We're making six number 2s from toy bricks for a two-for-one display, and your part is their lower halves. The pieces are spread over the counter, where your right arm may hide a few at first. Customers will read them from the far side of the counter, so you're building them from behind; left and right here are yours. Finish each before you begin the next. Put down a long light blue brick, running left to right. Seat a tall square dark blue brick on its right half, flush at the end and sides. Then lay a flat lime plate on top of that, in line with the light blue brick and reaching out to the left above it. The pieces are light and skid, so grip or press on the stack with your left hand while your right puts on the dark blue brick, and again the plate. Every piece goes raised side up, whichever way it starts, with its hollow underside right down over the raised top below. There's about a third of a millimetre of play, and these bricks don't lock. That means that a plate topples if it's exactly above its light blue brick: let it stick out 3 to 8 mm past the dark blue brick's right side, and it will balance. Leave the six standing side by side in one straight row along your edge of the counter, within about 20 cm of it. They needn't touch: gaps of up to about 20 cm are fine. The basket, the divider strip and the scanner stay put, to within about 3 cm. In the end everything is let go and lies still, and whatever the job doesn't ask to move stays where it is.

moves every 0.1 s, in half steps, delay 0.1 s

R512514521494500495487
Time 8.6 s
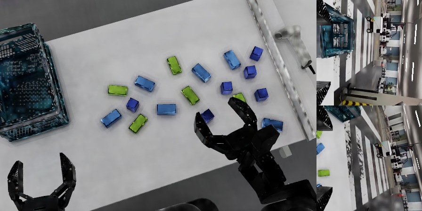C573 R537728320454522586588521542097e585692183 L432718287484511598599496516097e455690141

R524530544489500491487
R542542570485500485464e563522584
R549552583480500480470e573522607
R552560589474498474466
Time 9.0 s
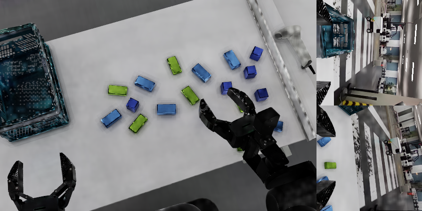C573 R542736329456534583590519540074e592696195 L432718287484511598599496516097e455690141

R552562591472498475480
R554562591472498473488
R554564591470496473500
R551566587470496475500
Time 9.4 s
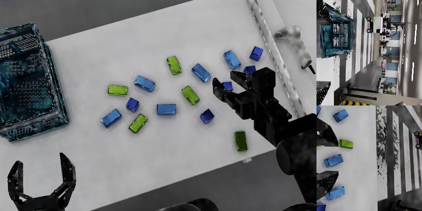C573 R553751346463559572592510538047e600699221 L432718287484511598599496516097e455690141

R553568587470496475500
R547568578472494477500
R548564572476496480500
R539556562479496484500
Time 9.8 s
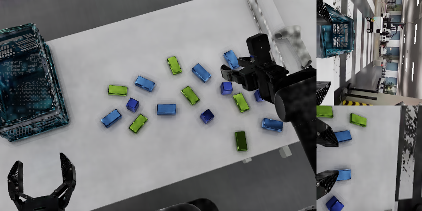C573 R563766362473578556591503540046e600696249 L432718287484511598599496516097e455690141

R534548553483498488500
R526534542489498491500
R519524534493498493500
R510512519
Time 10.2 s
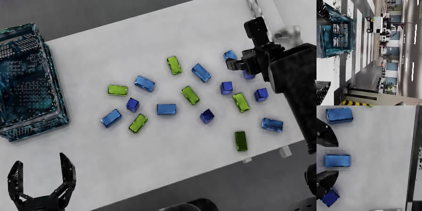C573 R570775371478586547591500542046e595692266 L432718287484511598599496516097e455690141

R503504506
hold
hold
hold
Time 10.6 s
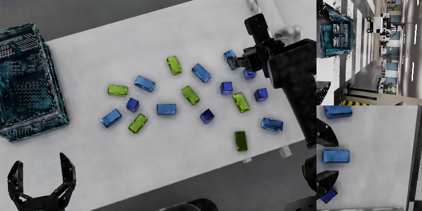C573 R571776373479586546591500542046e593690269 L432718287484511598599496516097e455690141

hold
R492528505
R485554513
R483554513
R488538517
R495520514500502500491
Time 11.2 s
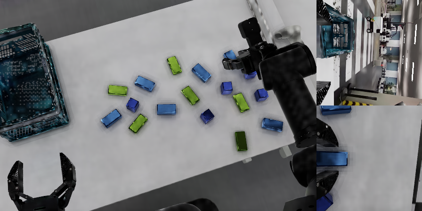C573 R568784376479586546590500543046e588691272 L432718287484511598599496516097e455690141

R495514506498502500491
R500506502500500500471
R500500502500500500475
R502500500500500500483
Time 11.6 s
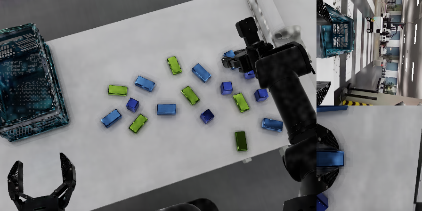C573 R567786377479586546591500542032e585691275 L432718287484511598599496516097e455690141

R502500500500500500486
R502500500500500500486
R502500500500500500486
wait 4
R500464496
R499426494
R488420457502482500490
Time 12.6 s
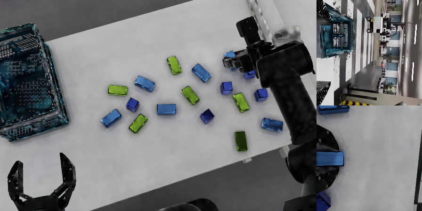C573 R568782376479587545591500542030e588690272 L432718287484511598599496516097e455690141

R475436414502464500490
R473476375500448498490
R466494364500438500490
R464506360498432498490
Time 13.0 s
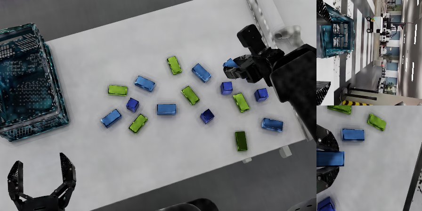C573 R563771359467586538575500566030e605687261 L432718287484511598599496516097e455690141

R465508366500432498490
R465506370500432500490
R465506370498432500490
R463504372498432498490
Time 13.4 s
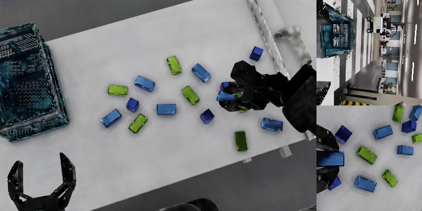C573 R555772332452586518535499594030e618678253 L432718287484511598599496516097e455690141

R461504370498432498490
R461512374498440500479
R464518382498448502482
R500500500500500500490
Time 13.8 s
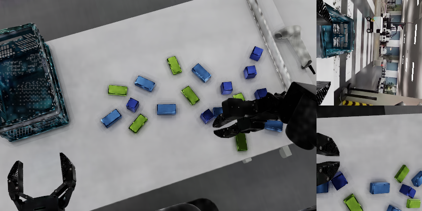C573 R548773308450587495489499599005e622672251 L432718287484511598599496516097e455690141

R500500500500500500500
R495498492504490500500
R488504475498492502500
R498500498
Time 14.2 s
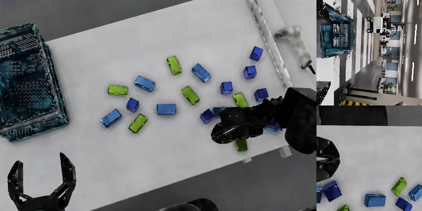C573 R547774305451587493485499599000e622672251 L432718287484511598599496516097e455690141

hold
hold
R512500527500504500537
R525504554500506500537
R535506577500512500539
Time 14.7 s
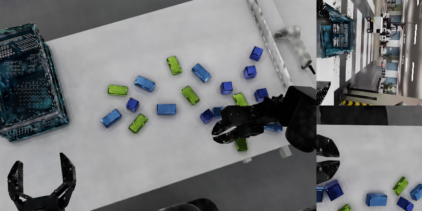C573 R549774307451587493485500599015e622673251 L432718287484511598599496516097e455690141

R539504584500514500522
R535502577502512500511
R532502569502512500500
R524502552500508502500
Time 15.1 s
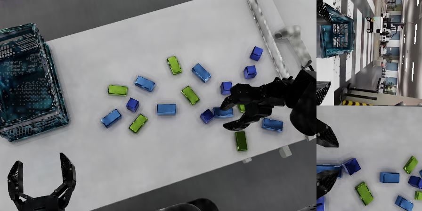C573 R556775322450587496493500600045e617677255 L432718287484511598599496516097e455690141

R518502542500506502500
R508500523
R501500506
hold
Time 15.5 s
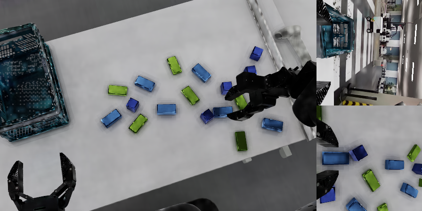C573 R560776329450586498497500600045e614679257 L432718287484511598599496516097e455690141

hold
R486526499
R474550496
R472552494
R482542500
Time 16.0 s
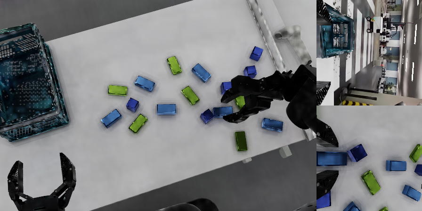C573 R557782328450586498497500600045e611683258 L432718287484511598599496516097e455690141

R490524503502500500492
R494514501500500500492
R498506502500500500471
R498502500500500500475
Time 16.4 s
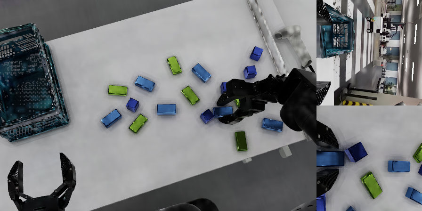C573 R555786328450586498497500600040e608686259 L432718287484511598599496516097e455690141

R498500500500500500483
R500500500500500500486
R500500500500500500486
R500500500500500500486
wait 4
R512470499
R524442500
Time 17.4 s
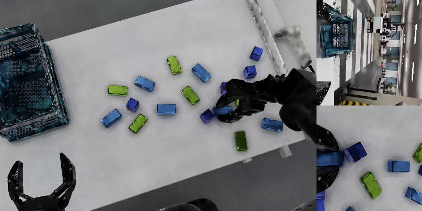C573 R555786328449586498497501600030e609685258 L432718287484511598599496516097e455690141

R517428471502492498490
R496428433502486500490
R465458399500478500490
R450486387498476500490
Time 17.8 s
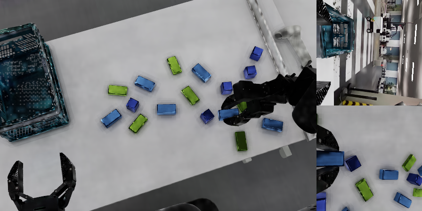C573 R556773320450586496490499600030e618676254 L432718287484511598599496516097e455690141

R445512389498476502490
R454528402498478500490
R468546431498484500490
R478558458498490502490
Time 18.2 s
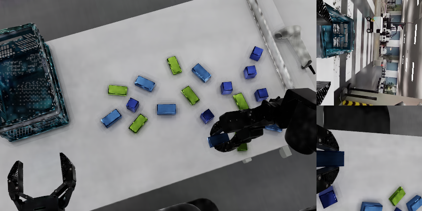C573 R546776300452587488475500597030e621674250 L432718287484511598599496516097e455690141

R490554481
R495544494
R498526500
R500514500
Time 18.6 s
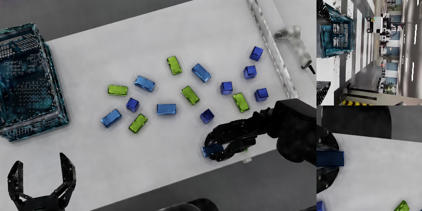C573 R544786296452586485472500596030e618680249 L432718287484511598599496516097e455690141

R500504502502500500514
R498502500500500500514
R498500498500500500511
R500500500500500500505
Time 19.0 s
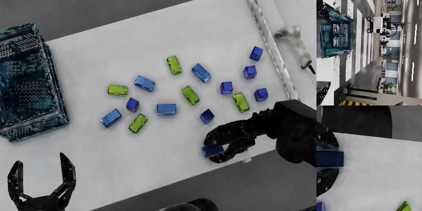C573 R544787296452586486472500596038e617681249 L432718287484511598599496516097e455690141

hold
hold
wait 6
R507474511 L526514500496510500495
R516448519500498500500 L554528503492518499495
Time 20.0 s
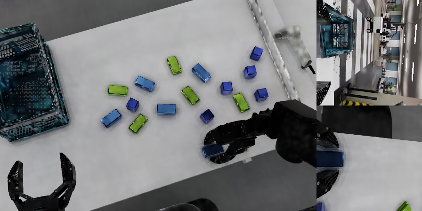C573 R544787296452586486472500596043e617681249 L432718287484511598599496516097e455690141

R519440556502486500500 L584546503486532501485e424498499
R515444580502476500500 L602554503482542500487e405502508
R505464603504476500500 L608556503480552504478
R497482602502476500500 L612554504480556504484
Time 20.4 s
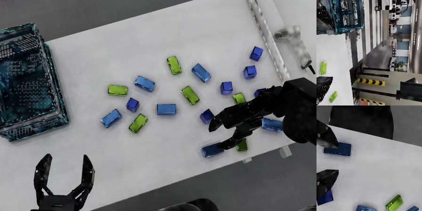C573 R548775307454586479460501592043e615679255 L451728288510523597599497490082e441691143

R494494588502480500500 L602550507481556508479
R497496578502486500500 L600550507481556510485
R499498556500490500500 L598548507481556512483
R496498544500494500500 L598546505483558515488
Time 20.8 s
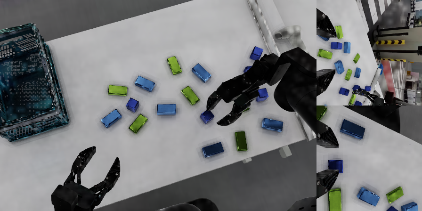C573 R548774323457586473447500585043e603684267 L473740288546538580587498451059e427696154

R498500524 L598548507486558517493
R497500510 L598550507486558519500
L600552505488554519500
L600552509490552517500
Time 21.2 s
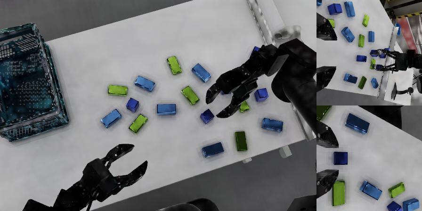C573 R548774327458587473446500584043e598685272 L493750288568553551560499420050e419703177

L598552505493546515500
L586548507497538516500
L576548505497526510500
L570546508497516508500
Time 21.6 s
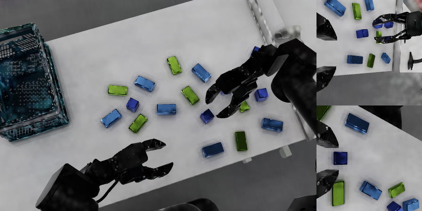C573 R547774327458586472446500584043e598685272 L513760289574562527533501406050e422707199

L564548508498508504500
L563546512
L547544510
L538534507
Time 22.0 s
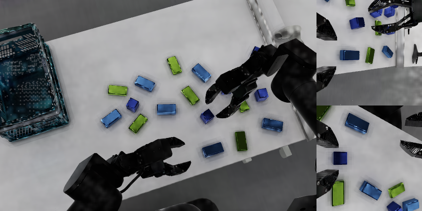C573 R547774327458586472445500584043e598685272 L526769291574564522528500404050e431709207

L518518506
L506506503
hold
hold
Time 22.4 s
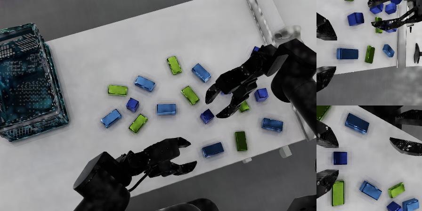C573 R547774327458586472445500584043e597685272 L529772292574564522528500404050e436710210

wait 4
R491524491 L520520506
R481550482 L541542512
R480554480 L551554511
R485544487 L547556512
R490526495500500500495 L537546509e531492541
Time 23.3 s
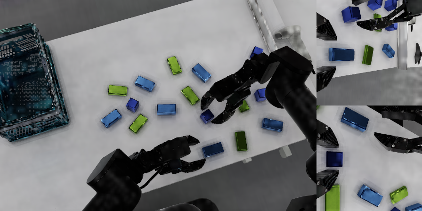C573 R544781324458586472445500584043e594687272 L537778294574563522528501404050e442710213

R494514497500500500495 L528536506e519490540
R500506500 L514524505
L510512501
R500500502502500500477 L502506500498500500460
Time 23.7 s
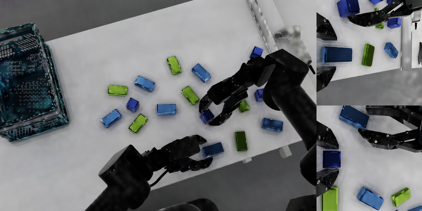C573 R543785324458586472445501584039e591689273 L543785296574564522528501404050e447709220

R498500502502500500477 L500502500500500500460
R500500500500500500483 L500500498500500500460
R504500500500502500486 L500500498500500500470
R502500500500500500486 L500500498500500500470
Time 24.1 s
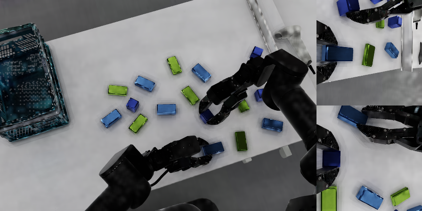C573 R543785324458587473445500583031e591689273 L543786296574564522528500404030e448708220

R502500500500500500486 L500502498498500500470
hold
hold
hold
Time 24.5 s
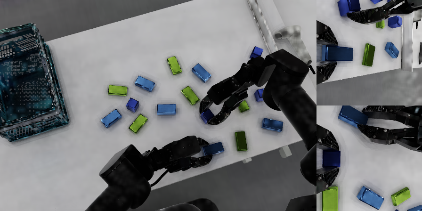C573 R543785324458587473445500584031e591689273 L543786296574564522528500404030e448708220

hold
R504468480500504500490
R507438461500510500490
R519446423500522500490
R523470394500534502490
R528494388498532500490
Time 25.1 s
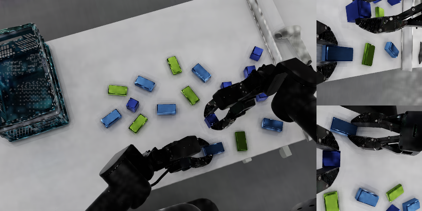C573 R546776315454587480458499591030e609683260 L544786296574564522528500404030e448708220

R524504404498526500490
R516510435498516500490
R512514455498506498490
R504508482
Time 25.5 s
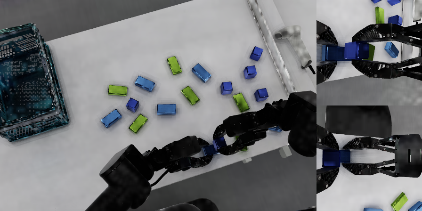C573 R550777299452587487474500596030e622675248 L544786296574564521528500404030e448708220

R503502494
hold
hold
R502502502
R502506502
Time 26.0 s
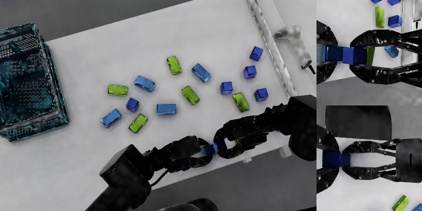C573 R550778297452587487474500597030e622674247 L544786296574564521528500404030e448708220

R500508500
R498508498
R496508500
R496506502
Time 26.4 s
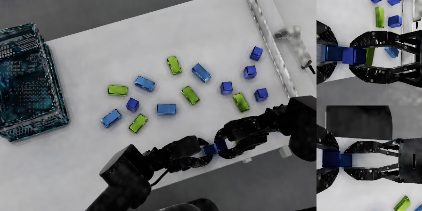C573 R551779297452587487474500597030e622675247 L544786296574564521528500404030e448708220

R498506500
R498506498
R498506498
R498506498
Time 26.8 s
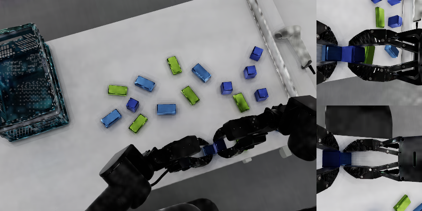C573 R550780298452587488474499597030e621676247 L544786296574564521528500404030e448708220

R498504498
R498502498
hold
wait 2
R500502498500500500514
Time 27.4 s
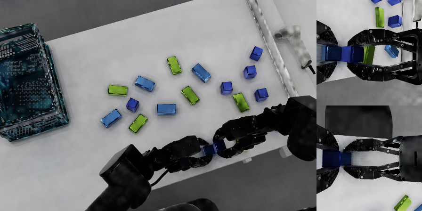C573 R550780298452587487474500597030e621676247 L544786296574564521528500404030e448708220

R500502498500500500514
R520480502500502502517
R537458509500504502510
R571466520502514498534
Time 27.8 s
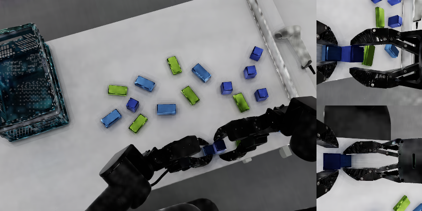C573 R552778298451586487475500597045e623674247 L544786296574564521528500404030e448708220

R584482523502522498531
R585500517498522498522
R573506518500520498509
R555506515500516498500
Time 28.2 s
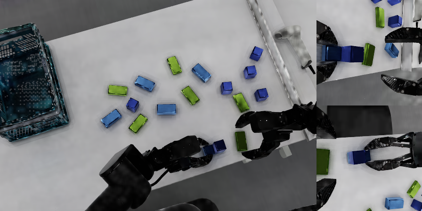C573 R565775301449586493487500599075e627664246 L544786296574564521528500404030e448708220

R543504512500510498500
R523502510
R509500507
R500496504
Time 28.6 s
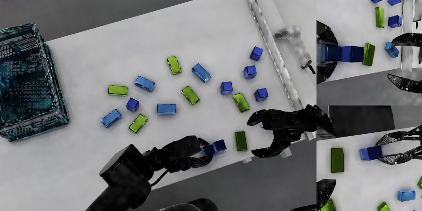C573 R574776303450586497495500600077e628662246 L544786296574564521528500404030e448708220

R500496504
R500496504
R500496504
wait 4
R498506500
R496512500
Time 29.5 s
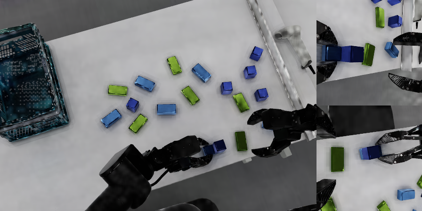C573 R574776304450586498495500600077e628662246 L544786296574564521528500404030e448708220

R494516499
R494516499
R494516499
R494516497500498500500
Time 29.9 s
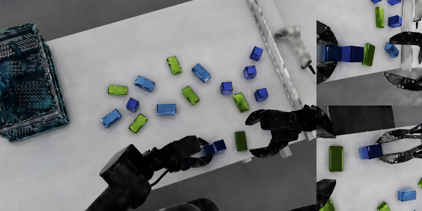C573 R573778304450586498495500600077e627665245 L544786296574564521528500404030e448708220

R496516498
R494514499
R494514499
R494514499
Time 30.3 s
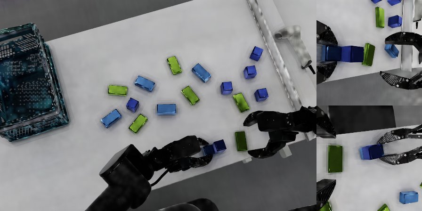C573 R572781304450587498494499600077e626669245 L544786296574564521528500404030e448708220

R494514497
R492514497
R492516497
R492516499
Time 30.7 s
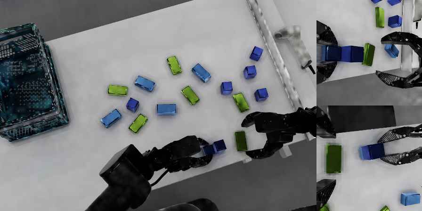C573 R571784304450587498495499600077e624672244 L544786296574564521528500404030e448708220

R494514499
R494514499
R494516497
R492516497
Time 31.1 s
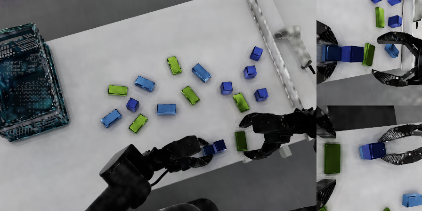C573 R570787304450587498495499600077e623674244 L544786296574564521528500404030e448708220

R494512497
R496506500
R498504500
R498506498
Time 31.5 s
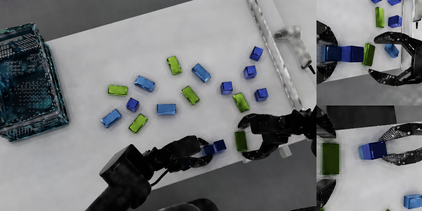C573 R569788304450587498495499600077e622676244 L544786296574564521528500404030e448708220

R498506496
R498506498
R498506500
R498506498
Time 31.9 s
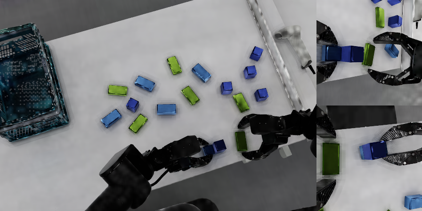C573 R569789304450587498495499600077e621677244 L544786296574564521528500404030e448708220

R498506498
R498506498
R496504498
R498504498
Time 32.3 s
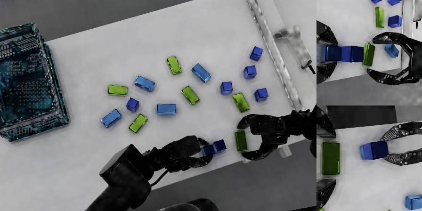C573 R569790304450586498495499600077e621678244 L544786296574564521528500404030e448708220

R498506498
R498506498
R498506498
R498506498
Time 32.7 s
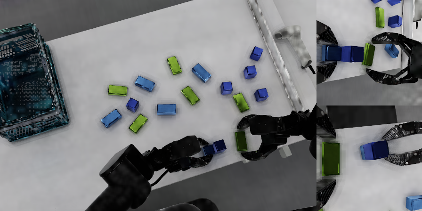C573 R569791304450586498495499600077e621678244 L544786296574564521528500404030e448708220

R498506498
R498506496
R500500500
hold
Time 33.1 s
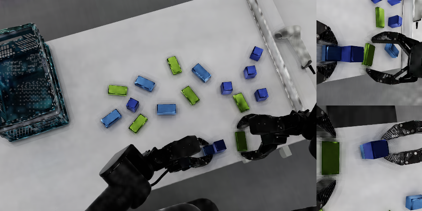C573 R569791304450586498495499600078e620679244 L544786296574564521528500404030e448708220

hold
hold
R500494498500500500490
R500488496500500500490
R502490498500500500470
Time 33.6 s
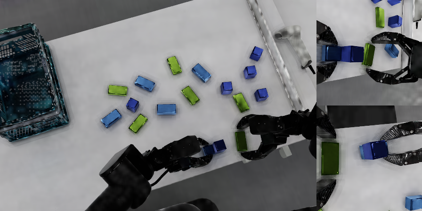C573 R569790304450586498494500600074e621678244 L544786296574564521528500404030e448708220

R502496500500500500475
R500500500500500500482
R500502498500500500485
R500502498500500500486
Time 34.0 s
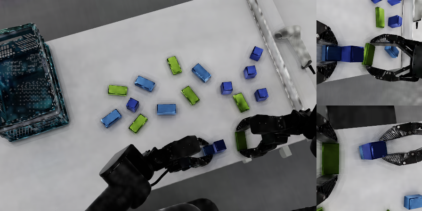C573 R569789304450586498494500600062e622676244 L544786296574564521528500404030e448708220

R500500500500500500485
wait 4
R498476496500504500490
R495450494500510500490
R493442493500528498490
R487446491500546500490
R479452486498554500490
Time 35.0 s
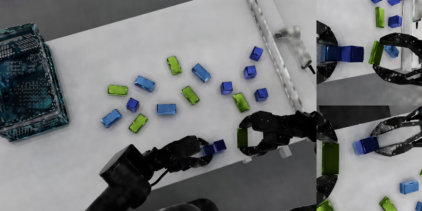C573 R568780305450586507512499599062e627667242 L544786296574564521528500404030e448708220

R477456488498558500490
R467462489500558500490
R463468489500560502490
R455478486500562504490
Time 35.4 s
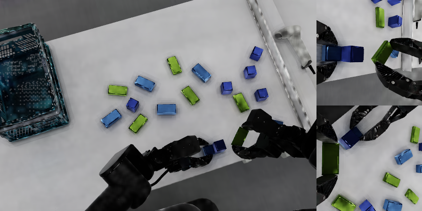C573 R564772303459587528554499584062e630663234 L544786296574564521528500404030e448708220

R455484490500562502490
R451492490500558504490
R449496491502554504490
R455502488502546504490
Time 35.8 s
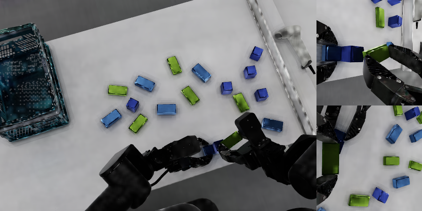C573 R557771301475587543586498552062e622677219 L544786296574564521528500404030e448708220

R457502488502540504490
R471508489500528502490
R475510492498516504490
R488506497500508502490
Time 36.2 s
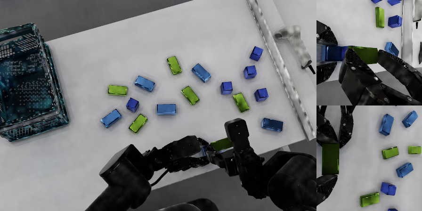C573 R551772299486586549596499528062e610690210 L544786296574564521528500404030e448708220

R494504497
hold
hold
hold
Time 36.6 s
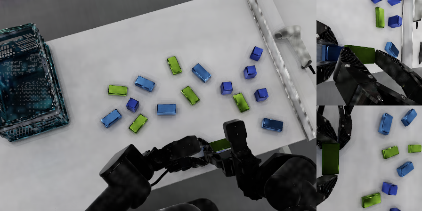C573 R550773299487586549596500526062e608691209 L544786296574564521528500404030e448708220

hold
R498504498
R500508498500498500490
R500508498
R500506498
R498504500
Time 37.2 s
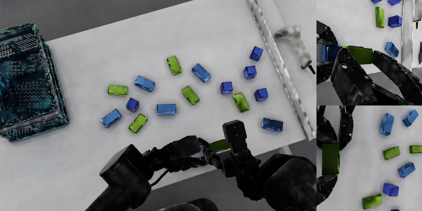C573 R550774299486586549596500527062e608691209 L544786296574564521528500404030e448708220

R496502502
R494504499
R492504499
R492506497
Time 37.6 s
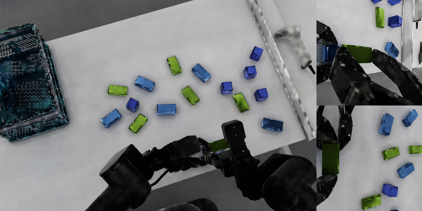C573 R549774299486586550596500527062e608691209 L544786296574564521528500404030e448708220

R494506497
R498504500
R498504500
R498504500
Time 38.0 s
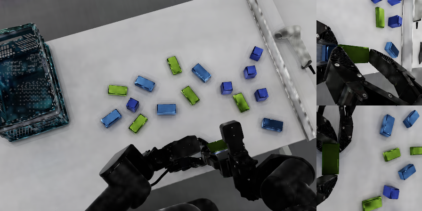C573 R548775299486586549596500527062e608692209 L544786296574564521528500404030e448708220

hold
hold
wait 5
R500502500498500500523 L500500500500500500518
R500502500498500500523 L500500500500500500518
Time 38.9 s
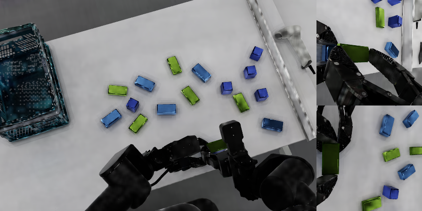C573 R548775299486586549596500527063e607692209 L544786296574564521528500404031e448708220

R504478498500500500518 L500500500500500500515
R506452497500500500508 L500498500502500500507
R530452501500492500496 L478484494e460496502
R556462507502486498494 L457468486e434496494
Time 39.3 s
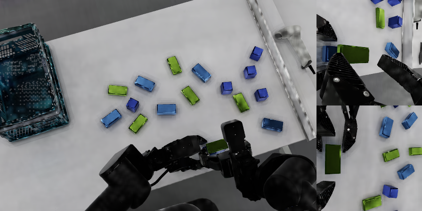C573 R549770298485586548596501528082e610690209 L543786296574564522529500404046e446708220

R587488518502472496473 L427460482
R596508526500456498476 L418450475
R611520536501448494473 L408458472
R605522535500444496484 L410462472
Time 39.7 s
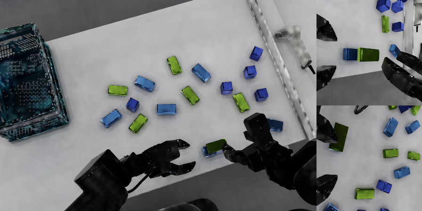C573 R561768301475586545588502547062e622677213 L529780292573565522528500404047e432707215

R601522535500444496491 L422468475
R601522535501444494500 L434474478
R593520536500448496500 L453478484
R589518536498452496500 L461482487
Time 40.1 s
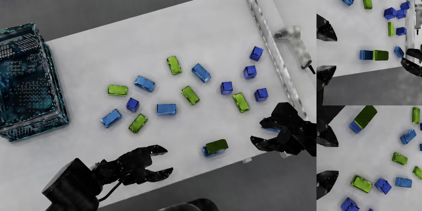C573 R581772308457586529556500583047e631661229 L510774287573565522529500404047e416703207

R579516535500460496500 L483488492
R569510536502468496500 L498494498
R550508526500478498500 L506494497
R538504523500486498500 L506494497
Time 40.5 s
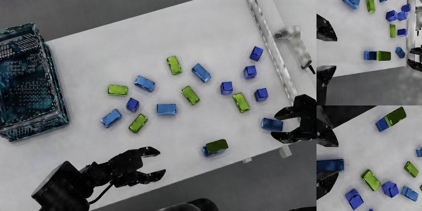C573 R594775313452586516532500595046e630661239 L506773286573565522529501404047e413702205

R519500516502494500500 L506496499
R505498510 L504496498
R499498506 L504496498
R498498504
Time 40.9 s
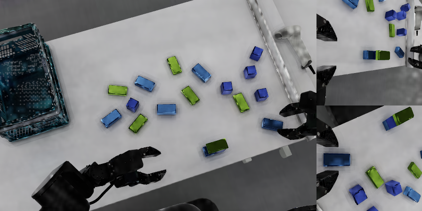C573 R599776315452587513526500597046e628665242 L506772285573564522528501404047e413702205

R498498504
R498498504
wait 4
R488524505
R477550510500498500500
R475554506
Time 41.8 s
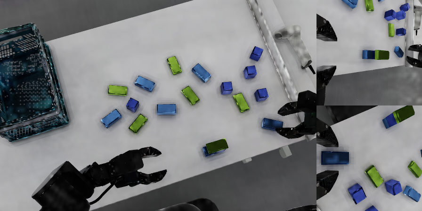C573 R598779316452587513525499597046e627667242 L507772285573564522528501404047e413702205

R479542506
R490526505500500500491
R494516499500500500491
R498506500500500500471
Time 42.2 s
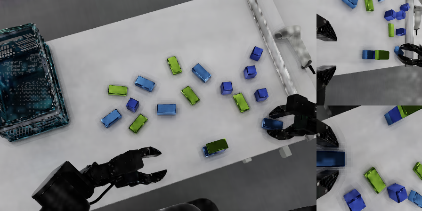C573 R595786317452587513525500597044e622676243 L507772285573564522528501404047e413702205

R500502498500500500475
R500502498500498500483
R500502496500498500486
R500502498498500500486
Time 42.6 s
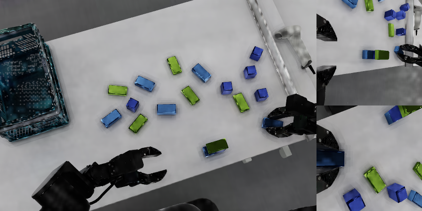C573 R594787317451586513525499597030e622676243 L507772285573564522528501404047e413702205

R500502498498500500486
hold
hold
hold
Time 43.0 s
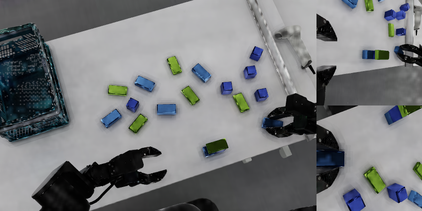C573 R594787317451586513525500597030e622675243 L507772285573564522528501404047e413702205

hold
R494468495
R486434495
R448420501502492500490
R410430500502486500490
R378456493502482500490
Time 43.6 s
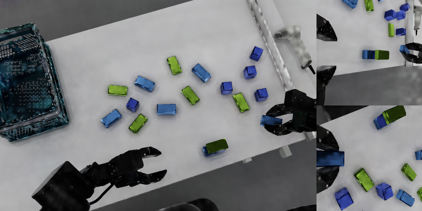C573 R590777317452587512524500597030e627667243 L507772285573564522528501404047e413702205

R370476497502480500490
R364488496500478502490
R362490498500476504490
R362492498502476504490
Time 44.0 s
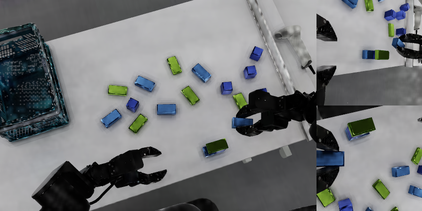C573 R563773315451587504509500600030e625670246 L507772285573564522528501404047e413702205

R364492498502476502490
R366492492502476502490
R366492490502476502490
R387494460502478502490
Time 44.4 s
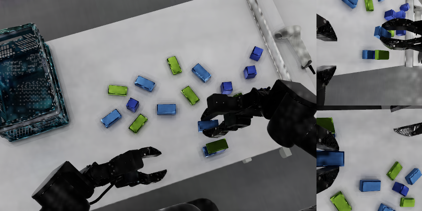C573 R540772313451587497494500600030e616681251 L507772285573564522528501404047e413702205

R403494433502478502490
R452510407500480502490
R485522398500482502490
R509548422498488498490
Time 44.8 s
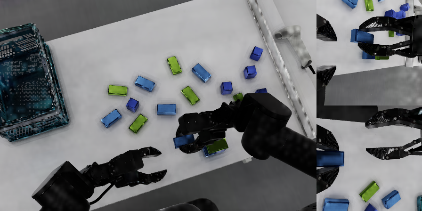C573 R521774299451586490478499597030e611687252 L507772285573564522528501404047e413702205

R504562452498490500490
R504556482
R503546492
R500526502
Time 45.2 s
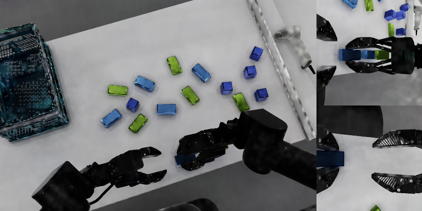C573 R522785290452587486472500596030e611688249 L507772285573564522528501404047e413702205

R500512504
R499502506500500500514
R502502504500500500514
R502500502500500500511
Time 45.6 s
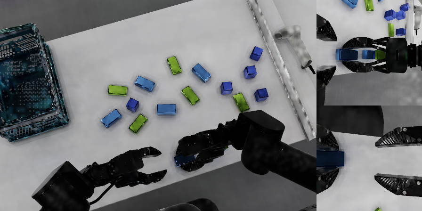C573 R522787290452586486472500596035e609690249 L507772285573564522528501404047e413702205

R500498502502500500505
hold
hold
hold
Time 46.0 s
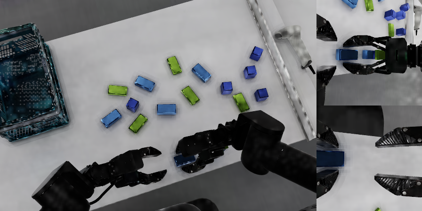C573 R522787290452586486472499596043e610689248 L507772285573564522528501404047e413702205

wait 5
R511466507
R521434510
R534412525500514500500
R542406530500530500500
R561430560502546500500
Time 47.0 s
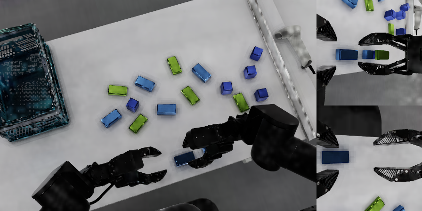C573 R527774293451587489480500598043e616683248 L507772285573564522528501404047e413702205

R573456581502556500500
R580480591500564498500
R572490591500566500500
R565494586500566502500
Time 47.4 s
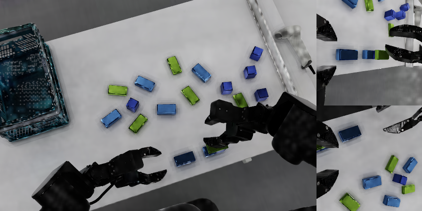C573 R542766309451587511521500598043e621677243 L507772285573564522528501404047e413702205

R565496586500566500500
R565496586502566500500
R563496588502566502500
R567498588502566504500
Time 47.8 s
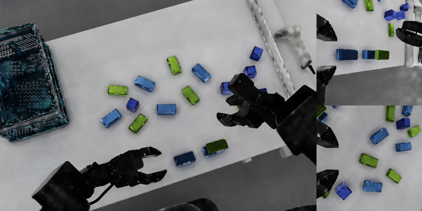C573 R556766327463587532564499577043e615687238 L507772285573564522528501404047e413702205

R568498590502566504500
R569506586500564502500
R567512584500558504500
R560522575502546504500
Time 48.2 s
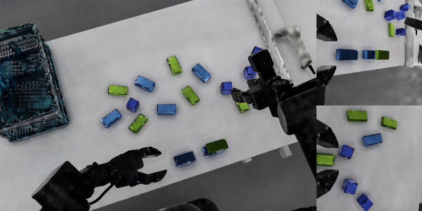C573 R571767344481587546592499540043e601698240 L507772285573564522528501404047e413702205

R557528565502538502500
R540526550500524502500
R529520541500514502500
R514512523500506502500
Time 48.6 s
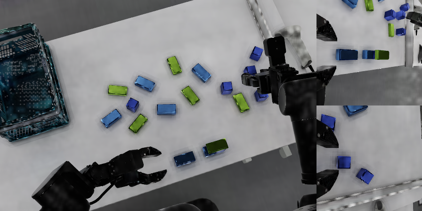C573 R582772356492586550599499517043e592702247 L507772285573564522528501404047e413702205

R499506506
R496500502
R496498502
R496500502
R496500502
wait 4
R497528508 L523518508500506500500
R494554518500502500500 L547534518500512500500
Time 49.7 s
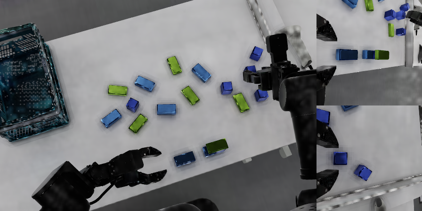C573 R583774358492586550599500516043e591702250 L508773285574564522528500404047e414702206

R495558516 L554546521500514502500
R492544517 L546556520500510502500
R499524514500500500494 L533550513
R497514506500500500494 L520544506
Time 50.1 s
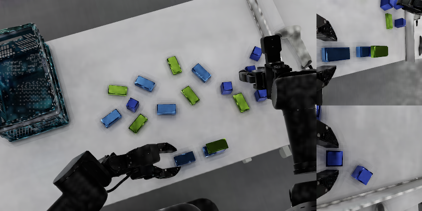C573 R582783362492586550599500515043e589701254 L519781289576563516520500402047e424705214

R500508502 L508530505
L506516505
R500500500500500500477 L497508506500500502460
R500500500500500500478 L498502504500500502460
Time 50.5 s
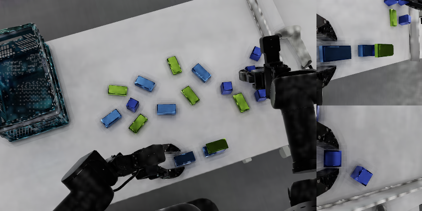C573 R582784362492586550599500515035e588701255 L521786289575564515520500402042e428706216

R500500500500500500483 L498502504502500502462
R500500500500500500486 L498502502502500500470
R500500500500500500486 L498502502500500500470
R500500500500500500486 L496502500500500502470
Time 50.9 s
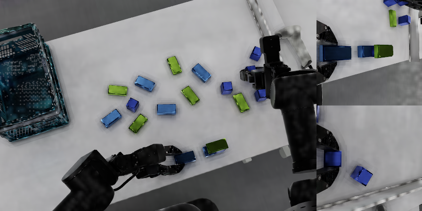C573 R582784362492586550599500515030e588701255 L522786290575564515520500402031e428706216

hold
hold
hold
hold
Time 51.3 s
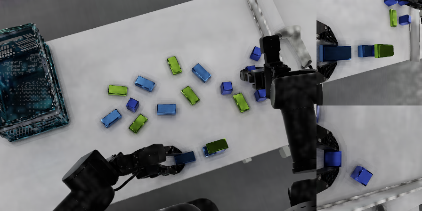C573 R582784362492586550599500515030e588701255 L521786289575564515520500402031e428706216

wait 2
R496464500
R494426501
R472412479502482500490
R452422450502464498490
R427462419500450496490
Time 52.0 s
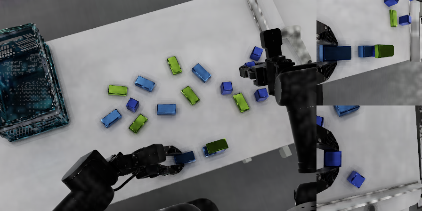C573 R578771359488586549597501523030e593700252 L521786290575564515520500402031e428706216

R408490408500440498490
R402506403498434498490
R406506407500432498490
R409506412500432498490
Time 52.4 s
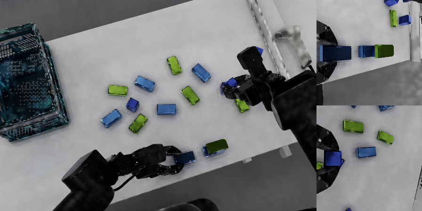C573 R559767342468586540579500562030e606694245 L521786290575564515520500402031e428706216

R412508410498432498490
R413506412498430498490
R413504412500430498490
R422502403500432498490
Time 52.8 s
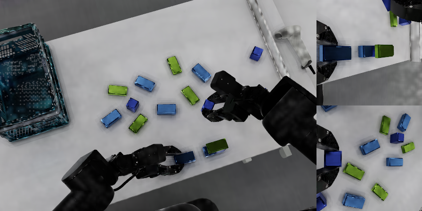C573 R540768325453586520540500592030e614685248 L521786290575564515520500402031e428706216

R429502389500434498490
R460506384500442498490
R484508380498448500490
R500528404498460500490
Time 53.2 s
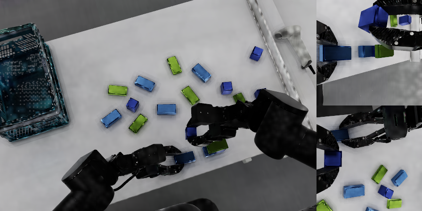C573 R528768304449586499495499600030e617680251 L521786290575564515520500402031e428706216

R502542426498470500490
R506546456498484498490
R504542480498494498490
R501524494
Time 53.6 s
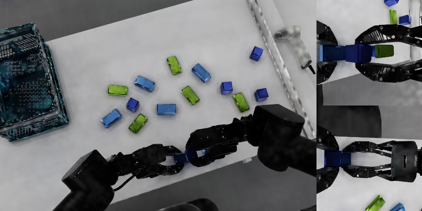C573 R528775291451586489477499597030e618679250 L521786290575564515520500402031e428706216

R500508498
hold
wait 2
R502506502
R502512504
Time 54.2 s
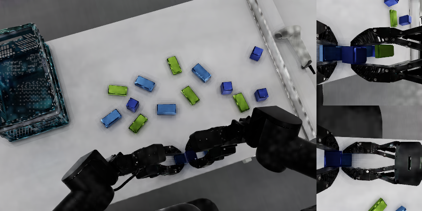C573 R528777291451586489477499597030e617680250 L521786290575564515520500402031e428706216

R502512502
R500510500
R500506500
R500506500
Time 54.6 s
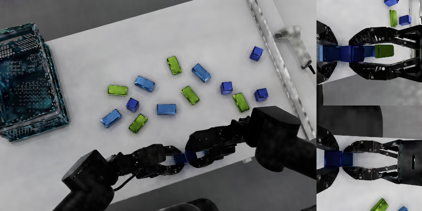C573 R528779291451586489477499597030e616681250 L521786290575564515520500402030e428706216

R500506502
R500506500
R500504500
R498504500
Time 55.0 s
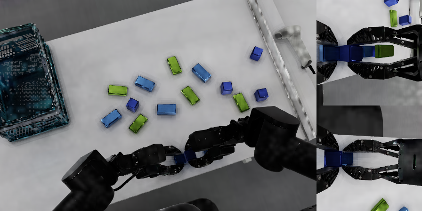C573 R528780292451586489477499597030e616682250 L521786290575564515520500402030e428706216

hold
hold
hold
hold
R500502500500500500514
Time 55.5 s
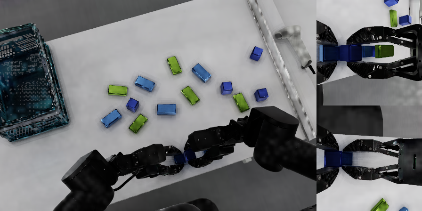C573 R527780292451586489477499597031e616682250 L521786290575564515520500402030e428706216

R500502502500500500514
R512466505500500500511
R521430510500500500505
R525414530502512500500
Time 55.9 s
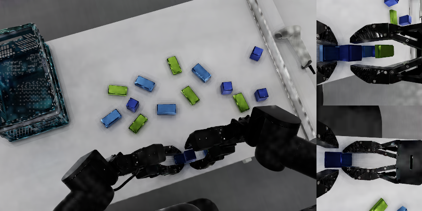C573 R529776292451586488477500597042e617680250 L521786290575564515520500402030e428706216

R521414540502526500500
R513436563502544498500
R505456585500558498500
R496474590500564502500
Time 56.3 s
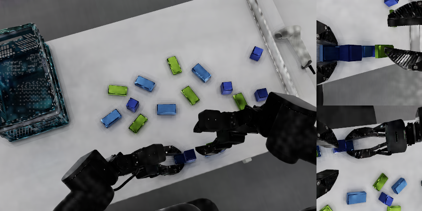C573 R532762302450587501502500600043e621674250 L521786290575564515520500402030e428706216

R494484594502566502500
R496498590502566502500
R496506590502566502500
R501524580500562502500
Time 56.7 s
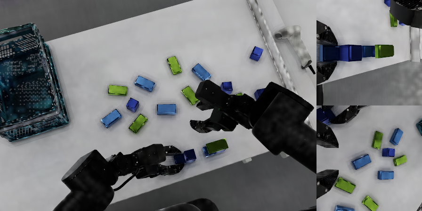C573 R532761321457587525549499587043e611688247 L521786290575564515520500402030e428706216

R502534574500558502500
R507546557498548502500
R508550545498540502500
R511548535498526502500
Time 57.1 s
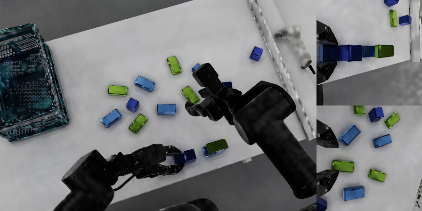C573 R533769335469586540578499563043e593702245 L521786290575564515520500402030e428706216

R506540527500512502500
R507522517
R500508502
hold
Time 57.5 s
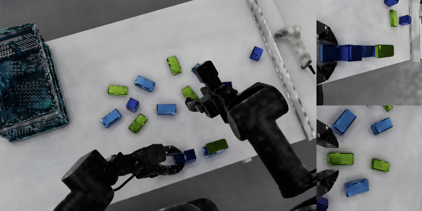C573 R534776339472586542583499556043e587705244 L521786290575564515520500402030e428706216

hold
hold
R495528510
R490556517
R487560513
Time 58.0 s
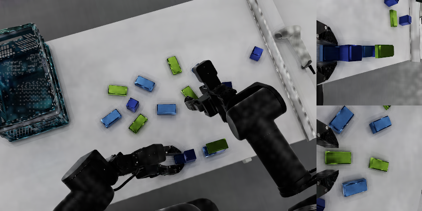C573 R534779341472586543583499555043e586705245 L521786290575564515520500402030e428706216

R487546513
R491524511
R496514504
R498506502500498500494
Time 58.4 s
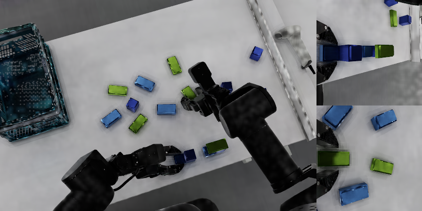C573 R532787343472586542583499556043e583706248 L521786290575564515520500402030e428706216

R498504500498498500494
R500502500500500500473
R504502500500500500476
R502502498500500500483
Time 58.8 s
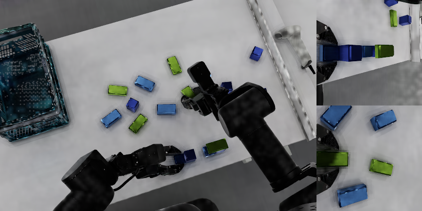C573 R531787344472586542583500556032e583705249 L521786290575564515520500402030e428706216

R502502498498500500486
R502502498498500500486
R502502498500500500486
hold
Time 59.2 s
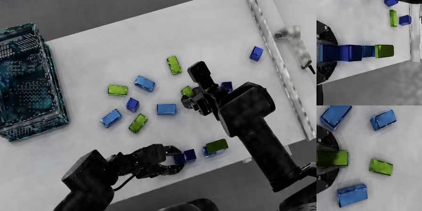C573 R531787344472586542583500556030e583705249 L521786290575564515520500402030e428706216

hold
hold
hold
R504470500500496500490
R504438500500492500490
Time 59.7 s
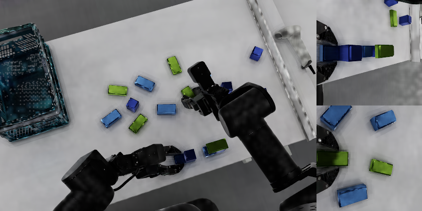C573 R531787343472586541582500557030e584705249 L521786290575564515520500402030e428706216

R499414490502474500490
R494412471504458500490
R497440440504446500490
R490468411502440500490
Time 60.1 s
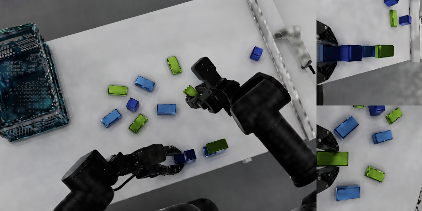C573 R532772338463586535568500573030e596698251 L521786290575564515520500402030e428706216

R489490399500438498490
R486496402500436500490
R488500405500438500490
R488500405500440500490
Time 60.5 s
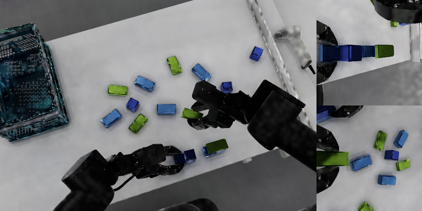C573 R530769319452586515530500595030e612686251 L521786290575564515520500402030e428706216

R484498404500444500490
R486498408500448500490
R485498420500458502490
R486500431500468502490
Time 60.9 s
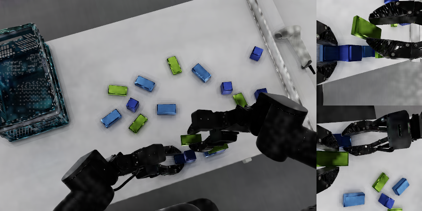C573 R528769300450586496492500600030e618678252 L521786290575564515520500402030e428706216

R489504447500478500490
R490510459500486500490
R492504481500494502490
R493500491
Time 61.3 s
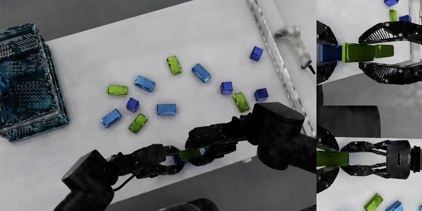C573 R527771291451587490479500598030e619676252 L521786290575564515520500402030e428706216

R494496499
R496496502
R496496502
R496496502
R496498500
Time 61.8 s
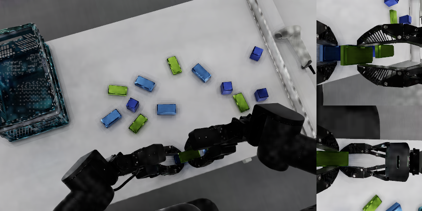C573 R527771291451586489478500598030e619676252 L521786290575564515520500402030e428706216

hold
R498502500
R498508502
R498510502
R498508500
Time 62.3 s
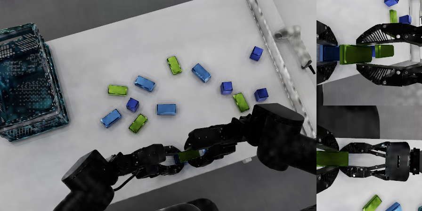C573 R527772291450586489478500598030e619677252 L521786290575564515520500402030e428706216

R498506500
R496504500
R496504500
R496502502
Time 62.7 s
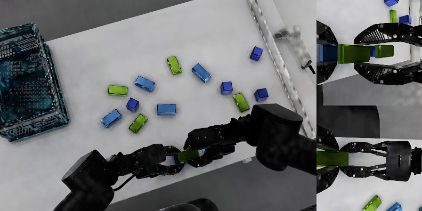C573 R526772291450586489478499598030e618678252 L521786290575564515520500402030e428706216

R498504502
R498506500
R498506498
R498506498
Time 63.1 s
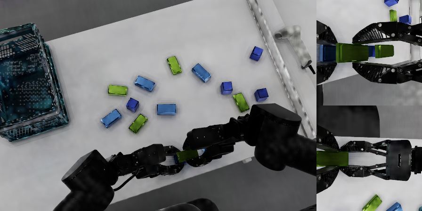C573 R526773291450586489478499598030e618678252 L521786290575564515520500402030e428706216

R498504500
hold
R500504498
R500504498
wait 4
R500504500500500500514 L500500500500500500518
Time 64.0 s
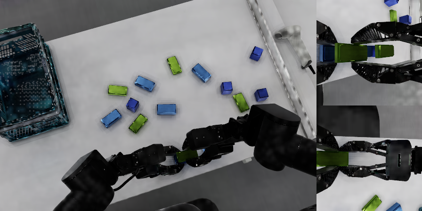C573 R525773291450586489478499598030e618679252 L521786290575564515520500402030e428706216

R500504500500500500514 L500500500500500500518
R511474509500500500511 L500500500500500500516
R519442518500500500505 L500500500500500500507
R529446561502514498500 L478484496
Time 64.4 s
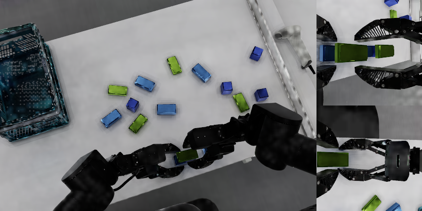C573 R527770292450586489478500598042e618677252 L521786290575564515520500402046e427706216

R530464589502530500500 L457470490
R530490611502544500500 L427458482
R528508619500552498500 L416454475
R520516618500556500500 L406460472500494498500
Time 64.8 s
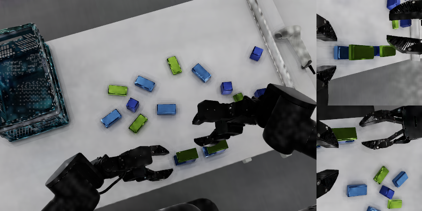C573 R532765310450586501502500600043e619676253 L509781287574565515520500402047e418703211

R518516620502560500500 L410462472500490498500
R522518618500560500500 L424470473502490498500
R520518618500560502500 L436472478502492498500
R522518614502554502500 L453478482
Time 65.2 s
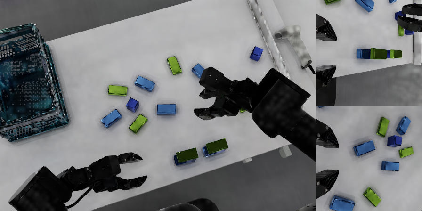C573 R537770333455587522543499590043e609687255 L491775281573565520526500403047e405697201

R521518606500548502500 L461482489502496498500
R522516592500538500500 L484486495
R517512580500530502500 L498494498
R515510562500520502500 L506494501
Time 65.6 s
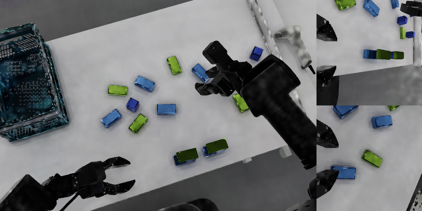C573 R541774353464586535569499572043e596694260 L484773279573565522528500404047e400693196

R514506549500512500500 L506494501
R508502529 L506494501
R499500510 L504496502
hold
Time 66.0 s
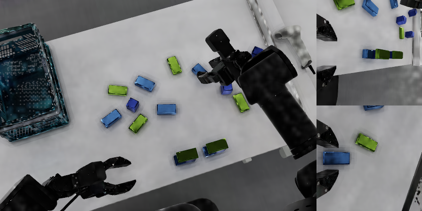C573 R544776361467587538575499567043e591695265 L484773278573565522528500404047e400693196

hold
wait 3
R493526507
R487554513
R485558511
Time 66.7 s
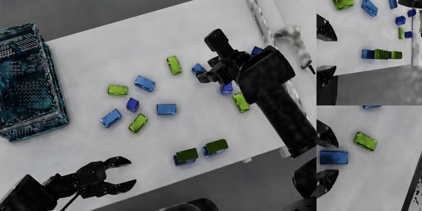C573 R543777363467586539574499567043e590695265 L484772279573564522528500404047e400693196

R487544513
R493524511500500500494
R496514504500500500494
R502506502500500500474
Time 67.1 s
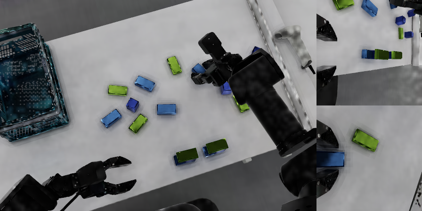C573 R540786365466586538574500567042e583696268 L484772279573564522528500404047e400693196

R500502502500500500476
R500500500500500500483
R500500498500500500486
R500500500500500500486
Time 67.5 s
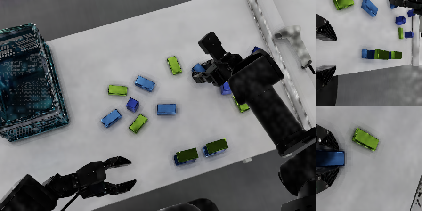C573 R540787365466586538574499567030e583696269 L484772279573564522528500404047e400693196

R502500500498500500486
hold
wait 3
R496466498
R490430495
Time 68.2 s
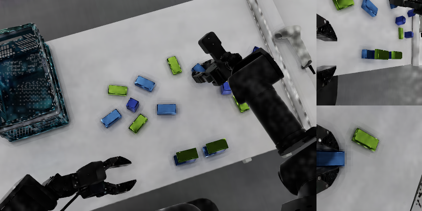C573 R540786364467587537574500567030e583696269 L484772279573564522528500404047e400693196

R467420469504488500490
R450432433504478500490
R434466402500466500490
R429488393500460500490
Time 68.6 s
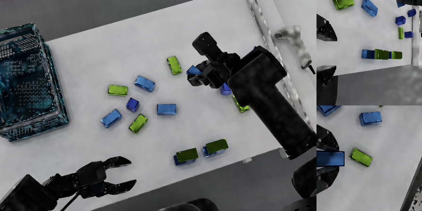C573 R532773355463586534567500574030e590695265 L484772279573564522528500404047e400693196

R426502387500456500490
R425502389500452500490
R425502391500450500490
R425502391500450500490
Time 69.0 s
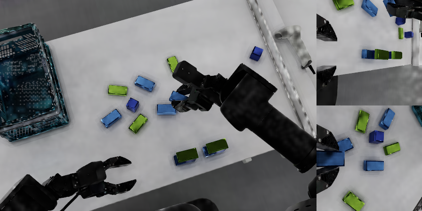C573 R517772333454586520540500592030e596694261 L484772279573564522528500404047e400693196

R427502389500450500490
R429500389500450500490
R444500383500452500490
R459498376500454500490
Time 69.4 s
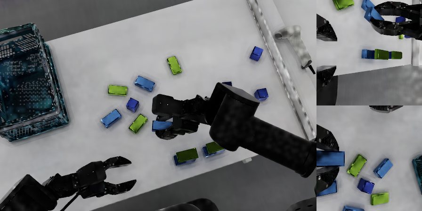C573 R503772311450586503506500600030e598692261 L484772279573564522528500404047e400693196

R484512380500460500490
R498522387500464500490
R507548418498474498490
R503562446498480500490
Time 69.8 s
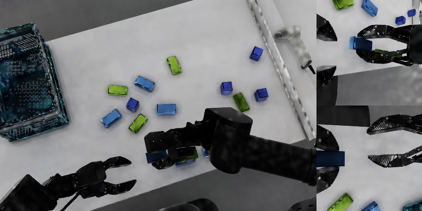C573 R500776289451586490478499598030e601691260 L484772279573564522528500404047e400693196

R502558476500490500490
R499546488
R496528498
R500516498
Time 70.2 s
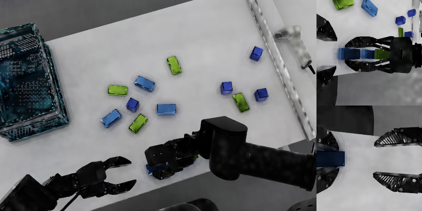C573 R500786284452586487472499596030e600693259 L484772279573564522528500404047e400693196

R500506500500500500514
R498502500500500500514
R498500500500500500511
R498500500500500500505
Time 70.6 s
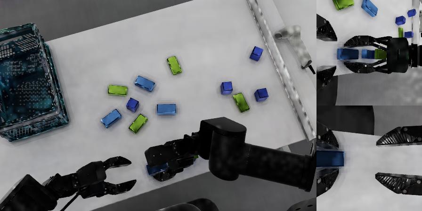C573 R500787284452586487472499596040e599693259 L484772279573564522528500404047e400693196

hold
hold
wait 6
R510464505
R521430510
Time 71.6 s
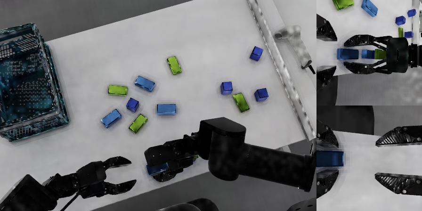C573 R500786283452587486472500596043e600692258 L484772279573564522528500404047e400693196

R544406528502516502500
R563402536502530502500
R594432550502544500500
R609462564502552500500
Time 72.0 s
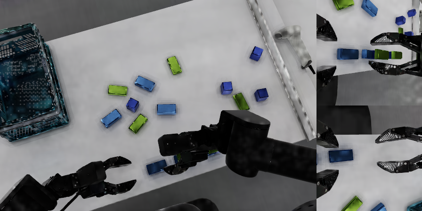C573 R510769289450586494487500599043e611684256 L484772279573564522528500404047e400693196

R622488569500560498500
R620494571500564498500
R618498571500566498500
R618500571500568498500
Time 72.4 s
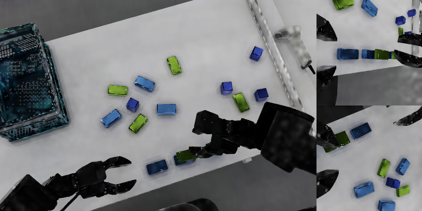C573 R533766303451586516531500595043e622675246 L484772279573564522528500404047e400693196

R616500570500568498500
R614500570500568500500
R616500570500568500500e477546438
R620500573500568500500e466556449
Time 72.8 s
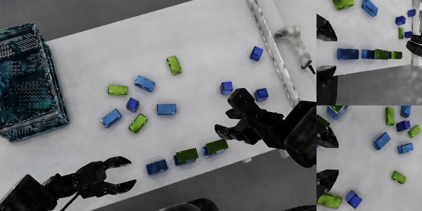C573 R556766317465586536572500569043e623677235 L484772279573564522528500404047e400693196

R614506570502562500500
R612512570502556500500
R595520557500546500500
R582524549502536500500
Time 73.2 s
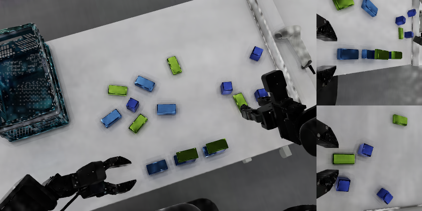C573 R579769330484587547594499533043e616687229 L484772279573564522528500404047e400693196

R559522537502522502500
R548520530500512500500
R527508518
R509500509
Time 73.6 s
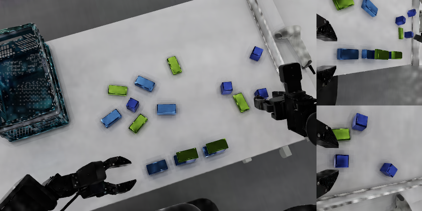C573 R590774336490587549598500519043e613690232 L484772279573564522528500404047e400693196

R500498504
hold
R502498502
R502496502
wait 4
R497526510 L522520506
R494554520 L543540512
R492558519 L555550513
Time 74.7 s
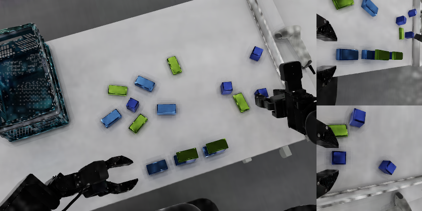C573 R591776339491586550598499519043e612690233 L487775280573564522528500404047e403695197

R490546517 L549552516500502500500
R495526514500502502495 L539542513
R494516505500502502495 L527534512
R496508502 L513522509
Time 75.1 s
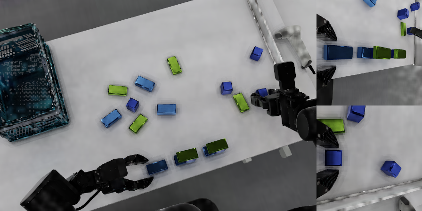C573 R590784342491586550598500519042e609693238 L497783282574563521527500404047e411701202

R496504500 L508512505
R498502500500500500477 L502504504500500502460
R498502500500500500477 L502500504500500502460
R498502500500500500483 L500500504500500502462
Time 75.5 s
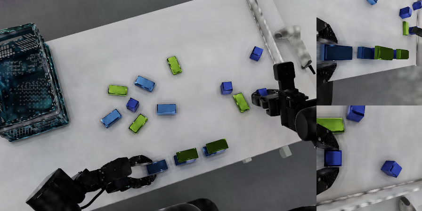C573 R590784342491586550598500518032e609693238 L499786283574564521528500404034e414702204

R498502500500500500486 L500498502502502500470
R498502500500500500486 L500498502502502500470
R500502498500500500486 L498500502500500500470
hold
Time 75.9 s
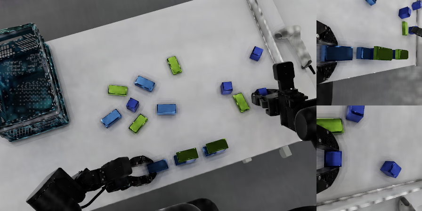C573 R590784342491586550598500518031e609693238 L499786283574564521527500404030e414702204

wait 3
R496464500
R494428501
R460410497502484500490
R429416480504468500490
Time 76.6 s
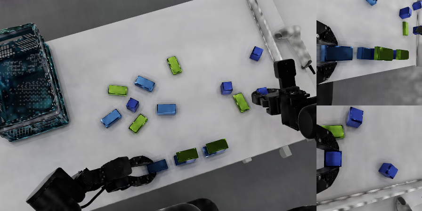C573 R587777341490587549598500520031e611691237 L499786283574564521528500404030e414702204

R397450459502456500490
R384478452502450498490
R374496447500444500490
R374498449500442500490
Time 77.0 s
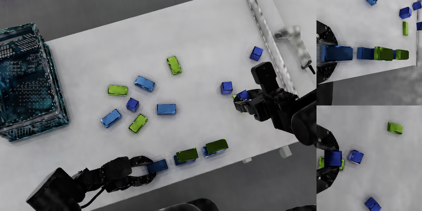C573 R567768333475586544587500549031e616686238 L499786283574564521528500404030e414702204

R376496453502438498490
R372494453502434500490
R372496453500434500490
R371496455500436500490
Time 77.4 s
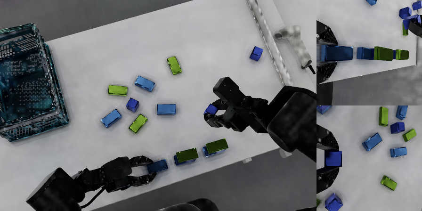C573 R541768322459586529557500582031e617682247 L499786283574564521528500404030e414702204

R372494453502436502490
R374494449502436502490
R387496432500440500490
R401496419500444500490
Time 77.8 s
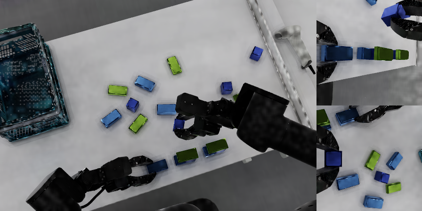C573 R517768311450586507514500599031e610683259 L499786283574564521528500404030e414702204

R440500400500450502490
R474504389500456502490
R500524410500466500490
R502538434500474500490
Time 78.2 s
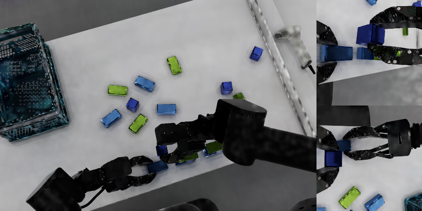C573 R506769292450586490480499598030e607684263 L499786283574564521528500404030e414702204

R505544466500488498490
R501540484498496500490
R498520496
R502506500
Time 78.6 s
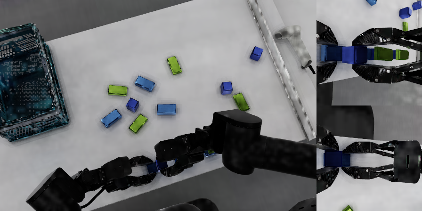C573 R506777285451586486472500596030e607685262 L499786283574564521528500404030e414702204

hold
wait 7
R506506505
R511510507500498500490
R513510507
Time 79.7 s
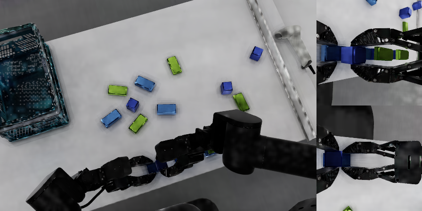C573 R506778285450586485471499596031e607685261 L499786283574564521528500404030e414702204

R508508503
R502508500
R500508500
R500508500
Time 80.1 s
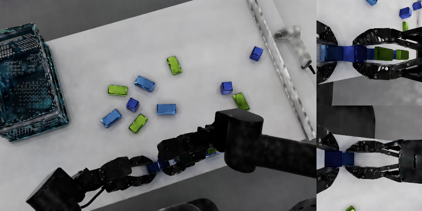C573 R507779286451586485471499596031e607685261 L499786283574564521528500404030e414702204

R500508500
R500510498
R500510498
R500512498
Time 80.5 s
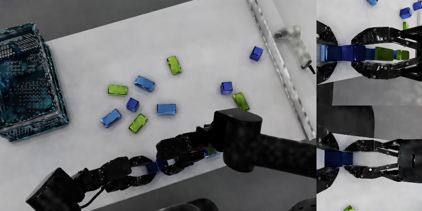C573 R506779286450585485470499595031e606686262 L499786283574564521528500404030e414702204

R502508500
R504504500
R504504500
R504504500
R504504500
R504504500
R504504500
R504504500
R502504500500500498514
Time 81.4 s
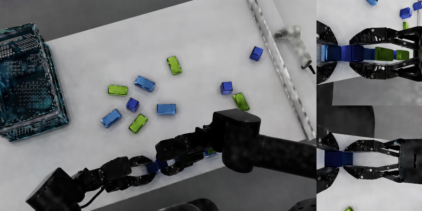C573 R506780286450586485470499595031e606686262 L499786283574564521528500404030e414702204

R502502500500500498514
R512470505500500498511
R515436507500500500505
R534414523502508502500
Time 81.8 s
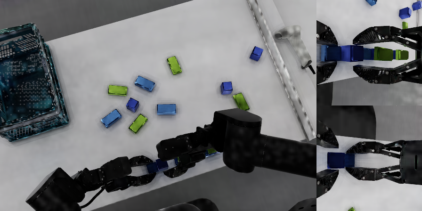C573 R508777286452586485471501596042e608684262 L499786283574564521528500404030e414702204

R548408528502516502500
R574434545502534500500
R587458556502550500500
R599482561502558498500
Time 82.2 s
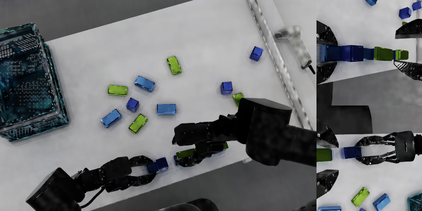C573 R517763292449586492484500599043e617674260 L499786283574564521528500404030e414702204

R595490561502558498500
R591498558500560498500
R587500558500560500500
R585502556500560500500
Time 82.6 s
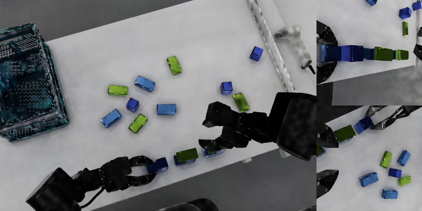C573 R539761306452586518534500594043e626659255 L499786283574564521528500404030e414702204

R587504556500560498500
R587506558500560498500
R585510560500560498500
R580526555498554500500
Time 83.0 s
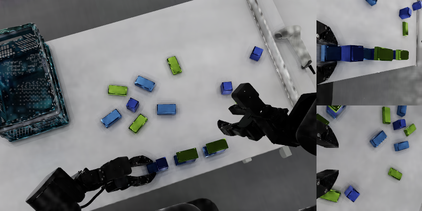C573 R557762319465586537572500569043e629652254 L499786283574564521528500404030e414702204

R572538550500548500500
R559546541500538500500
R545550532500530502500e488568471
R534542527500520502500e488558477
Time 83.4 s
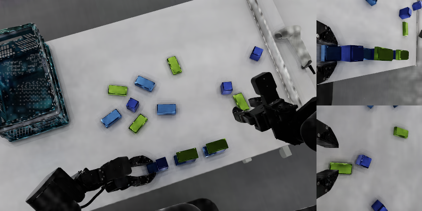C573 R571770328479586546590499543043e628658251 L499786283574564521528500404030e414702204

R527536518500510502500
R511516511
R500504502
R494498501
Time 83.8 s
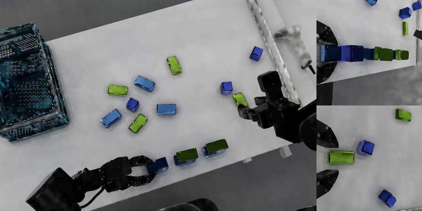C573 R576776331482586547593499536043e626665249 L499786283574564521528500404030e414702204

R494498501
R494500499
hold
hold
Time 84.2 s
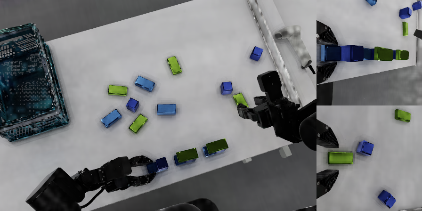C573 R576776331482586547593500536043e626666249 L499786283574564521528500404030e414702204

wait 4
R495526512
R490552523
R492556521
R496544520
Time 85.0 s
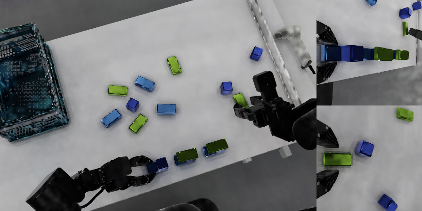C573 R574782334481586547593500537043e623673249 L499786283574564521528500404030e414702204

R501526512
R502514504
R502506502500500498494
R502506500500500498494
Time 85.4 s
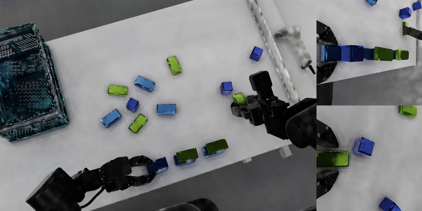C573 R573787336481586547593500537043e619678250 L499786283574564521528500404030e414702204

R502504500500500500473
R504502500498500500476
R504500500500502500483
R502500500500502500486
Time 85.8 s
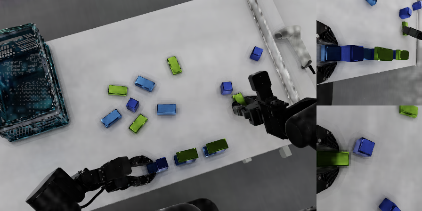C573 R573787336481586547593500537030e619678250 L499786283574564521528500404030e414702204

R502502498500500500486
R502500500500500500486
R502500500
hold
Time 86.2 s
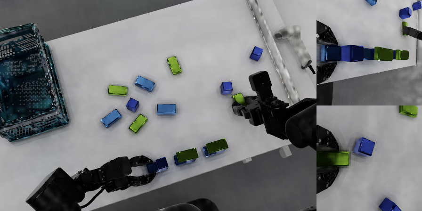C573 R573787336481586547593500537030e619677250 L499786283574564521528500404030e414702204

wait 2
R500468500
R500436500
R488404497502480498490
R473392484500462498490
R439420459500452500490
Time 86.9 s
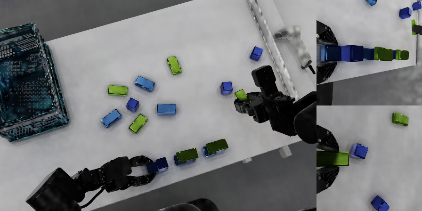C573 R572776335479586546591500541030e624670251 L499786283574564521528500404030e414702204

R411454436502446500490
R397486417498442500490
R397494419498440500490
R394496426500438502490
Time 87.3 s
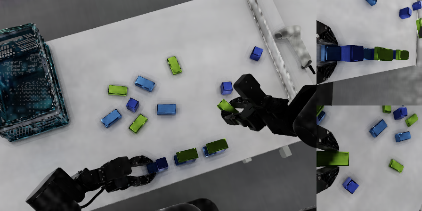C573 R555765322463587533565499576030e627660254 L499786283574564521528500404030e414702204

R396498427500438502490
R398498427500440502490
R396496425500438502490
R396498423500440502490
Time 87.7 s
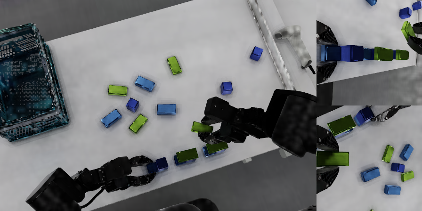C573 R535765307452586513525499597030e623667256 L499786283574564521528500404030e414702204

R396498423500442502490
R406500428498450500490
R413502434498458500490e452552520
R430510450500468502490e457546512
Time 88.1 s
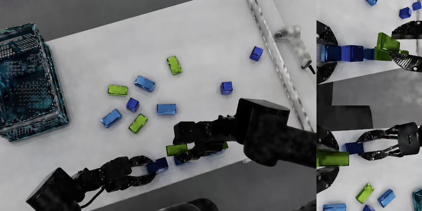C573 R516765292451587494486500599030e615676260 L499786283574564521528500404030e414702204

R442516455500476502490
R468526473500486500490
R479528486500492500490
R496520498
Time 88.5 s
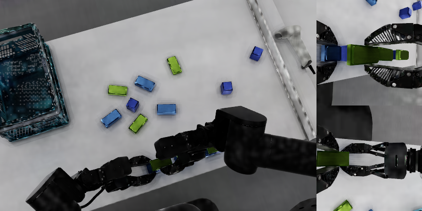C573 R506769285451586486472499596030e609683262 L499786283574564521528500404030e414702204

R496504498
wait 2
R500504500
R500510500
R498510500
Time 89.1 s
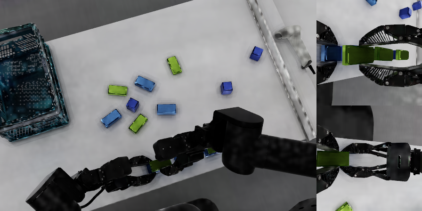C573 R505771285452586486471499596030e607684262 L499786283574564521528500404030e414702204

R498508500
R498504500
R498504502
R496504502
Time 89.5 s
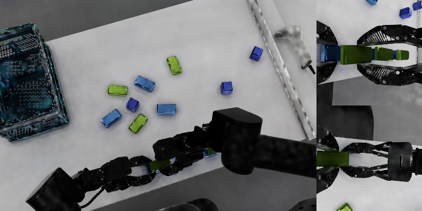C573 R505772285452586486471499596030e607685262 L499786283574564521528500404030e414702204

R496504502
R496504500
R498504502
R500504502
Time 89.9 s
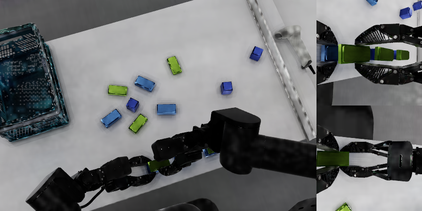C573 R504773285452586486471499596030e606685262 L499786283574564521528500404030e414702204

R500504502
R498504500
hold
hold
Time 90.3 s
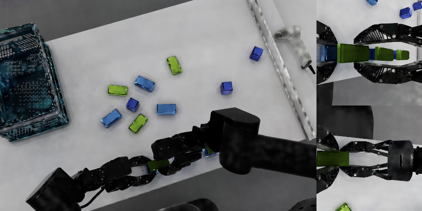C573 R504773285451586486471499596030e606686262 L499786283574564521528500404030e414702204

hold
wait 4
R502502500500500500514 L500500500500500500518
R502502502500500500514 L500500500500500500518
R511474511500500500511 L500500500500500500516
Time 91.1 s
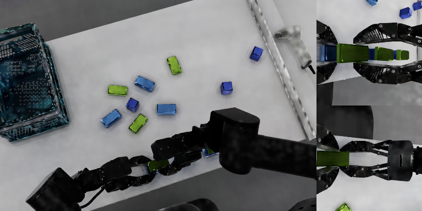C573 R504774285452586486471499596035e606685262 L499786283574564521528500404036e413702204

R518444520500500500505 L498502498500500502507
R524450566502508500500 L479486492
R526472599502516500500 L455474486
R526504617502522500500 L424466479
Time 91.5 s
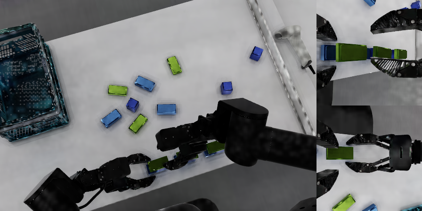C573 R508767292451586487474500596043e608682264 L497784282574564521527500404047e411701203

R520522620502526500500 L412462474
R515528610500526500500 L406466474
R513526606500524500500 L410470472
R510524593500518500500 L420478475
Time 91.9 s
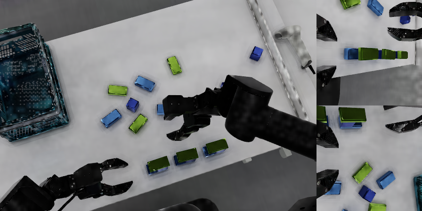C573 R512771315450587496491500600043e604684267 L479776277574564521527500404047e400693196

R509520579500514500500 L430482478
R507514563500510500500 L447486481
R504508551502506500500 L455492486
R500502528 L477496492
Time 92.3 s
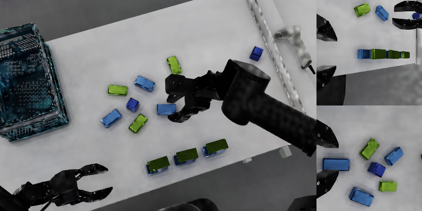C573 R514775328450587499499500600043e598686270 L467773274573564521528500404047e393686191

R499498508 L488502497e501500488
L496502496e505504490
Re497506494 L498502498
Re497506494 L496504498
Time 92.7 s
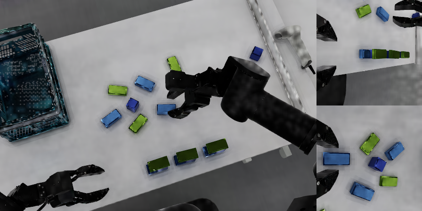C573 R514776331450587501500499600043e596687271 L465772273574564521527500404047e393685190

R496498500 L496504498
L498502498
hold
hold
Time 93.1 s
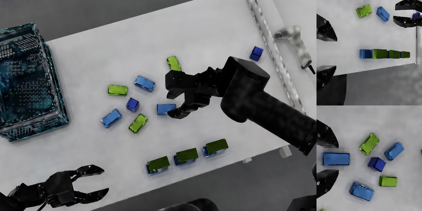C573 R514776331450587501500499600043e596687271 L464772273574564521528500404047e393685190

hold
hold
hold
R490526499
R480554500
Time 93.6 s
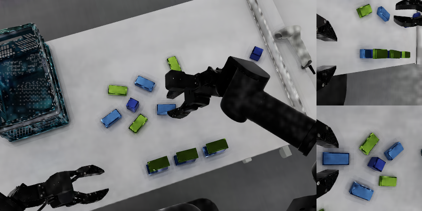C573 R513776332450587501500499600043e595688271 L464772273573564521528500404047e393685190

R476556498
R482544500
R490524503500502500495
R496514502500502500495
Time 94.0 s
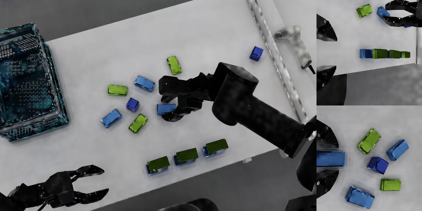C573 R509786331450587501500499600042e589692271 L464772273573564521528500404047e393685190

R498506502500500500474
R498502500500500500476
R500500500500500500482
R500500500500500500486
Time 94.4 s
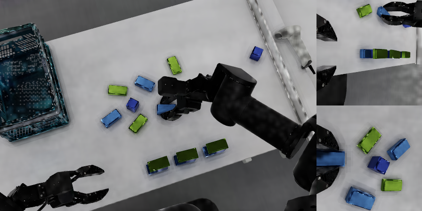C573 R509787332450587501501499600030e588692271 L464772273573564521528500404047e393685190

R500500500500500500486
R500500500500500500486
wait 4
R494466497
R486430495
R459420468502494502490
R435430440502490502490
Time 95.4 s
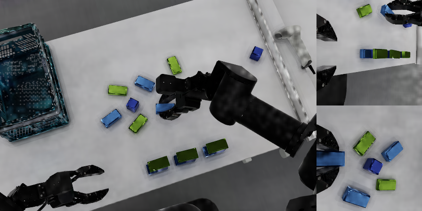C573 R508781330450587500501500600030e590691271 L464772273573564521528500404047e393685190

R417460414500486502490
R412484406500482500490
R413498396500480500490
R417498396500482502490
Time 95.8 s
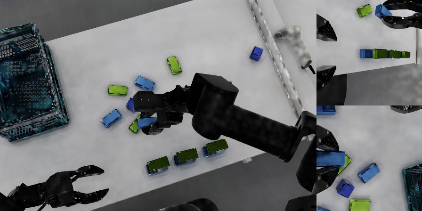C573 R491772314451587496491499600030e588692270 L464772273573564521528500404047e393685190

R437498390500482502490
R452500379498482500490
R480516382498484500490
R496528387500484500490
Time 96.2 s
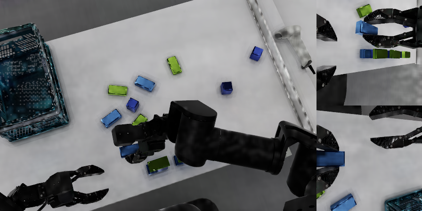C573 R479772292451587490479499598030e584696267 L464772273573564521528500404047e393685190

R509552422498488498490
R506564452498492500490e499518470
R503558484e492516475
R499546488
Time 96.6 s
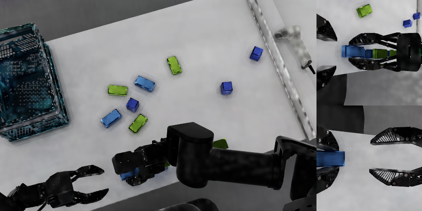C573 R480782278452587487472499596030e585699262 L464772273573564521528500404047e393685190

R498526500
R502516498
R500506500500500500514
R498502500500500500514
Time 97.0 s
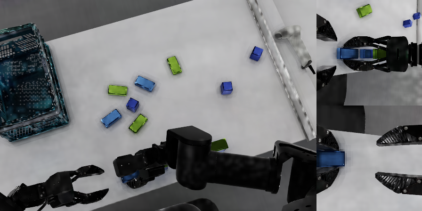C573 R480787278452587486472500596031e584701260 L464772273573564521528500404047e393685190

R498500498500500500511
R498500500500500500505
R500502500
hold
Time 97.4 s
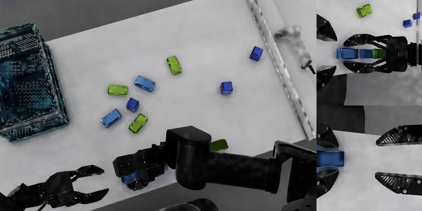C573 R479787278452587486472500596043e584701260 L464772273573564521528500404047e393685190

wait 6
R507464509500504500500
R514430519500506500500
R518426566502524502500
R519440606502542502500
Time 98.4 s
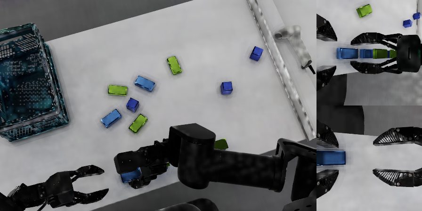C573 R481779281452587488477500597043e585700261 L464772273573564521528500404047e393685190

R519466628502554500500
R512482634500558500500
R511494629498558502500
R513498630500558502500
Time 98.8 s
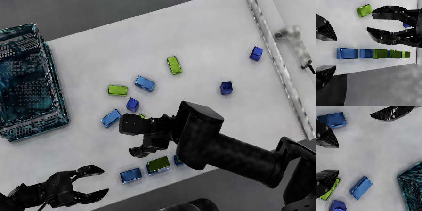C573 R484773306451587508514499599043e582701260 L464772273573564521528500404047e393685190

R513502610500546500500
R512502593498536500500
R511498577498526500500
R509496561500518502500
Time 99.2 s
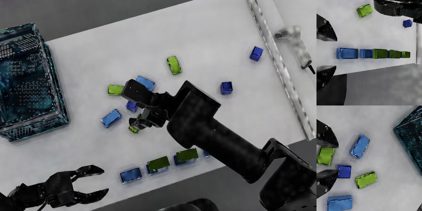C573 R487774327455587522543499590043e572704260 L464772273573564521528500404047e393685190

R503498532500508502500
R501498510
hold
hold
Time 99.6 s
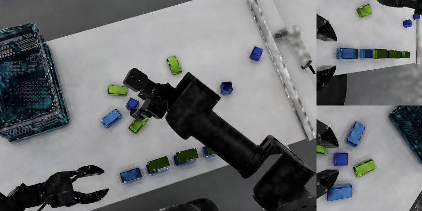C573 R488773333456586524548500588043e569704261 L464772273573564521528500404047e393686190

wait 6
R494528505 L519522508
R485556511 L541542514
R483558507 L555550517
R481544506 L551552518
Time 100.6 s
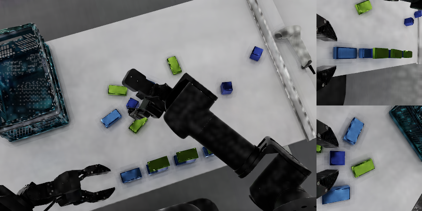C573 R485779334455586525548500588043e566704262 L470777274574564521527500404047e397690192

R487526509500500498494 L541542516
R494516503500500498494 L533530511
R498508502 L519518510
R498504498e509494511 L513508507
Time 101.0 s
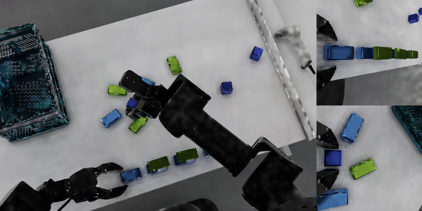C573 R483784336456586524548500588039e563704263 L478785276573565521527500404047e403696196

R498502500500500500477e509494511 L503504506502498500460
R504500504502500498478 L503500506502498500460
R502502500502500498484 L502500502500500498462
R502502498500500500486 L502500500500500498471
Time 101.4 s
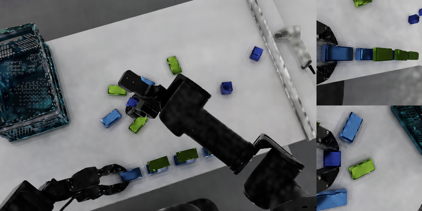C573 R483784336456586525548499588030e563703264 L478786277573565522528500404030e404697196

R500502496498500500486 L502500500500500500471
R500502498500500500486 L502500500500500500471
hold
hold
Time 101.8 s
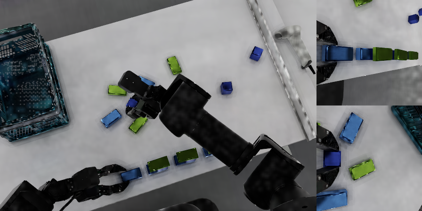C573 R483784335456586525548500588030e564703264 L478786277573564522528500404030e404697196

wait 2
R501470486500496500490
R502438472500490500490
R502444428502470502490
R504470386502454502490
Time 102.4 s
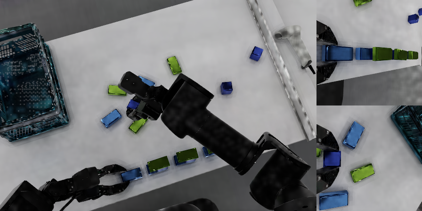C573 R484777331454586522543500590030e569703263 L478786277574564522528500404030e404697196

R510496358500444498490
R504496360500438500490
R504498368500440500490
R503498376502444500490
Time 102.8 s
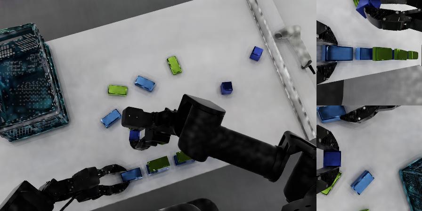C573 R485776303449586502504500600030e584699262 L478786277574564522528500404030e404697196

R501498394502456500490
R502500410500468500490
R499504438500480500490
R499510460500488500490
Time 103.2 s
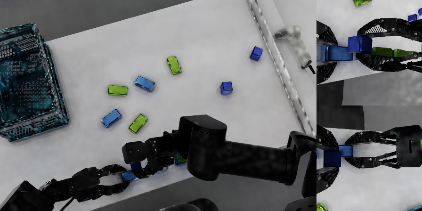C573 R486776283451586488476500597030e591696263 L479786277574564522528500404030e404697196

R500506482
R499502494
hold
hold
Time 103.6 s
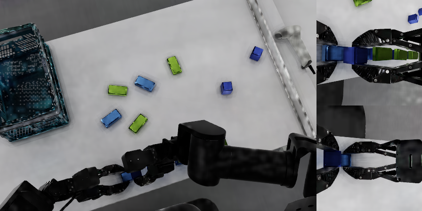C573 R486777279452586486472500596030e591696263 L479786277574564522528500404030e404697196

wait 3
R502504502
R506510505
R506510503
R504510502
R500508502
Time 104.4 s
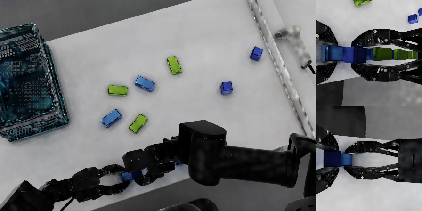C573 R486779279451586486472500596030e591696263 L478786277574564522528500404030e404697196

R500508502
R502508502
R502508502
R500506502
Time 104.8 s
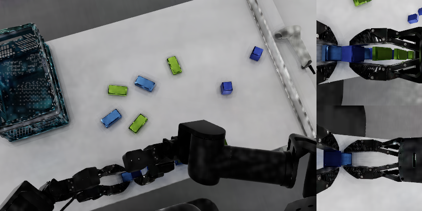C573 R486780279451586486472500596030e591696262 L479786277574564521528500404030e405697196

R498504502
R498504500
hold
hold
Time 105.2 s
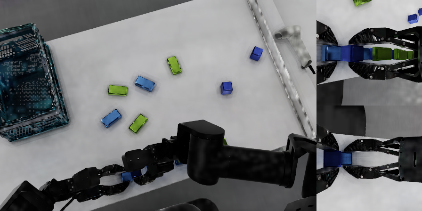C573 R486780280451586486472500596030e590696263 L479786277574564522528500404030e405697196

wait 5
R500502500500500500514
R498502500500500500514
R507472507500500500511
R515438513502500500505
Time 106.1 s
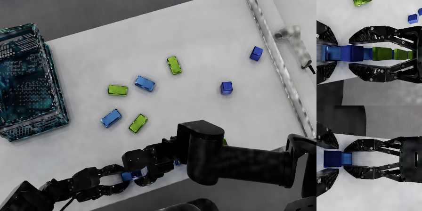C573 R486780279452586486472500596038e590696262 L479786277574564522528500404030e405697196

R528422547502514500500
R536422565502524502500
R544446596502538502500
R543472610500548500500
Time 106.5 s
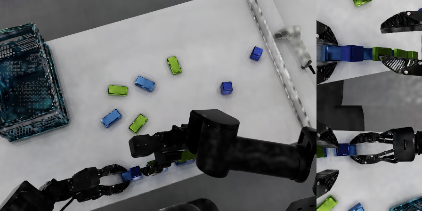C573 R492766289450586492484500599043e596693263 L479786277574564522528500404030e405697196

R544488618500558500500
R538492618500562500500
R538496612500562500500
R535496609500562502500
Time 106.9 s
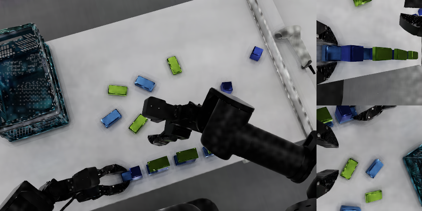C573 R500764313452587513525499597043e593696259 L479786277574564522528500404030e405697196

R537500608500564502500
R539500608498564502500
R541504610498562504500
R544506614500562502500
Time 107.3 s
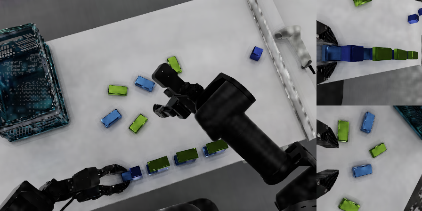C573 R508764335463587533565499576043e579704256 L479786277574564522528500404030e405697196

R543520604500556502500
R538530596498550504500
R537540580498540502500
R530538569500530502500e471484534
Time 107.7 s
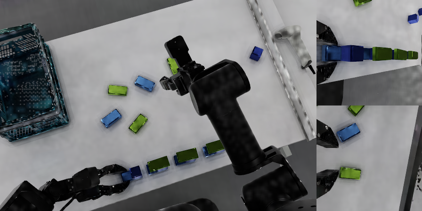C573 R517769356477586545589499546043e562706258 L479786277574564522528500404030e405697196

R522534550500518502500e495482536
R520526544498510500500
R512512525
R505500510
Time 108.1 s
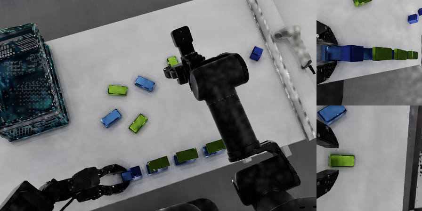C573 R520775365482587547593500536043e559703264 L479786277574564522528500404030e405697196

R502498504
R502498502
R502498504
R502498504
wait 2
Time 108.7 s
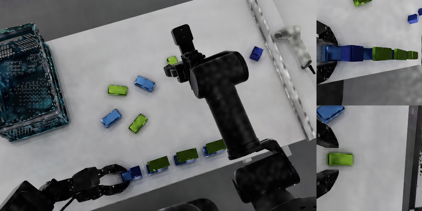C573 R521775366483587547594500535043e558702265 L479786277574564522528500404030e405697196

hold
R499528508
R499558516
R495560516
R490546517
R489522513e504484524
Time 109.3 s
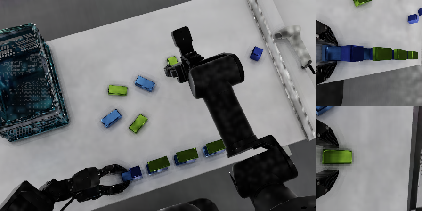C573 R520784370483586547594500535043e557701268 L479786277574564522528500404030e405697196

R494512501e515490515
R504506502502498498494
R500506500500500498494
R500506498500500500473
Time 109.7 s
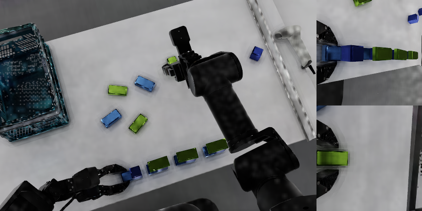C573 R519787371482586548594500535041e558699271 L479786277574564522528500404030e405697196

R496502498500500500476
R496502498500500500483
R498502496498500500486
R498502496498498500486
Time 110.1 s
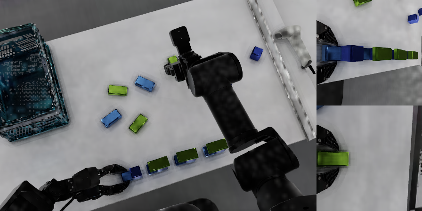C573 R520787372483586548594499535030e558699271 L479786277574564522528500404030e405697196

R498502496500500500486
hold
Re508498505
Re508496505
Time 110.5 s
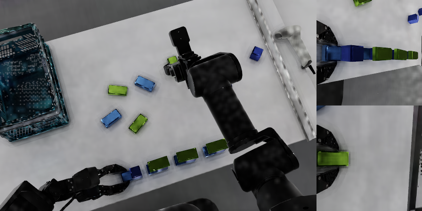C573 R519787371482586548594500535030e558699271 L479786277574564522528500404030e405697196

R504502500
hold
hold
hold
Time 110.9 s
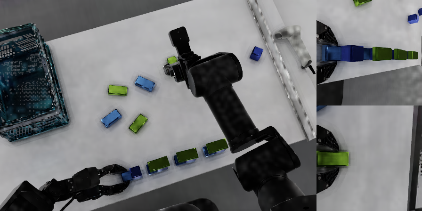C573 R519787371482586548594500535030e559698272 L479786277574564522528500404030e405697196

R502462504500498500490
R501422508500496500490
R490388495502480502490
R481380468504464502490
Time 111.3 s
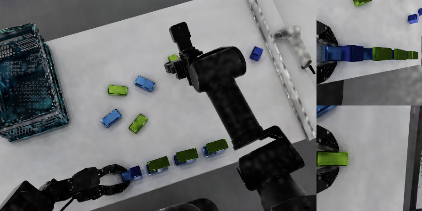C573 R519778370481587545592500538030e562698271 L479786277574564522528500404030e405697196

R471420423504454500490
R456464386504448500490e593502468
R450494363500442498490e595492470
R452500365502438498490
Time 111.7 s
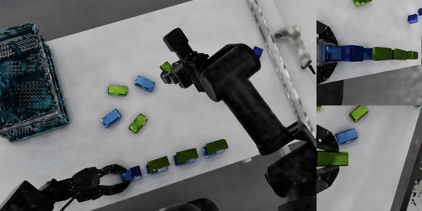C573 R513765353466586538575500566030e578698268 L479786277574564522528500404030e405697196

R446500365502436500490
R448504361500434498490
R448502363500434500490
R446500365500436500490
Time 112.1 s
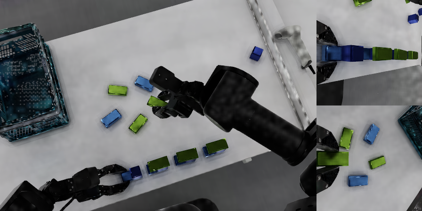C573 R503765326453586520539500592030e593693266 L479786277574564522528500404030e405697196

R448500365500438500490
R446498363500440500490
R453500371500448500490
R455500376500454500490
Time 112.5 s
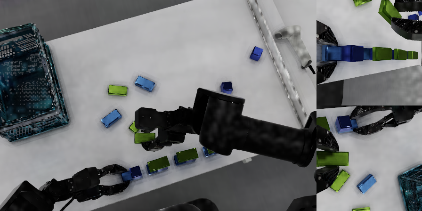C573 R493765300450586500497499600030e596688270 L479786277574564522528500404030e405697196

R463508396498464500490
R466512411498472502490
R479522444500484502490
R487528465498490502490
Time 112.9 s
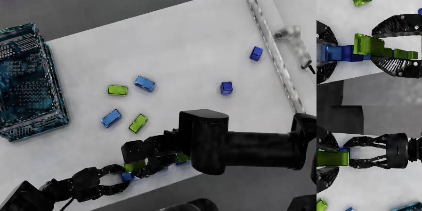C573 R486767282451586488475499597030e593688271 L479786277574564522528500404030e405697196

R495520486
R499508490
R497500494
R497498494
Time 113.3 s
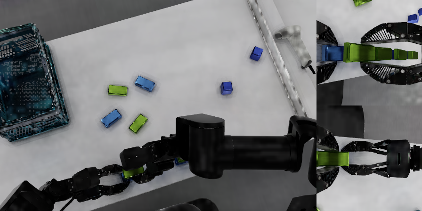C573 R485770280451586487472499596030e592689271 L479786277574564522528500404030e405697196

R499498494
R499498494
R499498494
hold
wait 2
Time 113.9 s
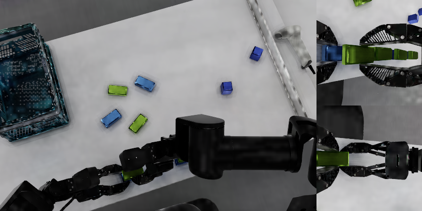C573 R485770279451586486472499596030e592690271 L479786277574564522528500404030e405697196

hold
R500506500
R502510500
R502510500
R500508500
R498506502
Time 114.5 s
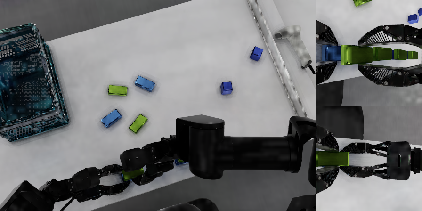C573 R485771279451586486472500596030e592690271 L479786277574564522528500404030e405697196

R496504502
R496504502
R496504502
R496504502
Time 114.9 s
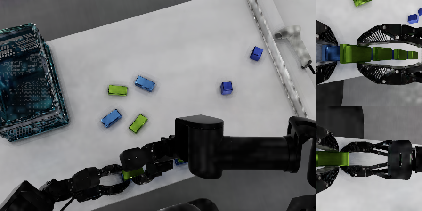C573 R485772279451586486472500596030e592690271 L479786277574564522528500404030e405697196

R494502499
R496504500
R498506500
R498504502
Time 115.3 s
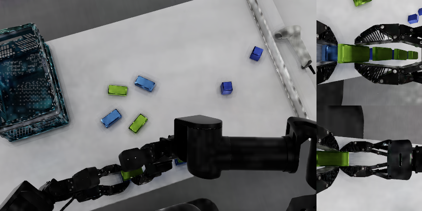C573 R484773279451586486472500596030e591690271 L479786277574564522528500404030e405697196

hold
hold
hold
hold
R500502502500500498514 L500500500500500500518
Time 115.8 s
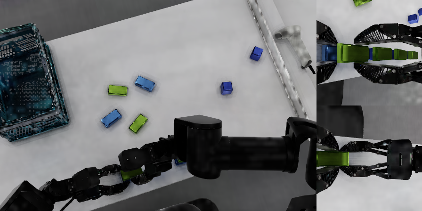C573 R484773279451586486472500596030e591690271 L479786277574564522528500404030e405697196

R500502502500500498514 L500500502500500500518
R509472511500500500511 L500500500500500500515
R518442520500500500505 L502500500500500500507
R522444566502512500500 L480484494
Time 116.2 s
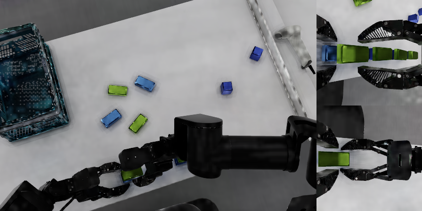C573 R485770280452586485472500596042e592689271 L479786277574564522528500404046e404696196

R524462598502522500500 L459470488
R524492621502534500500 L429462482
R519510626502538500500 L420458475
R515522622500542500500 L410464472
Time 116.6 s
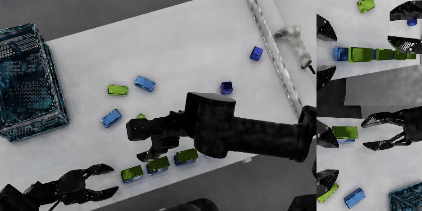C573 R489765299450586495489499599043e594687273 L468780274573564521528500404047e398691192

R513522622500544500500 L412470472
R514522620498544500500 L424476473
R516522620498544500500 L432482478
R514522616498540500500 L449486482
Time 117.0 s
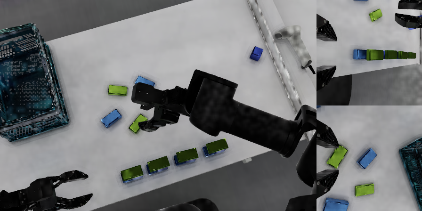C573 R492770324451586511519499598043e587690273 L451774269574564522528500404047e391682188

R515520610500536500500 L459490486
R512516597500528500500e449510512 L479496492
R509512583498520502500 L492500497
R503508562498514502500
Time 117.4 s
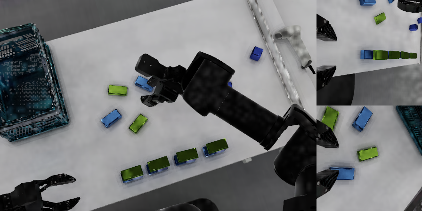C573 R495774345455587521541499591043e578693275 L444772267573565522528500404047e388678186

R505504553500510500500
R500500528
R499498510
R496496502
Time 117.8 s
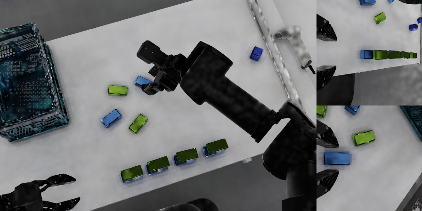C573 R497776353456587523546500589043e572692278 L444772267573564522528500404047e388678186

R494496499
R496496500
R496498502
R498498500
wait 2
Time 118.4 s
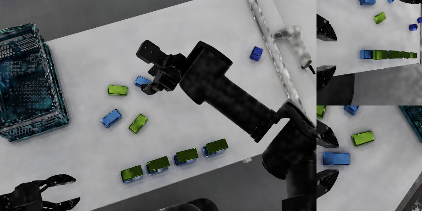C573 R496775353456586523546500589043e572692278 L444772267573564522528500404047e388678186

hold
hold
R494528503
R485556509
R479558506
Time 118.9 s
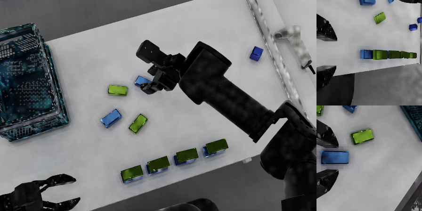C573 R496777354455586524546499589043e571692278 L444772267573564522528500404047e388678186

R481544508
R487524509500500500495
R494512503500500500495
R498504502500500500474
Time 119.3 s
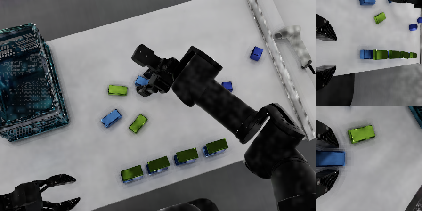C573 R492786355455586523546500589041e563692279 L444772267573564522528500404047e388678186

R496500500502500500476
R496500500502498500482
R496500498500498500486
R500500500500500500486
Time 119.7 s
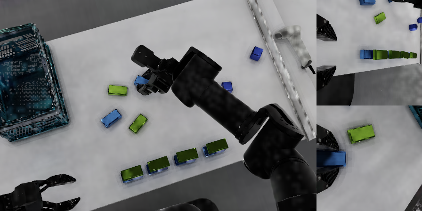C573 R492787355455586524546500589030e562692279 L444772267573564522528500404047e388678186

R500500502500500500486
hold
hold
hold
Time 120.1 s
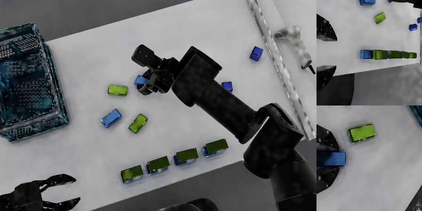C573 R492787356455586523546500589030e562692279 L444772267573564522528500404047e388678186

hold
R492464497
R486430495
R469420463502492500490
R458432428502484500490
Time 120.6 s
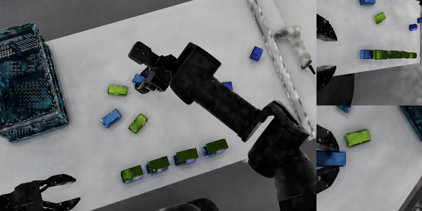C573 R490778354456587523545500589030e565692279 L444772267573564522528500404047e388678186

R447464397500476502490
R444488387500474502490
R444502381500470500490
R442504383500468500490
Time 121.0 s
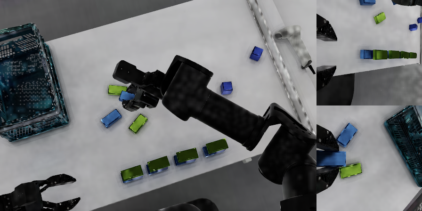C573 R479771334452586516530499595030e570694276 L444772267573564522528500404047e388678186

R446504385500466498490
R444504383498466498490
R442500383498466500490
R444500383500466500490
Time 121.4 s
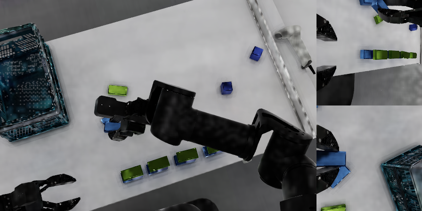C573 R467772310450587504507500600030e569696274 L444772267573564522528500404047e388678186

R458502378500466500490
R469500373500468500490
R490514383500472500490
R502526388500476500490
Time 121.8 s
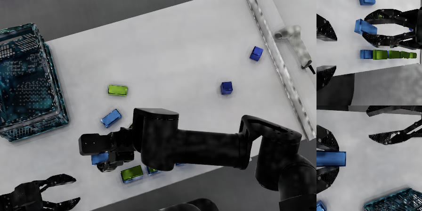C573 R459772286450586493484499599030e567697273 L444772267573564522528500404047e388678186

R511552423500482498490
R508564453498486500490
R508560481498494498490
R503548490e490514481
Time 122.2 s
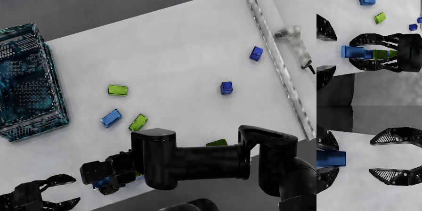C573 R460782273451586487472499596030e567699270 L444772267573564522528500404047e388678186

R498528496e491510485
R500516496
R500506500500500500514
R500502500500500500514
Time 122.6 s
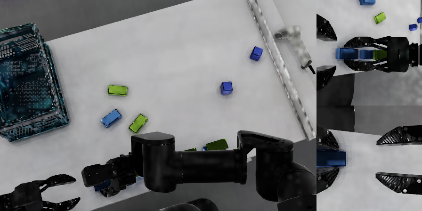C573 R460787272452587486472500596031e566701268 L444772267573564522528500404047e388678186

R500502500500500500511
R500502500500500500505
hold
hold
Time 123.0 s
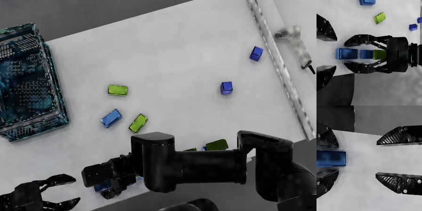C573 R460787272452586486472500596043e566700268 L444772267573564522528500404047e388678186

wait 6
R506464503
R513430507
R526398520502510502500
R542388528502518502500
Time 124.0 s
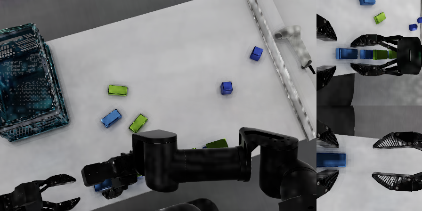C573 R462778272452587487473500596043e570699269 L444772267573564522528500404047e388678186

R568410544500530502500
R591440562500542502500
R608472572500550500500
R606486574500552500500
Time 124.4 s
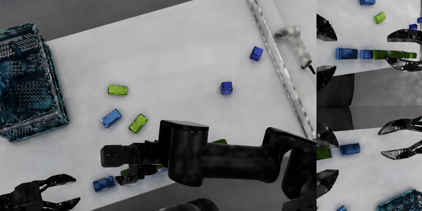C573 R477763283450586499497499600043e583698264 L444772267573564522528500404047e388678186

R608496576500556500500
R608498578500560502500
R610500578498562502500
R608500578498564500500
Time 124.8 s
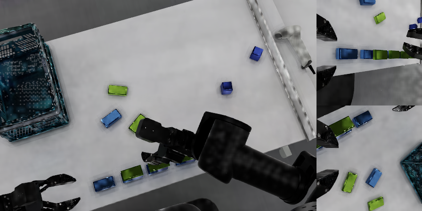C573 R498762299453586520537499593043e592702248 L444772267573564522528500404047e388678186

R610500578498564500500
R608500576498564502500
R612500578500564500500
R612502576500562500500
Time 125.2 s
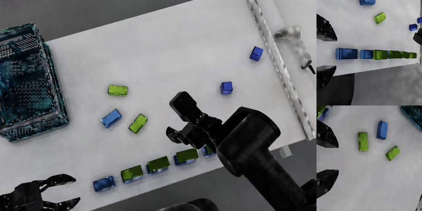C573 R520762315466586538574499568043e586707234 L444772267573564522528500404047e388678186

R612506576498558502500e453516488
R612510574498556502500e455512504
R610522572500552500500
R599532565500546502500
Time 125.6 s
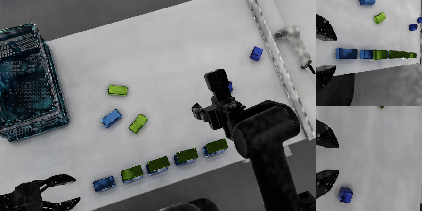C573 R542764330484586548595499532043e576710231 L444772267573564522528500404047e388678186

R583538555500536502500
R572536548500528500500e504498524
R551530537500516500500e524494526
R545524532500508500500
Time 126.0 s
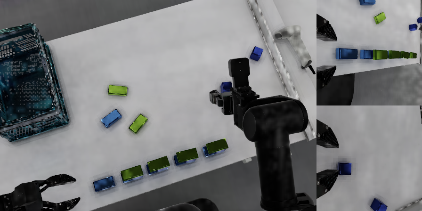C573 R557771340495586551600500510043e573711234 L444772267573564522528500404047e388678186

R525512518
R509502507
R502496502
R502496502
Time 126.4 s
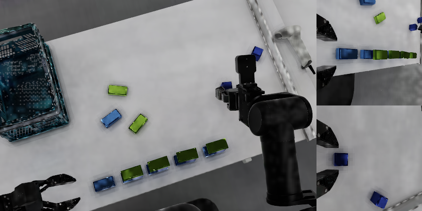C573 R561773343496586551600500507043e575710237 L444772267573564522528500404047e389679186

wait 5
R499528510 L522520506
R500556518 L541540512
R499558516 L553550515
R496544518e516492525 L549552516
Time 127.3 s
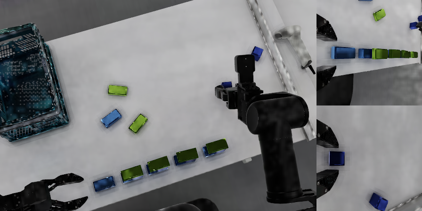C573 R562779346496586551600500507043e576710238 L450777268574564521528500404047e392683188

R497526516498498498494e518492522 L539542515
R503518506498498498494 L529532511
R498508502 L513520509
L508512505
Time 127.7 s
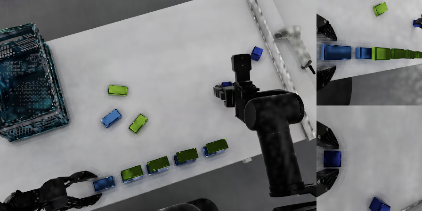C573 R561784349496586550600500508039e578709242 L458785270574564521528500404047e397690191

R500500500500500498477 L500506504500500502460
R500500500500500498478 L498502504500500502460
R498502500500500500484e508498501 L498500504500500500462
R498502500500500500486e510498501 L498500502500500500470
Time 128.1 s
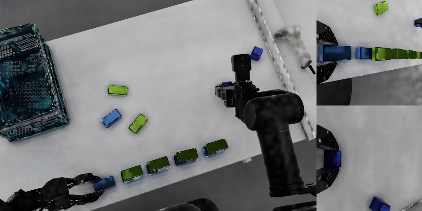C573 R561784349496586550600500508031e578709242 L459786271574564521528500404030e398691192

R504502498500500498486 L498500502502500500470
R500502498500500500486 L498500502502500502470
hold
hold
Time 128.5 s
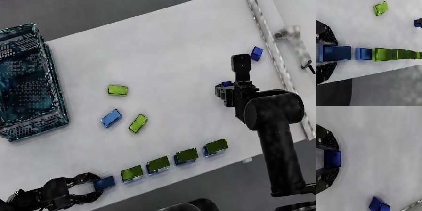C573 R561784349496586551600500508031e579708242 L459786271574564522528500404030e398691192

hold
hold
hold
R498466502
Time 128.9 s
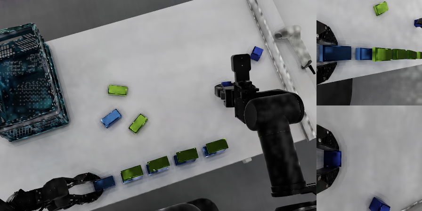C573 R561784349496586551600500508031e579708242 L458786271573564522528500404030e398691192

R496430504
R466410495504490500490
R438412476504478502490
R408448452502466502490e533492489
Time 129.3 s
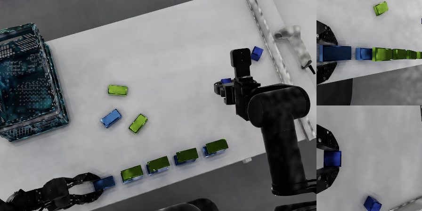C573 R557772346494587550599500513031e580708242 L458786271573564522528501404030e398691192

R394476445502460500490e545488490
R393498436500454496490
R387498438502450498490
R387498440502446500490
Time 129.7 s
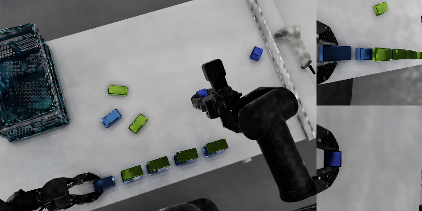C573 R536768335479586546591500541031e586706242 L458786271573564522528501404030e398691192

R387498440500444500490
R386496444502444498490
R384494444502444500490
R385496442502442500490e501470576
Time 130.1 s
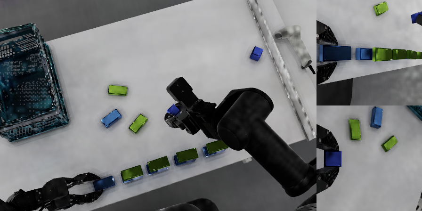C573 R512768322463586534568500573031e591701250 L458786271573564522528501404030e398691192

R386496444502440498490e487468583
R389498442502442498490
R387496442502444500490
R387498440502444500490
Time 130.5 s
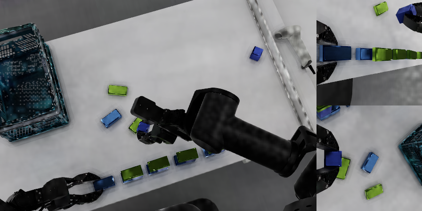C573 R489768309452586516533500594031e588696264 L458786271573564522528501404030e398691192

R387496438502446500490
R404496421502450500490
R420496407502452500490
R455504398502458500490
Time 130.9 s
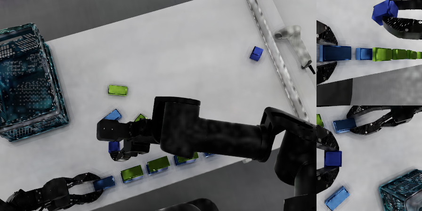C573 R469768294449586498496500600031e576693275 L458786271573564522528501404030e398691192

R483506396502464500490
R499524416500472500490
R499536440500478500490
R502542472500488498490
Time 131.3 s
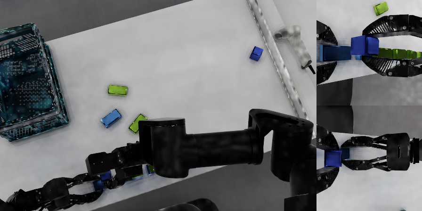C573 R465771275451586486473500596031e573692277 L458786271573564522528501404030e398691192

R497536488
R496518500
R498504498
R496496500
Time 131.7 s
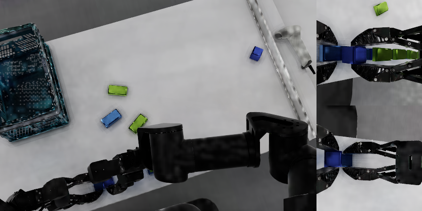C573 R465777273452587485469500595031e572693276 L458786271573564522528501404030e398691192

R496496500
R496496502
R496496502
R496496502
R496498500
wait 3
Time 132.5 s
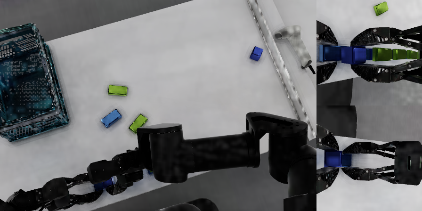C573 R465777273452586485469500595031e572693276 L458786271573564522528501404030e398691192

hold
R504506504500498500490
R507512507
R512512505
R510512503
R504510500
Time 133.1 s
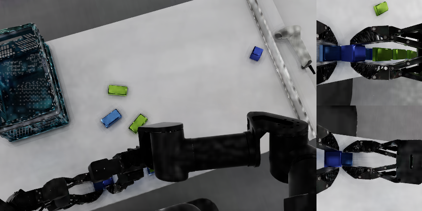C573 R465778274452586484468499595031e572693277 L458786271573564522528501404030e398691192

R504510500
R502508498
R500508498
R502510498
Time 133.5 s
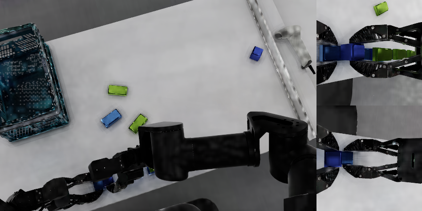C573 R465779274452586484468499595031e572693277 L458786271573564522528501404030e398691192

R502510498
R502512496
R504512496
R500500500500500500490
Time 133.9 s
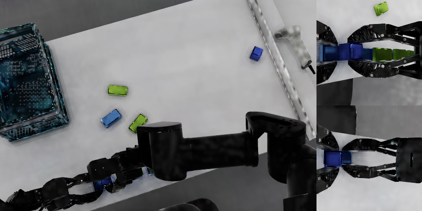C573 R464779274451586484468499595031e571693277 L458786271573565522528501404030e398691192

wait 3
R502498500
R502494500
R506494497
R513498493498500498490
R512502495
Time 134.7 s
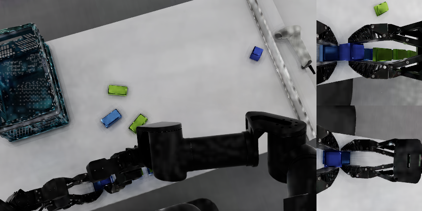C573 R464778274451586484468499595030e571693277 L458786271573565522528501404030e398691192

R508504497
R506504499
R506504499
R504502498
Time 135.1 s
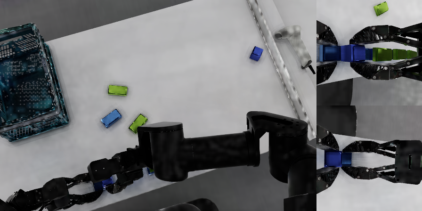C573 R465778273451586484468500595030e572693277 L458786271573565522528501404030e398691192

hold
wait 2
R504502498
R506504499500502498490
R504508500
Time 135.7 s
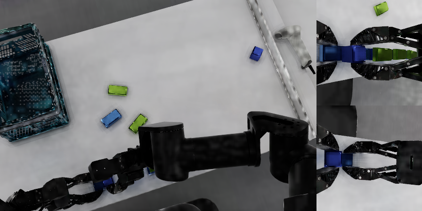C573 R466778273452586484468500595030e572693277 L458786271573565522528501404030e398691192

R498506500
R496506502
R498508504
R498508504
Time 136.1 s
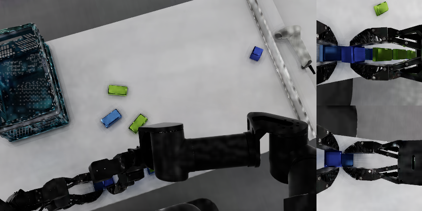C573 R465779273452586484469500595030e572693276 L458786271573565522528501404030e398691192

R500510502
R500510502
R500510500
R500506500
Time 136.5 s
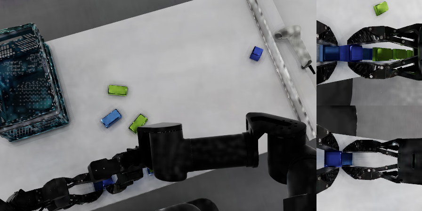C573 R465780273452586484469501595030e571694276 L459786271573564522528501404030e398691192

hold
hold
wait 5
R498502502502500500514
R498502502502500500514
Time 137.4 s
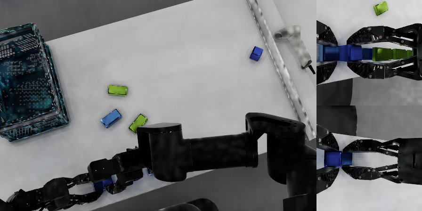C573 R465780273452586484469500595031e571693276 L458786271573564522528501404030e398691192

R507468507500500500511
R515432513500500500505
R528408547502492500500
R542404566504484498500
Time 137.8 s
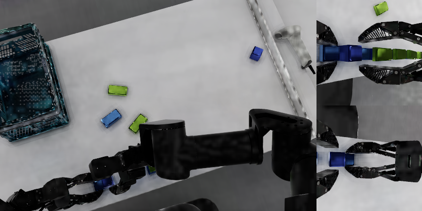C573 R468773274454587482467502595043e574690279 L458786271573564522528501404030e398691192

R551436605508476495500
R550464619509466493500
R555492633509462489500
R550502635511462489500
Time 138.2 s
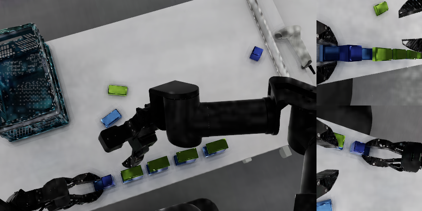C573 R478762293461589476448501585043e578677289 L458786271573564522528501404030e398691192

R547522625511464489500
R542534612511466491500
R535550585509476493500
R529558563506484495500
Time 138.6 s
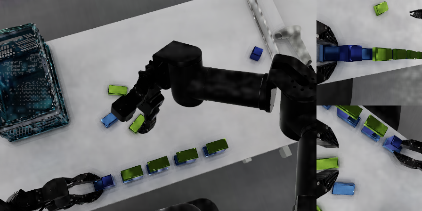C573 R487766316474593473427499569043e572671294 L458786271573564522528501404030e398691192

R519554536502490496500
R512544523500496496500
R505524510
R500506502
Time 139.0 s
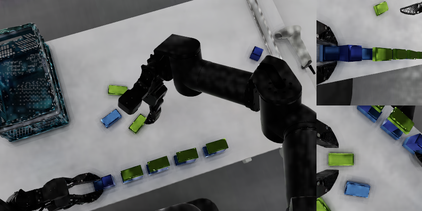C573 R491776323478594474423500564043e564674294 L458786271573564522528501404030e398691192

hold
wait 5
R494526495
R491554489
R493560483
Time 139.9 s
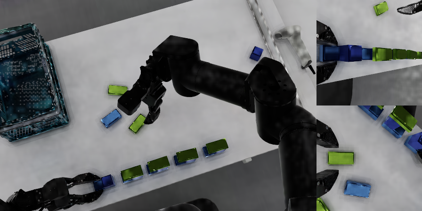C573 R489779323478594474423499564043e561675293 L458786271573564522528501404030e398691192

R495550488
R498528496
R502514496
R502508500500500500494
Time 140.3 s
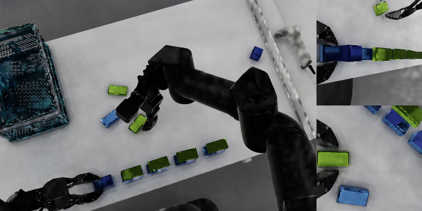C573 R488787320478594474423500564043e555679290 L458786271573564522528501404030e398691192

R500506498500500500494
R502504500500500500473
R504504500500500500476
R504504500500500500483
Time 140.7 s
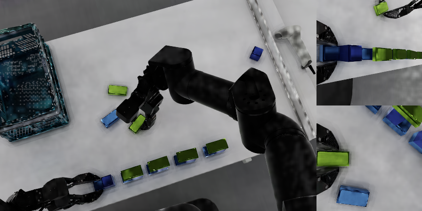C573 R488788320478594474423500563033e554680290 L458786271573564522528501404030e398691192

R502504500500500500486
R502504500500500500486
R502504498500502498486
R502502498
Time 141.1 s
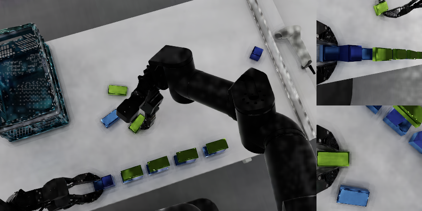C573 R488788321478594474423500563030e554680290 L458786271573564522528501404030e398691192

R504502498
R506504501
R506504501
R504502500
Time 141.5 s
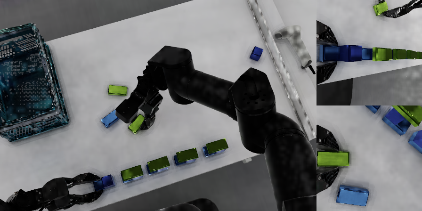C573 R487788320478594474423500563030e554680290 L458786271573564522528501404030e398691192

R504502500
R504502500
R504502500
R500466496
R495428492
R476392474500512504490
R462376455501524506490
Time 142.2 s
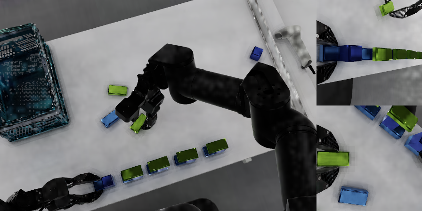C573 R489783319480594474424502565030e560677292 L458786271573564522528501404030e398691192

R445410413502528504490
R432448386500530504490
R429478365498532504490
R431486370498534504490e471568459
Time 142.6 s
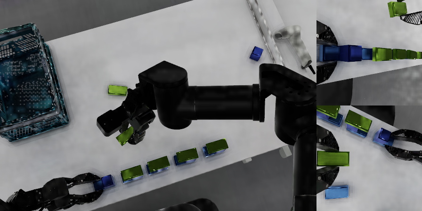C573 R479766303473595482444500583030e570676292 L458786271573564522528501404030e398691192

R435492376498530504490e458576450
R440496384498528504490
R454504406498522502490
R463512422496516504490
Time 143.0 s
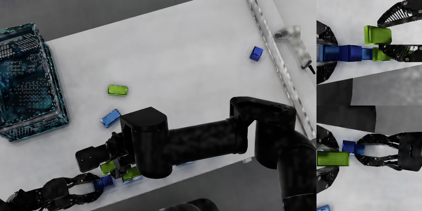C573 R468766281469595489464499593030e563689282 L458786271573564522528501404030e398691192

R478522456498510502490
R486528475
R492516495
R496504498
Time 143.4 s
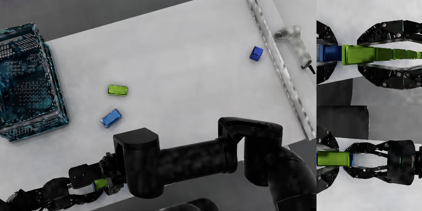C573 R465771272468594490470500595030e559695275 L458786271573564522528501404030e398691192

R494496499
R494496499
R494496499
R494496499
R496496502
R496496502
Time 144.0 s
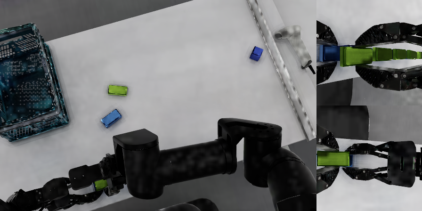C573 R464771272468594490469500595030e559696275 L458786271573564522528501404030e398691192

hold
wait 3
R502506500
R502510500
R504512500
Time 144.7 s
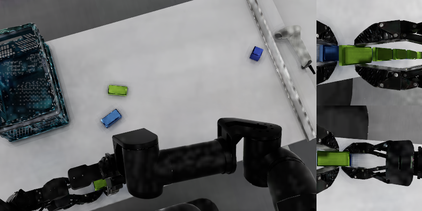C573 R464771272468594490469500595030e559696275 L458786271573564522528501404030e398691192

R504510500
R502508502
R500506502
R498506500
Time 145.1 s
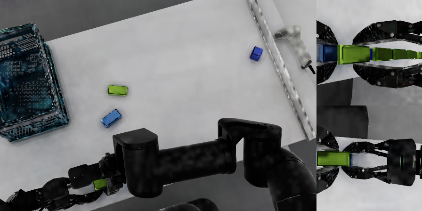C573 R464772273468594490469500595030e559696275 L458786271573564522528501404030e398691192

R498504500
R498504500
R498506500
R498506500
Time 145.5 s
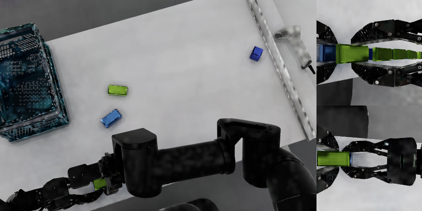C573 R463773273468594490469500595030e558696275 L458786271573564522528501404030e398691192

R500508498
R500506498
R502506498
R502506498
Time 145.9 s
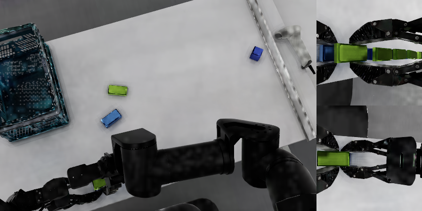C573 R463774273467594490469500595030e558696275 L458786271573564522528501404030e398691192

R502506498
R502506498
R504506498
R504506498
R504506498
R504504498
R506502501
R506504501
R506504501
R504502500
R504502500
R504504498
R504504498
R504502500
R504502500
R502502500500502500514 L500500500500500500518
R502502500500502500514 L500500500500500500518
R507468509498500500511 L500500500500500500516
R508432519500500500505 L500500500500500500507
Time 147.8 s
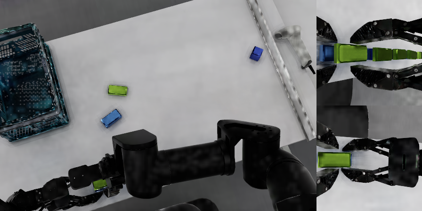C573 R464774272468594489470501595040e559696275 L458786271573564522528501404043e398690191

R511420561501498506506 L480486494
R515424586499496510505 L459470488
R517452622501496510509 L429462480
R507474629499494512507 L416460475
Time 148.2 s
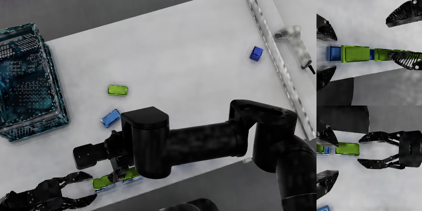C573 R467761284466593487467501594047e564688283 L452782269573564522528501404047e395687190

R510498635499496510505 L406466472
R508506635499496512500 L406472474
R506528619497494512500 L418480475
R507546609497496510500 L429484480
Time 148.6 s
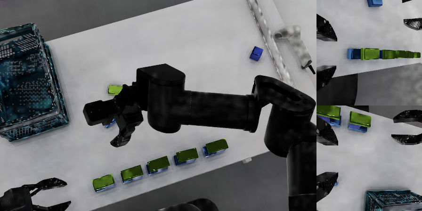C573 R469760309458589483462500592052e568681288 L435775264574564522528501404047e389679186

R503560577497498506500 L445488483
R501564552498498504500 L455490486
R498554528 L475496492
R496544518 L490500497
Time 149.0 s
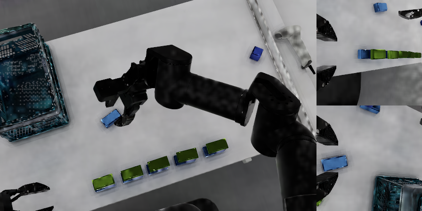C573 R469772324455587480459500591052e562682289 L425772261573564522528501404047e387676185

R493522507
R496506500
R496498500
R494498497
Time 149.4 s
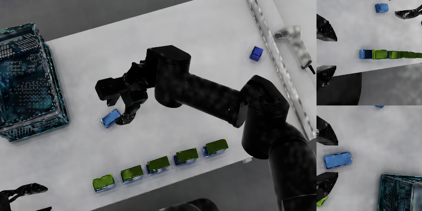C573 R469776325455587480459500591052e557683288 L424772261573565522528501404047e387676185

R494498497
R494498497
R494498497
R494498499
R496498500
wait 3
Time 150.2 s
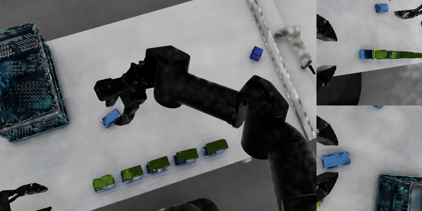C573 R469776325455587480459500591052e556683287 L424772261573565522528501404047e387676185

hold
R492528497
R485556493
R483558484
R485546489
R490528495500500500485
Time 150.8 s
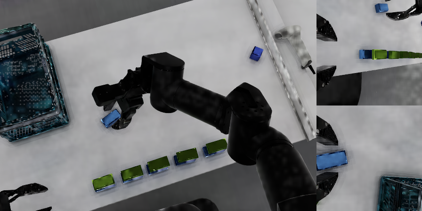C573 R465784324454587480459500591052e549685285 L424772261573565522528501404047e387676185

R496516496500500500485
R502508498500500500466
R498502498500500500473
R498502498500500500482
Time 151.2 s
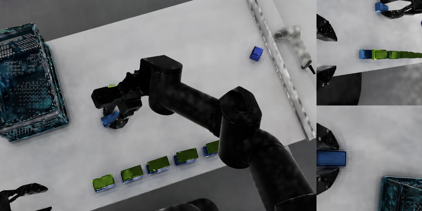C573 R464787324454587480459499591032e545686284 L424772261573565522528501404047e387676185

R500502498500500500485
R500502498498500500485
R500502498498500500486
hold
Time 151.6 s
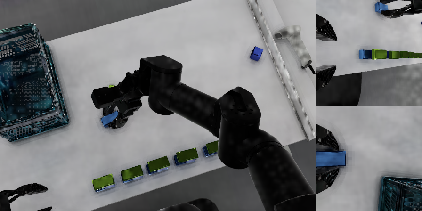C573 R464787324454586480459500591031e545686284 L424772261573565522528501404047e387676185

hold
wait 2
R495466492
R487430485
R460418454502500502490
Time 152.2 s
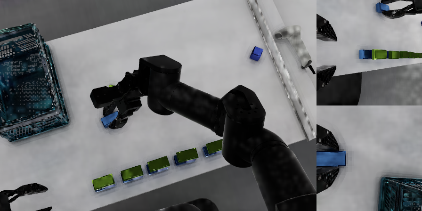C573 R464784322455587480460501592031e547685284 L424772261573565522528501404047e387676185

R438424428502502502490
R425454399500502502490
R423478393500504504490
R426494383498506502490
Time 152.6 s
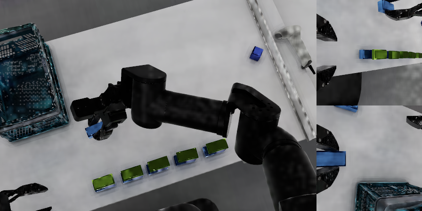C573 R455772312454587482463499593031e554685286 L424772261573565522528501404047e387676185

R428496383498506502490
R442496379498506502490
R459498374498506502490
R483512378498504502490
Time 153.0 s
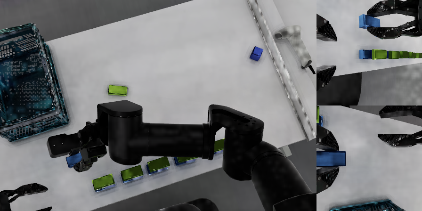C573 R441772286453587486469499595031e547693277 L424772261573565522528501404047e387676185

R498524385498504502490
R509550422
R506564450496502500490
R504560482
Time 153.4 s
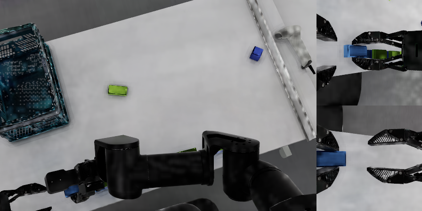C573 R439779267451586486471499596031e547700268 L424772261573565522528501404047e387676185

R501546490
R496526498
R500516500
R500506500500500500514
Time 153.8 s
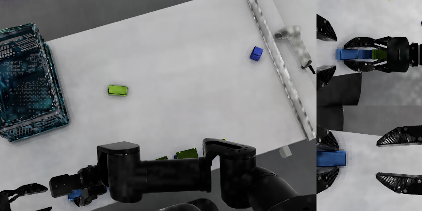C573 R440787266452587486472500596031e546701265 L424772261573565522528501404047e387676185

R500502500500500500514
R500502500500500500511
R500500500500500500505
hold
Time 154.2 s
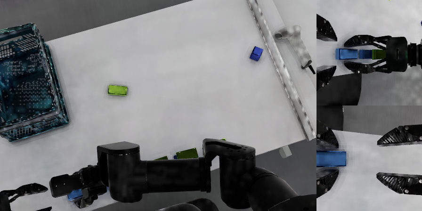C573 R440787266452587486472500596042e546702265 L424772261573565522528501404047e387676185

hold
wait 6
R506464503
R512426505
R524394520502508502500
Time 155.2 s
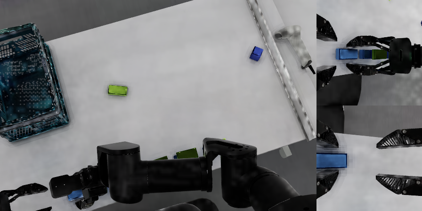C573 R441783265453587486472501596043e548701265 L424772261573565522528501404047e387676185

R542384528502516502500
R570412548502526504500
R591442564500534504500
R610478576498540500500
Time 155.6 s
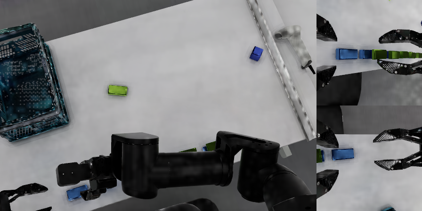C573 R452764273450587494486499599043e559701267 L424772261573565522528501404047e387676185

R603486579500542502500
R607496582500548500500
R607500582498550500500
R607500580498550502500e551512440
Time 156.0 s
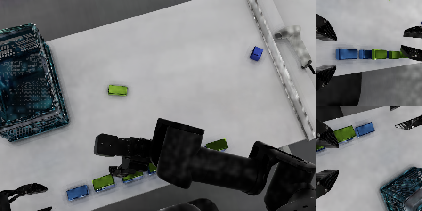C573 R474762289451587510517499598043e574705257 L424772261573565522528501404047e387676185

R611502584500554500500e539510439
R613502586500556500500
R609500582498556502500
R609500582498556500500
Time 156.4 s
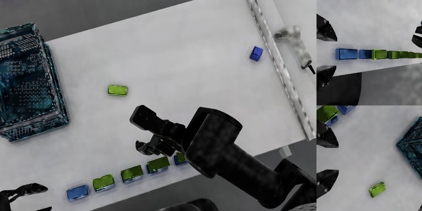C573 R493762304456586525548499588043e581707246 L424772261573565522528501404047e387676185

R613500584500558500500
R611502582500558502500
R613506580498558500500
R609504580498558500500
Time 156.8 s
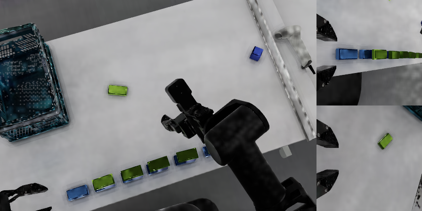C573 R515762321469586540579499562043e576710237 L424772261573565522528501404047e387676185

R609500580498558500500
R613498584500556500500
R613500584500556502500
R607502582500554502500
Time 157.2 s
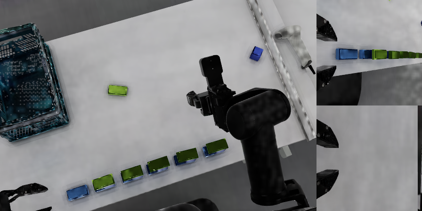C573 R540762339491587549598499521043e568711240 L424772261573565522528501404047e387676185

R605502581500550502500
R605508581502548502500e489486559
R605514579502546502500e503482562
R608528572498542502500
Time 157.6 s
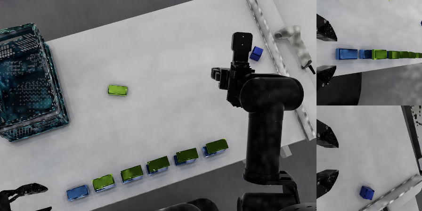C573 R561764356508586550599499485043e561709250 L424772261573565522528501404047e387676185

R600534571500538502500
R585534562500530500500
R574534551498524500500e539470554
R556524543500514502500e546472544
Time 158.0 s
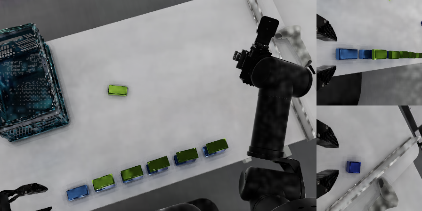C573 R579770368519586547593499463043e562705261 L424772261573565522528501404047e387676185

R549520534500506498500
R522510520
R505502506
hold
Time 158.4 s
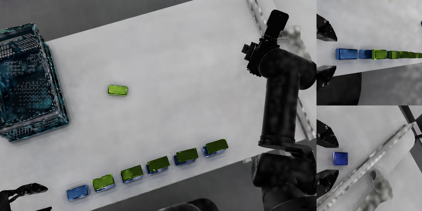C573 R587774375522586545590500457043e569700268 L424772261573565522528501404047e387676185

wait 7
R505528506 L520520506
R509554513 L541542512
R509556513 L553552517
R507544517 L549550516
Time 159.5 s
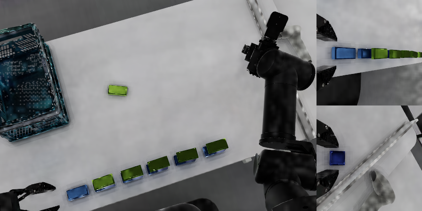C573 R589780377522586546590500457043e570698270 L430778262574564522528501404047e389680187

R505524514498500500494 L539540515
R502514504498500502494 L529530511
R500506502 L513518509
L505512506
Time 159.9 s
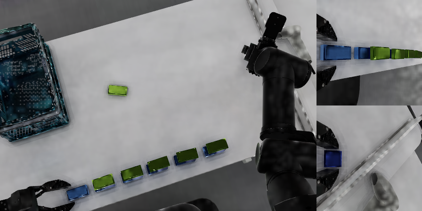C573 R590784379521586546590500457039e570695275 L438785264574564522528501404047e394686189

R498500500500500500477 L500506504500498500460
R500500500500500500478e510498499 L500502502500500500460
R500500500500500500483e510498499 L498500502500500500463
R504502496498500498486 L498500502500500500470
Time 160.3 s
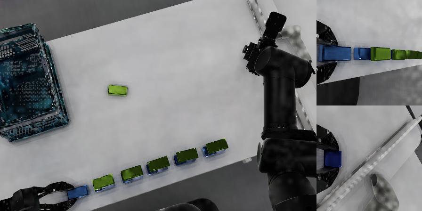C573 R589784380521587546590501457030e571694275 L438786265574564522528500404030e395687190

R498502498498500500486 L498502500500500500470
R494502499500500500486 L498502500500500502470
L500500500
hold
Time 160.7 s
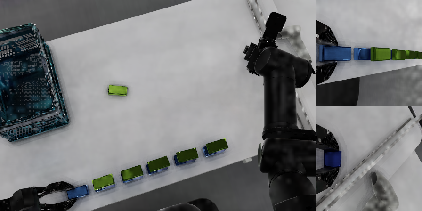C573 R590785379522586545590500457030e571694276 L438786265574564522528500404030e395687190

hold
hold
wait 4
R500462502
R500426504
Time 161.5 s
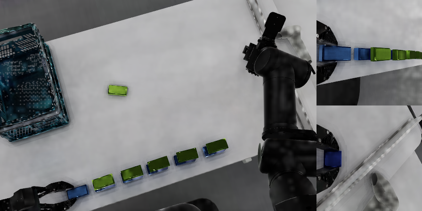C573 R590784379522587545590499457030e571695275 L438786265573564522528501404030e394687190

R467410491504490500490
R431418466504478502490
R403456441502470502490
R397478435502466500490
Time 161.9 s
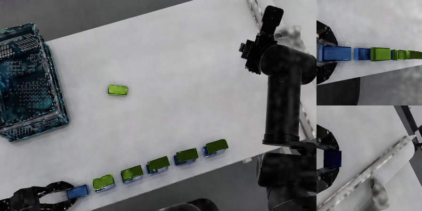C573 R583770375518587546593500464030e571699268 L438786265573564522528501404030e394687190

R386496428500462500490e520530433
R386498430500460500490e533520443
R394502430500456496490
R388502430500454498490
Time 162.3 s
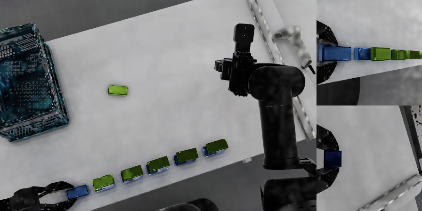C573 R558767360503587550600501493030e574706255 L438786265573564522528501404030e394687190

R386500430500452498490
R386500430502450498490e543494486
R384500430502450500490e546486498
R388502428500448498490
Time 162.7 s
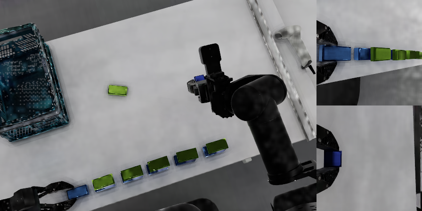C573 R534768346486586549596500527030e580706250 L438786265573564522528501404030e394687190

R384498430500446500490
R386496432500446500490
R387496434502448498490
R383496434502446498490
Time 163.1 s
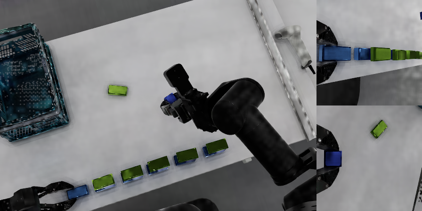C573 R511768331470587539580500560030e585703254 L438786265573564522528501404030e394687190

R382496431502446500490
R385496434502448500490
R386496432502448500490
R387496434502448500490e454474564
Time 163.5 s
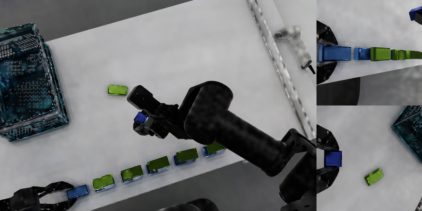C573 R488768317457587526552500586030e581699264 L438786265573564522528501404030e394687190

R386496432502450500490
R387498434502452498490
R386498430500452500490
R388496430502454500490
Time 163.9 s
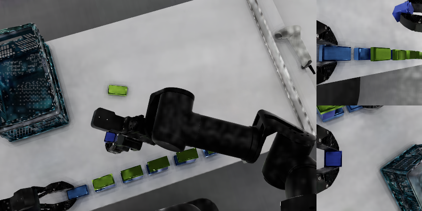C573 R465768302451587509519501598030e569695274 L438786265573564522528501404030e394687190

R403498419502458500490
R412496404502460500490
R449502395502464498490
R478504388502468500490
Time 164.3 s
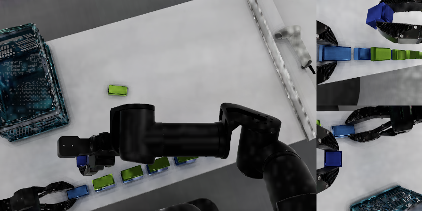C573 R446768284450586495490500599030e555692279 L438786265573564522528501404030e394687190

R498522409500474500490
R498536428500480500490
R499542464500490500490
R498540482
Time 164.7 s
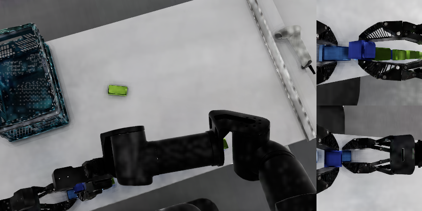C573 R445773268452587487474500596030e552693278 L438786265573564522528501404030e394687190

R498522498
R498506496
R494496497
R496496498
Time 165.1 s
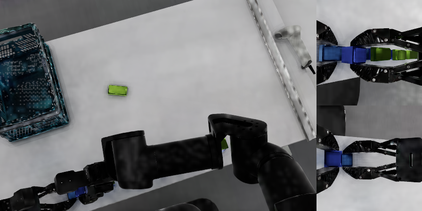C573 R445778267452587486473500596030e552694277 L438786265573564522528501404030e394687190

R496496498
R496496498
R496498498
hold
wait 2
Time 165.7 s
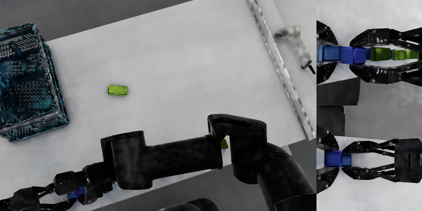C573 R445777266452586486473500596030e552694277 L438786265573564522528501404030e394687190

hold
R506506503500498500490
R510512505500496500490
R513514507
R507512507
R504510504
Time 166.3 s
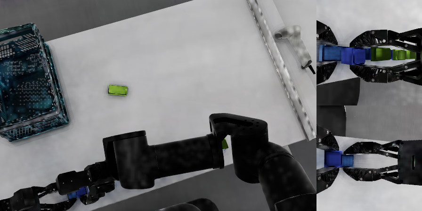C573 R446779267452586485471500596030e553694277 L438786265573564522528501404030e394687190

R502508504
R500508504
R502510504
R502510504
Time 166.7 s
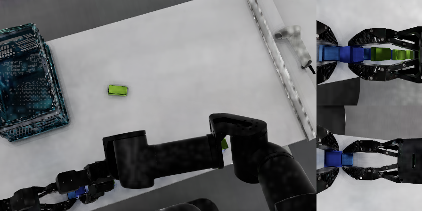C573 R445779267451586485471500596030e552694277 L438786265573564522528501404030e394687190

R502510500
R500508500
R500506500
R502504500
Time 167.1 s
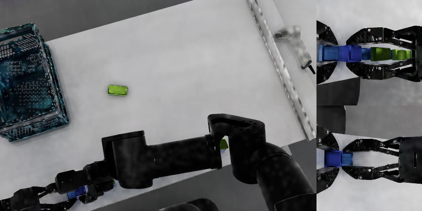C573 R445780267451586485471500596030e551694277 L438786265573564522528500404030e394687190

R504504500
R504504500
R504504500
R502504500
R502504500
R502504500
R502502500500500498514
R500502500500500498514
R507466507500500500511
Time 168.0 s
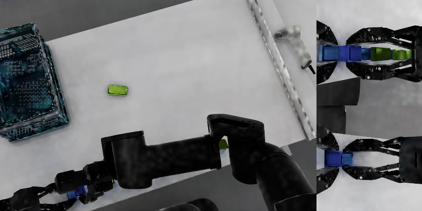C573 R445781267452587485471500596035e551694277 L438786265573565522528500404030e394687190

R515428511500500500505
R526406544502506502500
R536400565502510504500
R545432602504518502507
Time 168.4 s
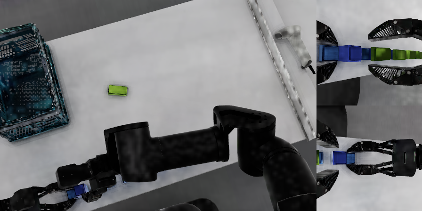C573 R450768271453587485473501596043e556691281 L438786265573565522528500404030e394687190

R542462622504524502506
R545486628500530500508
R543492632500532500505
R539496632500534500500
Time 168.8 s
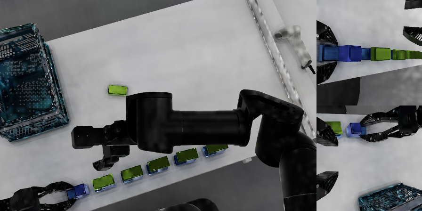C573 R459762294450587495490500600050e566687284 L438786265573565522528500404030e394687190

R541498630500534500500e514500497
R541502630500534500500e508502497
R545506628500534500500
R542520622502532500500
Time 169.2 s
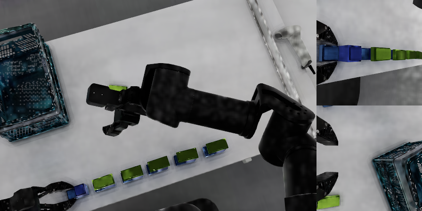C573 R467762320451587507514500599052e568686285 L438786265573565522528500404030e394687190

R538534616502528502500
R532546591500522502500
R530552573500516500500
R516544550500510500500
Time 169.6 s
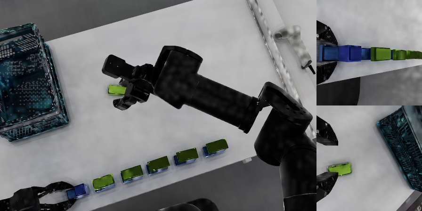C573 R474770341452586516531500595052e566686285 L438786265573565522528500404030e394687190

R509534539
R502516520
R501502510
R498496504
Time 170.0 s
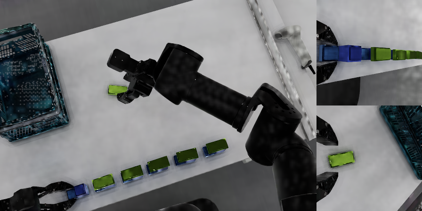C573 R476776347453587517534500594052e561686285 L438786265573565522528500404030e394687190

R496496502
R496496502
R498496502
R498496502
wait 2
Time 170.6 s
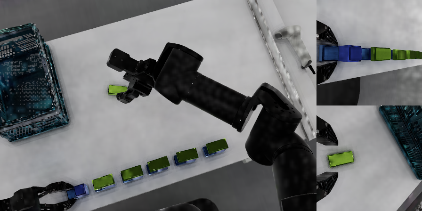C573 R476776347453586517534500594052e560686285 L438786265573565522528500404030e394687190

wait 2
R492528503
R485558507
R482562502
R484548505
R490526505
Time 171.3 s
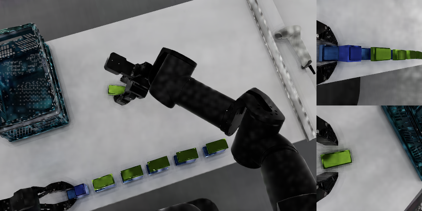C573 R473784349452586518534500594052e553687284 L438786265573565522528500404030e394687190

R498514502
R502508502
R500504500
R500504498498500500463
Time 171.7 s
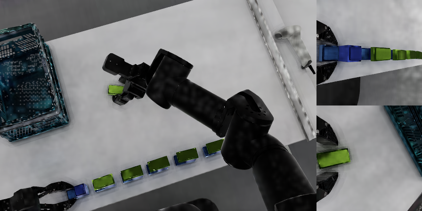C573 R471787350453586518534499594052e548687284 L438786265573565522528500404030e394687190

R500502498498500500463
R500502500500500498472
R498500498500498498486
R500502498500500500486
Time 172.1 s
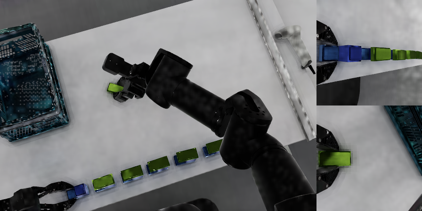C573 R471787350453586517534500594031e547686284 L438786265573565522528500404030e394687190

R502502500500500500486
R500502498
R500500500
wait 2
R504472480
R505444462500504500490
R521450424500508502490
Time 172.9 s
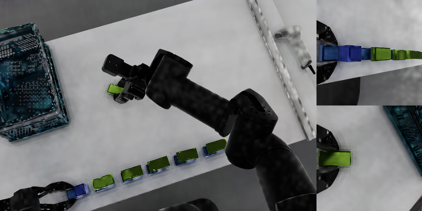C573 R472784347454587518535499594031e553688283 L438786265573565522528500404030e394687190

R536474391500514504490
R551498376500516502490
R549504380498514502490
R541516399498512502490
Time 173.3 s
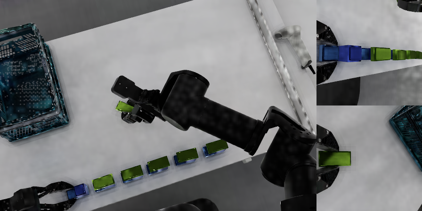C573 R481780327456587523545499589030e572695274 L438786265573565522528500404030e394687190

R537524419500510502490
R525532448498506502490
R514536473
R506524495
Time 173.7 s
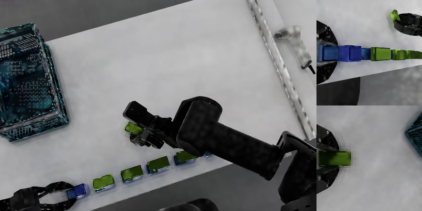C573 R487785314456586525550500587030e581700263 L438786265573565522528500404030e394687190

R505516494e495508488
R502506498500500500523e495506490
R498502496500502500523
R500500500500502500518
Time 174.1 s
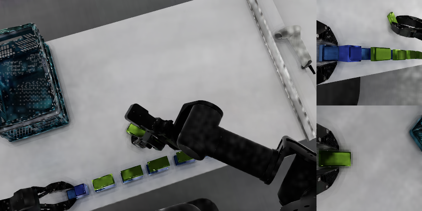C573 R488788313457587525550500587039e581701261 L438786265573565522528500404030e394687190

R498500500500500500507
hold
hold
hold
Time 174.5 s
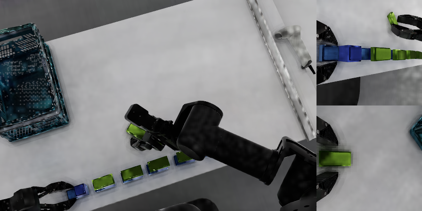C573 R488788313457587526550500586051e581701260 L438786265573565522528500404030e394687190

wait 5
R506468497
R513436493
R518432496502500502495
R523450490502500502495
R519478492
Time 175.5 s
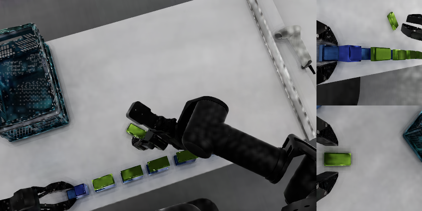C573 R490778311457587525550500587049e584700260 L438786265573565522528500404030e394687190

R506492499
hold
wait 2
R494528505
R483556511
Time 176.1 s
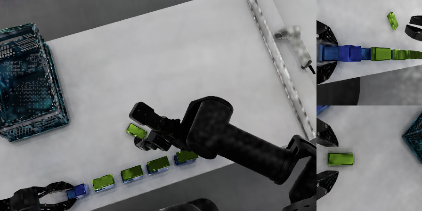C573 R491776310457586525550500587047e587700260 L438786265573565522528500404030e394687190

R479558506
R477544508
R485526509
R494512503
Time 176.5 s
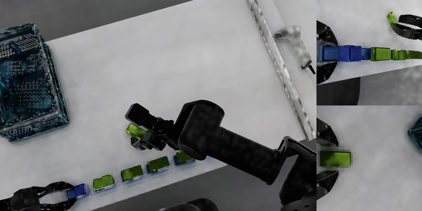C573 R488786313457587525550500586047e581701260 L438786265573565522528500404030e394687190

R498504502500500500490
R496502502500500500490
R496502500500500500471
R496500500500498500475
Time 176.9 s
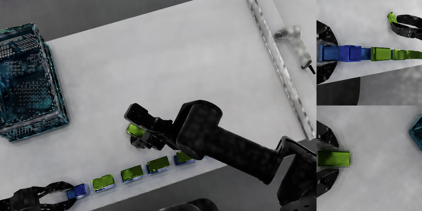C573 R487788313457587525550500586037e580702261 L438786265573565522528500404030e394687190

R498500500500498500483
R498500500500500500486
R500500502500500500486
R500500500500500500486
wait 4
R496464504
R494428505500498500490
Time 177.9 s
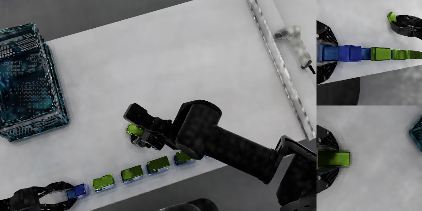C573 R487788313457587525550500587030e580701261 L438786265573565522528500404030e394687190

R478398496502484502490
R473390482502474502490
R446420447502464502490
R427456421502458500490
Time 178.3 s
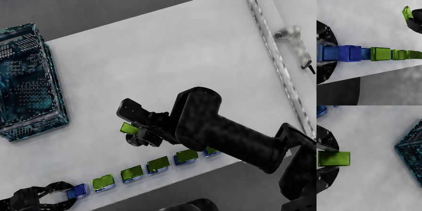C573 R482769309454587519538500592030e580698267 L438786265573565522528500404030e394687190

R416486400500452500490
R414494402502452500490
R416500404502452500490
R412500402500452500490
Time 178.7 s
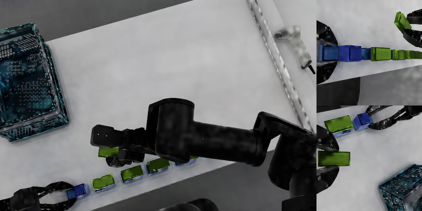C573 R466765290450587503507500600030e572695274 L438786265573565522528500404030e394687190

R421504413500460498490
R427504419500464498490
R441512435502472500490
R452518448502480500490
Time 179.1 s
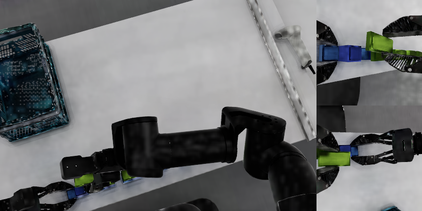C573 R450766272451587489479500598030e558693279 L438786265573565522528500404030e394687190

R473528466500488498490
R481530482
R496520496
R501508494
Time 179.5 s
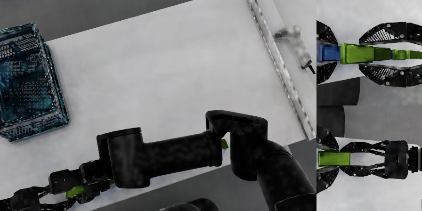C573 R444770267452587486472499596030e551693278 L438786265573565522528500404030e394687190

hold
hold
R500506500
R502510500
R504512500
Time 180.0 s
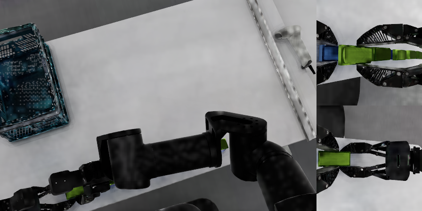C573 R444771266452587486472499596030e551693278 L438786265573565522528500404030e394687190

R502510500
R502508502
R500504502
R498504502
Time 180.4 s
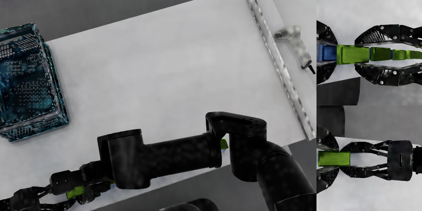C573 R444773267452587486472500596030e551693278 L438786265573565522528500404030e394687190

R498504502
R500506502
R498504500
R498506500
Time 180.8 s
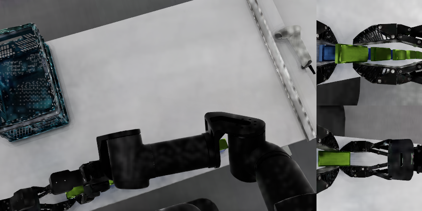C573 R444773267452587486472500596030e550693277 L438786265573565522528500404030e394687190

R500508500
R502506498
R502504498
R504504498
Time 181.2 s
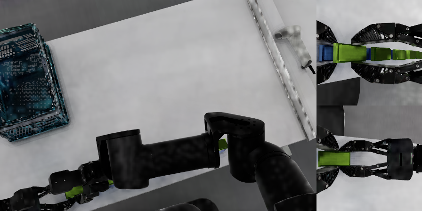C573 R443774267452587486471499596030e550693277 L438786265573565522528500404030e394687190

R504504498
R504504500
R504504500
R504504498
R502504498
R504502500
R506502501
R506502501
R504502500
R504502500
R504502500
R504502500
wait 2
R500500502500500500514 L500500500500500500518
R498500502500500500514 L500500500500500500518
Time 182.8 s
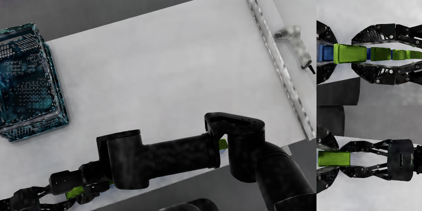C573 R443774267452587486471499596031e551693278 L438786265573565522528500404031e394687190

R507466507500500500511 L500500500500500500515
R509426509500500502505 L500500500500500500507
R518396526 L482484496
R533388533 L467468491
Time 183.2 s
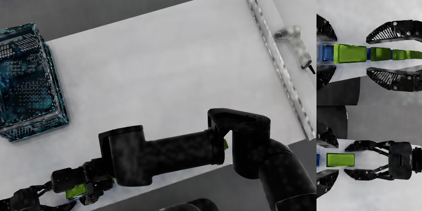C573 R448767267454588485472501596042e554691280 L438785265573564522528500404047e394686189

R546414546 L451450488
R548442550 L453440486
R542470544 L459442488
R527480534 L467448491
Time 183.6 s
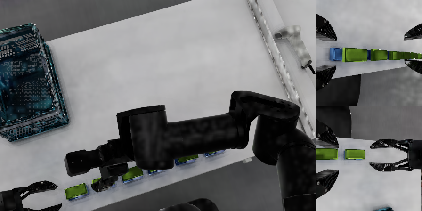C573 R459754276453587486472501596043e564686285 L429776263573565522529500404047e389679186

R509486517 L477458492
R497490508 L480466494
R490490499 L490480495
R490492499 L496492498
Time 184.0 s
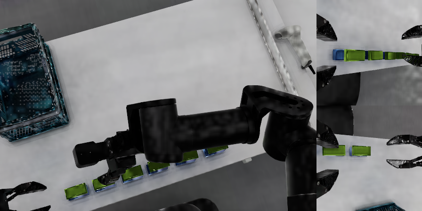C573 R462753279453587486472500596043e569683287 L424768262573565522529501404047e385672184

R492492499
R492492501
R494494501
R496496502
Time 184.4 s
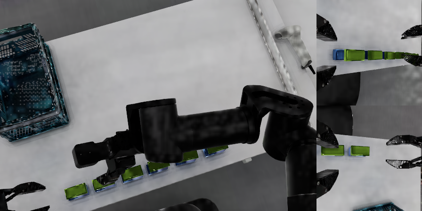C573 R462752279452587486472500596043e569683287 L424767261573565522528500404047e385672184

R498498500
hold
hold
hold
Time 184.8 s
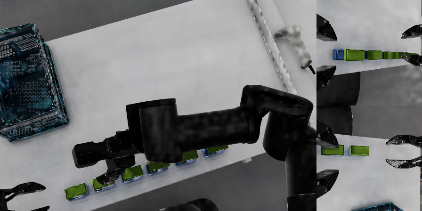C573 R461752279452587486472500596043e569683287 L424767261573565522528500404047e385672184

hold
hold
hold
hold
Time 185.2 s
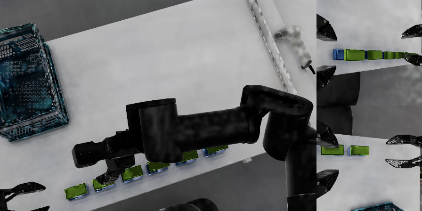C573 R461752279452587486472500596043e569683287 L424767261573565522528500404047e385672184

hold
hold
hold
hold
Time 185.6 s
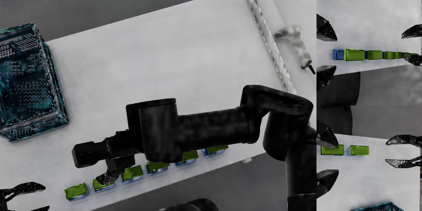C573 R461752279452587486472500596043e569683287 L424767261573565522528500404047e385672184

done
